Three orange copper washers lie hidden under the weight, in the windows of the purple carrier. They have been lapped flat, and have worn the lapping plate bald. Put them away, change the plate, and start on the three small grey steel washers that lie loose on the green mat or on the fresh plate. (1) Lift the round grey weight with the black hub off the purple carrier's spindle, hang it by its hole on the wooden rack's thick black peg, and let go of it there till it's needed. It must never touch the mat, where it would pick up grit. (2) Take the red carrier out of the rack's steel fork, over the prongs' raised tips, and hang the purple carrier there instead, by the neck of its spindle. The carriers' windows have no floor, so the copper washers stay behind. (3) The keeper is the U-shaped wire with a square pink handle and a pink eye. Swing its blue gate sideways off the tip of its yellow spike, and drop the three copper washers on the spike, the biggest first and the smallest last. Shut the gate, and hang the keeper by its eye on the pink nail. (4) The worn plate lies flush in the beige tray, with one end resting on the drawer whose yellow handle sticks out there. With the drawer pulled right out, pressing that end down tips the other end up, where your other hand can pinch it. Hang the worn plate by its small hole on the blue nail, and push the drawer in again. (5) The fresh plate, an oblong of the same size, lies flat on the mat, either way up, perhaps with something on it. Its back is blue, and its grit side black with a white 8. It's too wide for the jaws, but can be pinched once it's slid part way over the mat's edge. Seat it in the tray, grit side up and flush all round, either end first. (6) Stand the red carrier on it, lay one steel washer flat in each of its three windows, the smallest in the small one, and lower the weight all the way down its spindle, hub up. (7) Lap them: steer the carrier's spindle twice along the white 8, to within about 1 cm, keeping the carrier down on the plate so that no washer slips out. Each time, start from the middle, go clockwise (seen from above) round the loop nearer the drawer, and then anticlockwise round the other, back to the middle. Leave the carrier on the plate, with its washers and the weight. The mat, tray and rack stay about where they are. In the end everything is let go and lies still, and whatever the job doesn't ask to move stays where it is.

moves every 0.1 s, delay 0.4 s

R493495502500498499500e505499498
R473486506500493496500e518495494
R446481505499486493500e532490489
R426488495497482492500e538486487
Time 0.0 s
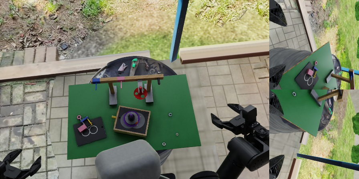C565 R595771351461556573588500548093e570766247 L381772302526556579595499469093e424755196

R425500483494482494500e534485488
R446506481494486496500e523489492
R476504490497493498500e511495497
R494502497
hold
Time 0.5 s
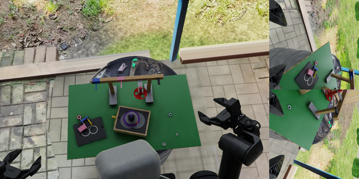C565 R573765352453561564578495562093e580762243 L381772302526556579595499469093e424755196

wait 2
R496499501e500500501
R486496505501497502500e499501506
R473490512503494503500e499502515
R459485517504491505500e498502523
R445479519505487506500e498501531
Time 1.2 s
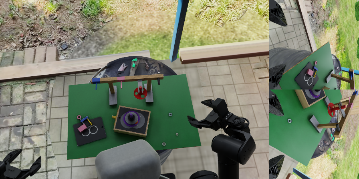C565 R563766349449565557572496569093e586760243 L381772302526556579595499469093e424755196

R435474518506485507500e498499537
R427469516506483507500e497496543
R421467510506481506500e497493548
R417466504506479504500e496488552
R417468495505478502500e496483554
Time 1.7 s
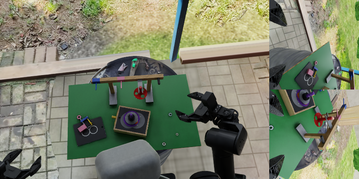C565 R544760355436557552561497579093e585760253 L381772302526556579595499469093e424755196

R420471487504478500500e496478555
R426478480503479497500e497473554
R433486475502480494500e497468552
R444494472502481491500e498463549
R456503472501483489500e499459545
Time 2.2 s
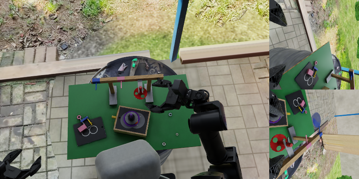C565 R504745357417547530531493595093e584755276 L381772302526556579595499469093e424755196

R469511475501486487500e500457540
R482518479500489485500e500455535
R494523484500492483500e501453530
R505526491500495482500e502453525
R514526497500498483500e503454520
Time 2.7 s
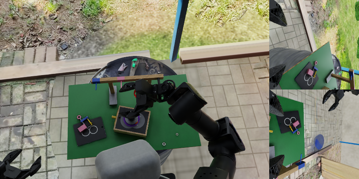C565 R474742344418557503498491600093e584738299 L381772302526556579595499469093e424755196

R521525502500500484500e504457515
R526522507501502484500e504460511
R529519509501503485500e504463508
R529514511501504487500e505467505
R528511511500505490500e505472502
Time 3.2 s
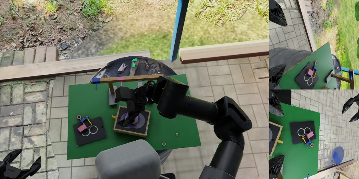C565 R474754337437578493485497599093e585717312 L381772302526556579595499469093e424755196

R523507510500504492500e504478501
R518505509501503494500e503484500
R511502506501502496500e501490500
R505500503e501496500
hold
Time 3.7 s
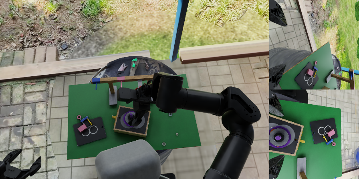C565 R487763340455589496491500600093e587701315 L381772302526556579595499469093e424755196

hold
hold
hold
R499504501500500501482
R499510501500500501482
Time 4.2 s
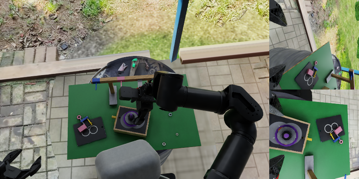C565 R491764342460592497493500600093e588698315 L381772302526556579595499469093e424755196

R500516500500500500468
R501518499500500499477
R500512499499500500486
R500512498499500500489
R500514499500500500493
R501517498500500500495
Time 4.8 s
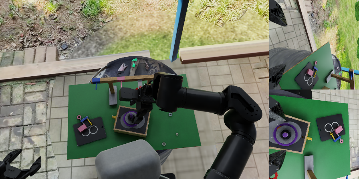C565 R491767342459591498493499600067e588699315 L381772302526556579595499469093e424755196

R500517499e500503499
R501514499e500501500
R502513499
R501513500
R501517500
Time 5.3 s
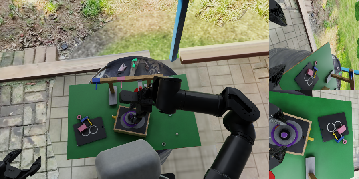C565 R490774342459591498493499600053e588702314 L381772302526556579595499469093e424755196

R501514499
R501507498499500499460
R500502499499500500460
R500501499500500500460
R500501500500500500468
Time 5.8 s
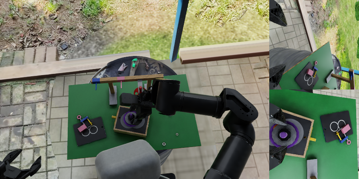C565 R490780342459591498493499600053e588704314 L381772302526556579595499469093e424755196

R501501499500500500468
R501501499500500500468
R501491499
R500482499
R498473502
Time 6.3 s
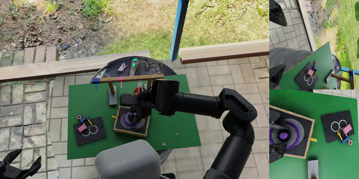C565 R490781342459591498493500600032e588704314 L381772302526556579595499469093e424755196

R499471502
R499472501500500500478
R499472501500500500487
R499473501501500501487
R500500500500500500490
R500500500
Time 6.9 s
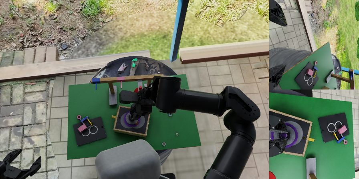C565 R491772342460591497493500600014e588700315 L381772302526556579595499469093e424755196

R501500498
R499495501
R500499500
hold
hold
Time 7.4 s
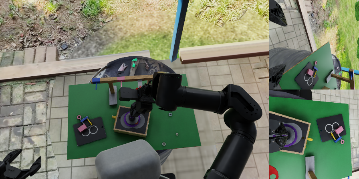C565 R491766342460592497494501600000e587697315 L381772302526556579595499469093e424755196

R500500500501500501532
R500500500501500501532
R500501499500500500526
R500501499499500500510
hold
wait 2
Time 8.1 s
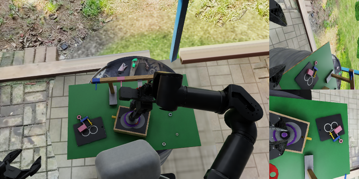C565 R491765342459591498494500600025e588697315 L381772302526556579595499469093e424755196

hold
R501507500500500500516
R502513500501500500516
R503515499500500500512
R501515498500499500509
R501515499500499500506
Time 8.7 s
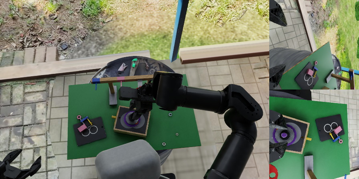C565 R490765342459591497494500600033e588697315 L381772302526556579595499469093e424755196

R501516499
R501516500
R501515500
R501515499
R501515499
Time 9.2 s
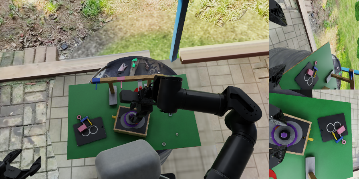C565 R491772342459591498493499600050e588700314 L381772302526556579595499469093e424755196

R501516500
R501512500
R500506500500501500460
R500501500500500500460
R500500499500500500460
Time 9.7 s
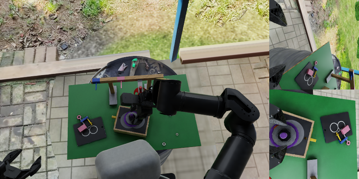C565 R491779342459591497493499600051e589703314 L381772302526556579595499469093e424755196

R500500500500500500469
R500500500500500500468
R500500500500500500468
R500490500
R500481500
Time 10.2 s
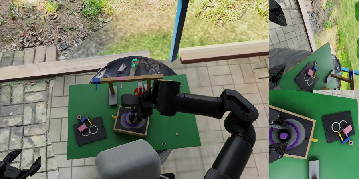C565 R491781342459591497493500600032e589704313 L381772302526556579595499469093e424755196

R498472502
R498470503
R498470502
R498470502
R498471502
R498472502
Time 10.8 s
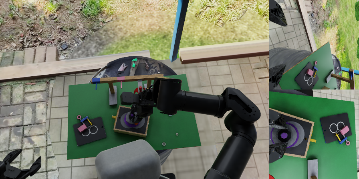C565 R492775341459591497493501600032e589701314 L381772302526556579595499469093e424755196

R498483501
R498492501e500491500
R499498500e500494500
R500498502
R500498502
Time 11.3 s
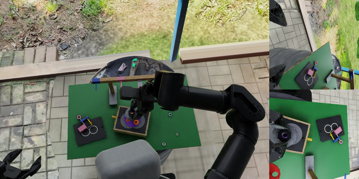C565 R492763342459591497493500600032e589696314 L381772302526556579595499469093e424755196

R500498501
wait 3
R503495504504505505490
R508492508508510509490
R512491508509512511490
R511491507509512512490
R510491507509512512490
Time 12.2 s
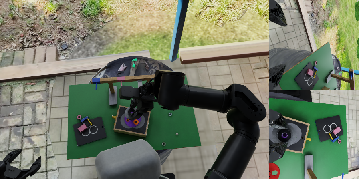C565 R491761342458591499494498600032e590694313 L381772302526556579595499469093e424755196

R511492506509513512490
R511492506509513512490
R513493506508512512490
R513493506508512511490
R513493507509513511490
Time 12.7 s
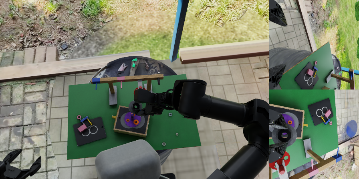C565 R497756347444579526518482597032e605700301 L381772302526556579595499469093e424755196

R511494505508512511490
R512497504507511510490
R508500502504507506490
R508501502505508507490
R509496506508510510490
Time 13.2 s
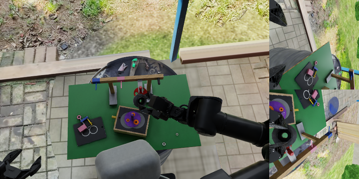C565 R503750353438559552544472585032e617702285 L381772302526556579595499469093e424755196

R508503500504507506490
R508504501504508506490
R509497506508511510490
R507504501504507507490
R507508501503507507490
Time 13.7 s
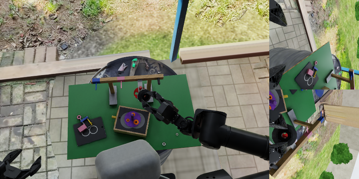C565 R507747356440542569562469572032e622702275 L381772302526556579595499469093e424755196

R510500507507510510490
R511505506508512511490
R511507505508512511490
R510508505507512511490
R510507505507511511490
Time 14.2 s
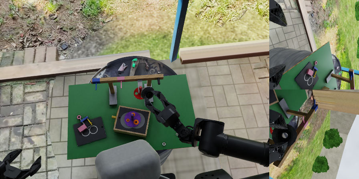C565 R512745359448524582577471557032e622706272 L381772302526556579595499469093e424755196

R505506503504507507490
R505507503503506506490
R506503504506507507490
R506506503505507507490
R503506502502505505490
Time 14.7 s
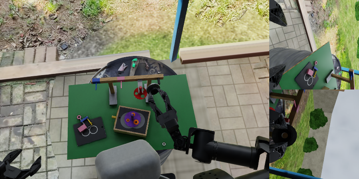C565 R518745363464502593591480536032e619717274 L381772302526556579595499469093e424755196

R503505502503504504490
R503504502504504504490
R503507502503504504490
R503506501502504504490
R503505501502504504490
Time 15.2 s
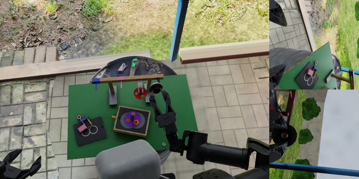C565 R521746365475491596596487524032e614725276 L381772302526556579595499469093e424755196

R502503501503503504490
R501502501502502502490
R501503501501502502490
R501502501502502502490
R502503501502502503490
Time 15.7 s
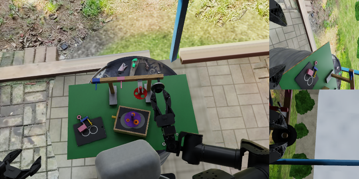C565 R523748366483484597598492516032e610731276 L381772302526556579595499469093e424755196

R502503502502503503490
R502503501502503503490
R501503501502503503490
R502504501502503502490
R501503501502502502490
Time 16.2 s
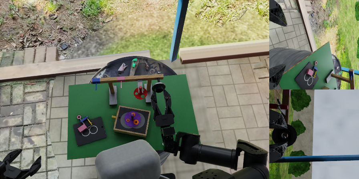C565 R524750367487480597599495512032e608735277 L381772302526556579595499469093e424755196

R502503501502502503490
R501502501501502502490e495510493
Re497507493
hold
hold
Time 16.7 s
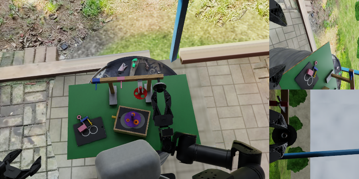C565 R526751367493476597600499507032e604739277 L381772302526556579595499469093e424755196

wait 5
R500500501
R499501503
R499501505
R500501505
R500499505
R500500506
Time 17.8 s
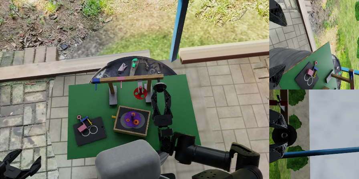C565 R526752368494475597600500506032e603741276 L381772302526556579595499469093e424755196

R500499506e498505496
R500499506e498505495
R501501504
R500502504
R500502505
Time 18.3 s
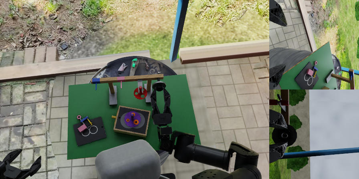C565 R525752370494476597600500506032e602742276 L381772302526556579595499469093e424755196

R500501505
R501500505
R500500505
R500500506
R500499506
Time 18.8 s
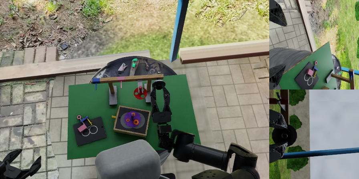C565 R525753372494476597600500506032e601743275 L381772302526556579595499469093e424755196

R500499506
R500500505
R500500505
R500500505
R500499506
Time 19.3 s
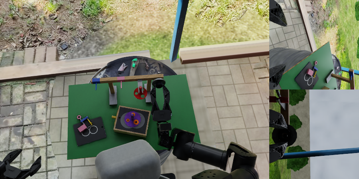C565 R525753374494476597600500506032e600744276 L381772302526556579595499469093e424755196

R500499506
R500499505
R500500505
R500500505
R500501504
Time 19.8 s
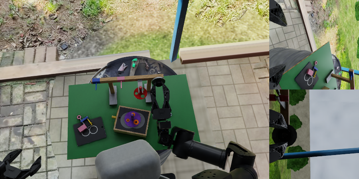C565 R525753376494476597600500506032e599744277 L381772302526556579595499469093e424755196

R500500502
hold
hold
hold
R500499501500499500520
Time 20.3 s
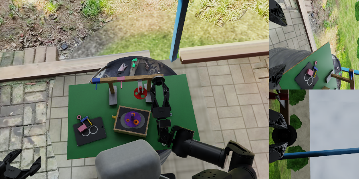C565 R525754378495476597600500506032e599744278 L381772302526556579595499469093e424755196

R500500501500499500520
R500500500500500500518
R501501500500500500508
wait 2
R501502500
R501502500
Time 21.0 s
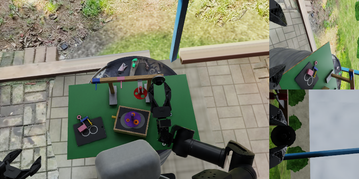C565 R524753378494475597600500506050e599744278 L381772302526556579595499469093e424755196

R501496495
R501490490
R501485486
R500485484498499499500
R495491488492495496500
R491497492487491494500
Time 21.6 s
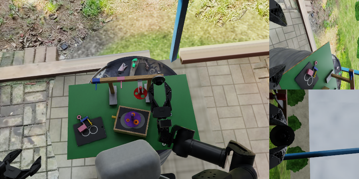C565 R525752377494475597600500507051e600743277 L381772302526556579595499469093e424755196

R490496495486490493500
R490496496486490493500
R490495497487490494494
R490494497487490494494
R490495497487490493493
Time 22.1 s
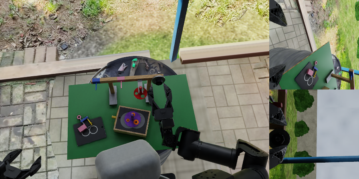C565 R522748372485489598599496515051e608734276 L381772302526556579595499469093e424755196

R490493498487490493500
R491494499487490493495
R491492499489491494500
R495492501494495496500
R495494500494495496500
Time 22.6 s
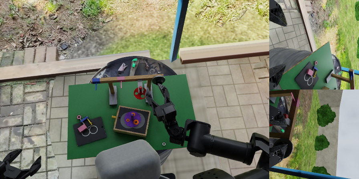C565 R516748370467518593593491535045e616720277 L381772302526556579595499469093e424755196

R494499498491493495500
R495495501492494496500
R496494502493495496495
R495496501493495496495
R495495502494495497500
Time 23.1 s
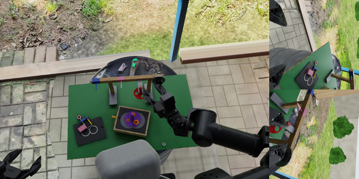C565 R512748369457538582586491549041e618712280 L381772302526556579595499469093e424755196

R496497501495495497500
R496498501495496497500
R496498500494497497500
R496497500495496498500
R496497501495496498500
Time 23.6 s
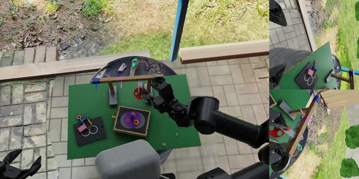C565 R509747368452552571580493559036e616708285 L381772302526556579595499469093e424755196

R497499501494496497500
R495498500495496497500
R496497501495497497500
R496498500494496498500
R496499500494496498500
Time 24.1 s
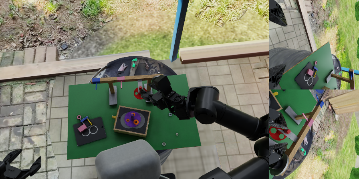C565 R507747368450561561575496566036e613707291 L381772302526556579595499469093e424755196

R497500500495497497500
R498500500498498498500
hold
hold
R501502499
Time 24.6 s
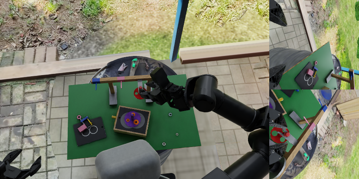C565 R505746367449569551571499571036e609705297 L381772302526556579595499469093e424755196

R501502499
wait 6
R498506502
R496511504
R494514503
R494513504
R493513504
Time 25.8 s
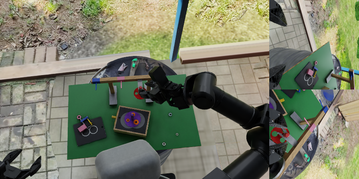C565 R505746368449570550570499572036e607705298 L381772302526556579595499469093e424755196

R493513504
R495508502499500501464
R498503501499500501464
R499500501500500500473
R499500500500500500487
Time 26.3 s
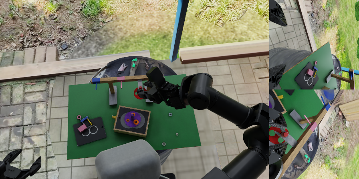C565 R503752370450570550570499572036e606707300 L381772302526556579595499469093e424755196

R499500500500500500487
R499500500500500500487
R499498500
R499495499
R500495494
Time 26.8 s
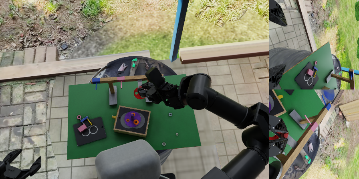C565 R502754370449570550570499572014e605708300 L381772302526556579595499469093e424755196

R500496489
R500498487
R500500486
R501499487
R501499488
R500499490
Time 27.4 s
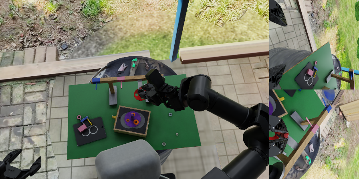C565 R502753367450571550570499572014e606707299 L381772302526556579595499469093e424755196

R500494486
R500488483
R501484482
R501483483
R500489491
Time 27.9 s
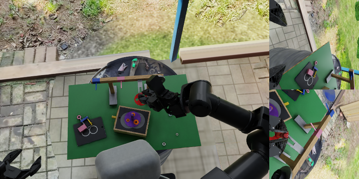C565 R503753361450571550570499572014e609707296 L381772302526556579595499469093e424755196

R499494498
R499497501
R499498501
R499498501
R499498501
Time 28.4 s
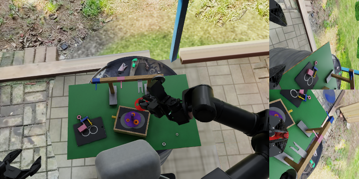C565 R503748353450571550570499572014e611705294 L381772302526556579595499469093e424755196

R499498501
R499498501
R499498501
hold
R506505507499504501490e503503496
R524523524498514503490e509509485
R551549541497524503490e516514473
R576569542496530501490e520513464
R589575531497529498490e519509463
R585568516498523495490e516504468
R559547504498514495490e510501479
R525522498498506498490e504500491
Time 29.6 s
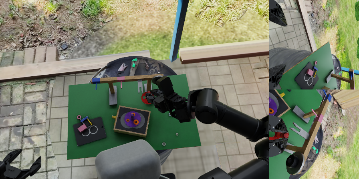C565 R516757366459568561585503553014e615708288 L381772302526556579595499469093e424755196

R506506498
hold
R501502499
R500502499
R500502498
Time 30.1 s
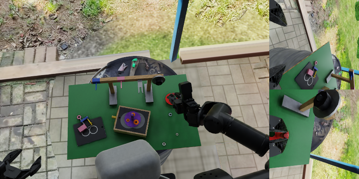C565 R544779373481571568596500527014e620710276 L381772302526556579595499469093e424755196

R500501498
R500501498
R501501499
hold
R501502499
R501502499
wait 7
R499505498503500498490
R499510497505500497490
R496511494
R497508496
R498504499
R498503499500500500519
R499503498499500500519
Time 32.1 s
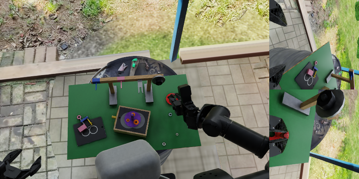C565 R545781372483568571596496527014e620711276 L381772302526556579595499469093e424755196

R499503498499500500516
R499501499500500500507
hold
hold
hold
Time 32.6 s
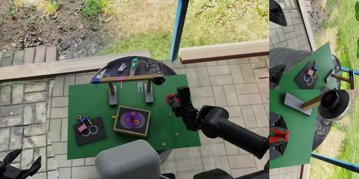C565 R544782372483568571596496527028e620712275 L381772302526556579595499469093e424755196

hold
R499490498
R500480496
R502472497
R502472498
R501482499
R501492501
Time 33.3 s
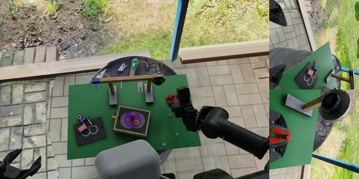C565 R544781371483569571596497527031e620711275 L381772302526556579595499469093e424755196

R501498501
hold
hold
hold
hold
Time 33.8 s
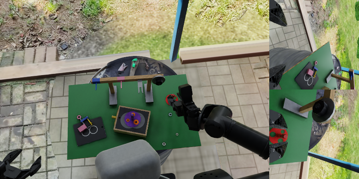C565 R544773370483568571596496527031e622706274 L381772302526556579595499469093e424755196

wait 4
R500486500
R500473500
R500462503
R500463502
R499476502
R499490502
hold
hold
R483504493499496501500e497505506
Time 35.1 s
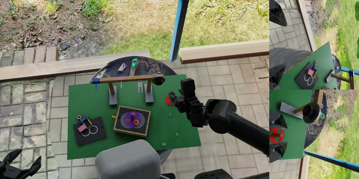C565 R545760370483569571596496527031e622703274 L381772302526556579595499469093e424755196

R441511475497485502500e489516521
R398515450496473503500e477525538
R380512430497465502500e467525548
R395507426499466500500e465518546
R433503446500476499500e473509532
R473501476500490499500e488503514
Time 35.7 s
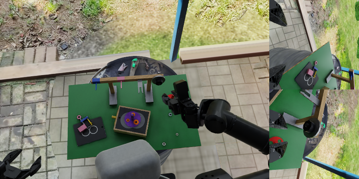C565 R530762364473570566592499539031e620705279 L381772302526556579595499469093e424755196

R494499496
hold
hold
hold
hold
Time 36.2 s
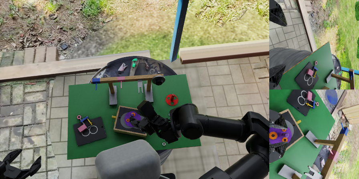C565 R494764340450571549570500571031e608712295 L381772302526556579595499469093e424755196

R498507501
R497512502
R497514501
R497513502
R496512503
R496511503
R496509502
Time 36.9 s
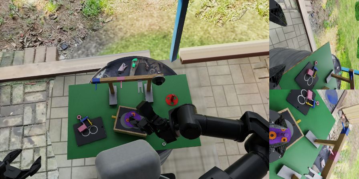C565 R493767341450571550570499571031e608713295 L381772302526556579595499469093e424755196

R498505501500500501468
R499502499500500501468
R500502499500500500477
R500501499500500500487
R500501499500500500487
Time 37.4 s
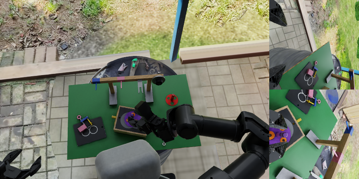C565 R492771343450571550570500572027e606716296 L381772302526556579595499469093e424755196

R500501499500500500487
R500496499
R500491499
R500481501
R500473503
R500480503
R500491503
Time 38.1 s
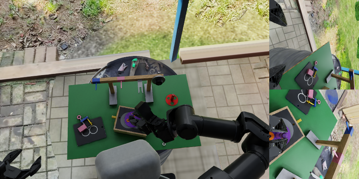C565 R492771342449571549570500572014e606716296 L381772302526556579595499469093e424755196

hold
hold
hold
hold
hold
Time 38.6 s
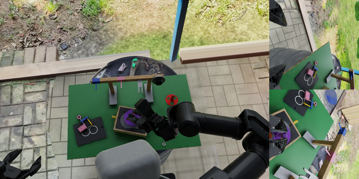C565 R492764343449571550570500572014e606712297 L381772302526556579595499469093e424755196

R506494513e502494501
R519481540e506482500
R533465562e509473499
R531462555502503500490e507476499
R516478528e503488500
R503494507
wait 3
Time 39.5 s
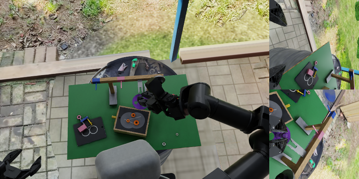C565 R502753360450571550570500571014e609705296 L381772302526556579595499469093e424755196

hold
R499500501
R499500503
R499500504
R499500505
R499500505
R499500504
R499500504
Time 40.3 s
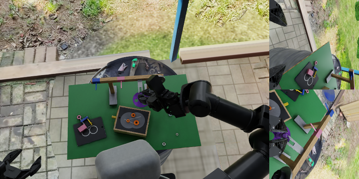C565 R502753362450571550570500571014e609704297 L381772302526556579595499469093e424755196

R499499504
R499499505
R499500505
R499500505
R500500503
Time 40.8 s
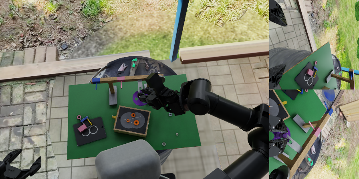C565 R502753364450571550570500571014e608704298 L381772302526556579595499469093e424755196

R500500503
R500500504
R499500505
R499500505
R499500504
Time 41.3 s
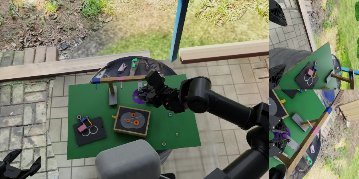C565 R502753366450571550570500571014e607704299 L381772302526556579595499469093e424755196

R500500504
R499500505
R499500505
R499500505
R500500503
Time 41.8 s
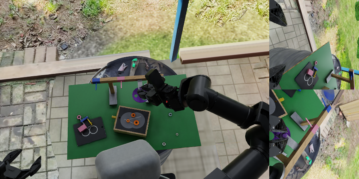C565 R502753368450571550570500571014e606704300 L381772302526556579595499469093e424755196

R500502502
R500504502
R500504501
R500503500
hold
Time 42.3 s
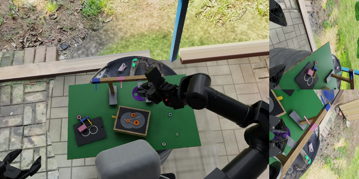C565 R502753370450571550570500571014e606704300 L381772302526556579595499469093e424755196

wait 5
R499500500500500500519
R499500500500500500519
R500500500500500500516
R500500500500500500506
hold
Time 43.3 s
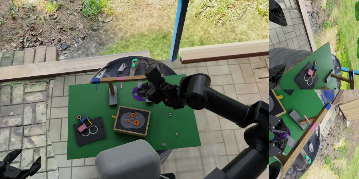C565 R502754370450571550570500571014e606705300 L381772302526556579595499469093e424755196

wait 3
R502492499
R504484497
R505477497
R505476497
R503485499
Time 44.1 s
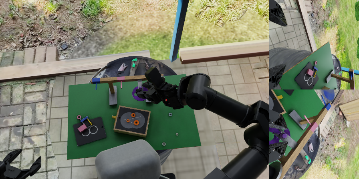C565 R501754370450571550570500571031e606704300 L381772302526556579595499469093e424755196

R501493501
hold
hold
L500498500500500500484
L500496500500500500484
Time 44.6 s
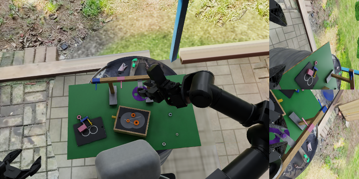C565 R503746368450571550570500571031e607701300 L381772302526556579595499469093e424755196

L500494500500500500469
L500494501500500500477e491492491
L500494501500500500468e490490489
L499495498499501501478
L499497499500500501486
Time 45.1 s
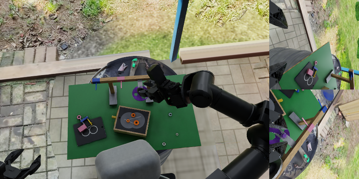C565 R503746368450571550570500571031e607701300 L381772301526556578595499470079e424755195

L500498500500500500495
hold
hold
hold
L503499505501502500500e497500501
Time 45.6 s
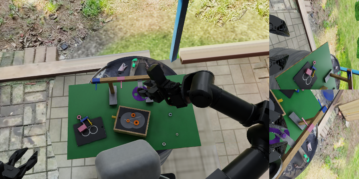C565 R503746368450571550570500571031e607701300 L381770302526556579595499469044e421752193

L512498520502506500500e487501506
L525498538503511499500e474501514
L540498552503516499500e462500522
L552501556501519499500e454497528
L561506552499522500500e449493533
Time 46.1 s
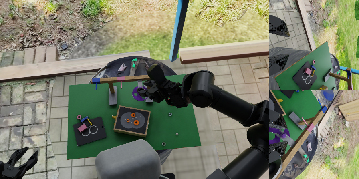C565 R503746368450571550570500571031e607701300 L382769303528556578595499468043e419752194

L564513543496522501500e449487536
L561521531493521503500e451482537
L553527517491519505500e455478535
L542531505490516506500e462476531
L529532497490512507500e469477525
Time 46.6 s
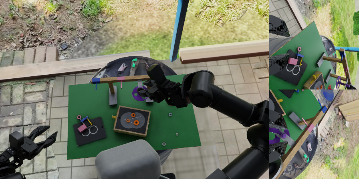C565 R503746368450571550570500571031e607701300 L405770327550554568581499442043e400750206

L517528494492508506500e478480519
L508518495495505504500e487487511
L503508497498502502500e495495505
L501502500
hold
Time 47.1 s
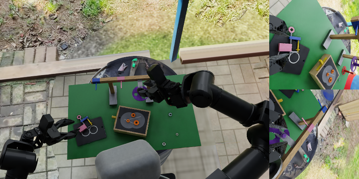C565 R503746368450571550570500571031e607701300 L427783333560567545563495423043e381740221

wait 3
L501506501
L503512502
L503514502
L504512501
L503511502
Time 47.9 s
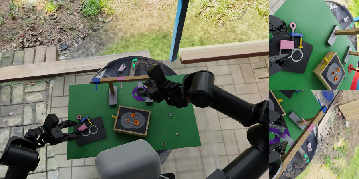C565 R503746368450571550570500571031e607701300 L428786332559570541561495421043e379738224

L503511502
L502510502
L501506501499500500460
L501502500499500500460
L500500500500500500467
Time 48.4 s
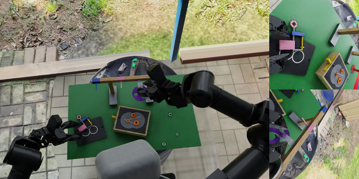C565 R503746368450571550570500571031e607701300 L429792333559570541561495421043e379739224

L500500500500500500476
L500500500500500500476
L500500500500500500476
L500492500
L500484500
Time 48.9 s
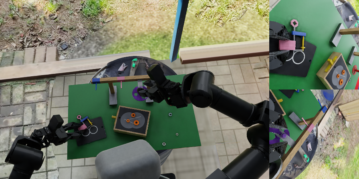C565 R503746368450571550570500571031e607701300 L430794333559570540561494421025e380740225

L500478501
L499478502
L499486501
L499494501
hold
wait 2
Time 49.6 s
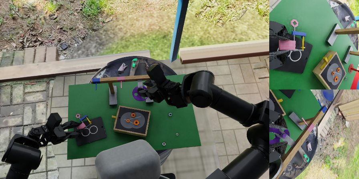C565 R503746368450571550570500571031e607701300 L430787333559570540561494421025e379738226

hold
L499501503501500501490e499500501
L495504510504500505490e499499502
L488507520508499510490e498499504
L484509529512499514490e497498505
L483508535517500517490e497497506
L484505539520501520490e496496506
L488500540522503521490e496496508
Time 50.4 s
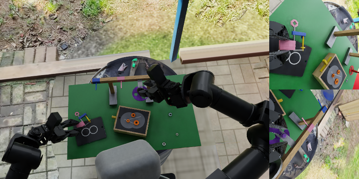C565 R503746368450571550570500571031e607701300 L428787336555571544561501421025e378738226

L497493539525506522490e495495509
L508487534528509522490e495494508
L523483526529513520490e495493508
L538481514529516518490e495493508
L550482500529519515490e495493507
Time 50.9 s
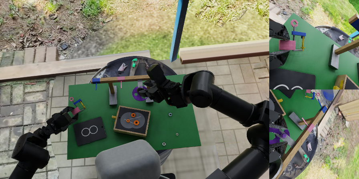C565 R503746368450571550570500571031e607701300 L420787356532564569552549430025e376736230

L562486483527523512490e495492506
L566493467524525510490e495492505
L568499452520527507490e495492504
L564505440516528503490e495492504
L555509433513527501490e495492503
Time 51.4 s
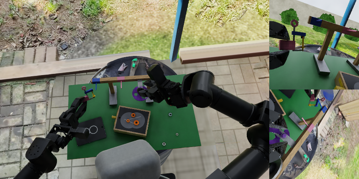C565 R503746368450571550570500571031e607701300 L437774365539529588515592463025e374733233

L544512431509524500490e496492502
L534513435506521499490e496493501
L524511444504518499490e497495501
L515509457502513499490e498496501
L507505475500507499490e498497500
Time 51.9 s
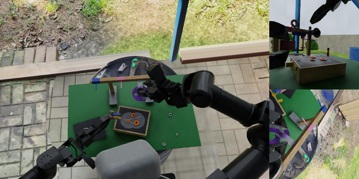C565 R503746368450571550570500571031e607701300 L468773337575504566499600495025e372729235

L503503490e499499500
L500501498
hold
hold
hold
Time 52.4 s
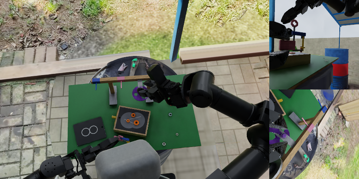C565 R503746368450571550570500571031e607701300 L477777315588500547501600500025e371727235

R501492496500498500500
R501483493500496499500
R501477484500491498487
R501476476499487497487
R502476473499486496480
R501475474500486495486
R501479477500488496483
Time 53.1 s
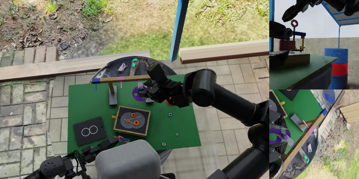C565 R504742365448572547566499575030e607699300 L477777314589500547501600500025e371727235

R499481481500490497490
R500490490500494499500
R498495497
hold
hold
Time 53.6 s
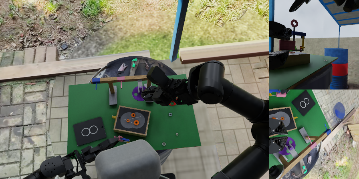C565 R504732352445577532547497588002e607692300 L477777314589500547501600500025e371727235

hold
R491513489499496498500e495502505
R473541460498483493500e484507515
R457571423496469488500e470514526
R457583395495460486500e462519530
R471572393495461488500e463519526
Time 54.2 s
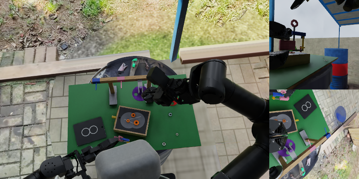C565 R504731350444577530543497590000e606691301 L477777314589500547501600500025e371727235

R487546423496473492500e474513516
R497519466498489497500e489506506
R499504493
hold
hold
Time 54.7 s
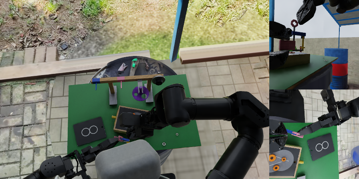C565 R487761311452588496491499600000e593697311 L477777314589500547501600500025e371727235

hold
R500506500
R500512499
R501513498
R502508501
R503503505
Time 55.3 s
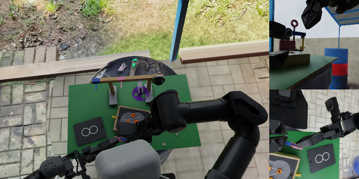C565 R486764306453588493485500599000e591699313 L477777314589500547501600500025e371727235

R505501509e506491497
R506501513e507490497
R506501516
R504500515
R501499515
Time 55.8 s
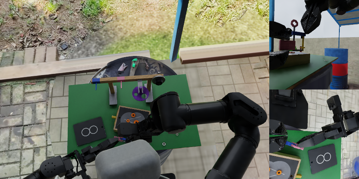C565 R486768307453588492485501599000e592700312 L477777314588500547500600500025e370727235

R500499515
R500500509
R499500506
R498500507
R499500506
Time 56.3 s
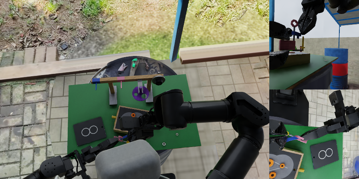C565 R488768313453588492485501599000e594698311 L477777314588500547500600500025e370727235

R500500503
R500498500
R501496499
R501488499501500500516
R501480500501500500516
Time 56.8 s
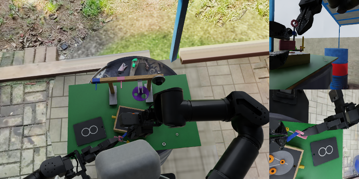C565 R488768316453588492485501599000e593698311 L477777314588500547500600500025e370727235

R500478502501500500535
R499480503501500500526
R499488503501500500517
R500495502501500500506
hold
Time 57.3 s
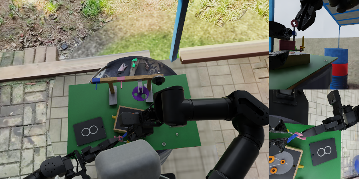C565 R488763315453588492485501599015e593695312 L477777314589500546501600500025e370727235

hold
hold
hold
hold
hold
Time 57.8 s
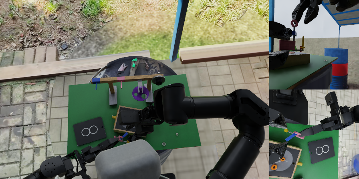C565 R488759315453588493485500599036e593693312 L477777314589500546501600500025e370727235

R503494509500506500500
R506487518500511501500
R507483524501514502500
R508484524500515501500
R505490514500509500500e504489497
R502496507e503492498
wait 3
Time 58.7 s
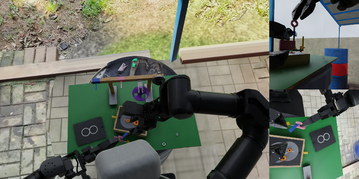C565 R491753323452588502504500600036e595691310 L477777314589500547501600500025e370727235

R498508504500502501500e502503499
R497526515499509502500e505508497
R502550525499518502500e508514494
R514567528498524501500e511517492
R523568521497523499500e512516491
R523550512498517498500e508511494
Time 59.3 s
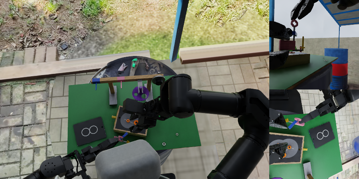C565 R490755326451587505509499600036e596689309 L477777314589500547501600500025e370727235

R512524503498507498500e503506497
R504507499
hold
hold
hold
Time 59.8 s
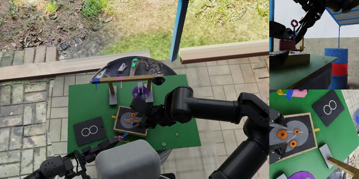C565 R496779338454586521541500591036e600695306 L477777314589500547501600500025e370727235

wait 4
R500501499
R500503498
R501504498
R501504498
R502504498
R502505498
R501504499
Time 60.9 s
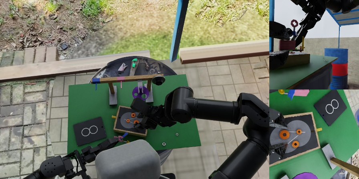C565 R497781337454587520541500591036e600696306 L477777314589500547501600500025e370727235

R501504499
R500504500
R501505500
R501504500
R500504500
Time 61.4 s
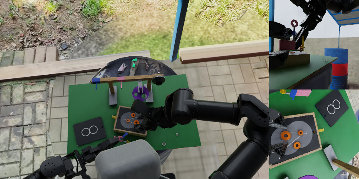C565 R497783336454587520541500591036e601697306 L477777314589500547501600500025e370727235

R500505500
R500504500
R500504500
R500504500
R501504500
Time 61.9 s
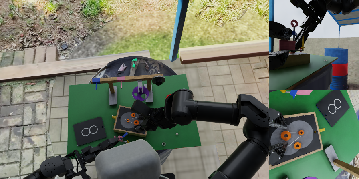C565 R497784336454587520541500591036e601698306 L477777314589500547501600500025e370727235

R500500500
hold
hold
hold
hold
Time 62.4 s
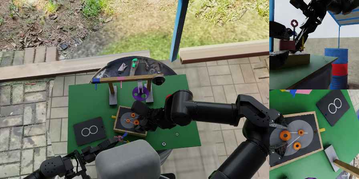C565 R497785337454586520541500591036e601699306 L477777314589500547501600500025e370727235

R500500501500500500463
R500500501500500500463
R501501501500500500473
R501501500501500500475
R501501500501500500475
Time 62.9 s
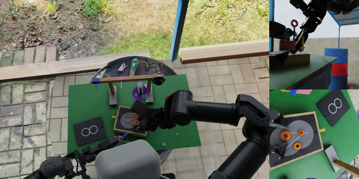C565 R497785336454587520541501591032e600699306 L477777314589500547501600500025e370727235

R501501500500500500475
R500491500
R500480500
R500468491
R501464481
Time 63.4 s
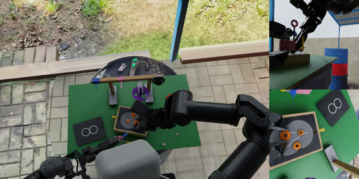C565 R497785337454586521541500591026e601698306 L477777314589500547501600500025e370727235

R502467470
R502469468
R502476471
R501481478
R500489489
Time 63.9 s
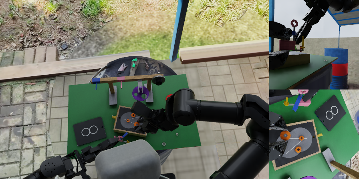C565 R498774330455587520541501591026e603694305 L477777314589500547501600500025e370727235

R499495498
R499498502
R499498501
R499498501
R499498501
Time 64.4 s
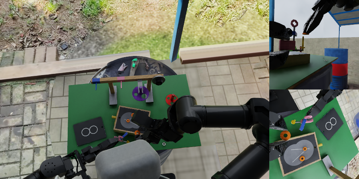C565 R498765319455587520540500591026e605690302 L477777314589500547501600500025e370727235

R499498501
R499498501
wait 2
R488503493500496500490e490500509
R467508477500489500490e471500525
R463510470499486500490e465501528
R481507481499492499490e480501515
R496504495
R500502499
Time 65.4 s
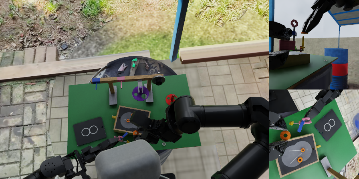C565 R494765317453586519537500593026e604690303 L477777314589500547501600500025e370727235

R500502498
R500502499
R500502499
R500502499
R500502498
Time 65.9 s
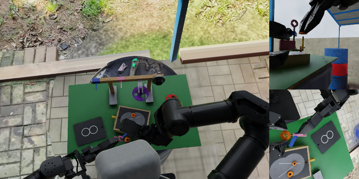C565 R487767311452587514528500596026e596690310 L477777314589500547501600500025e370727235

R500502498
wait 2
R500502500
R500504500
R500505500
R500504500
R500503500
R500504500
R500504500
R500505500
R500505500
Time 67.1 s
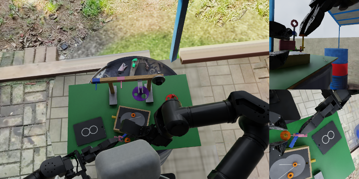C565 R487769311452587514528500596026e596691310 L477777314589500547501600500025e370727235

R500505499
R500502499
hold
hold
hold
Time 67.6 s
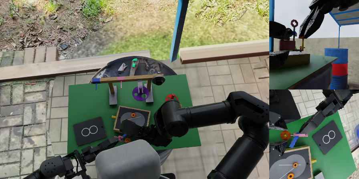C565 R487771311452587514528500596026e595692310 L477777314589500547501600500025e370727235

R500500500500500500514
R500500500500500500510
R500500500500500500508
hold
hold
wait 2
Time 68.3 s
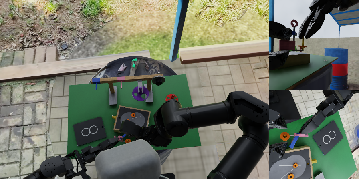C565 R487771311452587514528500596033e595692310 L477777314589500547500600500026e370727235

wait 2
R500491501
R500481503500501500500
R501476515500507499500
R503477524500513498500
R502480525500513497500
R501483522499512497500
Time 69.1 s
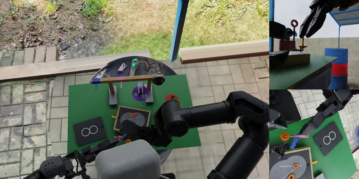C565 R487769310452587513528501596034e595691310 L477777314589500547500600500026e370727235

R500490514500507499500
R500497506
hold
hold
hold
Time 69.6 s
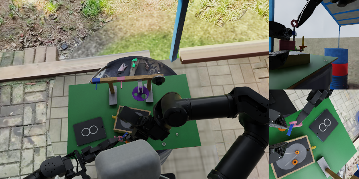C565 R488760319459589520546502589034e593684311 L477777314589500547500600500026e370727235

R499504508498504500500e497500502
R497518526496513498500e489502507
R499535548494524495500e478503513
R508549561494529493500e474505515
R518550560497528491500e476505512
R519537541499519492500e483504508
R510517516499507496500e492502504
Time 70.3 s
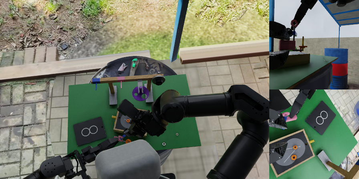C565 R488764328463590522558504581034e591684313 L477777314589500547500600500026e370727235

R503505503
hold
hold
hold
R499502498
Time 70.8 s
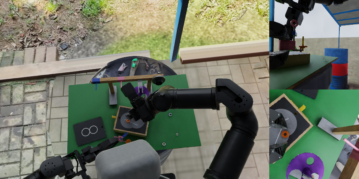C565 R494780348480594528581500558034e583686317 L477777314589500547500600500026e370727235

R500503498
R500504498
R500504498
R501505498
R501505498
R501505498
R500503498
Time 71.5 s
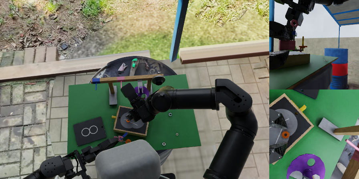C565 R493781347480594528581500559034e582686317 L477777314589500547500600500026e370727235

R500503499
R501504500
R501505500
R500504500
R500504500
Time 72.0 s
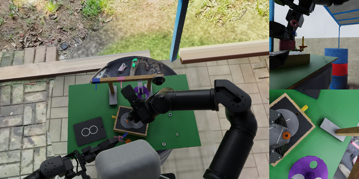C565 R493783346480594528581500559034e582688317 L477777314589500547500600500026e370727235

R500504500
R500504500
R500504500
R500504501
R501506500
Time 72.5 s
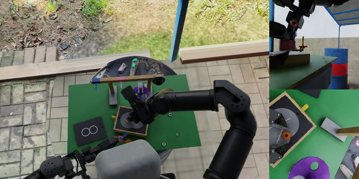C565 R494785346480594528581500559034e582688318 L477777314589500547500600500026e370727235

R500500500
R500500500
R500499500
R501499500
hold
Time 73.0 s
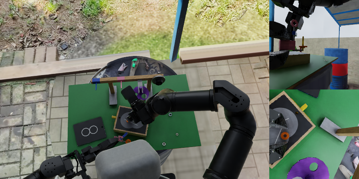C565 R493785347479594528581500559034e582689318 L477777314589500547500600500026e370727235

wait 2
R501500500
R502501500
R502501500
hold
R501500500501500501465
R501500500501500501465
R500501499500500500475
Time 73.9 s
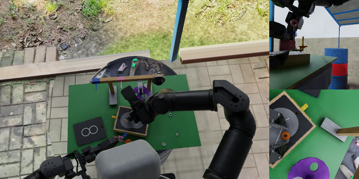C565 R493785347480594528581500559034e582689318 L477777314589500547500600500026e370727235

R499501499500500500481
R499501499500500500481
R500501499499500500481
R500493500
R500484500
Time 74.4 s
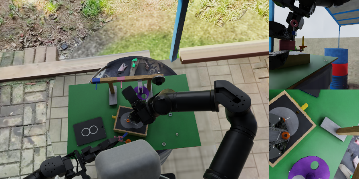C565 R494785347479594529581500559020e583688317 L477777314589500547500600500026e370727235

R499477502
R499476502
R499485501
R498494502
hold
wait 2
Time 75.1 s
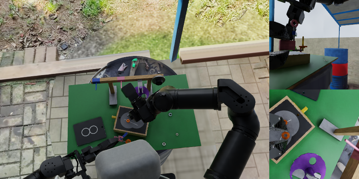C565 R494778346480594528581500559020e584685317 L477777314589500547500600500026e370727235

hold
R497493491500499501490e502498499
R492479467499495501490e506494496
R490465442499491502490e510490494
R494458429499488502490e513488492
R502463434500488500490e513489492
R505475456501492500490e508492494
R503489481501496500490e504496497
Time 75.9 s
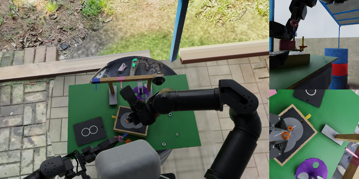C565 R492772338478594526579501562020e585683316 L477777314589500547500600500026e370727235

R501497497
hold
hold
hold
R495508496501496500490e494507504
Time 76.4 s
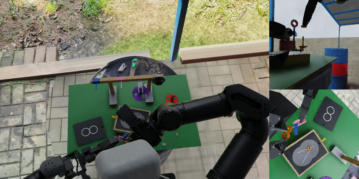C565 R492760315474594522569502572020e589680313 L477777314589500547500600500026e370727235

R486523487501489499490e484520511
R484528482500487499490e481525513
R491516488499493500490e489516507
R498504496
hold
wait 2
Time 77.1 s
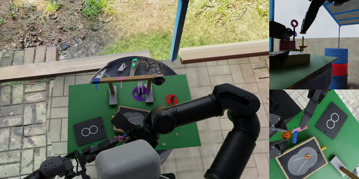C565 R488767312473594520560500580020e584685316 L477777314589500547500600500026e370727235

R500502500
R500504500
R500504500
R500505500
R500505500
R501505499
R500505499
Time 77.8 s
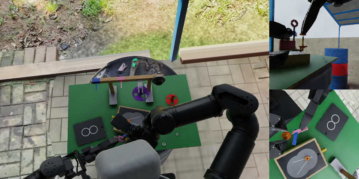C565 R487768311472594520559500581020e584687317 L477777314589500547500600500026e370727235

R500505499
R500504499
R500503499
hold
hold
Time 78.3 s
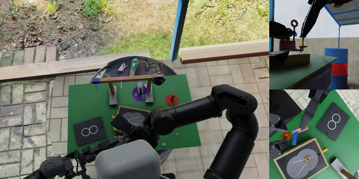C565 R487770311472594520559500581020e584688317 L477777314589500547500600500026e370727235

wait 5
R500500501500500500514
R500500501500500500510
R500500500500500500508
hold
hold
hold
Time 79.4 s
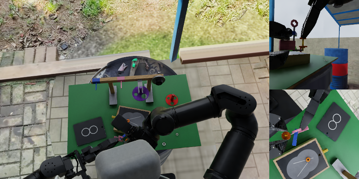C565 R487771311472594520559500580024e584689317 L477777314589500547500600500026e370727235

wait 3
R500485500
R500470500
R499451504
R499442504
R498446506
R498456506
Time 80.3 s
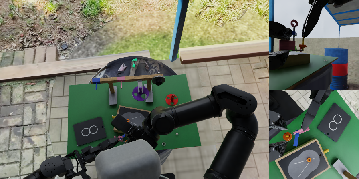C565 R488768310473594519559501581028e584686316 L477777314589500547500600500026e370727235

R499476505
R499490504
R500498501
hold
hold
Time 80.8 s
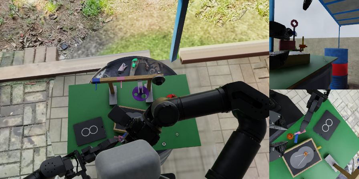C565 R487746311472594519559501581028e585674314 L477777314589500547500600500026e370727235

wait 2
R497507510500503500500e498503502
R491531532498511501500e493514507
R489562554497519501500e488528512
R499585563498521499500e485537514
R509588555499518497500e486536511
R513565535500511497500e490526507
R508531512500504498500e496512503
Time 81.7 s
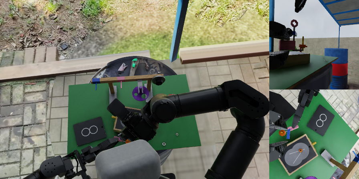C565 R484752321472593523567502574028e583675315 L477777314589500547500600500026e370727235

R502508501
hold
hold
hold
R500506499
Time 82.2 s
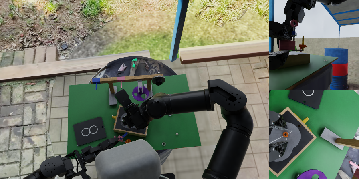C565 R487780340480594528581500558028e579687319 L477777314589500547500600500026e370727235

R500511498
R501514496
R501512497
R501509498
R500507499
R500504499500500500471
R500502499500500500471
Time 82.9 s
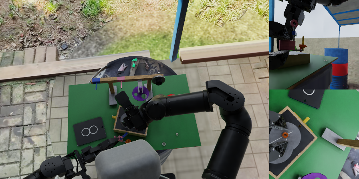C565 R487783340480594528581500558028e578689319 L477777314589500547500600500026e370727235

R501502499500500500480
R501502499499500500486
R501502499499500499486
R502502499500500499486
R502494499
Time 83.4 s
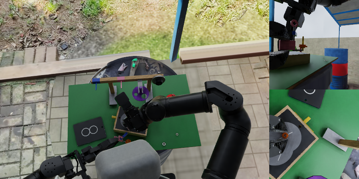C565 R487785340480594528581500558015e578690319 L477777314589500547500600500026e370727235

R502486499
R500479501
R499478501
R500486501
R500494501
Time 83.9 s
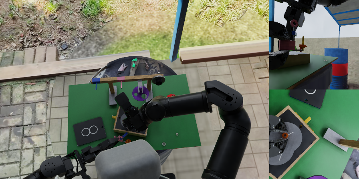C565 R487784339481594528581500558015e578690319 L477777314589500547500600500026e370727235

hold
hold
hold
R498490492499498501490e503496498
R494466471498492502490e509488495
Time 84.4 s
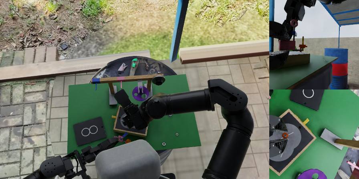C565 R487778339480594528581500558015e579685318 L477777314589500547500600500026e370727235

R493441450500485503490e515479491
R498430439502480503490e518475488
R506439442504480502490e518476487
R507460462504486501490e513484490
R504483485503493501490e506493495
R501496498
hold
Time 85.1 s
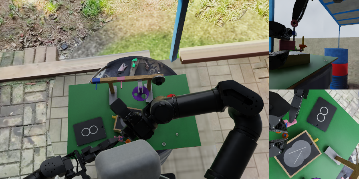C565 R486756318473594522567502574015e584679316 L477777314589500547500600500026e370727235

hold
hold
R500512502500501499490e497506503
R499537502499501498490e493521508
R500559497497500497490e491534511
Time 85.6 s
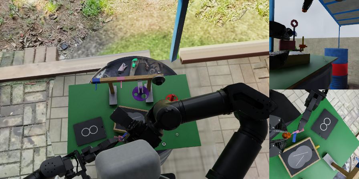C565 R487749311470593522560500580015e586676314 L477777314589500547500600500026e370727235

R502554492496499497490e493531508
R502528492497499498490e497516503
R500508497
hold
hold
hold
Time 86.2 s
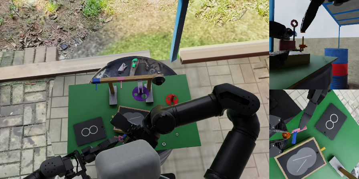C565 R487767312473594521559499580015e584685316 L477777314589500547500600500026e370727235

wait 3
R500502500
R500503500
R500504500
R500505500
R500505500
R500504499
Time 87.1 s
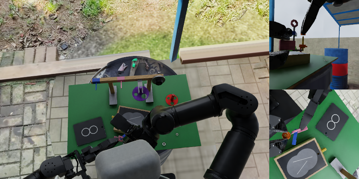C565 R487768311473594520559500581015e583686317 L477777314589500547500600500026e370727235

R500504500
R500504500
R500504500
R500502500
hold
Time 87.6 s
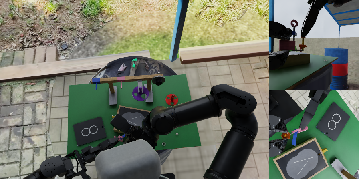C565 R487770311473594520559500581015e583688317 L477777314589500547500600500026e370727235

hold
hold
R500501500500500500514
R500501500500500500510
R500500500500500500508
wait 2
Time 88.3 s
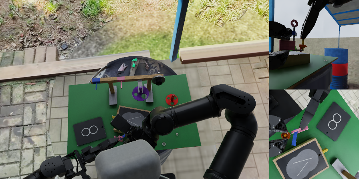C565 R487771311473594520559500581015e583688317 L477777314589500547500600500026e370727235

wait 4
R500485500
R500471500501498501500
R499452503503493504485
R499443502503488505485
R498446505504489505480
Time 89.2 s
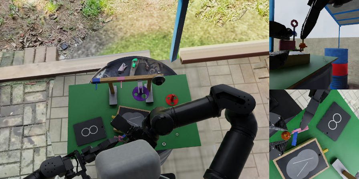C565 R487771311473594520559500581023e584687317 L477777314589500547500600500026e370727235

R498455506504492504488
R499476504502496502495
R499491504
hold
hold
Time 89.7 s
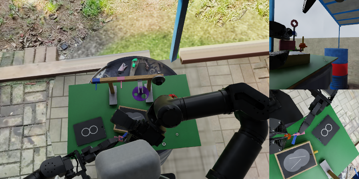C565 R487749310465592517546501589002e588676313 L477777314589500547500600500026e370727235

hold
R499502502e501502500
R495507506501498502500e500507502
R491515509501495504500e500513504
R490522512500494504500e499519505
R491527515500494503500e498523506
R493531515500494502500e497524506
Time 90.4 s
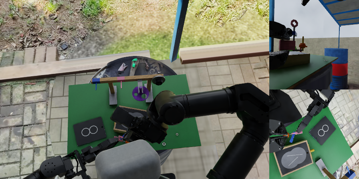C565 R486745312463591518544500590000e589675312 L477777314589500547500600500026e370727235

R495533513500493501500e498524505
R498531511500494500500e498522503
R499526508500496500500e499518502
R500517504e499512501
R501508500e500505501
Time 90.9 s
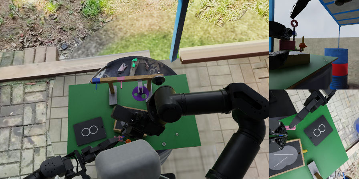C565 R482757320456588516533500594000e588683314 L477777314589500547500600500026e370727235

R500503499
hold
hold
hold
hold
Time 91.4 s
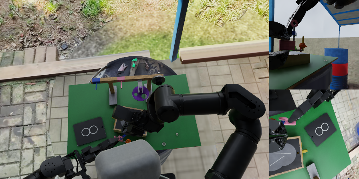C565 R482765323455588514529500596000e588690315 L477777314589500547500600500026e370727235

R500507499
R499512499
R500513497
R505507495
R511502495
R513501493
R512501491
R510501488
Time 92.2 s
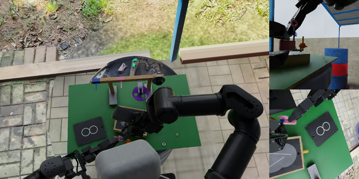C565 R482769323455588514529499596000e588692315 L477777314589500546500600500026e370727235

R508500486
R506500486
R505501487
R504501489
R503501490
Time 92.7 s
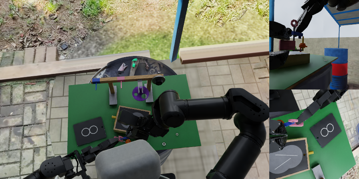C565 R487769319455588514529499596000e593692312 L477777314589500546500600500026e370727235

R502501494
R501501496
R500499497
R500498499
R500489499499499500514
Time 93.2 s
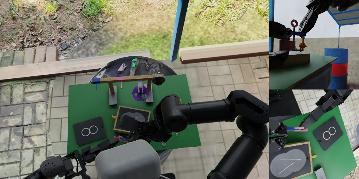C565 R488769315455588515529499596000e595692311 L477777314589500546500600500026e370727235

R499480499499499500507
R498477502500500500512
R499480503501500500507
R500488502501500500506
R500495501
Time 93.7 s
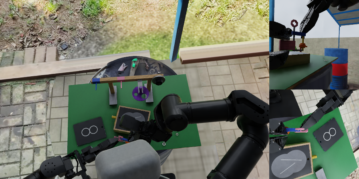C565 R489767314455588513528501596004e595691311 L477777314589500547500600500026e370727235

hold
hold
L500495500499497503490
L500489500499493505490
L501483498498493505490
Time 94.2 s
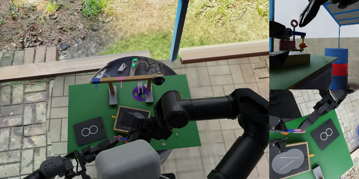C565 R488761315455588513529501596013e595687311 L477777315588500547500600500026e370726235

L502484496497493505490
L501489497499496503490
L502496496
hold
hold
hold
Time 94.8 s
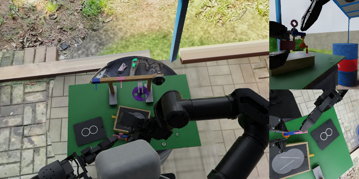C565 R488761315455588513529500596013e595687311 L477771315582508556493600497026e367719234

L499502508500499501490e501504501
L496504527500496503490e504512504
L493504553500492505490e508522510
L490501573500490506490e512530518
L491494582500489506490e516532526
L494486582500490505490e518530531
L499480573499492503490e518525534
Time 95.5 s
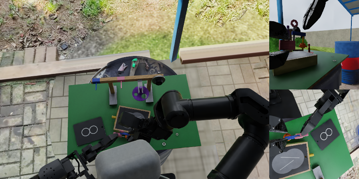C565 R488761315455588513529500596013e595687311 L476773322580512559489599495026e368721235

L501480558499494502490e516518530
L502483536500496501490e510510521
L502491515e505504509
L502498503
hold
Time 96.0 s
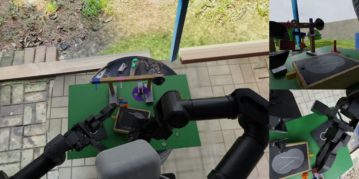C565 R488761315455588513529500596013e595687311 L473770358567521571480597489026e376734247

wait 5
L500500502
L500500503
L500500504
L500501504
L500501504
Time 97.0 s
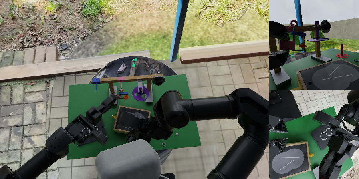C565 R488761315455588513529500596013e595687311 L474767365565522573480597489026e378737251

L500501504
L500501504
L499501504
L499501504
L500500504
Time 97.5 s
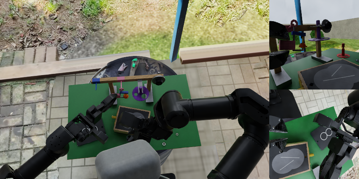C565 R488761315455588513529500596013e595687311 L474768366565522573480597489026e379737252

L500500504
L500500504
L500501503
L500501503
L500501504501500500490
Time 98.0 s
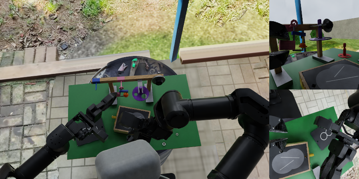C565 R488761315455588513529500596013e595687311 L474768368565522573480597489026e380738253

L499500504502500500490
L500500504
L500500504502500500490
L500500504
L500501504502500500490
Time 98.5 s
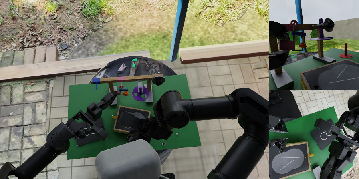C565 R488761315455588513529500596013e595687311 L474769370565521573480597490026e380739255

L499500504
L500501504502500500490
L500500504
L500501504501500501490
L499500504502500501490
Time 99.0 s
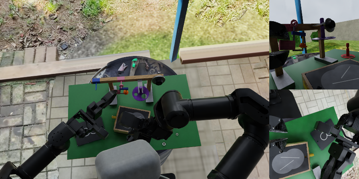C565 R488761315455588513529500596013e595687311 L474769372565519573480598493026e381739256

L499500504
L500501504502500500490
L500500504
L500502503
L500502503
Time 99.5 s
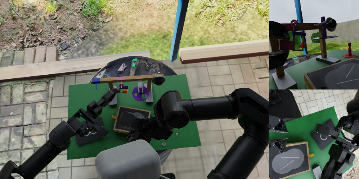C565 R488761315455588513529500596013e595687311 L474769374565517574479598495026e382740257

L500502502
hold
hold
hold
hold
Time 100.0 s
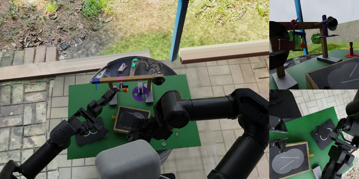C565 R488761315455588513529500596013e595687311 L473770376565516574479598497026e383741258

R500500503e502501499
R502500508500501502500e506502496
R504501517500502504500e513503491
R508503524500504505500e518505487
R513505530500505505500e522506484
R520506535500505506500e525507479
R527507538501505505500e527507475
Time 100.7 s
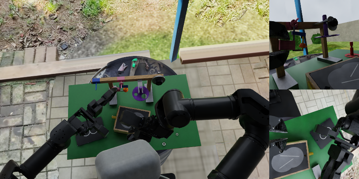C565 R489761317453587514529501596013e597687309 L473770376565516574479598497026e383741258

R535509538501506504500e527507472
R542510536501505503500e527507469
R550512533501504502500e526506466
R555513528501504500500e524505465
R559514522500504498500e521505466
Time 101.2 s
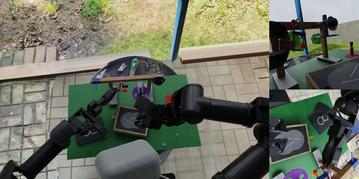C565 R499762334446582519535502594013e608690299 L473770376565516574479598497026e383741258

R559514515499503497500e518504467
R558513510499503497500e515503468
R553512505499502496500e512502471
R545512500498502496500e509501477
R533509498498501497500e506501483
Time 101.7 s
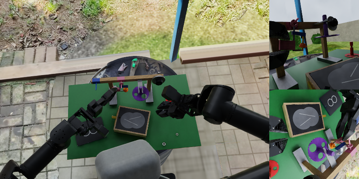C565 R525768347447582523540500592013e619692282 L473770376565516574479598497026e383741258

R520506498e504500489
R508503499e502500495
R502501500
hold
hold
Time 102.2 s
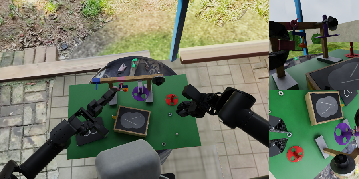C565 R547772349453585523542499591013e624693271 L473770376565516574479598497026e383741258

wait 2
L500500500500500500520
L500500500500500500520
L500500500500500500517
L498498501501499500507
L498498501
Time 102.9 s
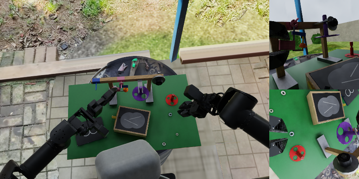C565 R548773349453585523543500591013e625693270 L474770376565516574479598497026e383741258

hold
hold
hold
L496497497
L492496492
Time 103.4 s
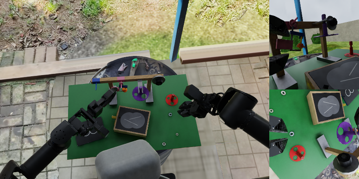C565 R548773349453585523543500591013e625693270 L474770375565516574479598497043e383741257

L489495490
L491496492
L489480489497499501500
L486463485494499501500
L490450490489498503494
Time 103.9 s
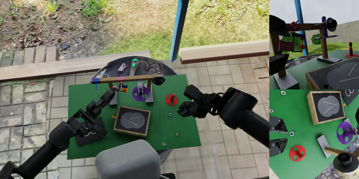C565 R548773349453585523542500591013e625693270 L472769373565515574479598498043e381739256

L496450497485496504494
L502443500485496504490
L501444500484496504492
L502448501487496503491
L503453502490497502494
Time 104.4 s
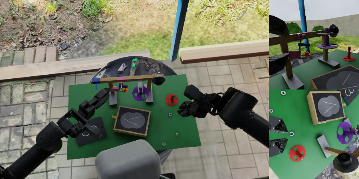C565 R548773349453585523542500591013e625693270 L467757368562529573476596482041e374730253

L503472501495499501500
L502486502
hold
hold
L500507501497499500500e502501503
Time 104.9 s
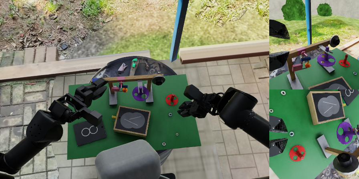C565 R548773349453585523542500591013e625693270 L467735368554551567472586457030e375726263

L500527503488496500500e507503512
L501552501476493501500e513505523
L506570493467492503500e520504533
L511578480461492505500e525501540
L512576466458493508500e528496543
L510564457460494511500e529492541
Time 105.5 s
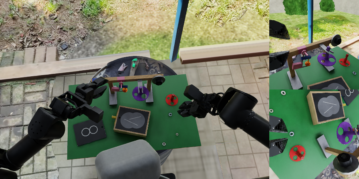C565 R548773349453585523542500591013e625693270 L466741369551560562474579445029e378726268

L505547456465495512500e527489537
L502530463473495511500e522488529
L499516478484497508500e514491518
L500506492494499504500e506496508
L499501499
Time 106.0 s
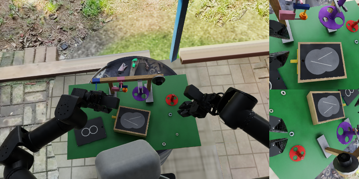C565 R548773349453585523542500591013e625693270 L469777353533593513478521405029e389725285

hold
hold
hold
hold
L500506500
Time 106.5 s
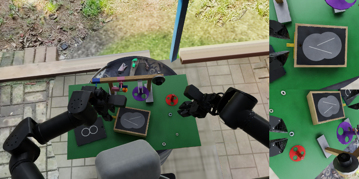C565 R548773349453585523542500591013e625693270 L469783345524597495481500402029e395722292

L500513500
L500517499
L500516499
L500509499500500500472
L500504499500500500472
L500501500500500499480
L500501500500500499492
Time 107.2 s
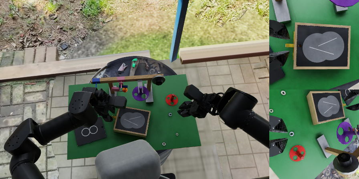C565 R548773349453585523542500591013e625693270 L469787345523597496481500402029e395724291

L500501500500500500491
L500501500500500500491
L494501501
L488501502
L483501503
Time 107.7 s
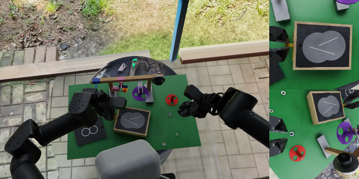C565 R548773349453585523542500591013e625693270 L469788345524597495481500402010e395725291

L486501503
L486501503
L484501503
L482501503
L487501502e492493496
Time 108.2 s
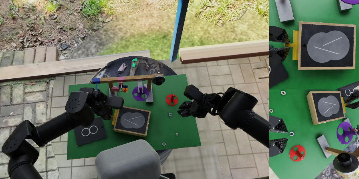C565 R548773349453585523542500591013e625693270 L465788346524597495480500402010e393724289

L491501502e494494498
L491501501
L493501501500500501514
L496501501500499500513
L498501500500499500512
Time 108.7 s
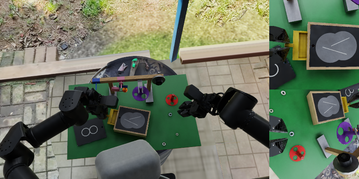C565 R548773349453585523542500591013e625693270 L460788347524597495480500402010e390722287

L498500500500500500505
hold
hold
hold
hold
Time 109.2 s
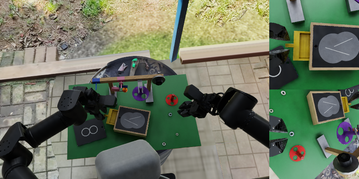C565 R548773349453585523542500591013e625693270 L458788348524597496481500402021e389722287

L500493500
L501486500
L508481499500500500488
L513480498500500500488
L516483498501501499481
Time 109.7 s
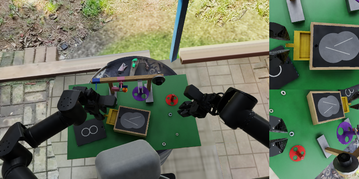C565 R548773349453585523542500591013e625693270 L458788347524597495480500402022e389721287

L514487499501501499487
L509492499500500500494
L505496500e501494504
L502499500e499495502
hold
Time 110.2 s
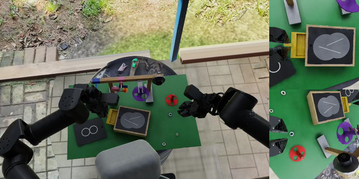C565 R548773349453585523542500591013e625693270 L462780346524597495481500402003e390719290

hold
hold
L497505500500500500514
L494510501500500500513
L493511500500500500512
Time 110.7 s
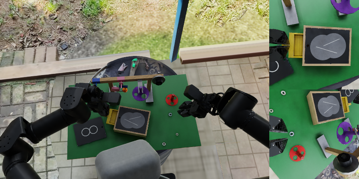C565 R548773349453585523542500591013e625693270 L463779346524597495481500402000e391717291

L493511500500500500518
L492512501500500500515
L492512501499500500511
L495514500499499500506
L498515500
L499511498
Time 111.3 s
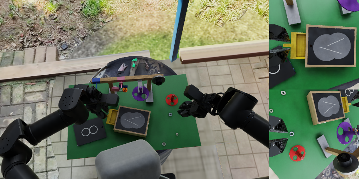C565 R548773349453585523542500591013e625693270 L461783347524597496480501402019e390719289

L500505499500500500473
L500502500500501500472
L500501500500501500481
L500501500500500500491
L500501500500500500491
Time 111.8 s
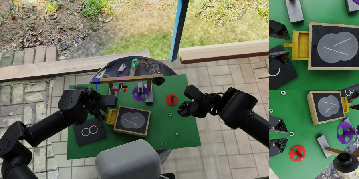C565 R548773349453585523542500591013e625693270 L459788347524597495481500402024e389720288

L500501500500500500491
L498501500
L495501501
L496501501500500500514
L498501500500499500513
L499501500500499500512
L500500500500500500505
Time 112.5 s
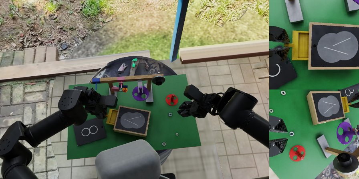C565 R548773349453585523542500591013e625693270 L459788347524597495480500402010e389720288

hold
hold
hold
hold
L500493500
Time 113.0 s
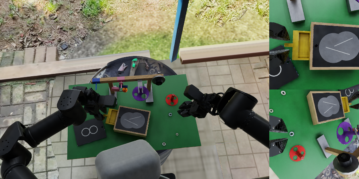C565 R548773349453585523542500591013e625693270 L458788347524597495481500402022e389720287

L501486500
L507481500501500500488
L512480499500500500488
L516483498500501500481
L514486499501501500487
L509493499501501500494
L504498499
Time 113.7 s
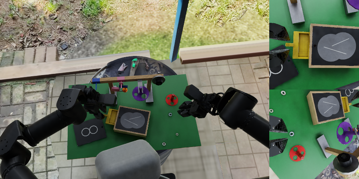C565 R548773349453585523542500591013e625693270 L459783347524597495481500402017e389719288

hold
hold
hold
hold
L510503499500499501500e508502506
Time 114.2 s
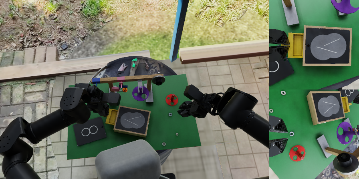C565 R548773349453585523542500591013e625693270 L463779346524597496480500402000e392718291

L530509496500498504500e525506518
L547512491500498506500e540509526
L544510489500499504500e536507522
L523505493e518503510
L505501499
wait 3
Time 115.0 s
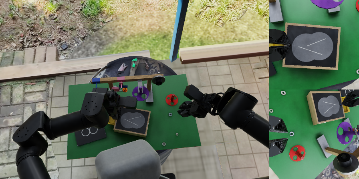C565 R548773349453585523542500591013e625693270 L477783343518598497484500401000e403720298

L500501500
L500502500
L500504500
L500505500
L500504500
L500504499
L500505499
L500505499e499497501
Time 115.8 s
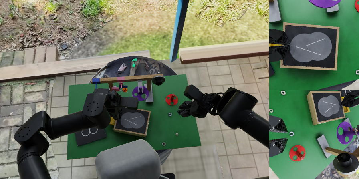C565 R548773349453585523542500591013e625693270 L478784344518598497484500401000e404720299

L500505500e499497501
L498504500
L498506500
L498505499
L498505499
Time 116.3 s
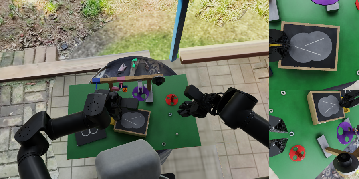C565 R548773349453585523542500591013e625693270 L478786343518598497484500401000e404721299

L499506499
L499507499
L499506499
L500500500
hold
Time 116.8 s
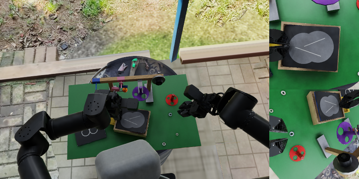C565 R548773349453585523542500591013e625693270 L478787344518598498484501401000e404721299

hold
hold
hold
hold
hold
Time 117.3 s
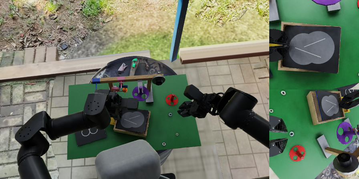C565 R548773349453585523542500591013e624693270 L478787344518598498484500401000e404721299

hold
R498502498499501501500e500500500
R493505492496501503500e500501501
R486508485492502507500e499503503
R479511478487503510500e498505505
R474513473484505512500e498507506
R468512470481507515500e497509506
R466509470479509517500e497511506
R465506473478511518500e497513506
R466502477476513518500e497514505
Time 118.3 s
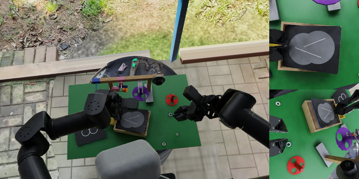C565 R541775342444581513545517588013e624695271 L478787344518598497484500401000e404721299

R468500482475515518500e497516504
R471498491476516518500e497517502
R477499497476518517500e497518500
R482501504477519516500e497518499
R488503508478518514500e497517497
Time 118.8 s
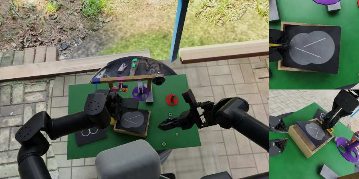C565 R523777329420561499546562563013e623700274 L478787344518598497484500401000e404721299

R494506510480517512500e498516497
R498507513483516509500e498514496
R501509511485513507500e499511496
R502507508489510506500e499509497
R502505505494506503500e499505497
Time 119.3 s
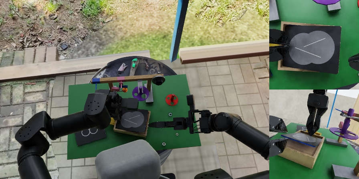C565 R512775331407535508535592519013e621709274 L478787344518598497484500401000e404721299

R501502501497502501500e500502499
hold
hold
hold
hold
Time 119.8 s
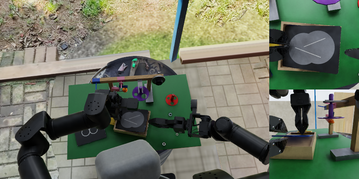C565 R512778335406527519527596495013e621713272 L478787344518598497484500401000e404721299

R498502499
R496503499501500501500
R491503500
R488505501
R486505501
R486505502
R491503501
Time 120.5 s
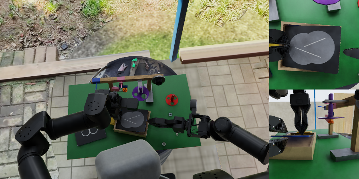C565 R511778336405526519526596495013e620714273 L478787344518598497484500401000e404721299

R496501501500500500487
R500500501500501500487
R500500501500501500492
hold
hold
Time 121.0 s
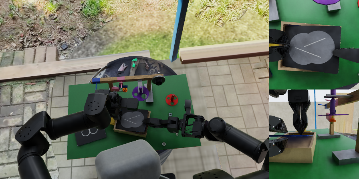C565 R506780336405526519526597495011e618718274 L478787344518598497484500401000e404721299

hold
R501499500 L500494500
R501498500 L500488500
R501498500 L500487503
R503495500 L498486505
R505492500 L496484505
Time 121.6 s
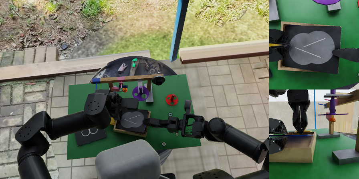C565 R506780336406526520526596495004e618718274 L478787344518598497484500401000e404721299

R505491500 L494482506
R503492500 L495487506
R504485500 L490483506
R506476499 L484476506
R508472500 L480470509
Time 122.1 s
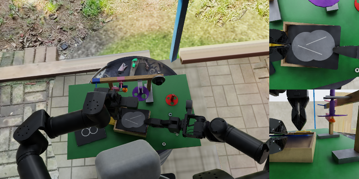C565 R507779336406527520526596495004e619716273 L478782343517598496484499401000e403718299

R508472499 L480470509e482476496
R505479500505499502496 L489475508499497494514e486484495
R503486501510499503496 L498479509495494490507
R501494501507499502496 L500488508496494492506
R501495499506499502496 L501489507496494492500
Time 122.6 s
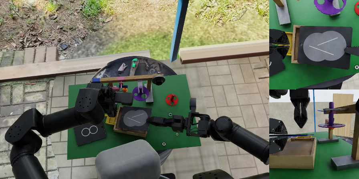C565 R510770335406527520526596494004e622711271 L472773344518598495484498401000e399713299

R501492500509499503496 L503486504493493489500
R502492501510499504496 L503483507492492487508
R502492500510499504496 L503483508492492487508e495501496
R502493500510500503496 L503484507492491487511e495500496
R502493499510500503496 L501484509492491487507
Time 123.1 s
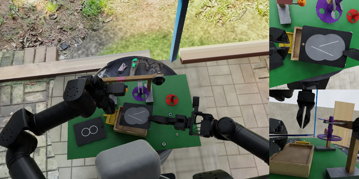C565 R512765336405520522523597507004e623707269 L472766345532594487490490401006e396711297

R502494499510499503496 L501484508492491487509
R502494499510499503496 L501485507492492487506
R501496499506499502496 L500490505496495492500
R501497499506499502496 L501491505495495492500
R501495500508499503496 L503489504493494490500
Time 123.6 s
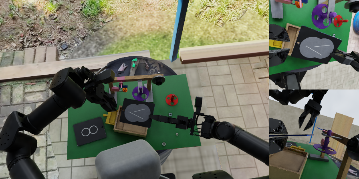C565 R513761337404511524517595526004e623707268 L475758346554581477499474404017e395714296

R501497500506500503496 L500491506495494492500e497500498
R501497499505500502496 L501492505496495493500e497500498
R501497499506499502496 L499491506495494493500
R500496499507499502496 L499491505495494492500
R500497500506499502496 L500492505495495492500
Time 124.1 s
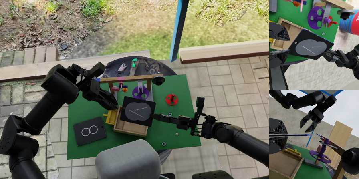C565 R513758337403503525513591539004e623708268 L477754346570567473502461408021e395718294

R500497499506499503496 L501492505495495492500
R501497500506500502496 L501492505495495493500
R501498499504500501496 L500494504497496495500
R500497498504499502496 L500495504497496495500
R500497499505499502496 L500494504497496494500
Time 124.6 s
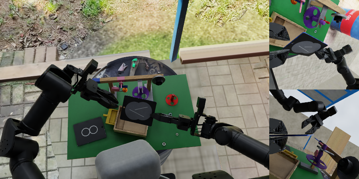C565 R514756338403497524510586549004e623709268 L478750347580554473503451413021e394720293

R500499500505500502496 L500495504497496494500
R500498499504500502496 L500495504497496495500
R500499498503499501496 L500495503497497496500
R500498499504499501496 L499495504497496495500
R501498500505500502496 L500495504496496494500
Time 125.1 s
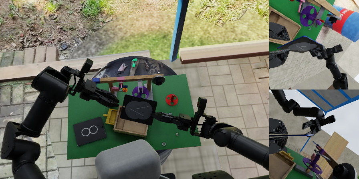C565 R514755338403492523507582557004e623710268 L479747347586543474502444417021e395723291

R500498500505500502496 L499495504496496494500
R500499499505499501496 L500495504496496494500
R500498499503499501496 L499496504498496496500
R501498500506499502496 L500496503495495493500
R501496500509499503496 L500493503492494489500
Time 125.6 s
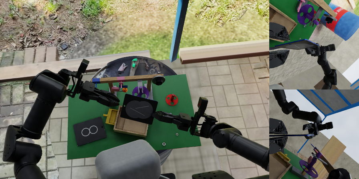C565 R515754338403488522505577563004e622712268 L480745348591532475501438421021e395726290

R500499500506500502496 L499497504495495493500
L498499504499497498500
L499497502
L499498502
L499499502
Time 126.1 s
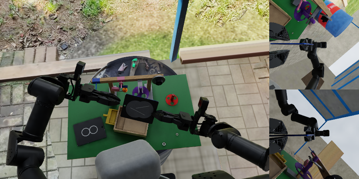C565 R515753338403483520503570571004e621714269 L481743348596518479497430428021e396731288

L499499502
L499499502
L499499502
L498499503
L498499503
L499499502
L499499502
L499499502
L499499502
L499499502
L499499502
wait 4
L503500500
L506501500
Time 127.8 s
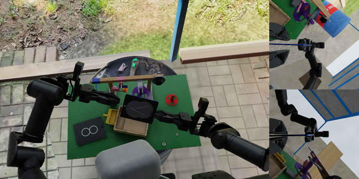C565 R515753338403483520502570572004e621715269 L480743349597517481498430428021e396732287

L508500499
L508500498
L507500498500501500500
L506500498
L505501499
L505501499
L505501499
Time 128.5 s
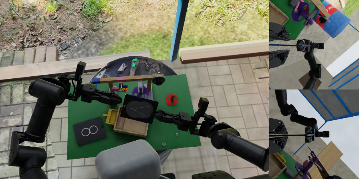C565 R515753338403483520502570572004e621715269 L483743349597517481498431428021e398732288

L505501498
L505501498
L504500497
L504500497
L505500498
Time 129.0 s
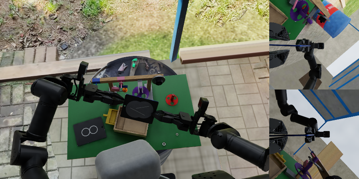C565 R515753338403483520502570572004e621715269 L485743349597517481498431428021e399733288

L505501498
L505501498
L505501498
L504500498e498497500
L503500498500501500479e497497500
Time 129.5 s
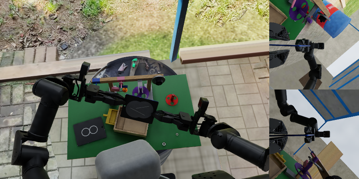C565 R515753338403483520502570572004e621715269 L487744349597518481498431428021e400733288

L499502499500500501479
L499501499500500500486
hold
hold
hold
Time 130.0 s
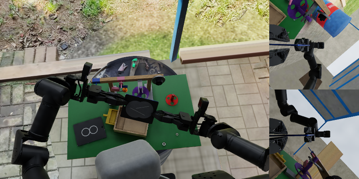C565 R515753338403483520502570572004e621715269 L489744348597517480498431428010e400733288

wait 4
R500500500500500500516
R500500500500500500516
R500500500500500500514
R500500499500500500506
hold
hold
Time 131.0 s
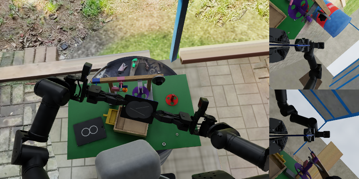C565 R515753338403483520502569572010e621715269 L489744348597517480498431428004e400733288

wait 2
R505502499
R510503498
R512503499
R510503499
R509503499
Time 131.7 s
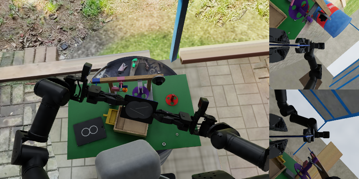C565 R515753338404482519502569572019e621715269 L488744348597517481498431428004e399733288

R508503498
R508503499
R505502499
R506490499
R508478498
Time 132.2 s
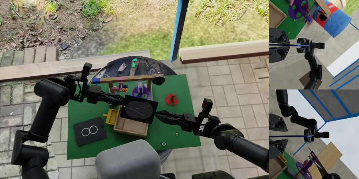C565 R520753337404482519502569572019e622713268 L489744348597517480498431428004e399733288

R505483500
R501493500
hold
hold
hold
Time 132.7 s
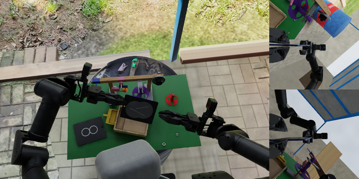C565 R523749336404483520502570572019e624709266 L489744348597517480498431428004e399733288

R504502503e499502501
R515507511501498499500e498507502
R530514521e496513504
R544516529e495517503
R550515529e494518502
R548511526499503500500e495516500
R534507517499503501500e497511500
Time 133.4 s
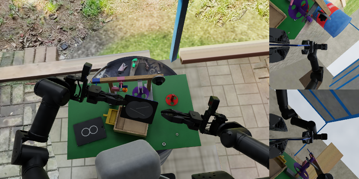C565 R527750338403483517501569572019e623709266 L489744348597517480498431428004e399733288

R515504507e498505500
R503502502
hold
hold
hold
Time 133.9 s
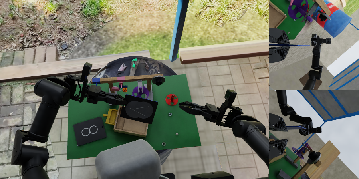C565 R547755348403482519502570572019e621716267 L489744348597517480498431428004e399733288

L501500500501501501497e500498502
L504499500503503504497e501492507
L508500499506506509497e502483514
L509500498509510513497e504474520
L508501499511512517497e505466524
L503502502512512520497e506459525
L495502505513512523497e506452523
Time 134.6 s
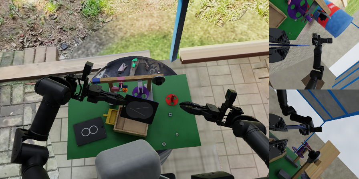C565 R548755349404482519502570572019e621716267 L490744348595521478498433426004e400730290

L485502509514512526497e506447521
L475500514515511529497e507444517
L466497518515508530497e506444511
L459492520514506529497e505446506
L454487521512504527497e504449501
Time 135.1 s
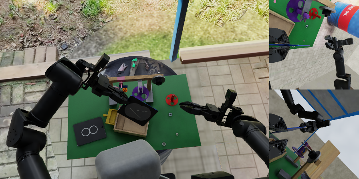C565 R548755349404482519502570572019e621716267 L490744348577555468501449414004e402712300

L454484520511502524497e504455498
L457484519510500520497e503463496
L466486514507499516497e502472496
L478491509504499510497e502483497
L490496505502499504497e501493499
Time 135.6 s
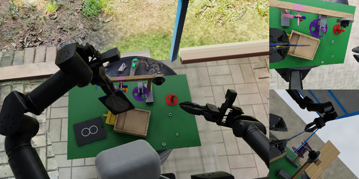C565 R548755349404482519502570572019e621716267 L473740357538590478507473404004e406687305

L495500503
L497501502
L497501502
L497501502
L497501502
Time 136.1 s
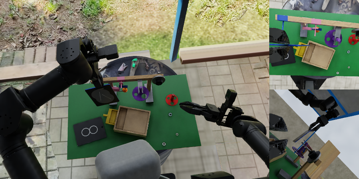C565 R548755349404482519502570572019e621716267 L462735361521597486511483402004e406676304

L497501502
L497500502
L498500501
hold
L494522504501502506497e504505503
L484561509504506518497e512514509
L483573506504508520497e515518511
L493544497500506511497e509511506
L498511499500502503497
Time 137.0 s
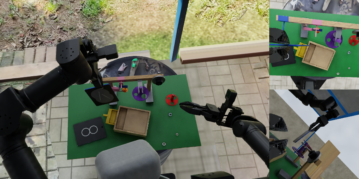C565 R548755349404482519502570572019e621716267 L461736362520597487512485402004e407677304

hold
hold
hold
L500500502
L500500503
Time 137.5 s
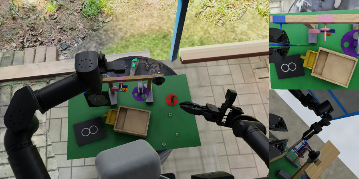C565 R548755349404482519502570572019e621716267 L456755364500600491507491401004e410681306

L500500505
L499501505
L499502504
L499502503
L500502503e505495501
L500502503e505495501
L498500505
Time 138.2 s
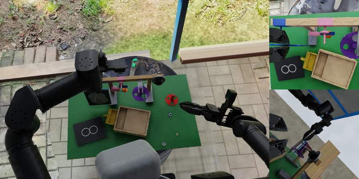C565 R548755349404482519502570572019e621716267 L456755366500600492506492401004e411681307

L498500505
L499501504
L500501503
L500502503501500500497
L499502504
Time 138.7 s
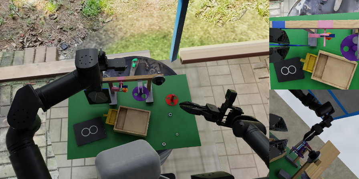C565 R548755349404482519502570572019e621716267 L456756368500600491506491401004e412680307

L499501503501499500497
L499501504502499500497
L500501504
L500502503502500500497
L499501504
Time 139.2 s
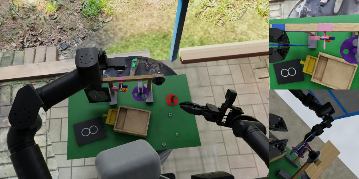C565 R548755349404482519502570572019e621716267 L456756370500600493506493400004e413680307

L499501504501500500497
L499501504502500500497
L499502504
L499502503
L499503503
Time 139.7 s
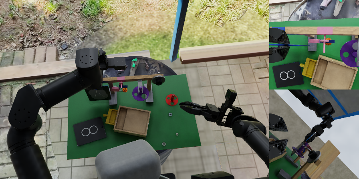C565 R548755349404482519502570572019e621716267 L456756372500600496507496400004e413681307

L500502502
hold
hold
hold
hold
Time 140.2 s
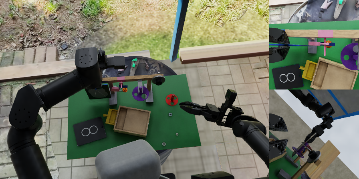C565 R548755349404482519502570572019e621716267 L456757373500600498507498400004e413681307

L499501500501500500514
L500501499501500500512
L500501499500500500510
hold
hold
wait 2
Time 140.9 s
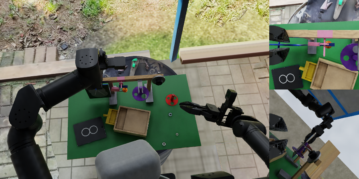C565 R548755349404482519502570572019e621716267 L456757374500600499506499400013e413681307

L499490499
L499480500
L499469492501502498500
L499464483501504496500
L497463474500506493493
L497466471501508492493
L496473474501506493488
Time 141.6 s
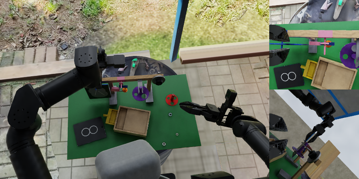C565 R548755349404482519502570572019e621716267 L456752373500600498506498400015e411679306

L498478478501505495492
L499488489500503497500
L500495496
hold
hold
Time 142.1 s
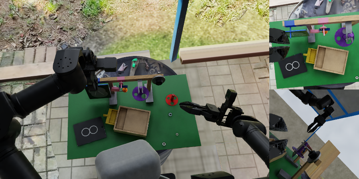C565 R548755349404482519502570572019e621716267 L455737360510599497495498400002e399673299

hold
L497514500500501499500e495508499
L494553500501504498500e486528498
L492597491500507495500e478551494
L495620474498509493500e473562487
L499610462497507492500e476557482
L503574465497504493500e484539485
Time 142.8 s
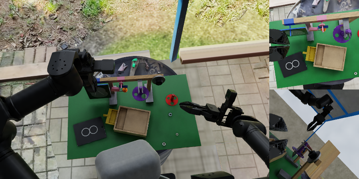C565 R548755349404482519502570572019e621716267 L454740360513599499492500400000e395675296

L502532482498502497500e493517492
L500507496
hold
hold
hold
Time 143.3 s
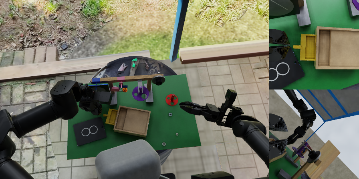C565 R548755349404482519502570572019e621716267 L453784349524597496481500402000e385697291

L502506500
L503511499
L503512498
L507507498
L512503498
L516501497
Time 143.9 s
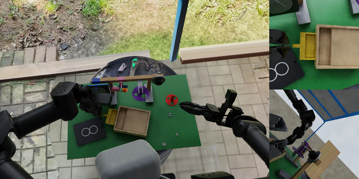C565 R548755349404482519502570572019e621716267 L454786349524597496480501402000e385699291

L519501496
L517501496
L516500496
L515500496
L515500496
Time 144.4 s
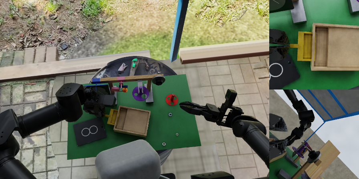C565 R548755349404482519502570572019e621716267 L458788348523597496481500402000e387700293

L512500496
L509500497
L507500497
L506500498
L504500498
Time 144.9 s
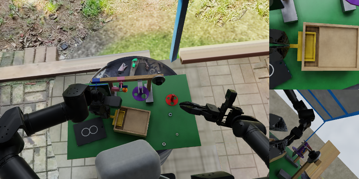C565 R548755349404482519502570572019e621716267 L464789347523597496481501402000e390701295

L500492499499500500514
L496484500499500500507
L494478503501500499513
L492478503501500499508
L495487501500500500507
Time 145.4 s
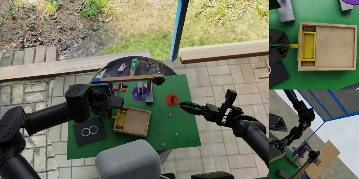C565 R548755349404482519502570572019e621716267 L465788346523597495481500402001e391701296

L499495501
hold
hold
hold
L496489494500504501512
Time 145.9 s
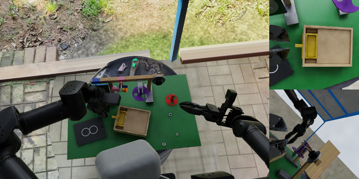C565 R548755349404482519502570572019e621716267 L463781347524597495480500402014e389697295

L492478488501509502511
L485475485502513504527
L482479481501515505522
L488489488500509503516
L495497497501502501506
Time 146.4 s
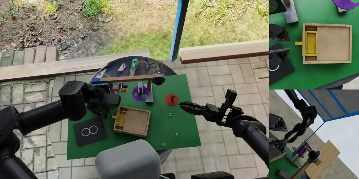C565 R548755349404482519502570572019e621716267 L462778344523597494476499403020e389696294

L498501500
hold
hold
hold
hold
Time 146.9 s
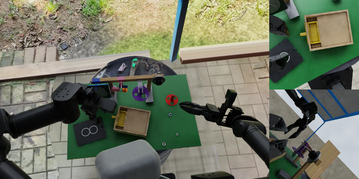C565 R548755349404482519502570572019e621716267 L458771339517598492462499408044e384690290

L500501501500502500500e500500501
L503505501501507501500e502501503
L504510501502514502500e505501505
L506516499503520504500e508501508
L504521497503524506500e510502510
L502524494502528508500e512502511
L496526491501530509500e512502511
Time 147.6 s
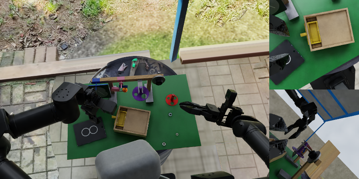C565 R548755349404482519502570572019e621716267 L458772340516598493455501411044e385690291

L491527489500529510500e512502510
L486525489499527511500e511502509
L485521490499524510500e510502508
L487516492498518508500e508502506
L491510495498511505500e506501504
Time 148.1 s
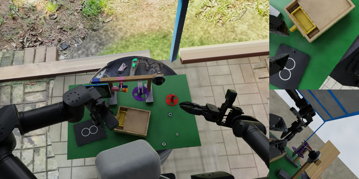C565 R548755349404482519502570572019e621716267 L458783338501600494419497441044e389691295

L497505498500504502500e503500502
L499502499
hold
hold
hold
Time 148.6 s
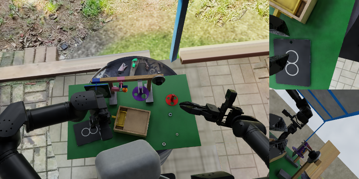C565 R548755349404482519502570572019e621716267 L452791334486599495406485470044e393692298

L500502500
L500503500
L500504500
L500505500
L501505499
L501505499
L501505499
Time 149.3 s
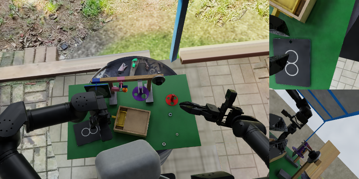C565 R548755349404482519502570572019e621716267 L452792334486599496406485470044e393692298

L500505500
L500505500
L500504500
L501504499
L501504499
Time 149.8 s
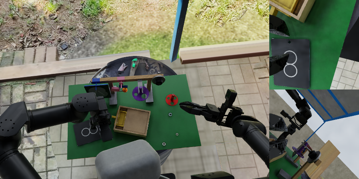C565 R548755349404482519502570572019e621716267 L452794334486599496406485470044e393693298

L501504499
L500504500
L500504500
L500500500
hold
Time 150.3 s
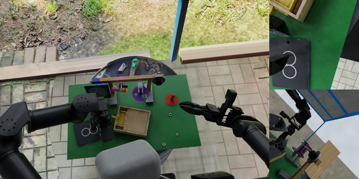C565 R548755349404482519502570572019e621716267 L452795334486599496406485470044e394693298

L500499500
hold
L499499499
L498498498
L492498497
L488499495
L485500495
L485501494
L484501495
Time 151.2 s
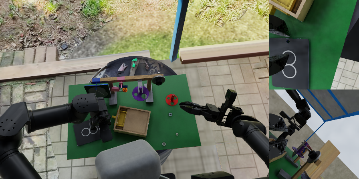C565 R548755349404482519502570572019e621716267 L451795334486599496406485470044e393693298

L488500496
L488500496
L487500495
L484501494
L485501494
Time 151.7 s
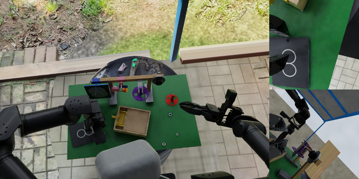C565 R548755349404482519502570572019e621716267 L445795332486599496406485470044e388693294

L485500494
L486500495
L486500496
L487500496
L491500497
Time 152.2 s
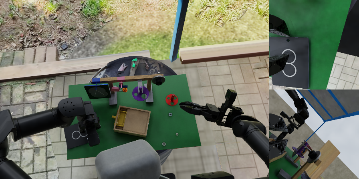C565 R548755349404482519502570572019e621716267 L438795329486599496406485470044e384692289

L497496498
L500492499
L495486498500500500493
L489482497500500500493
L488483497500500500489
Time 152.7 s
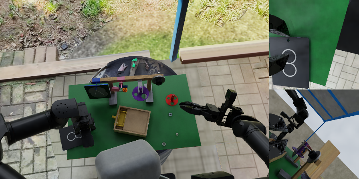C565 R548755349404482519502570572019e621716267 L433795328486599496406485470044e380692285

L489485497500500500493
L494491498500500500495
L498496500
hold
hold
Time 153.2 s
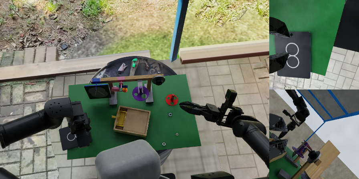C565 R548755349404482519502570572019e621716267 L429788326485599495406484471036e377689282

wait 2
L499497497505505500500
L497495494511510501500
L497494489513513501500
L498494488513514500500
L498494488513514500500
L498494488513513501500
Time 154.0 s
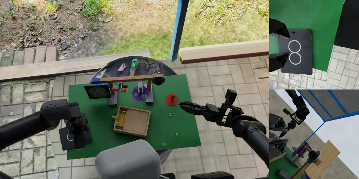C565 R548755349404482519502570572019e621716267 L427786326484599502405485474033e375689277

L498494487512513501500
L498494487512514500500
L497494488512514501500
L497494488512513502500
L497494488511514502500
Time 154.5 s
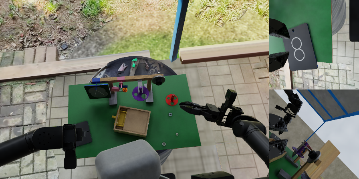C565 R548755349404482519502570572019e621716267 L425782322486595530401487495033e367692260

L497495488511514503500
L495495490511514504500
L496496488509514505500
L494496488508513507500
L495496489508514508500
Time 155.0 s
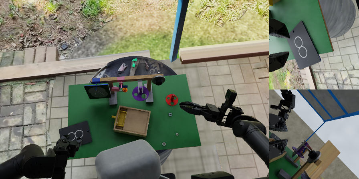C565 R548755349404482519502570572019e621716267 L423779318494585553403482519033e363698238

L495497489508514508500
L494499489507514508500
L494501487505514509500
L495502487505514510500
L495504487504514510500
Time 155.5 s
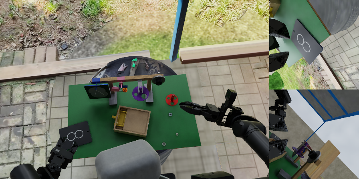C565 R548755349404482519502570572019e621716267 L420776314501574568415465539033e367703214

L494507486503513510500
L490508489503513511500e502465499
L491509489503514511500e499467506
L490509491503515512500
L490509492503514512500
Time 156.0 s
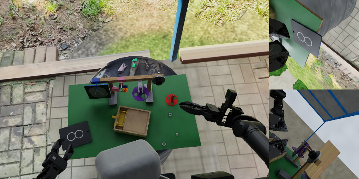C565 R548755349404482519502570572019e621716267 L418774311508564576435445553033e374694197

L489509494503514511500e490472526
L490509496504514511500e482459555
L492511497503516512500
L496513496502518511500
L495514498503519510500e494469599
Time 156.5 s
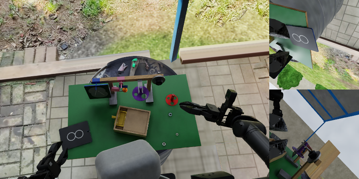C565 R548755349404482519502570572019e621716267 L413776308515559579462429560033e374680201

L496515499504521510500e502477610
L496518500504523509500e511488619
L499519501505525507500e520502621
L504517500502519504500e519509594
L505518499502518503500e520517578
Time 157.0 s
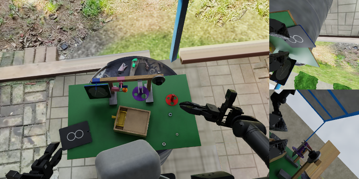C565 R548755349404482519502570572019e621716267 L408778309523556580489420559033e370664231

L502517498502517502500
L497513498501513503500
L497511500501511502500e519518540
L498509501502511501500e520520539
L497511500501511502500
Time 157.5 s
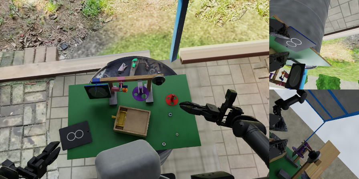C565 R548755349404482519502570572019e621716267 L406783310541552575512415551033e378663270

L497509499501509502500
L497506500501508501500e515517522
L498506500501508501500e516518522
L498507500501507501500
L498506500501506501500
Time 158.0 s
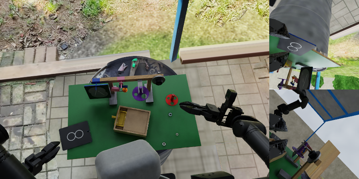C565 R548755349404482519502570572019e621716267 L405787311553550569524414544033e386672287

L498505500501506501500e513516515
L499505500501506501500e516518518
L499506498500505501500
L497505498500504501500
L497504499500505500500e509513508
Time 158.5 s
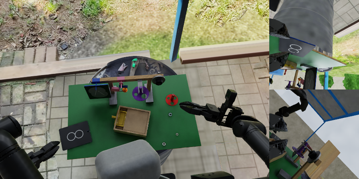C565 R548755349404482519502570572019e621716267 L404789312560548564530412538033e391678294

L497504500501505500500e511515510
L498506499501506501500
L497505499501505501500
L497504500501505501500
L498504500501505501500e506510505
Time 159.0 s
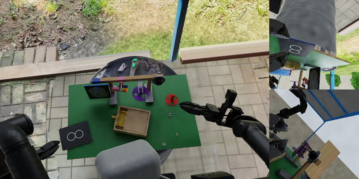C565 R548755349404482519502570572019e621716267 L404790313565547560533412534033e396684299

L499503500500503501500e506508505
L499503498
L498501498
L499501499
hold
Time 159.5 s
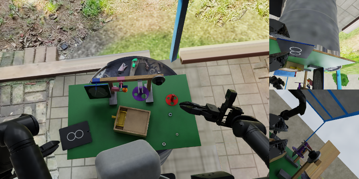C565 R548755349404482519502570572019e621716267 L403792313569546555536411529033e398689301

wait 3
L503504502500500500494
L508507505500500500494
L509506506500501499495
L509506507
L510507508
L511506508
L508496505502501500500
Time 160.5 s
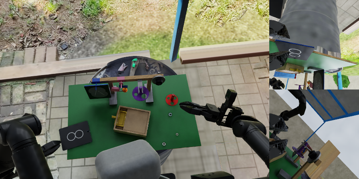C565 R548755349404482519502570572019e621716267 L404794314569547554537412529028e399690302

L504487501504501500500
L502482500506501500491
L502482500506502500491
L502482500506501500487
L503482501506501500491
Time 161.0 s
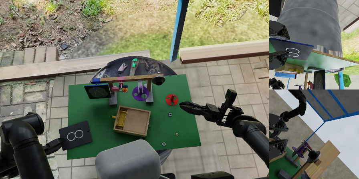C565 R548755349404482519502570572019e621716267 L408794317570546554537411527027e401690303

L504482501506501500490
L505482501506501501493
L503489500504500501489
L501495501501500500493
hold
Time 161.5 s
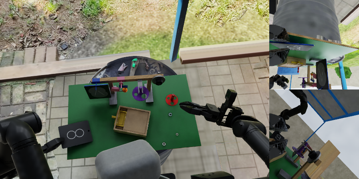C565 R548755349404482519502570572019e621716267 L410786317571540557538409517013e401685302

hold
hold
L500491500
L500482500
L500477500e501478495
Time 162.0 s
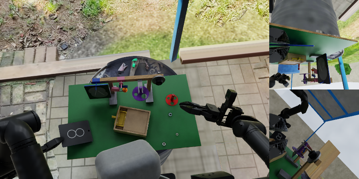C565 R548755349404482519502570572019e621716267 L411782318571539558539409513004e401682302

L500477500e500477494
L499485501
L500494500
hold
hold
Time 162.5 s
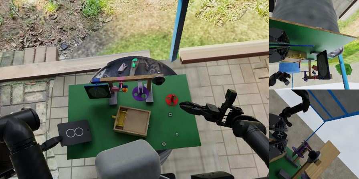C565 R548755349404482519502570572019e621716267 L411776317572539558539409513004e402677302

hold
L501497502501496499497e499497498
L501490508501488498497e498487494
L503481513500478495497e497475489
L505473514499471492497e497465484
L509470509498468490497e497461479
L513470502496468488497e497461476
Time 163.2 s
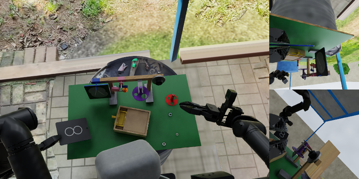C565 R548755349404482519502570572019e621716267 L410773318569538562538409514004e402672300

L517473496495472486497e498465475
L517478493496479488497e498473478
L513486494498488492497e498483485
L507494498499495496497e499493493
L502498500
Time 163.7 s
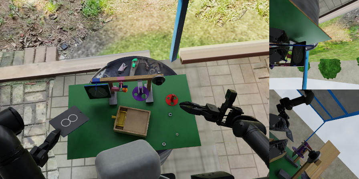C565 R548755349404482519502570572019e621716267 L413761322534536587513407533004e401657292

hold
hold
hold
L499500501e499500499
L495500503500497500497e497499497
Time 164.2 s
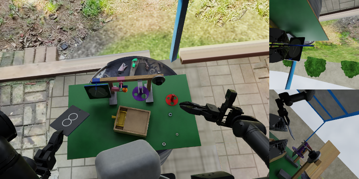C565 R548755349404482519502570572019e621716267 L416756320524536590499407537004e401650287

L490498505501494500497e495498494
L485497508501491499497e493496490
L481496509501488499497e492494487
L477495510501485498497e490492483
L475494509501483497497e488492480
L473493509501481495497e487491477
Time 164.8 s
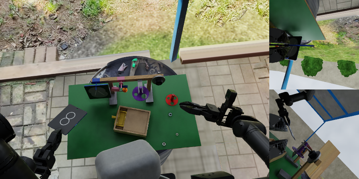C565 R548755349404482519502570572019e621716267 L413756322518536591496407537004e400649285

L473494507500480494497e487492474
L473494505500479492497e486493472
L476494503501478489497e485495471
L479496502501478487497e484498469
L484498500501478485497e483500468
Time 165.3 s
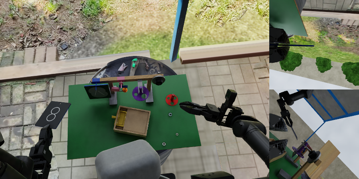C565 R548755349404482519502570572019e621716267 L400754326491536593482408534004e394646276

L489499499501478482497e483502468
L497501498501479479497e484504467
L504502499502480478497e484507468
L512502500502482476497e484510469
L520502502502484474497e485511470
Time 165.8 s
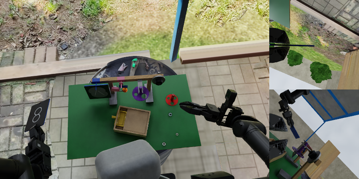C565 R548755349404482519502570572019e621716267 L387754325463544582451416522004e387643261

L527499504503485473497e486513471
L534498507503487472497e486516474
L539495509503489472497e487517476
L543490510504491472497e488518478
L547486511504493472497e489518481
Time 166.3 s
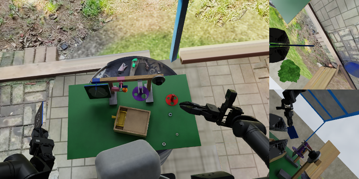C565 R548755349404482519502570572019e621716267 L391757323459562567417445499004e379647246

L548484511504494473497e490519484
L547480512504496475497e490519487
L547478511504497476497e491519489
L545475510504498477497e492518491
L542475508504499479497e493516493
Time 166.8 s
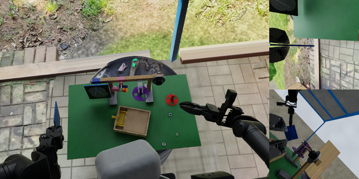C565 R548755349404482519502570572019e621716267 L411755325481576562402492481004e373655235

L537475508504500482497e494515495
L533477506503501484497e495513497
L529479504502501487497e496511498
L523482503502500490497e497509499
L517486503502501492497e497507499
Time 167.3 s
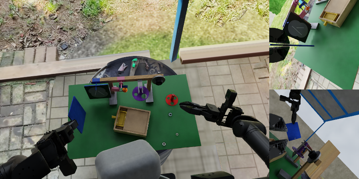C565 R548755349404482519502570572019e621716267 L433745328509576564408531476004e369663230

L511491502502501495497e498505499
L504496502e499503500
L502498501
L502499501
L502499501
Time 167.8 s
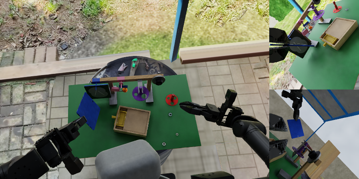C565 R548755349404482519502570572019e621716267 L444737329523572566415548477004e368667229

L502499501
L501499501
L501498501
L501499501
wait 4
L501499501500500499497e500501500
L501500501499499497497e499502500
L502501501497497494497e498504500
L503501501496496491497e498507501
L505500503495495488497e497509501
L505500504494493486497e497510501
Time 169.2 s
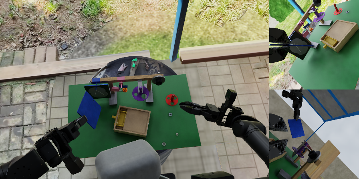C565 R548755349404482519502570572019e621716267 L445737329524571566416550477004e367668229

L506500505493492483497e496512502
L508500505492491481497e496513502
L508500506492490480497e496515503
L509499507491490478497e496516503
L509499508490489477497e496517504
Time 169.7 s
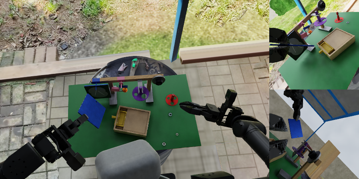C565 R548755349404482519502570572019e621716267 L447738330532572561430562464004e366672229

L508498510489488476497e496517506
L510499510488487475497e496518507
L509499511487487475497e497518509
L510499510486488476497e497518510
L509500511486487476497e498518510
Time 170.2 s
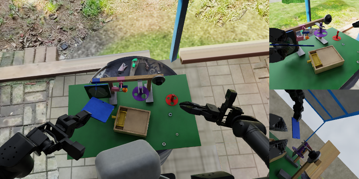C565 R548755349404482519502570572019e621716267 L451738332548567556466574441004e364679231

L510501511485487476497e498518511
L511503510484487477497e499517513
L512504509483488478497e499516514
L513505507483489479497e500515514
L513506506482489480497e500514514
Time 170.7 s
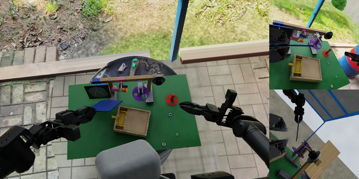C565 R548755349404482519502570572019e621716267 L456738337562557553513559421004e363688235

L513507504482490482497e501513514
L514507503482491483497e501512514
L515507501482492484497e502511515
L516506499483494486497e502509515
L516506498484495488497e502508514
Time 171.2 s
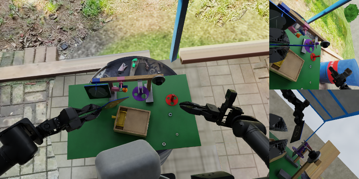C565 R548755349404482519502570572019e621716267 L461742340571550550547520414004e363695242

L516505498484495489497e502507514
L515504496485496490497e502506513
L514503496487497491497e502505511
L512502496488497493497e502504510
L511502496490498494497e502504509
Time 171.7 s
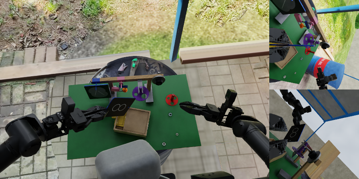C565 R548755349404482519502570572019e621716267 L468746339576548544559479422004e364700248

L510500497493499495497e502503507
L507500498494499496497e501502505
L505498499497500498497e501501504
L503498500e500501502
L502497500
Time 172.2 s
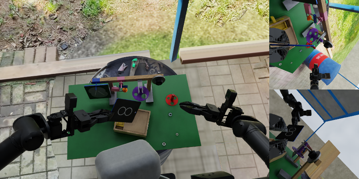C565 R548755349404482519502570572019e621716267 L474748337579547538559456432004e365702253

L502497501
L502497500
L502497500
L502497500
L502497500
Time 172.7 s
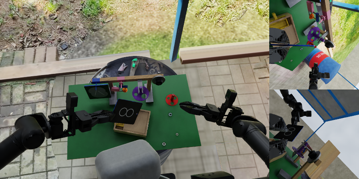C565 R548755349404482519502570572019e621716267 L475749336580548537558452434004e365703254

L502497500
L502498500
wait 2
L501501501498499499497e501501502
L503507503492497496497e502504507
L504516506484494494497e505508514
L506524507478492494497e507510520
L509526505475492494497e509510524
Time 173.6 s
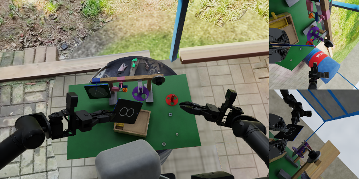C565 R548755349404482519502570572019e621716267 L475748336580547536558451435004e365703255

L511526503475494494497e510510524
L510524502477495495497e510509523
L508520501482496497497e509507518
L505513500489497498497e505504511
L502505500495499499497e502501505
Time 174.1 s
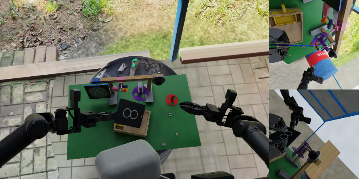C565 R548755349404482519502570572019e621716267 L479757338582550529558427462004e368707262

L499502501
hold
hold
hold
hold
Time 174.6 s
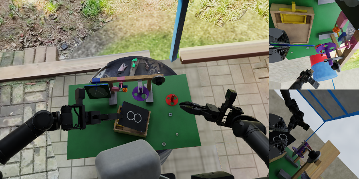C565 R548755349404482519502570572019e621716267 L482763338583552522555419483004e371709269

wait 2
L500504500
L500508500
L500508500
L500506500
L501503499
L501502497
L501501495
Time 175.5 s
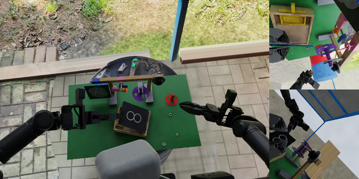C565 R548755349404482519502570572019e621716267 L482765338583552522556419482004e372710269

L500502495
L500503499498500501497
L500503502496500502497
L501502503495501501497
L500503504495500501497
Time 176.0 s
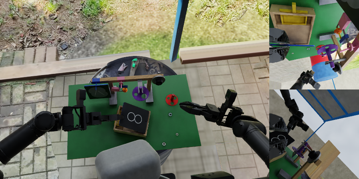C565 R548755349404482519502570572019e621716267 L483766338583552521555419482004e372710269

L500503502497500501514
L500501500499500501507
L500501500500500500505
hold
hold
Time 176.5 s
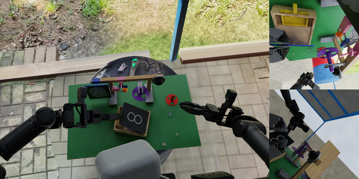C565 R548755349404482519502570572019e621716267 L483767338582554518557418488004e373710272

L499502499
L497508500496500506506
L494514501493499511506
L498508502496500507505
L498508502496500507508
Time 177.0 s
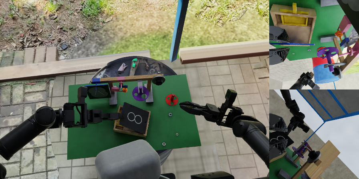C565 R548755349404482519502570572019e621716267 L483766339582554518556418488011e374710273

L496512502494499510507
L498509501496499508505
L499510501497499508507
L498514501496498510506
L500513500495499509505
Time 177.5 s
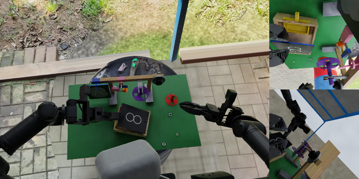C565 R548755349404482519502570572019e621716267 L481772339573567513568427495019e376710277

L500513500495499508507
L499514501496498509505
L500511500497499507500
L498505499498500503500
L496501500
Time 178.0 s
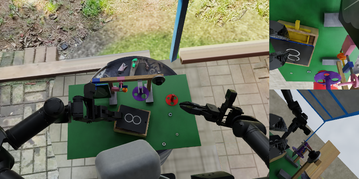C565 R548755349404482519502570572019e621716267 L480778340561579510579439502028e380710282

L494500500
L492500501
L491500502
L491500502
L491498502
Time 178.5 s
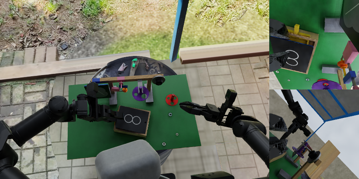C565 R548755349404482519502570572019e621716267 L479782340555583507583445505032e382710285

L490497502
L490489503
L491482502
L492480503
L494483502
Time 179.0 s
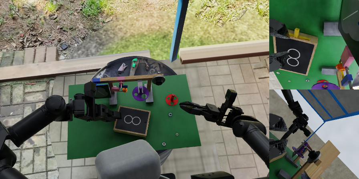C565 R548755349404482519502570572019e621716267 L476781341555583507583445505032e381709284

L496490501
L497497500
L498500499
L498500499
L498500500
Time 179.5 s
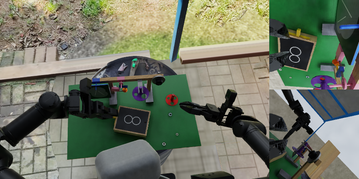C565 R548755349404482519502570572019e621716267 L473774342555583507583445506032e379706283

L498501500
L498501500
L498500500
L498500500
L498501500
L498501500
L498501500
L498501500
L498501500
L498500500
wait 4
R499494508504497496500
R499488517507495492500
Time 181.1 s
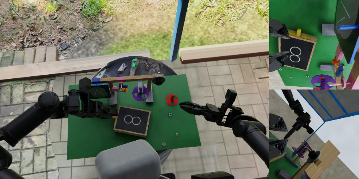C565 R548755349404482519502570572019e621716268 L473773342555583508583445506032e379706283

R500480525510494491500
R500480526510494492500
R499486517506497496500
R500492508
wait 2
R499503501502499499500e499501502
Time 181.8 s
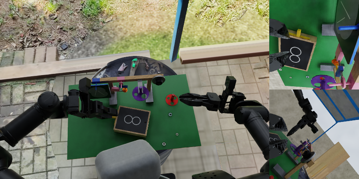C565 R547750356401493509503561579019e619717273 L472773342554584508583445506032e379706283

R497510503505498495500e496502507
R493518507510496491500e493503513
R489524511514493487500e488504521
R486529512518490484500e485502527
R487530514521487481500e482497531
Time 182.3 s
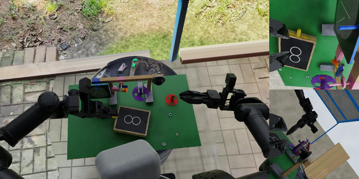C565 R547750357400495508503559581019e618717276 L472773342554584508583445506032e379706283

R490530515522484477500e481492534
R495526517523482476500e479487535
R503520519522481476500e479483533
R511517519519482476500e481480530
R515510519517484478500e484479524
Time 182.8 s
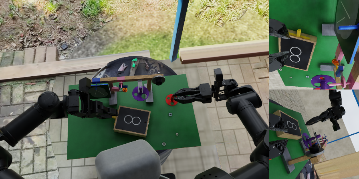C565 R542765362403524493501532595019e612717287 L472773342555584508583445506032e379706283

R515505515513488482500e488482517
R511501510508493489500e493488510
R505499505503497496500e497495504
R502500501
hold
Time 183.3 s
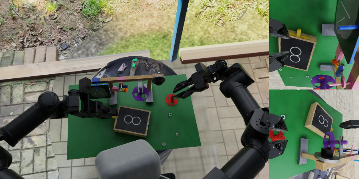C565 R545775370427565481477503597019e603710301 L472773342555584508583445506032e379706283

hold
hold
R497506499500500500512
R495511498500500500512
R493513497500500500509
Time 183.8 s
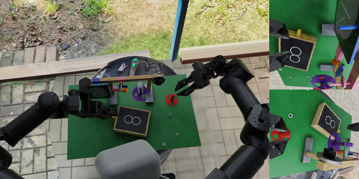C565 R547775372432571481473500596019e602707303 L472773342555584508583445506032e379706283

R493514497
R493514496
R493514496
R496508497499499500469
R498504498499499500469
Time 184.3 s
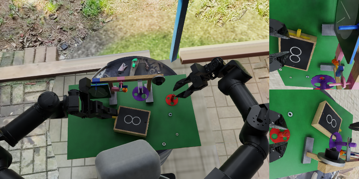C565 R545778372432571482474499596030e601709303 L472773342555584508583445506032e379706283

R500501500500500500478
R500501500500500500487
R500501500500500500487
R500501499500500500487
R500489499
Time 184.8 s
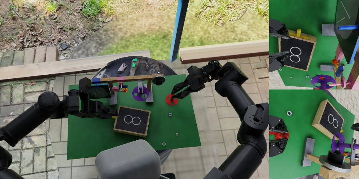C565 R543782371432571481473500596014e600710304 L472773342555584508583445506032e379706283

R500477499
R501468502
R499467502
R499479501
R499491501
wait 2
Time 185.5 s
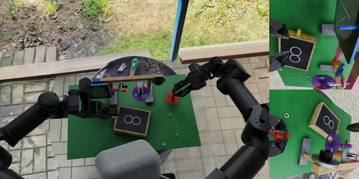C565 R543774370432571480473500596014e603707303 L472773342555584508583445506032e379706283

hold
R499498500e501498499
R494495500501502501490e504495497
R487492500502504501490e508490494
R482489496502505501490e512486491
R478488491502506502490e514483488
R477490485501508502490e517482484
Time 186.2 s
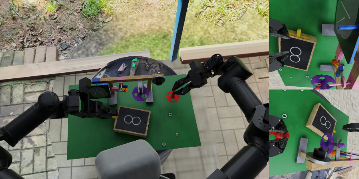C565 R543770371431570482473499596014e604704302 L472773342555584508583445506032e379706283

R478493479500509502490e518483481
R477495472499509502490e518484479
R479499466498509501490e517486477
R480502462498509501490e516489477
R482503460497508501490e514492477
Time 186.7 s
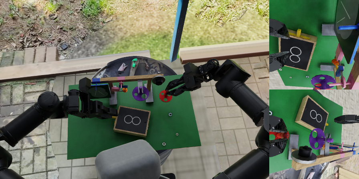C565 R533765368428569493487496599014e611697296 L472773342555584508583445506032e379706283

R484504460497507500490e512494479
R486503465497505500490e510497482
R489502471498503501490e507499487
R494501483e504499491
R498501492e502499496
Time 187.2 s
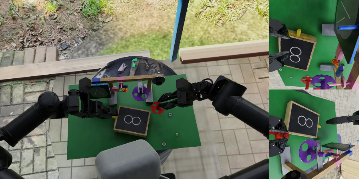C565 R523766352426567504504499600014e618692285 L472773342555584508583445506032e379706283

hold
hold
hold
hold
R497499501500502500490e500499501
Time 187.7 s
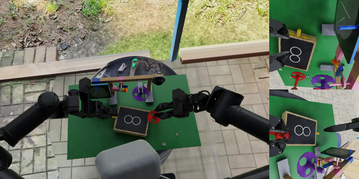C565 R519767343426567505508502600014e621691280 L472773342555584508583445506032e379706283

R491497503500503501490e498499504
R482496505501505502490e496498508
R474495506501507502490e493498513
R468496504501508502490e491498516
R466496503501509502490e489498518
R467499500499510501490e488498519
R469501497499510500490e487498520
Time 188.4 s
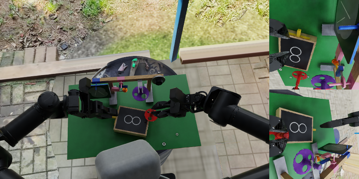C565 R514766345425565511516501599014e619690282 L472773342555584508583445506032e379706283

R472503493499510499490e486499520
R476506489498510497490e486499519
R481508487498508496490e486500518
R485507486498506496490e487501515
R490507487498505496490e489501512
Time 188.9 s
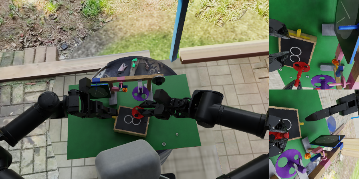C565 R499765348428564527535500594014e614689291 L472773342555584508583445506032e379706283

R493505488499504497490e491501510
R496504492500502498490e494501506
R497502495e497501503
R498501498
hold
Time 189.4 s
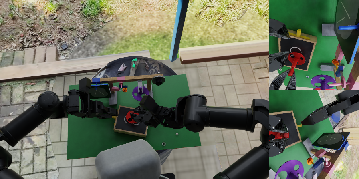C565 R492768343437570535548500588014e609689298 L472773342555584508583445506032e379706283

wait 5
R501505499
R502510498
R502509498
R502506500
R501503502
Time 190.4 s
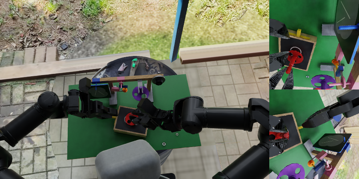C565 R491769341438570535549500587014e607689300 L472773342555584508583445506032e379706283

R501503500500500501519
R500502499500500501519
R501502500500500500516
R501501500500500500507
hold
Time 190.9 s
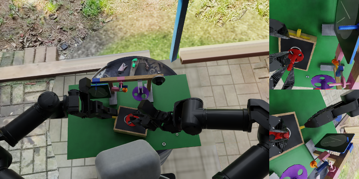C565 R491772341438570535549500587014e607690300 L472773342555584508583445506032e379706283

hold
hold
hold
R502490499
R504480498
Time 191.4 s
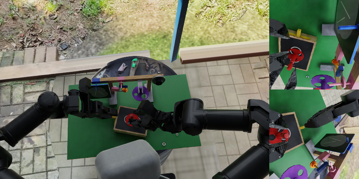C565 R491772341438570535549500587031e608691299 L472773342555583508583445506032e379706283

R504472499
R504472500
R501482501
R500492502
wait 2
R508503506500501499500e503501496
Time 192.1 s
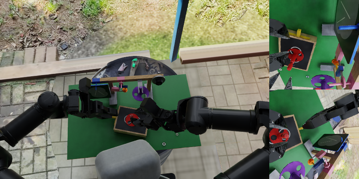C565 R493763340438570535549501587031e611687296 L472773342555583508583445506032e379706283

R530517520500504498500e512507485
R561535534499508497500e522515470
R589555532495511494500e528519458
R603562521493512492500e526518454
R596558506493510492500e520514458
R566540497495507494500e512508471
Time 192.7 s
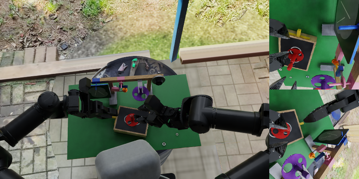C565 R501766345439570537551499586031e614688291 L472773342555583508583445506032e379706283

R528518496497503497500e505503488
R505504499
hold
hold
hold
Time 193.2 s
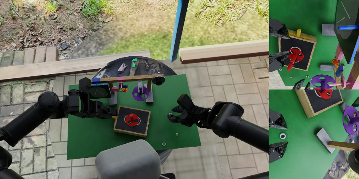C565 R541790351453580538563500577031e623695274 L472773342555583508583445506032e379706283

hold
R500501500500500500495
R500503500500500500495
R500504500
R500506499
R500506499
R500506499
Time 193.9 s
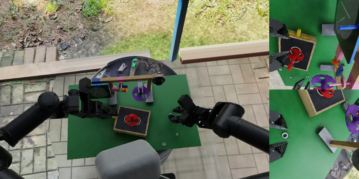C565 R542791351453580538563500577030e623695273 L472773342555583508583445506032e379706283

R500505500
R500505499
R500505499
R500505499
R500505499
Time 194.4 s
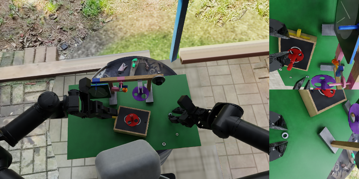C565 R541793351453580538563500577027e623696274 L472773342555583508583445506032e379706283

R500504499
R500505499
R500505500
R501505500
R501505499
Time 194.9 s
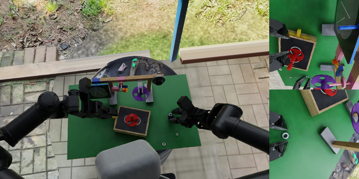C565 R541795350453580538563500577027e623696275 L472773342555583508583445506032e379706283

R500500500
R500500500500500500500
R500499500
hold
hold
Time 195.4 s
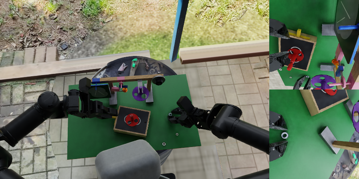C565 R541795351453579539563500577027e622696276 L472773342555583508583445506032e379706283

hold
R502501498
R502502497
R502502498
hold
R500501499500500500473
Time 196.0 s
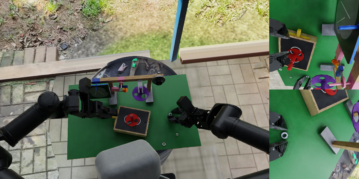C565 R541795351453579538563500577027e622696276 L472773342555583508583445506032e379706283

R500501499500500500473
R501502499500500500481
R501502499500500500484
R501502499499500500484
R501502499499500500484
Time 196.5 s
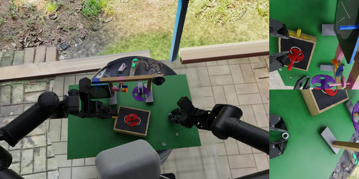C565 R541795351453579539563500578018e623697275 L472773342555583508583445506032e379706283

R501487499
R501473499
R491459501501496498490
R484455500501492497490
R476462499501487496490
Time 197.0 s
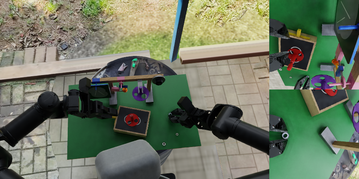C565 R541795350453579538563501578016e623696275 L472773342555583508583445506032e379706283

R473472499500485494490
R482486499500491496490
R493493503501497499490
hold
hold
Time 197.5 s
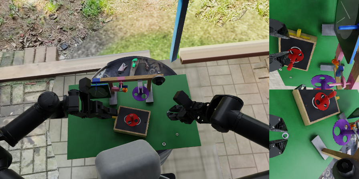C565 R536779348453583530552499585016e622692276 L472773342555583508583445506032e379706283

hold
R497500500500498499490e497499505
R488503499499493496490e490496518
R475505498498486493490e479492535
R463507496498480491490e467491548
R455508493498476490490e456491553
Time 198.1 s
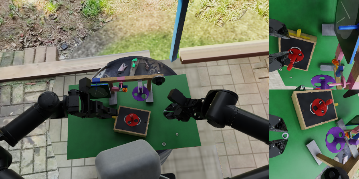C565 R532777348454584527547498588016e619690282 L472773342555583507583445506032e379706283

R450509488497476489490e448493552
R448508485497477490490e443496547
R450505483497479492490e446499538
R460504484498484494490e455501527
R474503489499491496490e471501515
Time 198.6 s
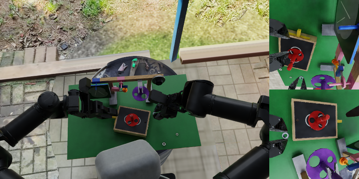C565 R517780346461591510518497598016e606686300 L472773342555583508583445506032e379706283

R489502495500497498490e488501506
R497500498
hold
hold
hold
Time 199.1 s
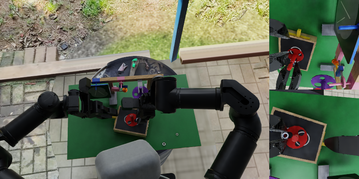C565 R498782339471596498491500600016e585685316 L472773342555583508583445506032e379706283

hold
R499502499
R499504500
R499505500
R498505500
R498504500
R498503500
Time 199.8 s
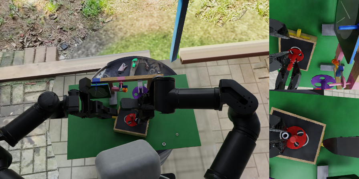C565 R498783339471596498491500600016e584686316 L472773342555583508583445506032e379706283

R497501500
R496501500
R496501500
R498500500
hold
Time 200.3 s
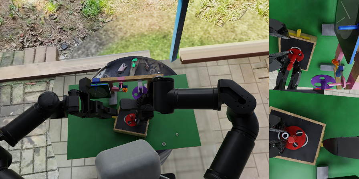C565 R497784339471596498491500600016e584687317 L472773342555583507583445506032e379706283

R500500500499500500514
R500500500500500500506
hold
hold
hold
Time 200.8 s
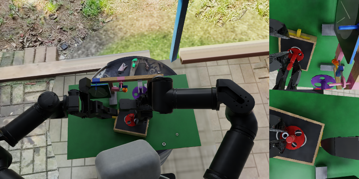C565 R496784339471596497491500600016e583687317 L472773342555583508583445506032e379706283

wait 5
R501489500
R503478500
R501481503
R500492503
hold
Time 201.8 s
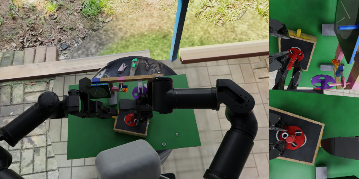C565 R496784339471596497491500600022e583686317 L472773342555583508583445506032e379706283

hold
R504499504500500501500e506500497
R515496512500501503500e518502491
R532493522500501504500e534504482
R550491527501502504500e545505473
R565490525501502503500e551507464
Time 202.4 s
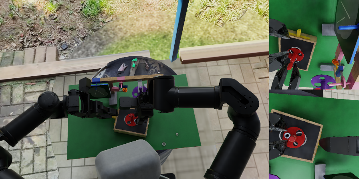C565 R497779339471596497490500600022e586684315 L472773342555583508583445506032e379706283

R575492517501501500500e551509457
R579494508500500498500e545509454
R574498498499499497500e538509455
R562500494499500496500e528508462
R538500494500500497500e516505476
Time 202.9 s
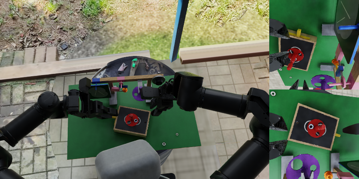C565 R519774349466594498491498600022e603686303 L472773342555583508583445506032e379706283

R514501496e506502490
R502501498
hold
hold
hold
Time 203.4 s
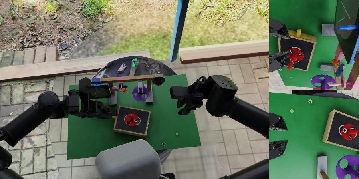C565 R548773348471596497490500600022e618690286 L472773342555583508583445506032e379706283

L504503498502502502500e502501502
L516508491505508505500e507503508
L534512482510516508500e515506517
L550513475514523509500e522508524
L560511470518527508500e528509527
L565505468521527506500e530510527
L565498467521526504500e531510524
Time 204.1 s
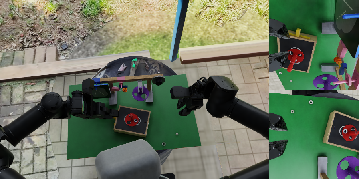C565 R548773347471596497490500599022e618690285 L475775340550586509586450497032e381706285

L561492468519524501500e530509521
L550489473516519499500e524507516
L531492481510511498500e515504509
L514497490503505499500e506502504
L504500497
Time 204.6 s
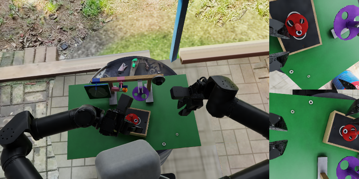C565 R548773347471596497490500599022e618690285 L503778328546587520579471446032e394710296

hold
hold
hold
hold
L505506497502502501500e505504502
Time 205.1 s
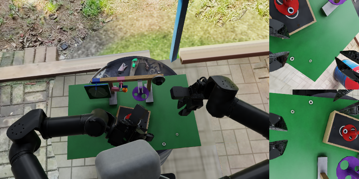C565 R549773347471596497490500599022e618690285 L514775322550583523570477432032e400712300

L517519492507507503500e518511507
L532534484512513505500e533518512
L541539475514517505500e542522513
L541533472513516504500e541521510
L529521478509511502500e529514505
L513510488503505501500e513506502
L502504497
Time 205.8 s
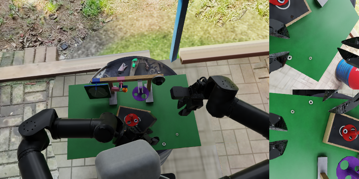C565 R549773347471596497490500599022e618690285 L523783319550582529562490422032e408716302

hold
hold
hold
L500502500500501500495
L500503500500501500495
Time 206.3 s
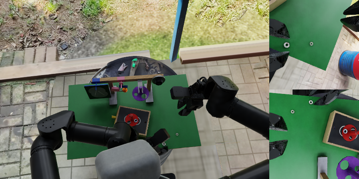C565 R549773347471596497490500599022e618690285 L532790312552580531551500414032e418721305

L499504500
L499504500
L499505500
L499505501
L499505500
L499504501
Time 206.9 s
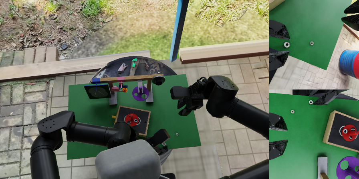C565 R549773347471596497490500599022e618690285 L532791312552580530551500414028e418721304

L499504501
L499504501
L499505500
L499505500
L499504501
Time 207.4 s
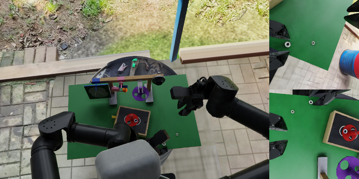C565 R549773347471596497490500599022e618690285 L532793312552580530550500414028e418722304

L499504501
L499504501e499506497
L499505500
L499504501
L500500500
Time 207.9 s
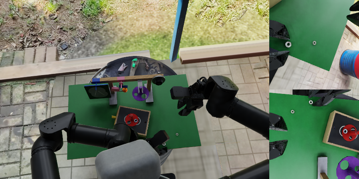C565 R549773347471596497490500599022e618690285 L532795312552580530550500414028e418723304

hold
hold
hold
hold
hold
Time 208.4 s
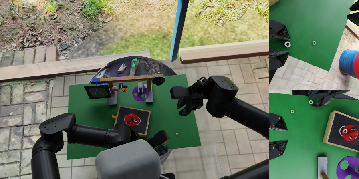C565 R549773347471596497490500599022e618690285 L532796312552580530551500414028e419725303

hold
L500501500500500500472
L500501500500500500472
L500501499500501499481
L500501499500501500488
L499501500500500500488
L499501500500500500488
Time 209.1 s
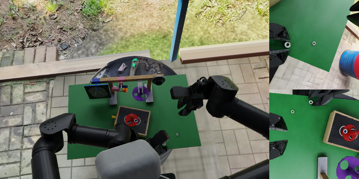C565 R549773347471596497490500599022e618690285 L532796312552580531551500414017e419725303

L499488500
L499476500
L501466502
L501465503
L501478503
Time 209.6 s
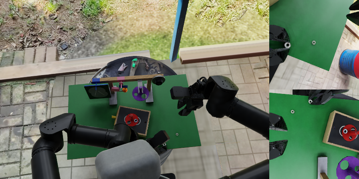C565 R549773347471596497490500599022e618690285 L532795312552580530550500413014e419724303

L501491504
hold
hold
hold
hold
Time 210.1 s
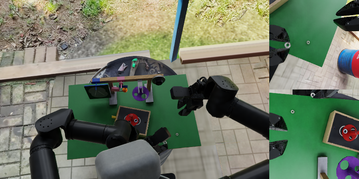C565 R549773347471596497490500599022e618690285 L532784312553580530550500413014e417717305

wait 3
L481497510499499504490e489488501
L438488527495498510490e464460498
L407471539493496513490e444439490
L421464535495494509490e452447486
L464477518499496503490e478474491
L491494505
hold
hold
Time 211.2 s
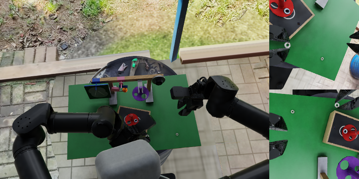C565 R549773347471596497490500599022e618690285 L508778320541588524552499415014e405705304

hold
L492508508498500503490e503496502
L474521527494498509490e509489506
L457528544492495514490e514484509
L459521540494494512490e512485507
L479508520498497506490e505492503
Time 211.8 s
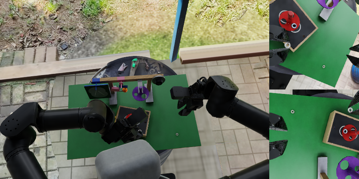C565 R549773347471596497490500599022e618690285 L502774324539589524554499416014e400699302

L495502504
hold
hold
hold
L502502499
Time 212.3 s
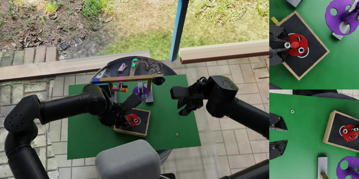C565 R549773347471596497490500599022e618690285 L488783337524596518559500419014e404694305

L502503499
L501504499
L500503500
L501503500
L501504500
L502503501
L502501502
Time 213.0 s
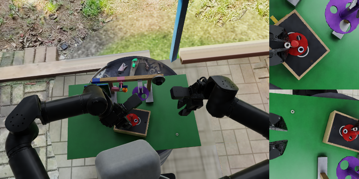C565 R549773347471596497490500599022e618690285 L488784337524596518558501419014e405694305

L503500502
L503500502
L502500501
hold
L500500500500500500514
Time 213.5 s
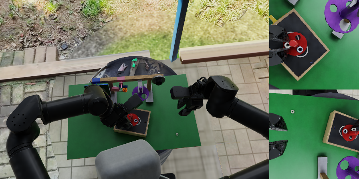C565 R549773347471596497490500599022e618690285 L489785337524596517558501419014e405695305

L500500500500500500505
hold
hold
hold
hold
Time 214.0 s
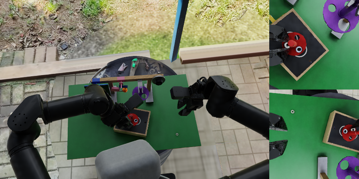C565 R549773347471596497490500599022e618690285 L490785338524596518558501419017e406695306

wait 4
L499489499
L498478499
L499482501
L499493502
hold
hold
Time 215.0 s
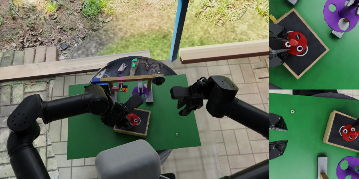C565 R549773347471596497490500599022e618690285 L490782337523596517558500418019e406694305

L498499500499499498500e495502497
L494497501499500494500e484508491
L487495502500500491500e470516482
L476492503501499488500e459521471
L463491504502498488500e452523460
L446491505503497491500e449521450
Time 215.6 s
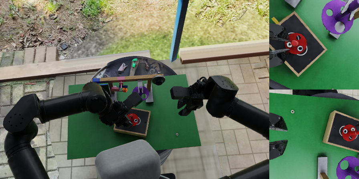C565 R549773347471596497490500599022e618690285 L489779337526595517558499418019e403693303

L433493503504496494500e452516443
L423494500505494498500e456509438
L419496495504494503500e464503439
L425496491503495506500e474497447
L439495491503495506500e482494458
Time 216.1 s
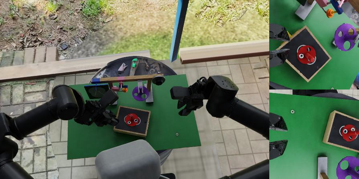C565 R549773347471596497490500599022e618690285 L471775339541589520558492419019e383701287

L462497493502497504500e490495473
L484499496e496498489
L497500498
hold
hold
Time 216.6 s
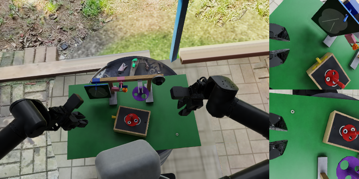C565 R549773347471596497490500599022e618690285 L436773338534590529565500424019e368702263

hold
R500501499e500501500
R499506497499498502500e501503498
R498512492498496505500e503505495
R500519487497495507500e505508492
R500523482496494508500e506509490
R501525478496493509500e506510489
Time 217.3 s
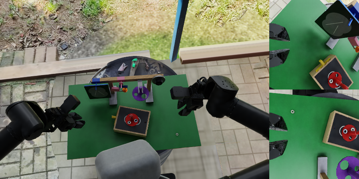C565 R548773347470595497489500599022e618690285 L434773337533590529565501424019e367702260

R502524475496492510500e506510487
R504523472496493510500e506510486
R505520471496494509500e506508486
R506517471496495508500e505507487
R506514474497495507500e504505489
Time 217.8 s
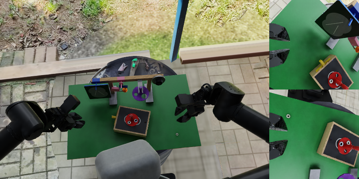C565 R546782340457590489476500597022e620694280 L434773337533590529565501424019e367702260

R505511479498496506500e503504491
R504507487499498503500e502502494
R503504494e501501497
R501501498
R499500500
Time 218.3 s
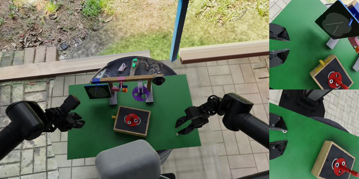C565 R547789327445581480465500594022e623697274 L434773337533590529565501424019e367702260

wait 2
R500502499
R500504499
R500505499
R500506499
R500506498
R501506498
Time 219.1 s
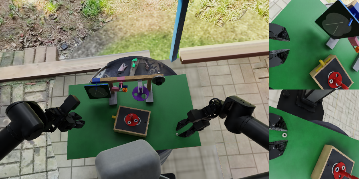C565 R548790324444580479465500594022e623698273 L434773337533590529565501424018e367702260

R501506498
R500506499
R500506498
R500505498
R501504498
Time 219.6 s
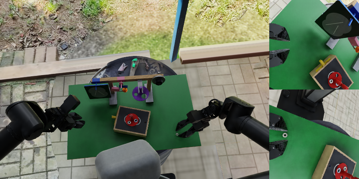C565 R548792324444580479465499594022e623698274 L434773337533590529565501424018e367702260

R500504499
R500505499
R500505499
R501505499
R501505499
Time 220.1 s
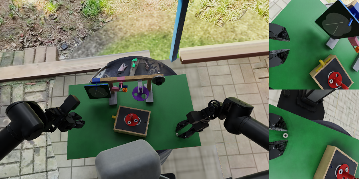C565 R548794324444580479465500594022e623698275 L434773337533590529565501424018e367702260

R500500500
hold
R500499500
hold
hold
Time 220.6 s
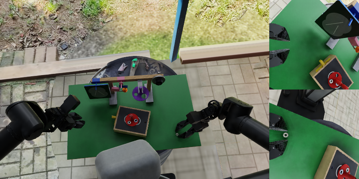C565 R548795324443580479464499593022e622699275 L434773337533590529565501424018e367702260

hold
R500501500
R500502500
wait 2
R500502499500500501478
R500502499500500501478
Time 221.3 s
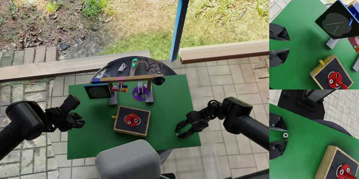C565 R548795324444580479464500593022e622699275 L434773337533590529565501424018e367702260

R501502499500500500485
R501502499500500499489
R501502499500500499489
R501502499500500500489
R501488499
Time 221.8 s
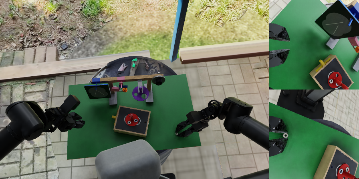C565 R548795325443580479464499593011e622699275 L434773337533590529565501424018e367702260

R501474498
R491458505502496499490
R482451509503493499490
R467452514505487498490
R460459516506483497490
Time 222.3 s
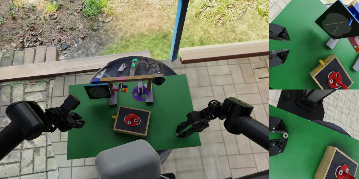C565 R548793324444580478464500593011e622698275 L434773337533590529565501424018e367702260

R454460516506481497490
R456461516506483497490
R457462517506483497490
R458462517506483496490
R464468515505485497490
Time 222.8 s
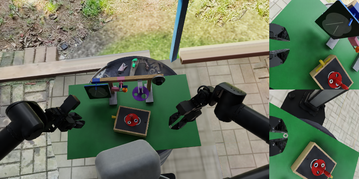C565 R535772328452583472447497584011e619693283 L434773337533590529565501424018e367702260

R471474512504488498490
R485487507502494499490
R494494503
hold
hold
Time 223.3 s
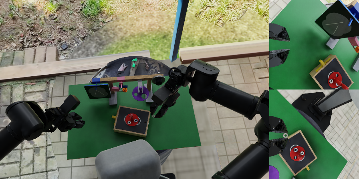C565 R516755335466588467425495565011e605686302 L434773337533590529565501424018e367702260

hold
R498503503501498499490e496501503
R491513511503493498490e483505514
R480526518505487496490e466513525
R471539521506482495490e451522532
R463547517506478495490e441530531
R460552510505477494490e437535526
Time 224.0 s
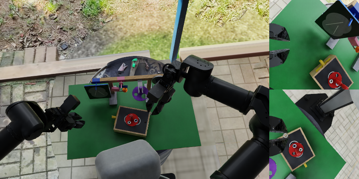C565 R513754338469590468421494561011e599686307 L434773337533590529565501424018e367702260

R461549502503479495490e439535517
R468541496502484497490e451530509
R480527496501491498490e470520503
R492511497500496499490e486509501
R498503500
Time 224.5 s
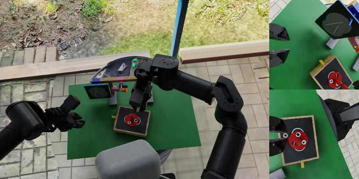C565 R497774346489595471404498528011e576696320 L434773337533590529565501424018e367702260

hold
hold
hold
hold
hold
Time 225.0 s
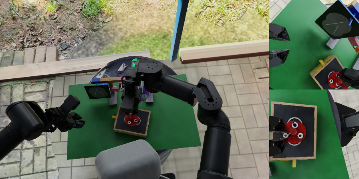C565 R491782346495596471401500516011e564704322 L434773337533590529565501424018e367702260

hold
R500501499
R500503499
R500504498
R501505498
R501505498
R502503498
R501502497e501493501
R501501497e501492501
R502500498
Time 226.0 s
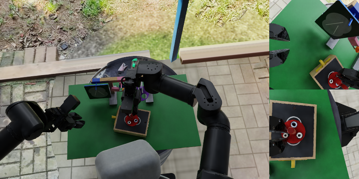C565 R490784345495596471401500516011e563704322 L434773337533590529565501424018e367702260

hold
hold
R501500500500501500514
R501500500500501500505
hold
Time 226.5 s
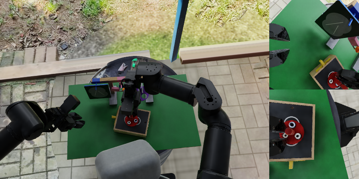C565 R490785344495596471401500515011e564703322 L434773337533590529565501424018e367702260

hold
hold
hold
hold
hold
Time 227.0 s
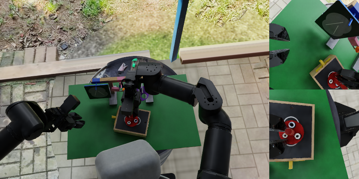C565 R490785343495596471401500516017e565702322 L434773337533590529565501424018e367702260

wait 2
R501489502
R501478504
R506470510508502503507
R512468513515503505507
R517466513518503506512
R515466512518503506508
R516467512518503506512
R515467513518503506508
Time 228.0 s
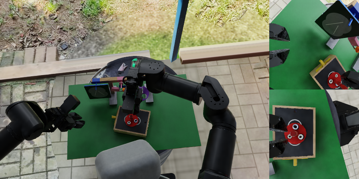C565 R493777346493597478402497519019e570698321 L434773337533590529565501424018e367702260

R515468512517503506512
R515469512517503506508
R516474512517503506509
R515478512517503506506
R513486509514503505506
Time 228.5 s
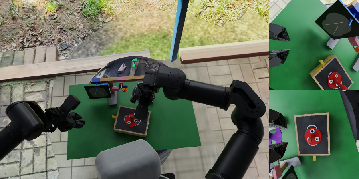C565 R501761353483598510404481522035e591689313 L434773337533590529565501424018e367702260

R511491507512502504500
R511494506511502503500
R507498503506502502500
R507500503507502502500
R509500507511502503500
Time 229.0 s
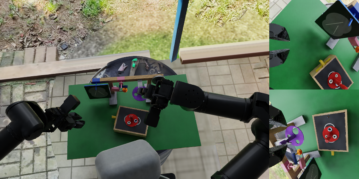C565 R509750360475589539408466520046e604687302 L434773337533590529565501424018e367702260

R511502505510502503500
R511504505509502503500
R511503506510502504500
R511505505509502503500
R508505502506502502500
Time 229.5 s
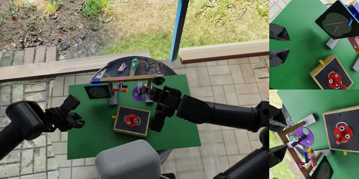C565 R513748363473579555411458517047e611690296 L434773337533590529565501424018e367702260

R506506502505501502500
R505506503506501502500
R507507503505502502500
R505507501504501501500
R506506502505501501500
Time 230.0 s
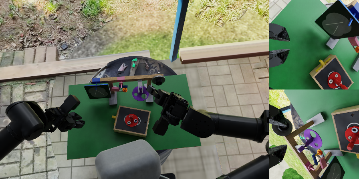C565 R518749367472567568414451513047e615694289 L434773337533590529565501424018e367702260

R505505502504501501500
R503506500
R501504500502500501500
R502504501503500501500
R503506500502501501500
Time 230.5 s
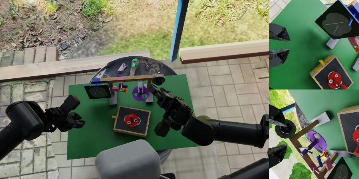C565 R521750369472559575416447509047e617697287 L434773337533590529565501424018e367702260

R503505501
R502505501502500501500
R503504502503501500500
R504506501502501500500
R502506501502500501500
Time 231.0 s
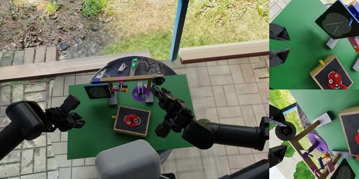C565 R522752370471555578417445508047e618698285 L434773337533590529565501424018e367702260

R503505501502501501500
R503506501502501500500
R502506501502500500500
R502505501502500501500
R502503500
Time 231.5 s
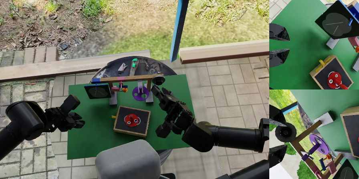C565 R523753371471551581418444506047e618700285 L434773337533590529565501424018e367702260

R501503500
hold
hold
hold
hold
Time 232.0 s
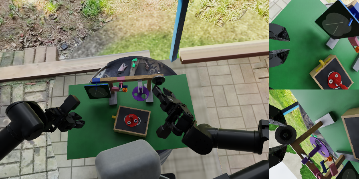C565 R525754371471548583418443505047e618701284 L434773337533590529565501424018e367702260

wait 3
R500501505500499494500
R499503511501498489500
R498499516502499493500
R499499516
R500500514500500499500
R500499509500500499460
R499498504500500499460
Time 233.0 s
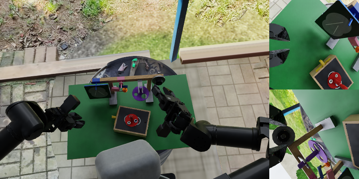C565 R524756374475551582413450504047e616701287 L434773337533590529565501424018e367702260

R499499500500500500462
R500499500500500500469
R500499500500500500468
R500500500500500500468
R501499499
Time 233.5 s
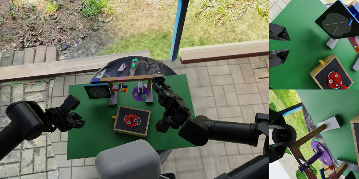C565 R524756378475551583413452504032e615701289 L434773337533590529565501424018e367702260

R501497498
R501496493
R501496488
R501496486
R501497491
R501497491
R502496488
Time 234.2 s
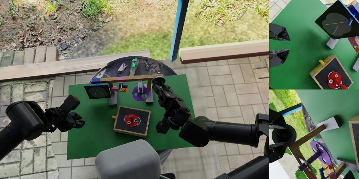C565 R524756376476551582412452504032e615700289 L434773337533590529565501424018e367702260

R501496485
R501497489
R492490488496502502490
R485482485491505503490
R472468481488505505490
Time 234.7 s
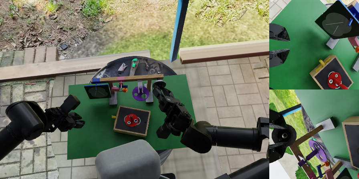C565 R525754370476551582412452504032e617700287 L434773337533590529565501424018e367702260

R468462479486506506490
R466459478486506507490
R466459478486506507490
R470464482488505505490
R473468485491504505490
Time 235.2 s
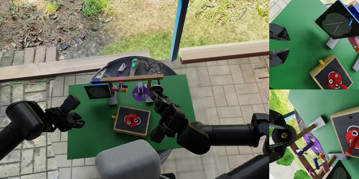C565 R519749361480564574416450520032e613698292 L434773337533590529565501424018e367702260

R485480493496503503490
R494490499
R500497501
R500497501
R500498501
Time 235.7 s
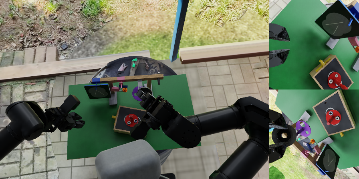C565 R505735352481578560423450540032e600691306 L434773337533590529565501424018e367702260

R500498501
R500498501
R500498501
R499502502497501501490e498503501
R495515503489506504490e493512506
R490531501478512508490e484525511
R485545495467516511490e478537512
R480550487460519514490e476546509
R476548478457520515490e475550505
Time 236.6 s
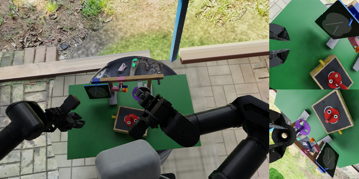C565 R504735352481580557425450544032e598693308 L434773337533590529565501424018e367702260

R475540472459518514490e476549500
R479529473465515511490e481541497
R486517481477509507490e488526496
R494507492490503503490e495511498
R498501498
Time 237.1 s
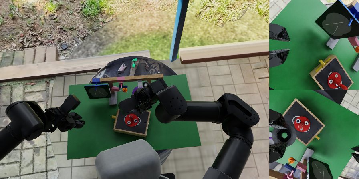C565 R495756346471595507454479586032e588710312 L434773337533590529565501424018e367702260

hold
R499499498
R499499498
R499499498
R499499498
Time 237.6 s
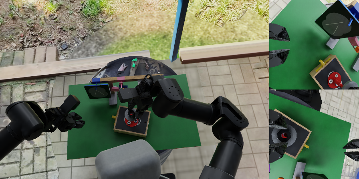C565 R491763340462592486465500594032e583720312 L434773337533590529565501424018e367702260

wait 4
R500502500
R500504500
R501505500
R501506500
R501506501
R501505501e504495500
R501505501e505494500
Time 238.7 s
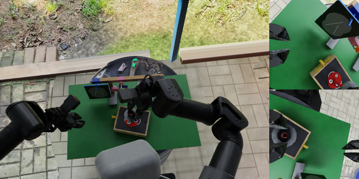C565 R490763339462591485464500593032e583720312 L434773337533590529565501424018e367702260

R502504502
R502504501
R502505501
R501506500
R501507500
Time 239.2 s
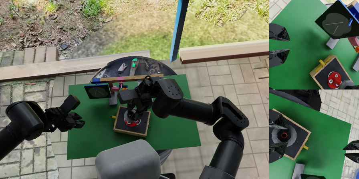C565 R490765339462591485464500593032e584719311 L434773337533590529565501424018e367702260

R501507500
R502507501
R502506501
R502506501
R501505501
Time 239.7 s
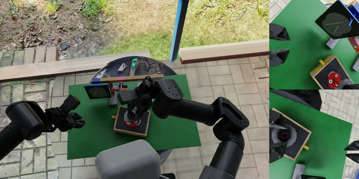C565 R490767339462591485464500593032e584720311 L434773337533590529565501424018e367702260

R501505501
R501506501
R501506501
R501506500
R501506501
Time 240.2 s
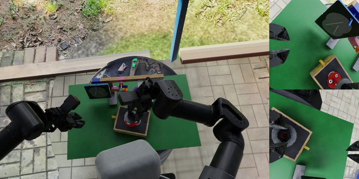C565 R490769339462591485464500593032e584721311 L434773337533590529565501424018e367702260

R502507500
R502507501
R502507501
R501506501
R501506500
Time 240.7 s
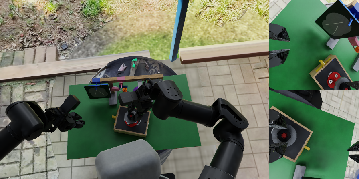C565 R490771339462591485464500593032e584722310 L434773337533590529565501424018e367702260

R501506500
R501507500
R501507501
R502507501
R501506501
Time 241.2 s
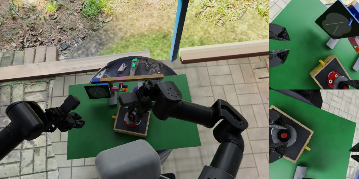C565 R490773339462591485464500593032e584723310 L434773337533590529565501424018e367702260

R501506500
R501505500
R501505500
R501506501
R501507501
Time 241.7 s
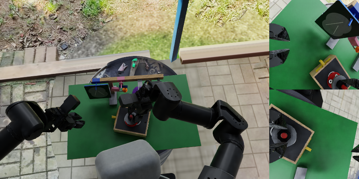C565 R490775339462591485464500593032e585724309 L434773337533590529565501424018e367702260

R502507500
R501506500
R501506501
R501506501
R501506500
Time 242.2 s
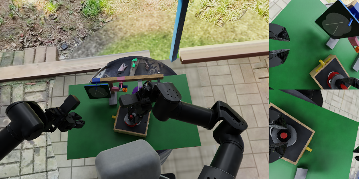C565 R490777339462591485464500593032e585725309 L434773337533590529565501424018e367702260

R501506500
R501506500
R501507500
R501506500
R501504500500501500514
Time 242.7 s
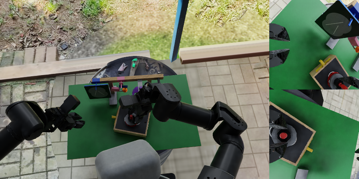C565 R490779339462591485464500593032e585725308 L434773337533590529565501424018e367702260

R501502501500500500510
R501501501500500500509
R502502501
R502501500
R502501500
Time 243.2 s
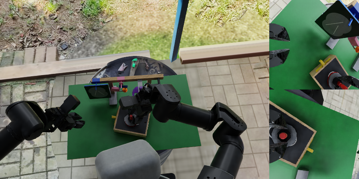C565 R490781339462591485464500593036e585726308 L434773337533590529565501424018e367702260

R501502500
R502500501501501499495
R502499501501501498495
R501497500501500497500
R501497500501500497500
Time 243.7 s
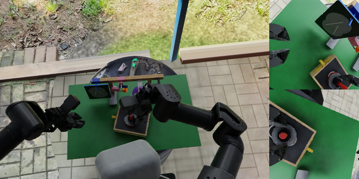C565 R490781339462591485464500593041e585726308 L434773337533590529565501424018e367702260

R500496500501499497500
R501497500501500497500
R500497501502500497500
R501498500
R501497500502500495491
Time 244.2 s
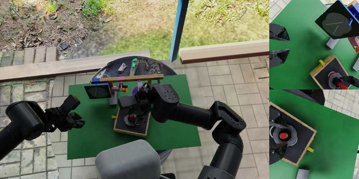C565 R491779339465593487465500594037e584725309 L434773337533590529565501424018e367702260

R502498501503500491491
R500496500505499489493
R501498501503499493500
R500499501501499497500
R501502501
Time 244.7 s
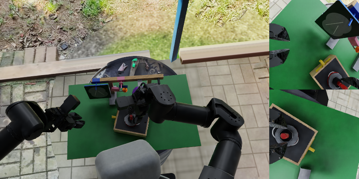C565 R491777339471595489465500594033e581722312 L434773337533590529565501424018e367702260

R501502500
R502501500
R501501501
R501501501
R502502501
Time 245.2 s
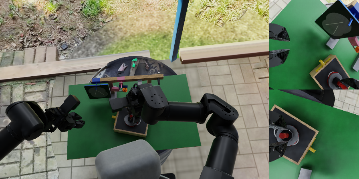C565 R491776339479597491464500593028e576717316 L434773337533590529565501424018e367702260

R501502500
R501501500
R501502500
R501502500
R501502500500500500471
R501502501501500500471
R501502500500500500480
R502502500500501500487
R502502500500501500487
R502502500500500500487
R502502500
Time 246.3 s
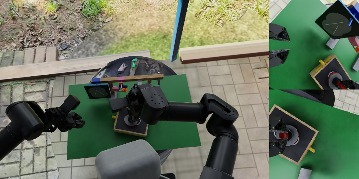C565 R490776339479597492464500593014e577717315 L434773337533590529565501424018e367702260

R502502500
R502502501
R502502500
R501502500
R501502500
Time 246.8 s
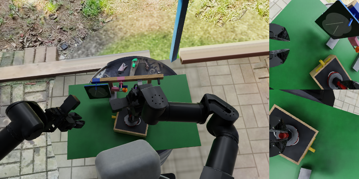C565 R491776339478597492464500593014e577717315 L434773337533590529565501424018e367702260

R501502500
R501502501
R503502501
R504502502
R504502501
R502502501
R501502500
R501502500
R501502500
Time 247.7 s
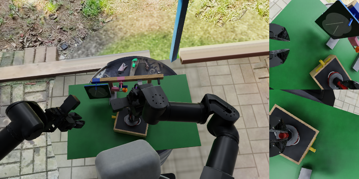C565 R491776340478597492464499593014e577717315 L434773337533590529565501424018e367702260

R501502500
R501502500
R501502500
R498502495
R495502490
R494502488
R491502490
R488502492
R489502493
R489502498
R488502503
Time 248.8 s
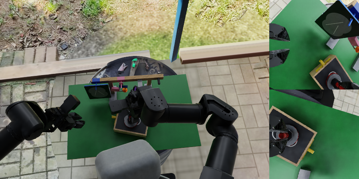C565 R489776338478597493465499594014e576718316 L434773337533590529565501424018e367702260

R490501503
R493501507
R493500511
R495499511
R499499512
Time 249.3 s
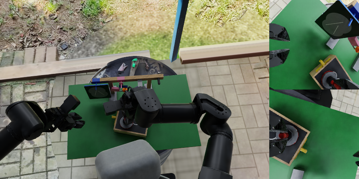C565 R484776337478597492465500594014e571718317 L434773337533590529565501424018e367702260

R501501514
R502502512
R506502511
R510502511
R511502510
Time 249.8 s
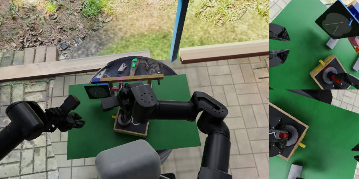C565 R482776341478597491464500593014e568717318 L434773337533590529565501424018e367702260

R513501506
R516503502e513495498
R514503501e511495499
R513503496
R513503491
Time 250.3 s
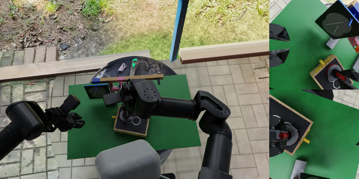C565 R484776345478597492464500593014e570717318 L434773337533590529565501424018e367702260

R511503491
R506505488
R504505485
R504504484
R504504483
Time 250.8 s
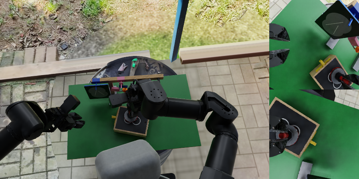C565 R490776345478597493465499593014e576716316 L434773337533590529565501424018e367702260

R504504482
R503504485
R507504487
R512504487
R511504489
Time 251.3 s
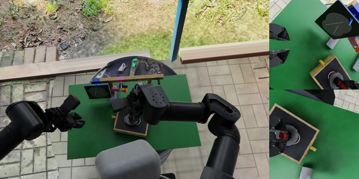C565 R491776339478597493465498594014e578716315 L434773337533590529565501424018e367702260

R512504493
R515503496
R515503497
R513505501
R512504505
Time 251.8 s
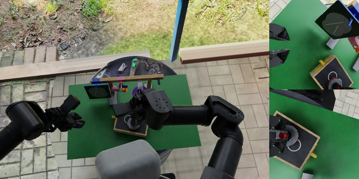C565 R494776335478597493464498593014e582717314 L434773337533590529565501424018e367702260

R512504506
R509504509
R507503512
R506502513
R503501514
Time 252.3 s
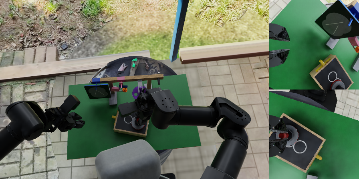C565 R499776336478597492464499593014e586716312 L434773337533590529565501424018e367702260

R498501514
R496501512
R492501508
R489500507
R490500505
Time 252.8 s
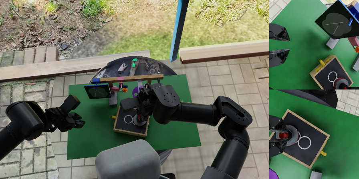C565 R501777340478597492464500593014e586715312 L434773337533590529565501424018e367702260

R489502500
R486503497
R488505496
R491504491
R493504487
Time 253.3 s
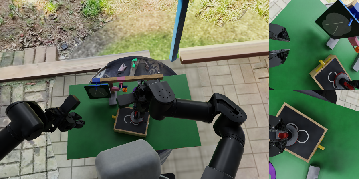C565 R497777344478597492465500594014e582715314 L434773337533590529565501424018e367702260

R494503486
R495503485
R494503484
R494503486
R491503489
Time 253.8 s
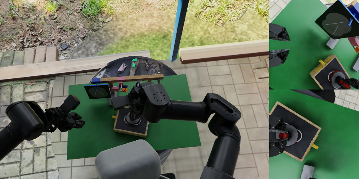C565 R492777342478597493465499594014e578716315 L434773337533590529565501424018e367702260

R488502491
R489502492
R490502498
R488502503
R489502503
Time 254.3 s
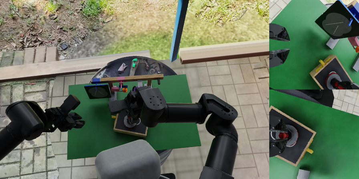C565 R488777337478597493465499594014e575717316 L434773337533590529565501424018e367702260

R492501507
R493503511
R495503510
R499502511
R503501514
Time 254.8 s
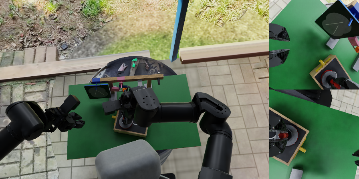C565 R483777337478597492465500594014e570717318 L434773337533590529565501424018e367702260

R504501514
R508501512
R512500512
R512500510
R513500506
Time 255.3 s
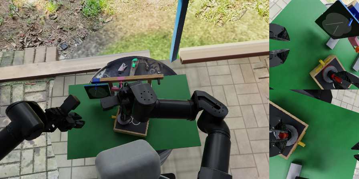C565 R481777342478597491464500593014e568716318 L434773337533590529565501424018e367702260

R514502502
R512503500
R510503495
R512503491
R511503491
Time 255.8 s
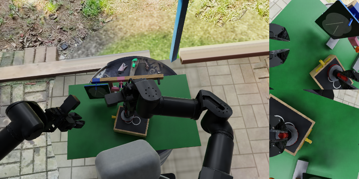C565 R486777346478597492464500593014e572716318 L434773337533590529565501424018e367702260

R507503489
R504503485
R503503486
R503503485
R504504484
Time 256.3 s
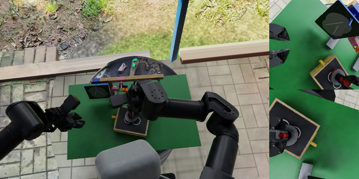C565 R490777344478597493465499594014e577716316 L434773337533590529565501424018e367702260

R503506485
R506506487
R511505485
R512504486
R514504491
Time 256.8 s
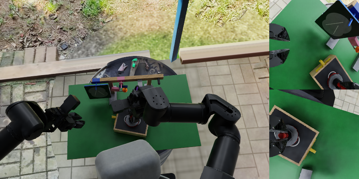C565 R491777338478597494465498594014e579717315 L434773337533590529565501424018e367702260

R516503494
R514503496
R512503501
R513503505
R512503507
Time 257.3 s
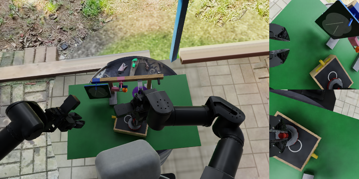C565 R495777335478597493464498593014e582717313 L434773337533590529565501424018e367702260

R508504510
R505503513
R505503513
R502502513
R499501513
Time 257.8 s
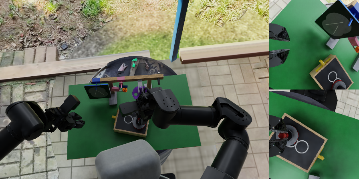C565 R500777336478597492464499593014e587716311 L434773337533590529565501424018e367702260

R497500513
R494500509
R492500506
R491500504
R492502503
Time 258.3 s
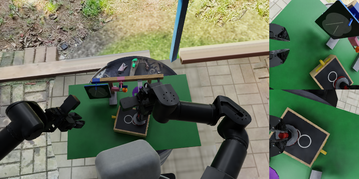C565 R500777341478597492464500593014e586716312 L434773337533590529565501424018e367702260

R492503501
R493503499
R493504497
R494504497
R495504496
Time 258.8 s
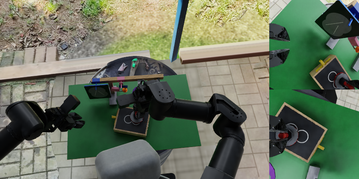C565 R497777344478597492465500594014e582716314 L434773337533590529565501424018e367702260

R496503496
R497502496
R497502495
R498502495
R498502494
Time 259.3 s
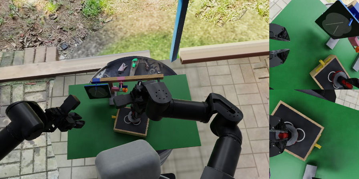C565 R494777344478597493465499594014e580716315 L434773337533590529565501424018e367702260

R498502493
R497501493
R497502493
R497503493
R497503493
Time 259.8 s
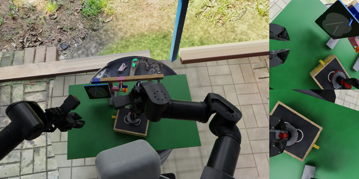C565 R493777343478597493465499594014e579716315 L434773337533590529565501424018e367702260

R498503494
R499503495
R500503496
R500503496
R500503496
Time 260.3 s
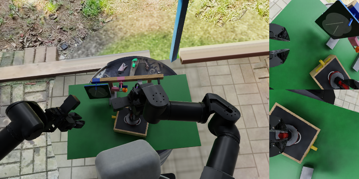C565 R492777341478597493465499594014e578716315 L434773337533590529565501424018e367702260

R500500500500500500490
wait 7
R500500500500500500519
R500500500500500500519
R500500500500500500516
R500500500500500500507
hold
hold
hold
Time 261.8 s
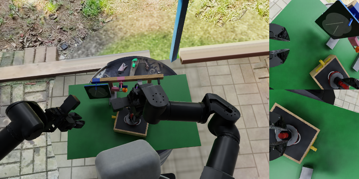C565 R491777341478597493465499594028e578716315 L434773337533590529565501424018e367702260

hold
R500487500
R500474500
R506460503
R513453505
R521462507
R523473507
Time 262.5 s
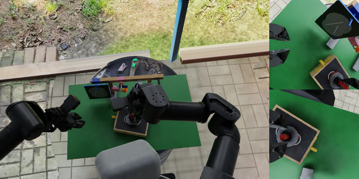C565 R492775340479597492465500594031e578715315 L434773337533590529565501424018e367702260

R515487504e515485496
R505494503e506489499
R501497501
hold
hold
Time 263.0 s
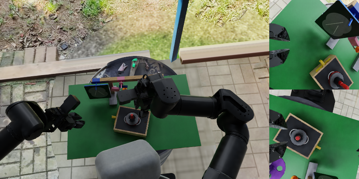C565 R500759341478597492465500594031e584706315 L434773337533590529565501424018e367702260

R505501503e504500498
R519507509e516501492
R537515516e531502482
R554522518e541502473
R566525516e547501465
R573525511e547499459
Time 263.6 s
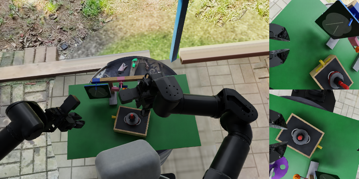C565 R502758342478597493464499593031e588704313 L434773337533590529565501424018e367702260

R573523505e543496457
R565519499e535494460
R552514495e526493467
R533508495e515495478
R514503497e506498491
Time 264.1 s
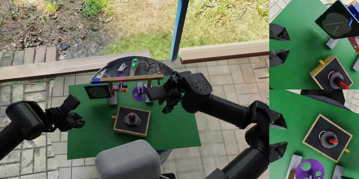C565 R531769349478597493464498593031e607704299 L434773337533590529565501424018e367702260

R502501499
hold
hold
hold
hold
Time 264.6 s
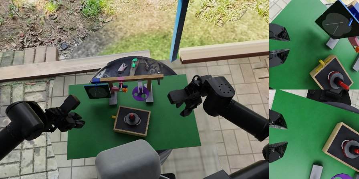C565 R549773347478597493465499594031e617702286 L434773337533590529565501424018e367702260

hold
hold
hold
hold
hold
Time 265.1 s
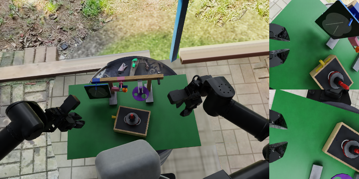C565 R549773347478597493465499594031e617702286 L434773337533590529565501424018e367702260

hold
hold
hold
hold
hold
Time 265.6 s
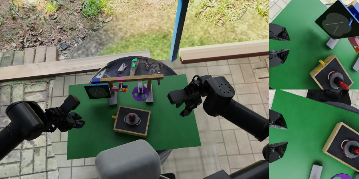C565 R549773347478597493465499594031e617702286 L434773337533590529565501424018e367702260

done
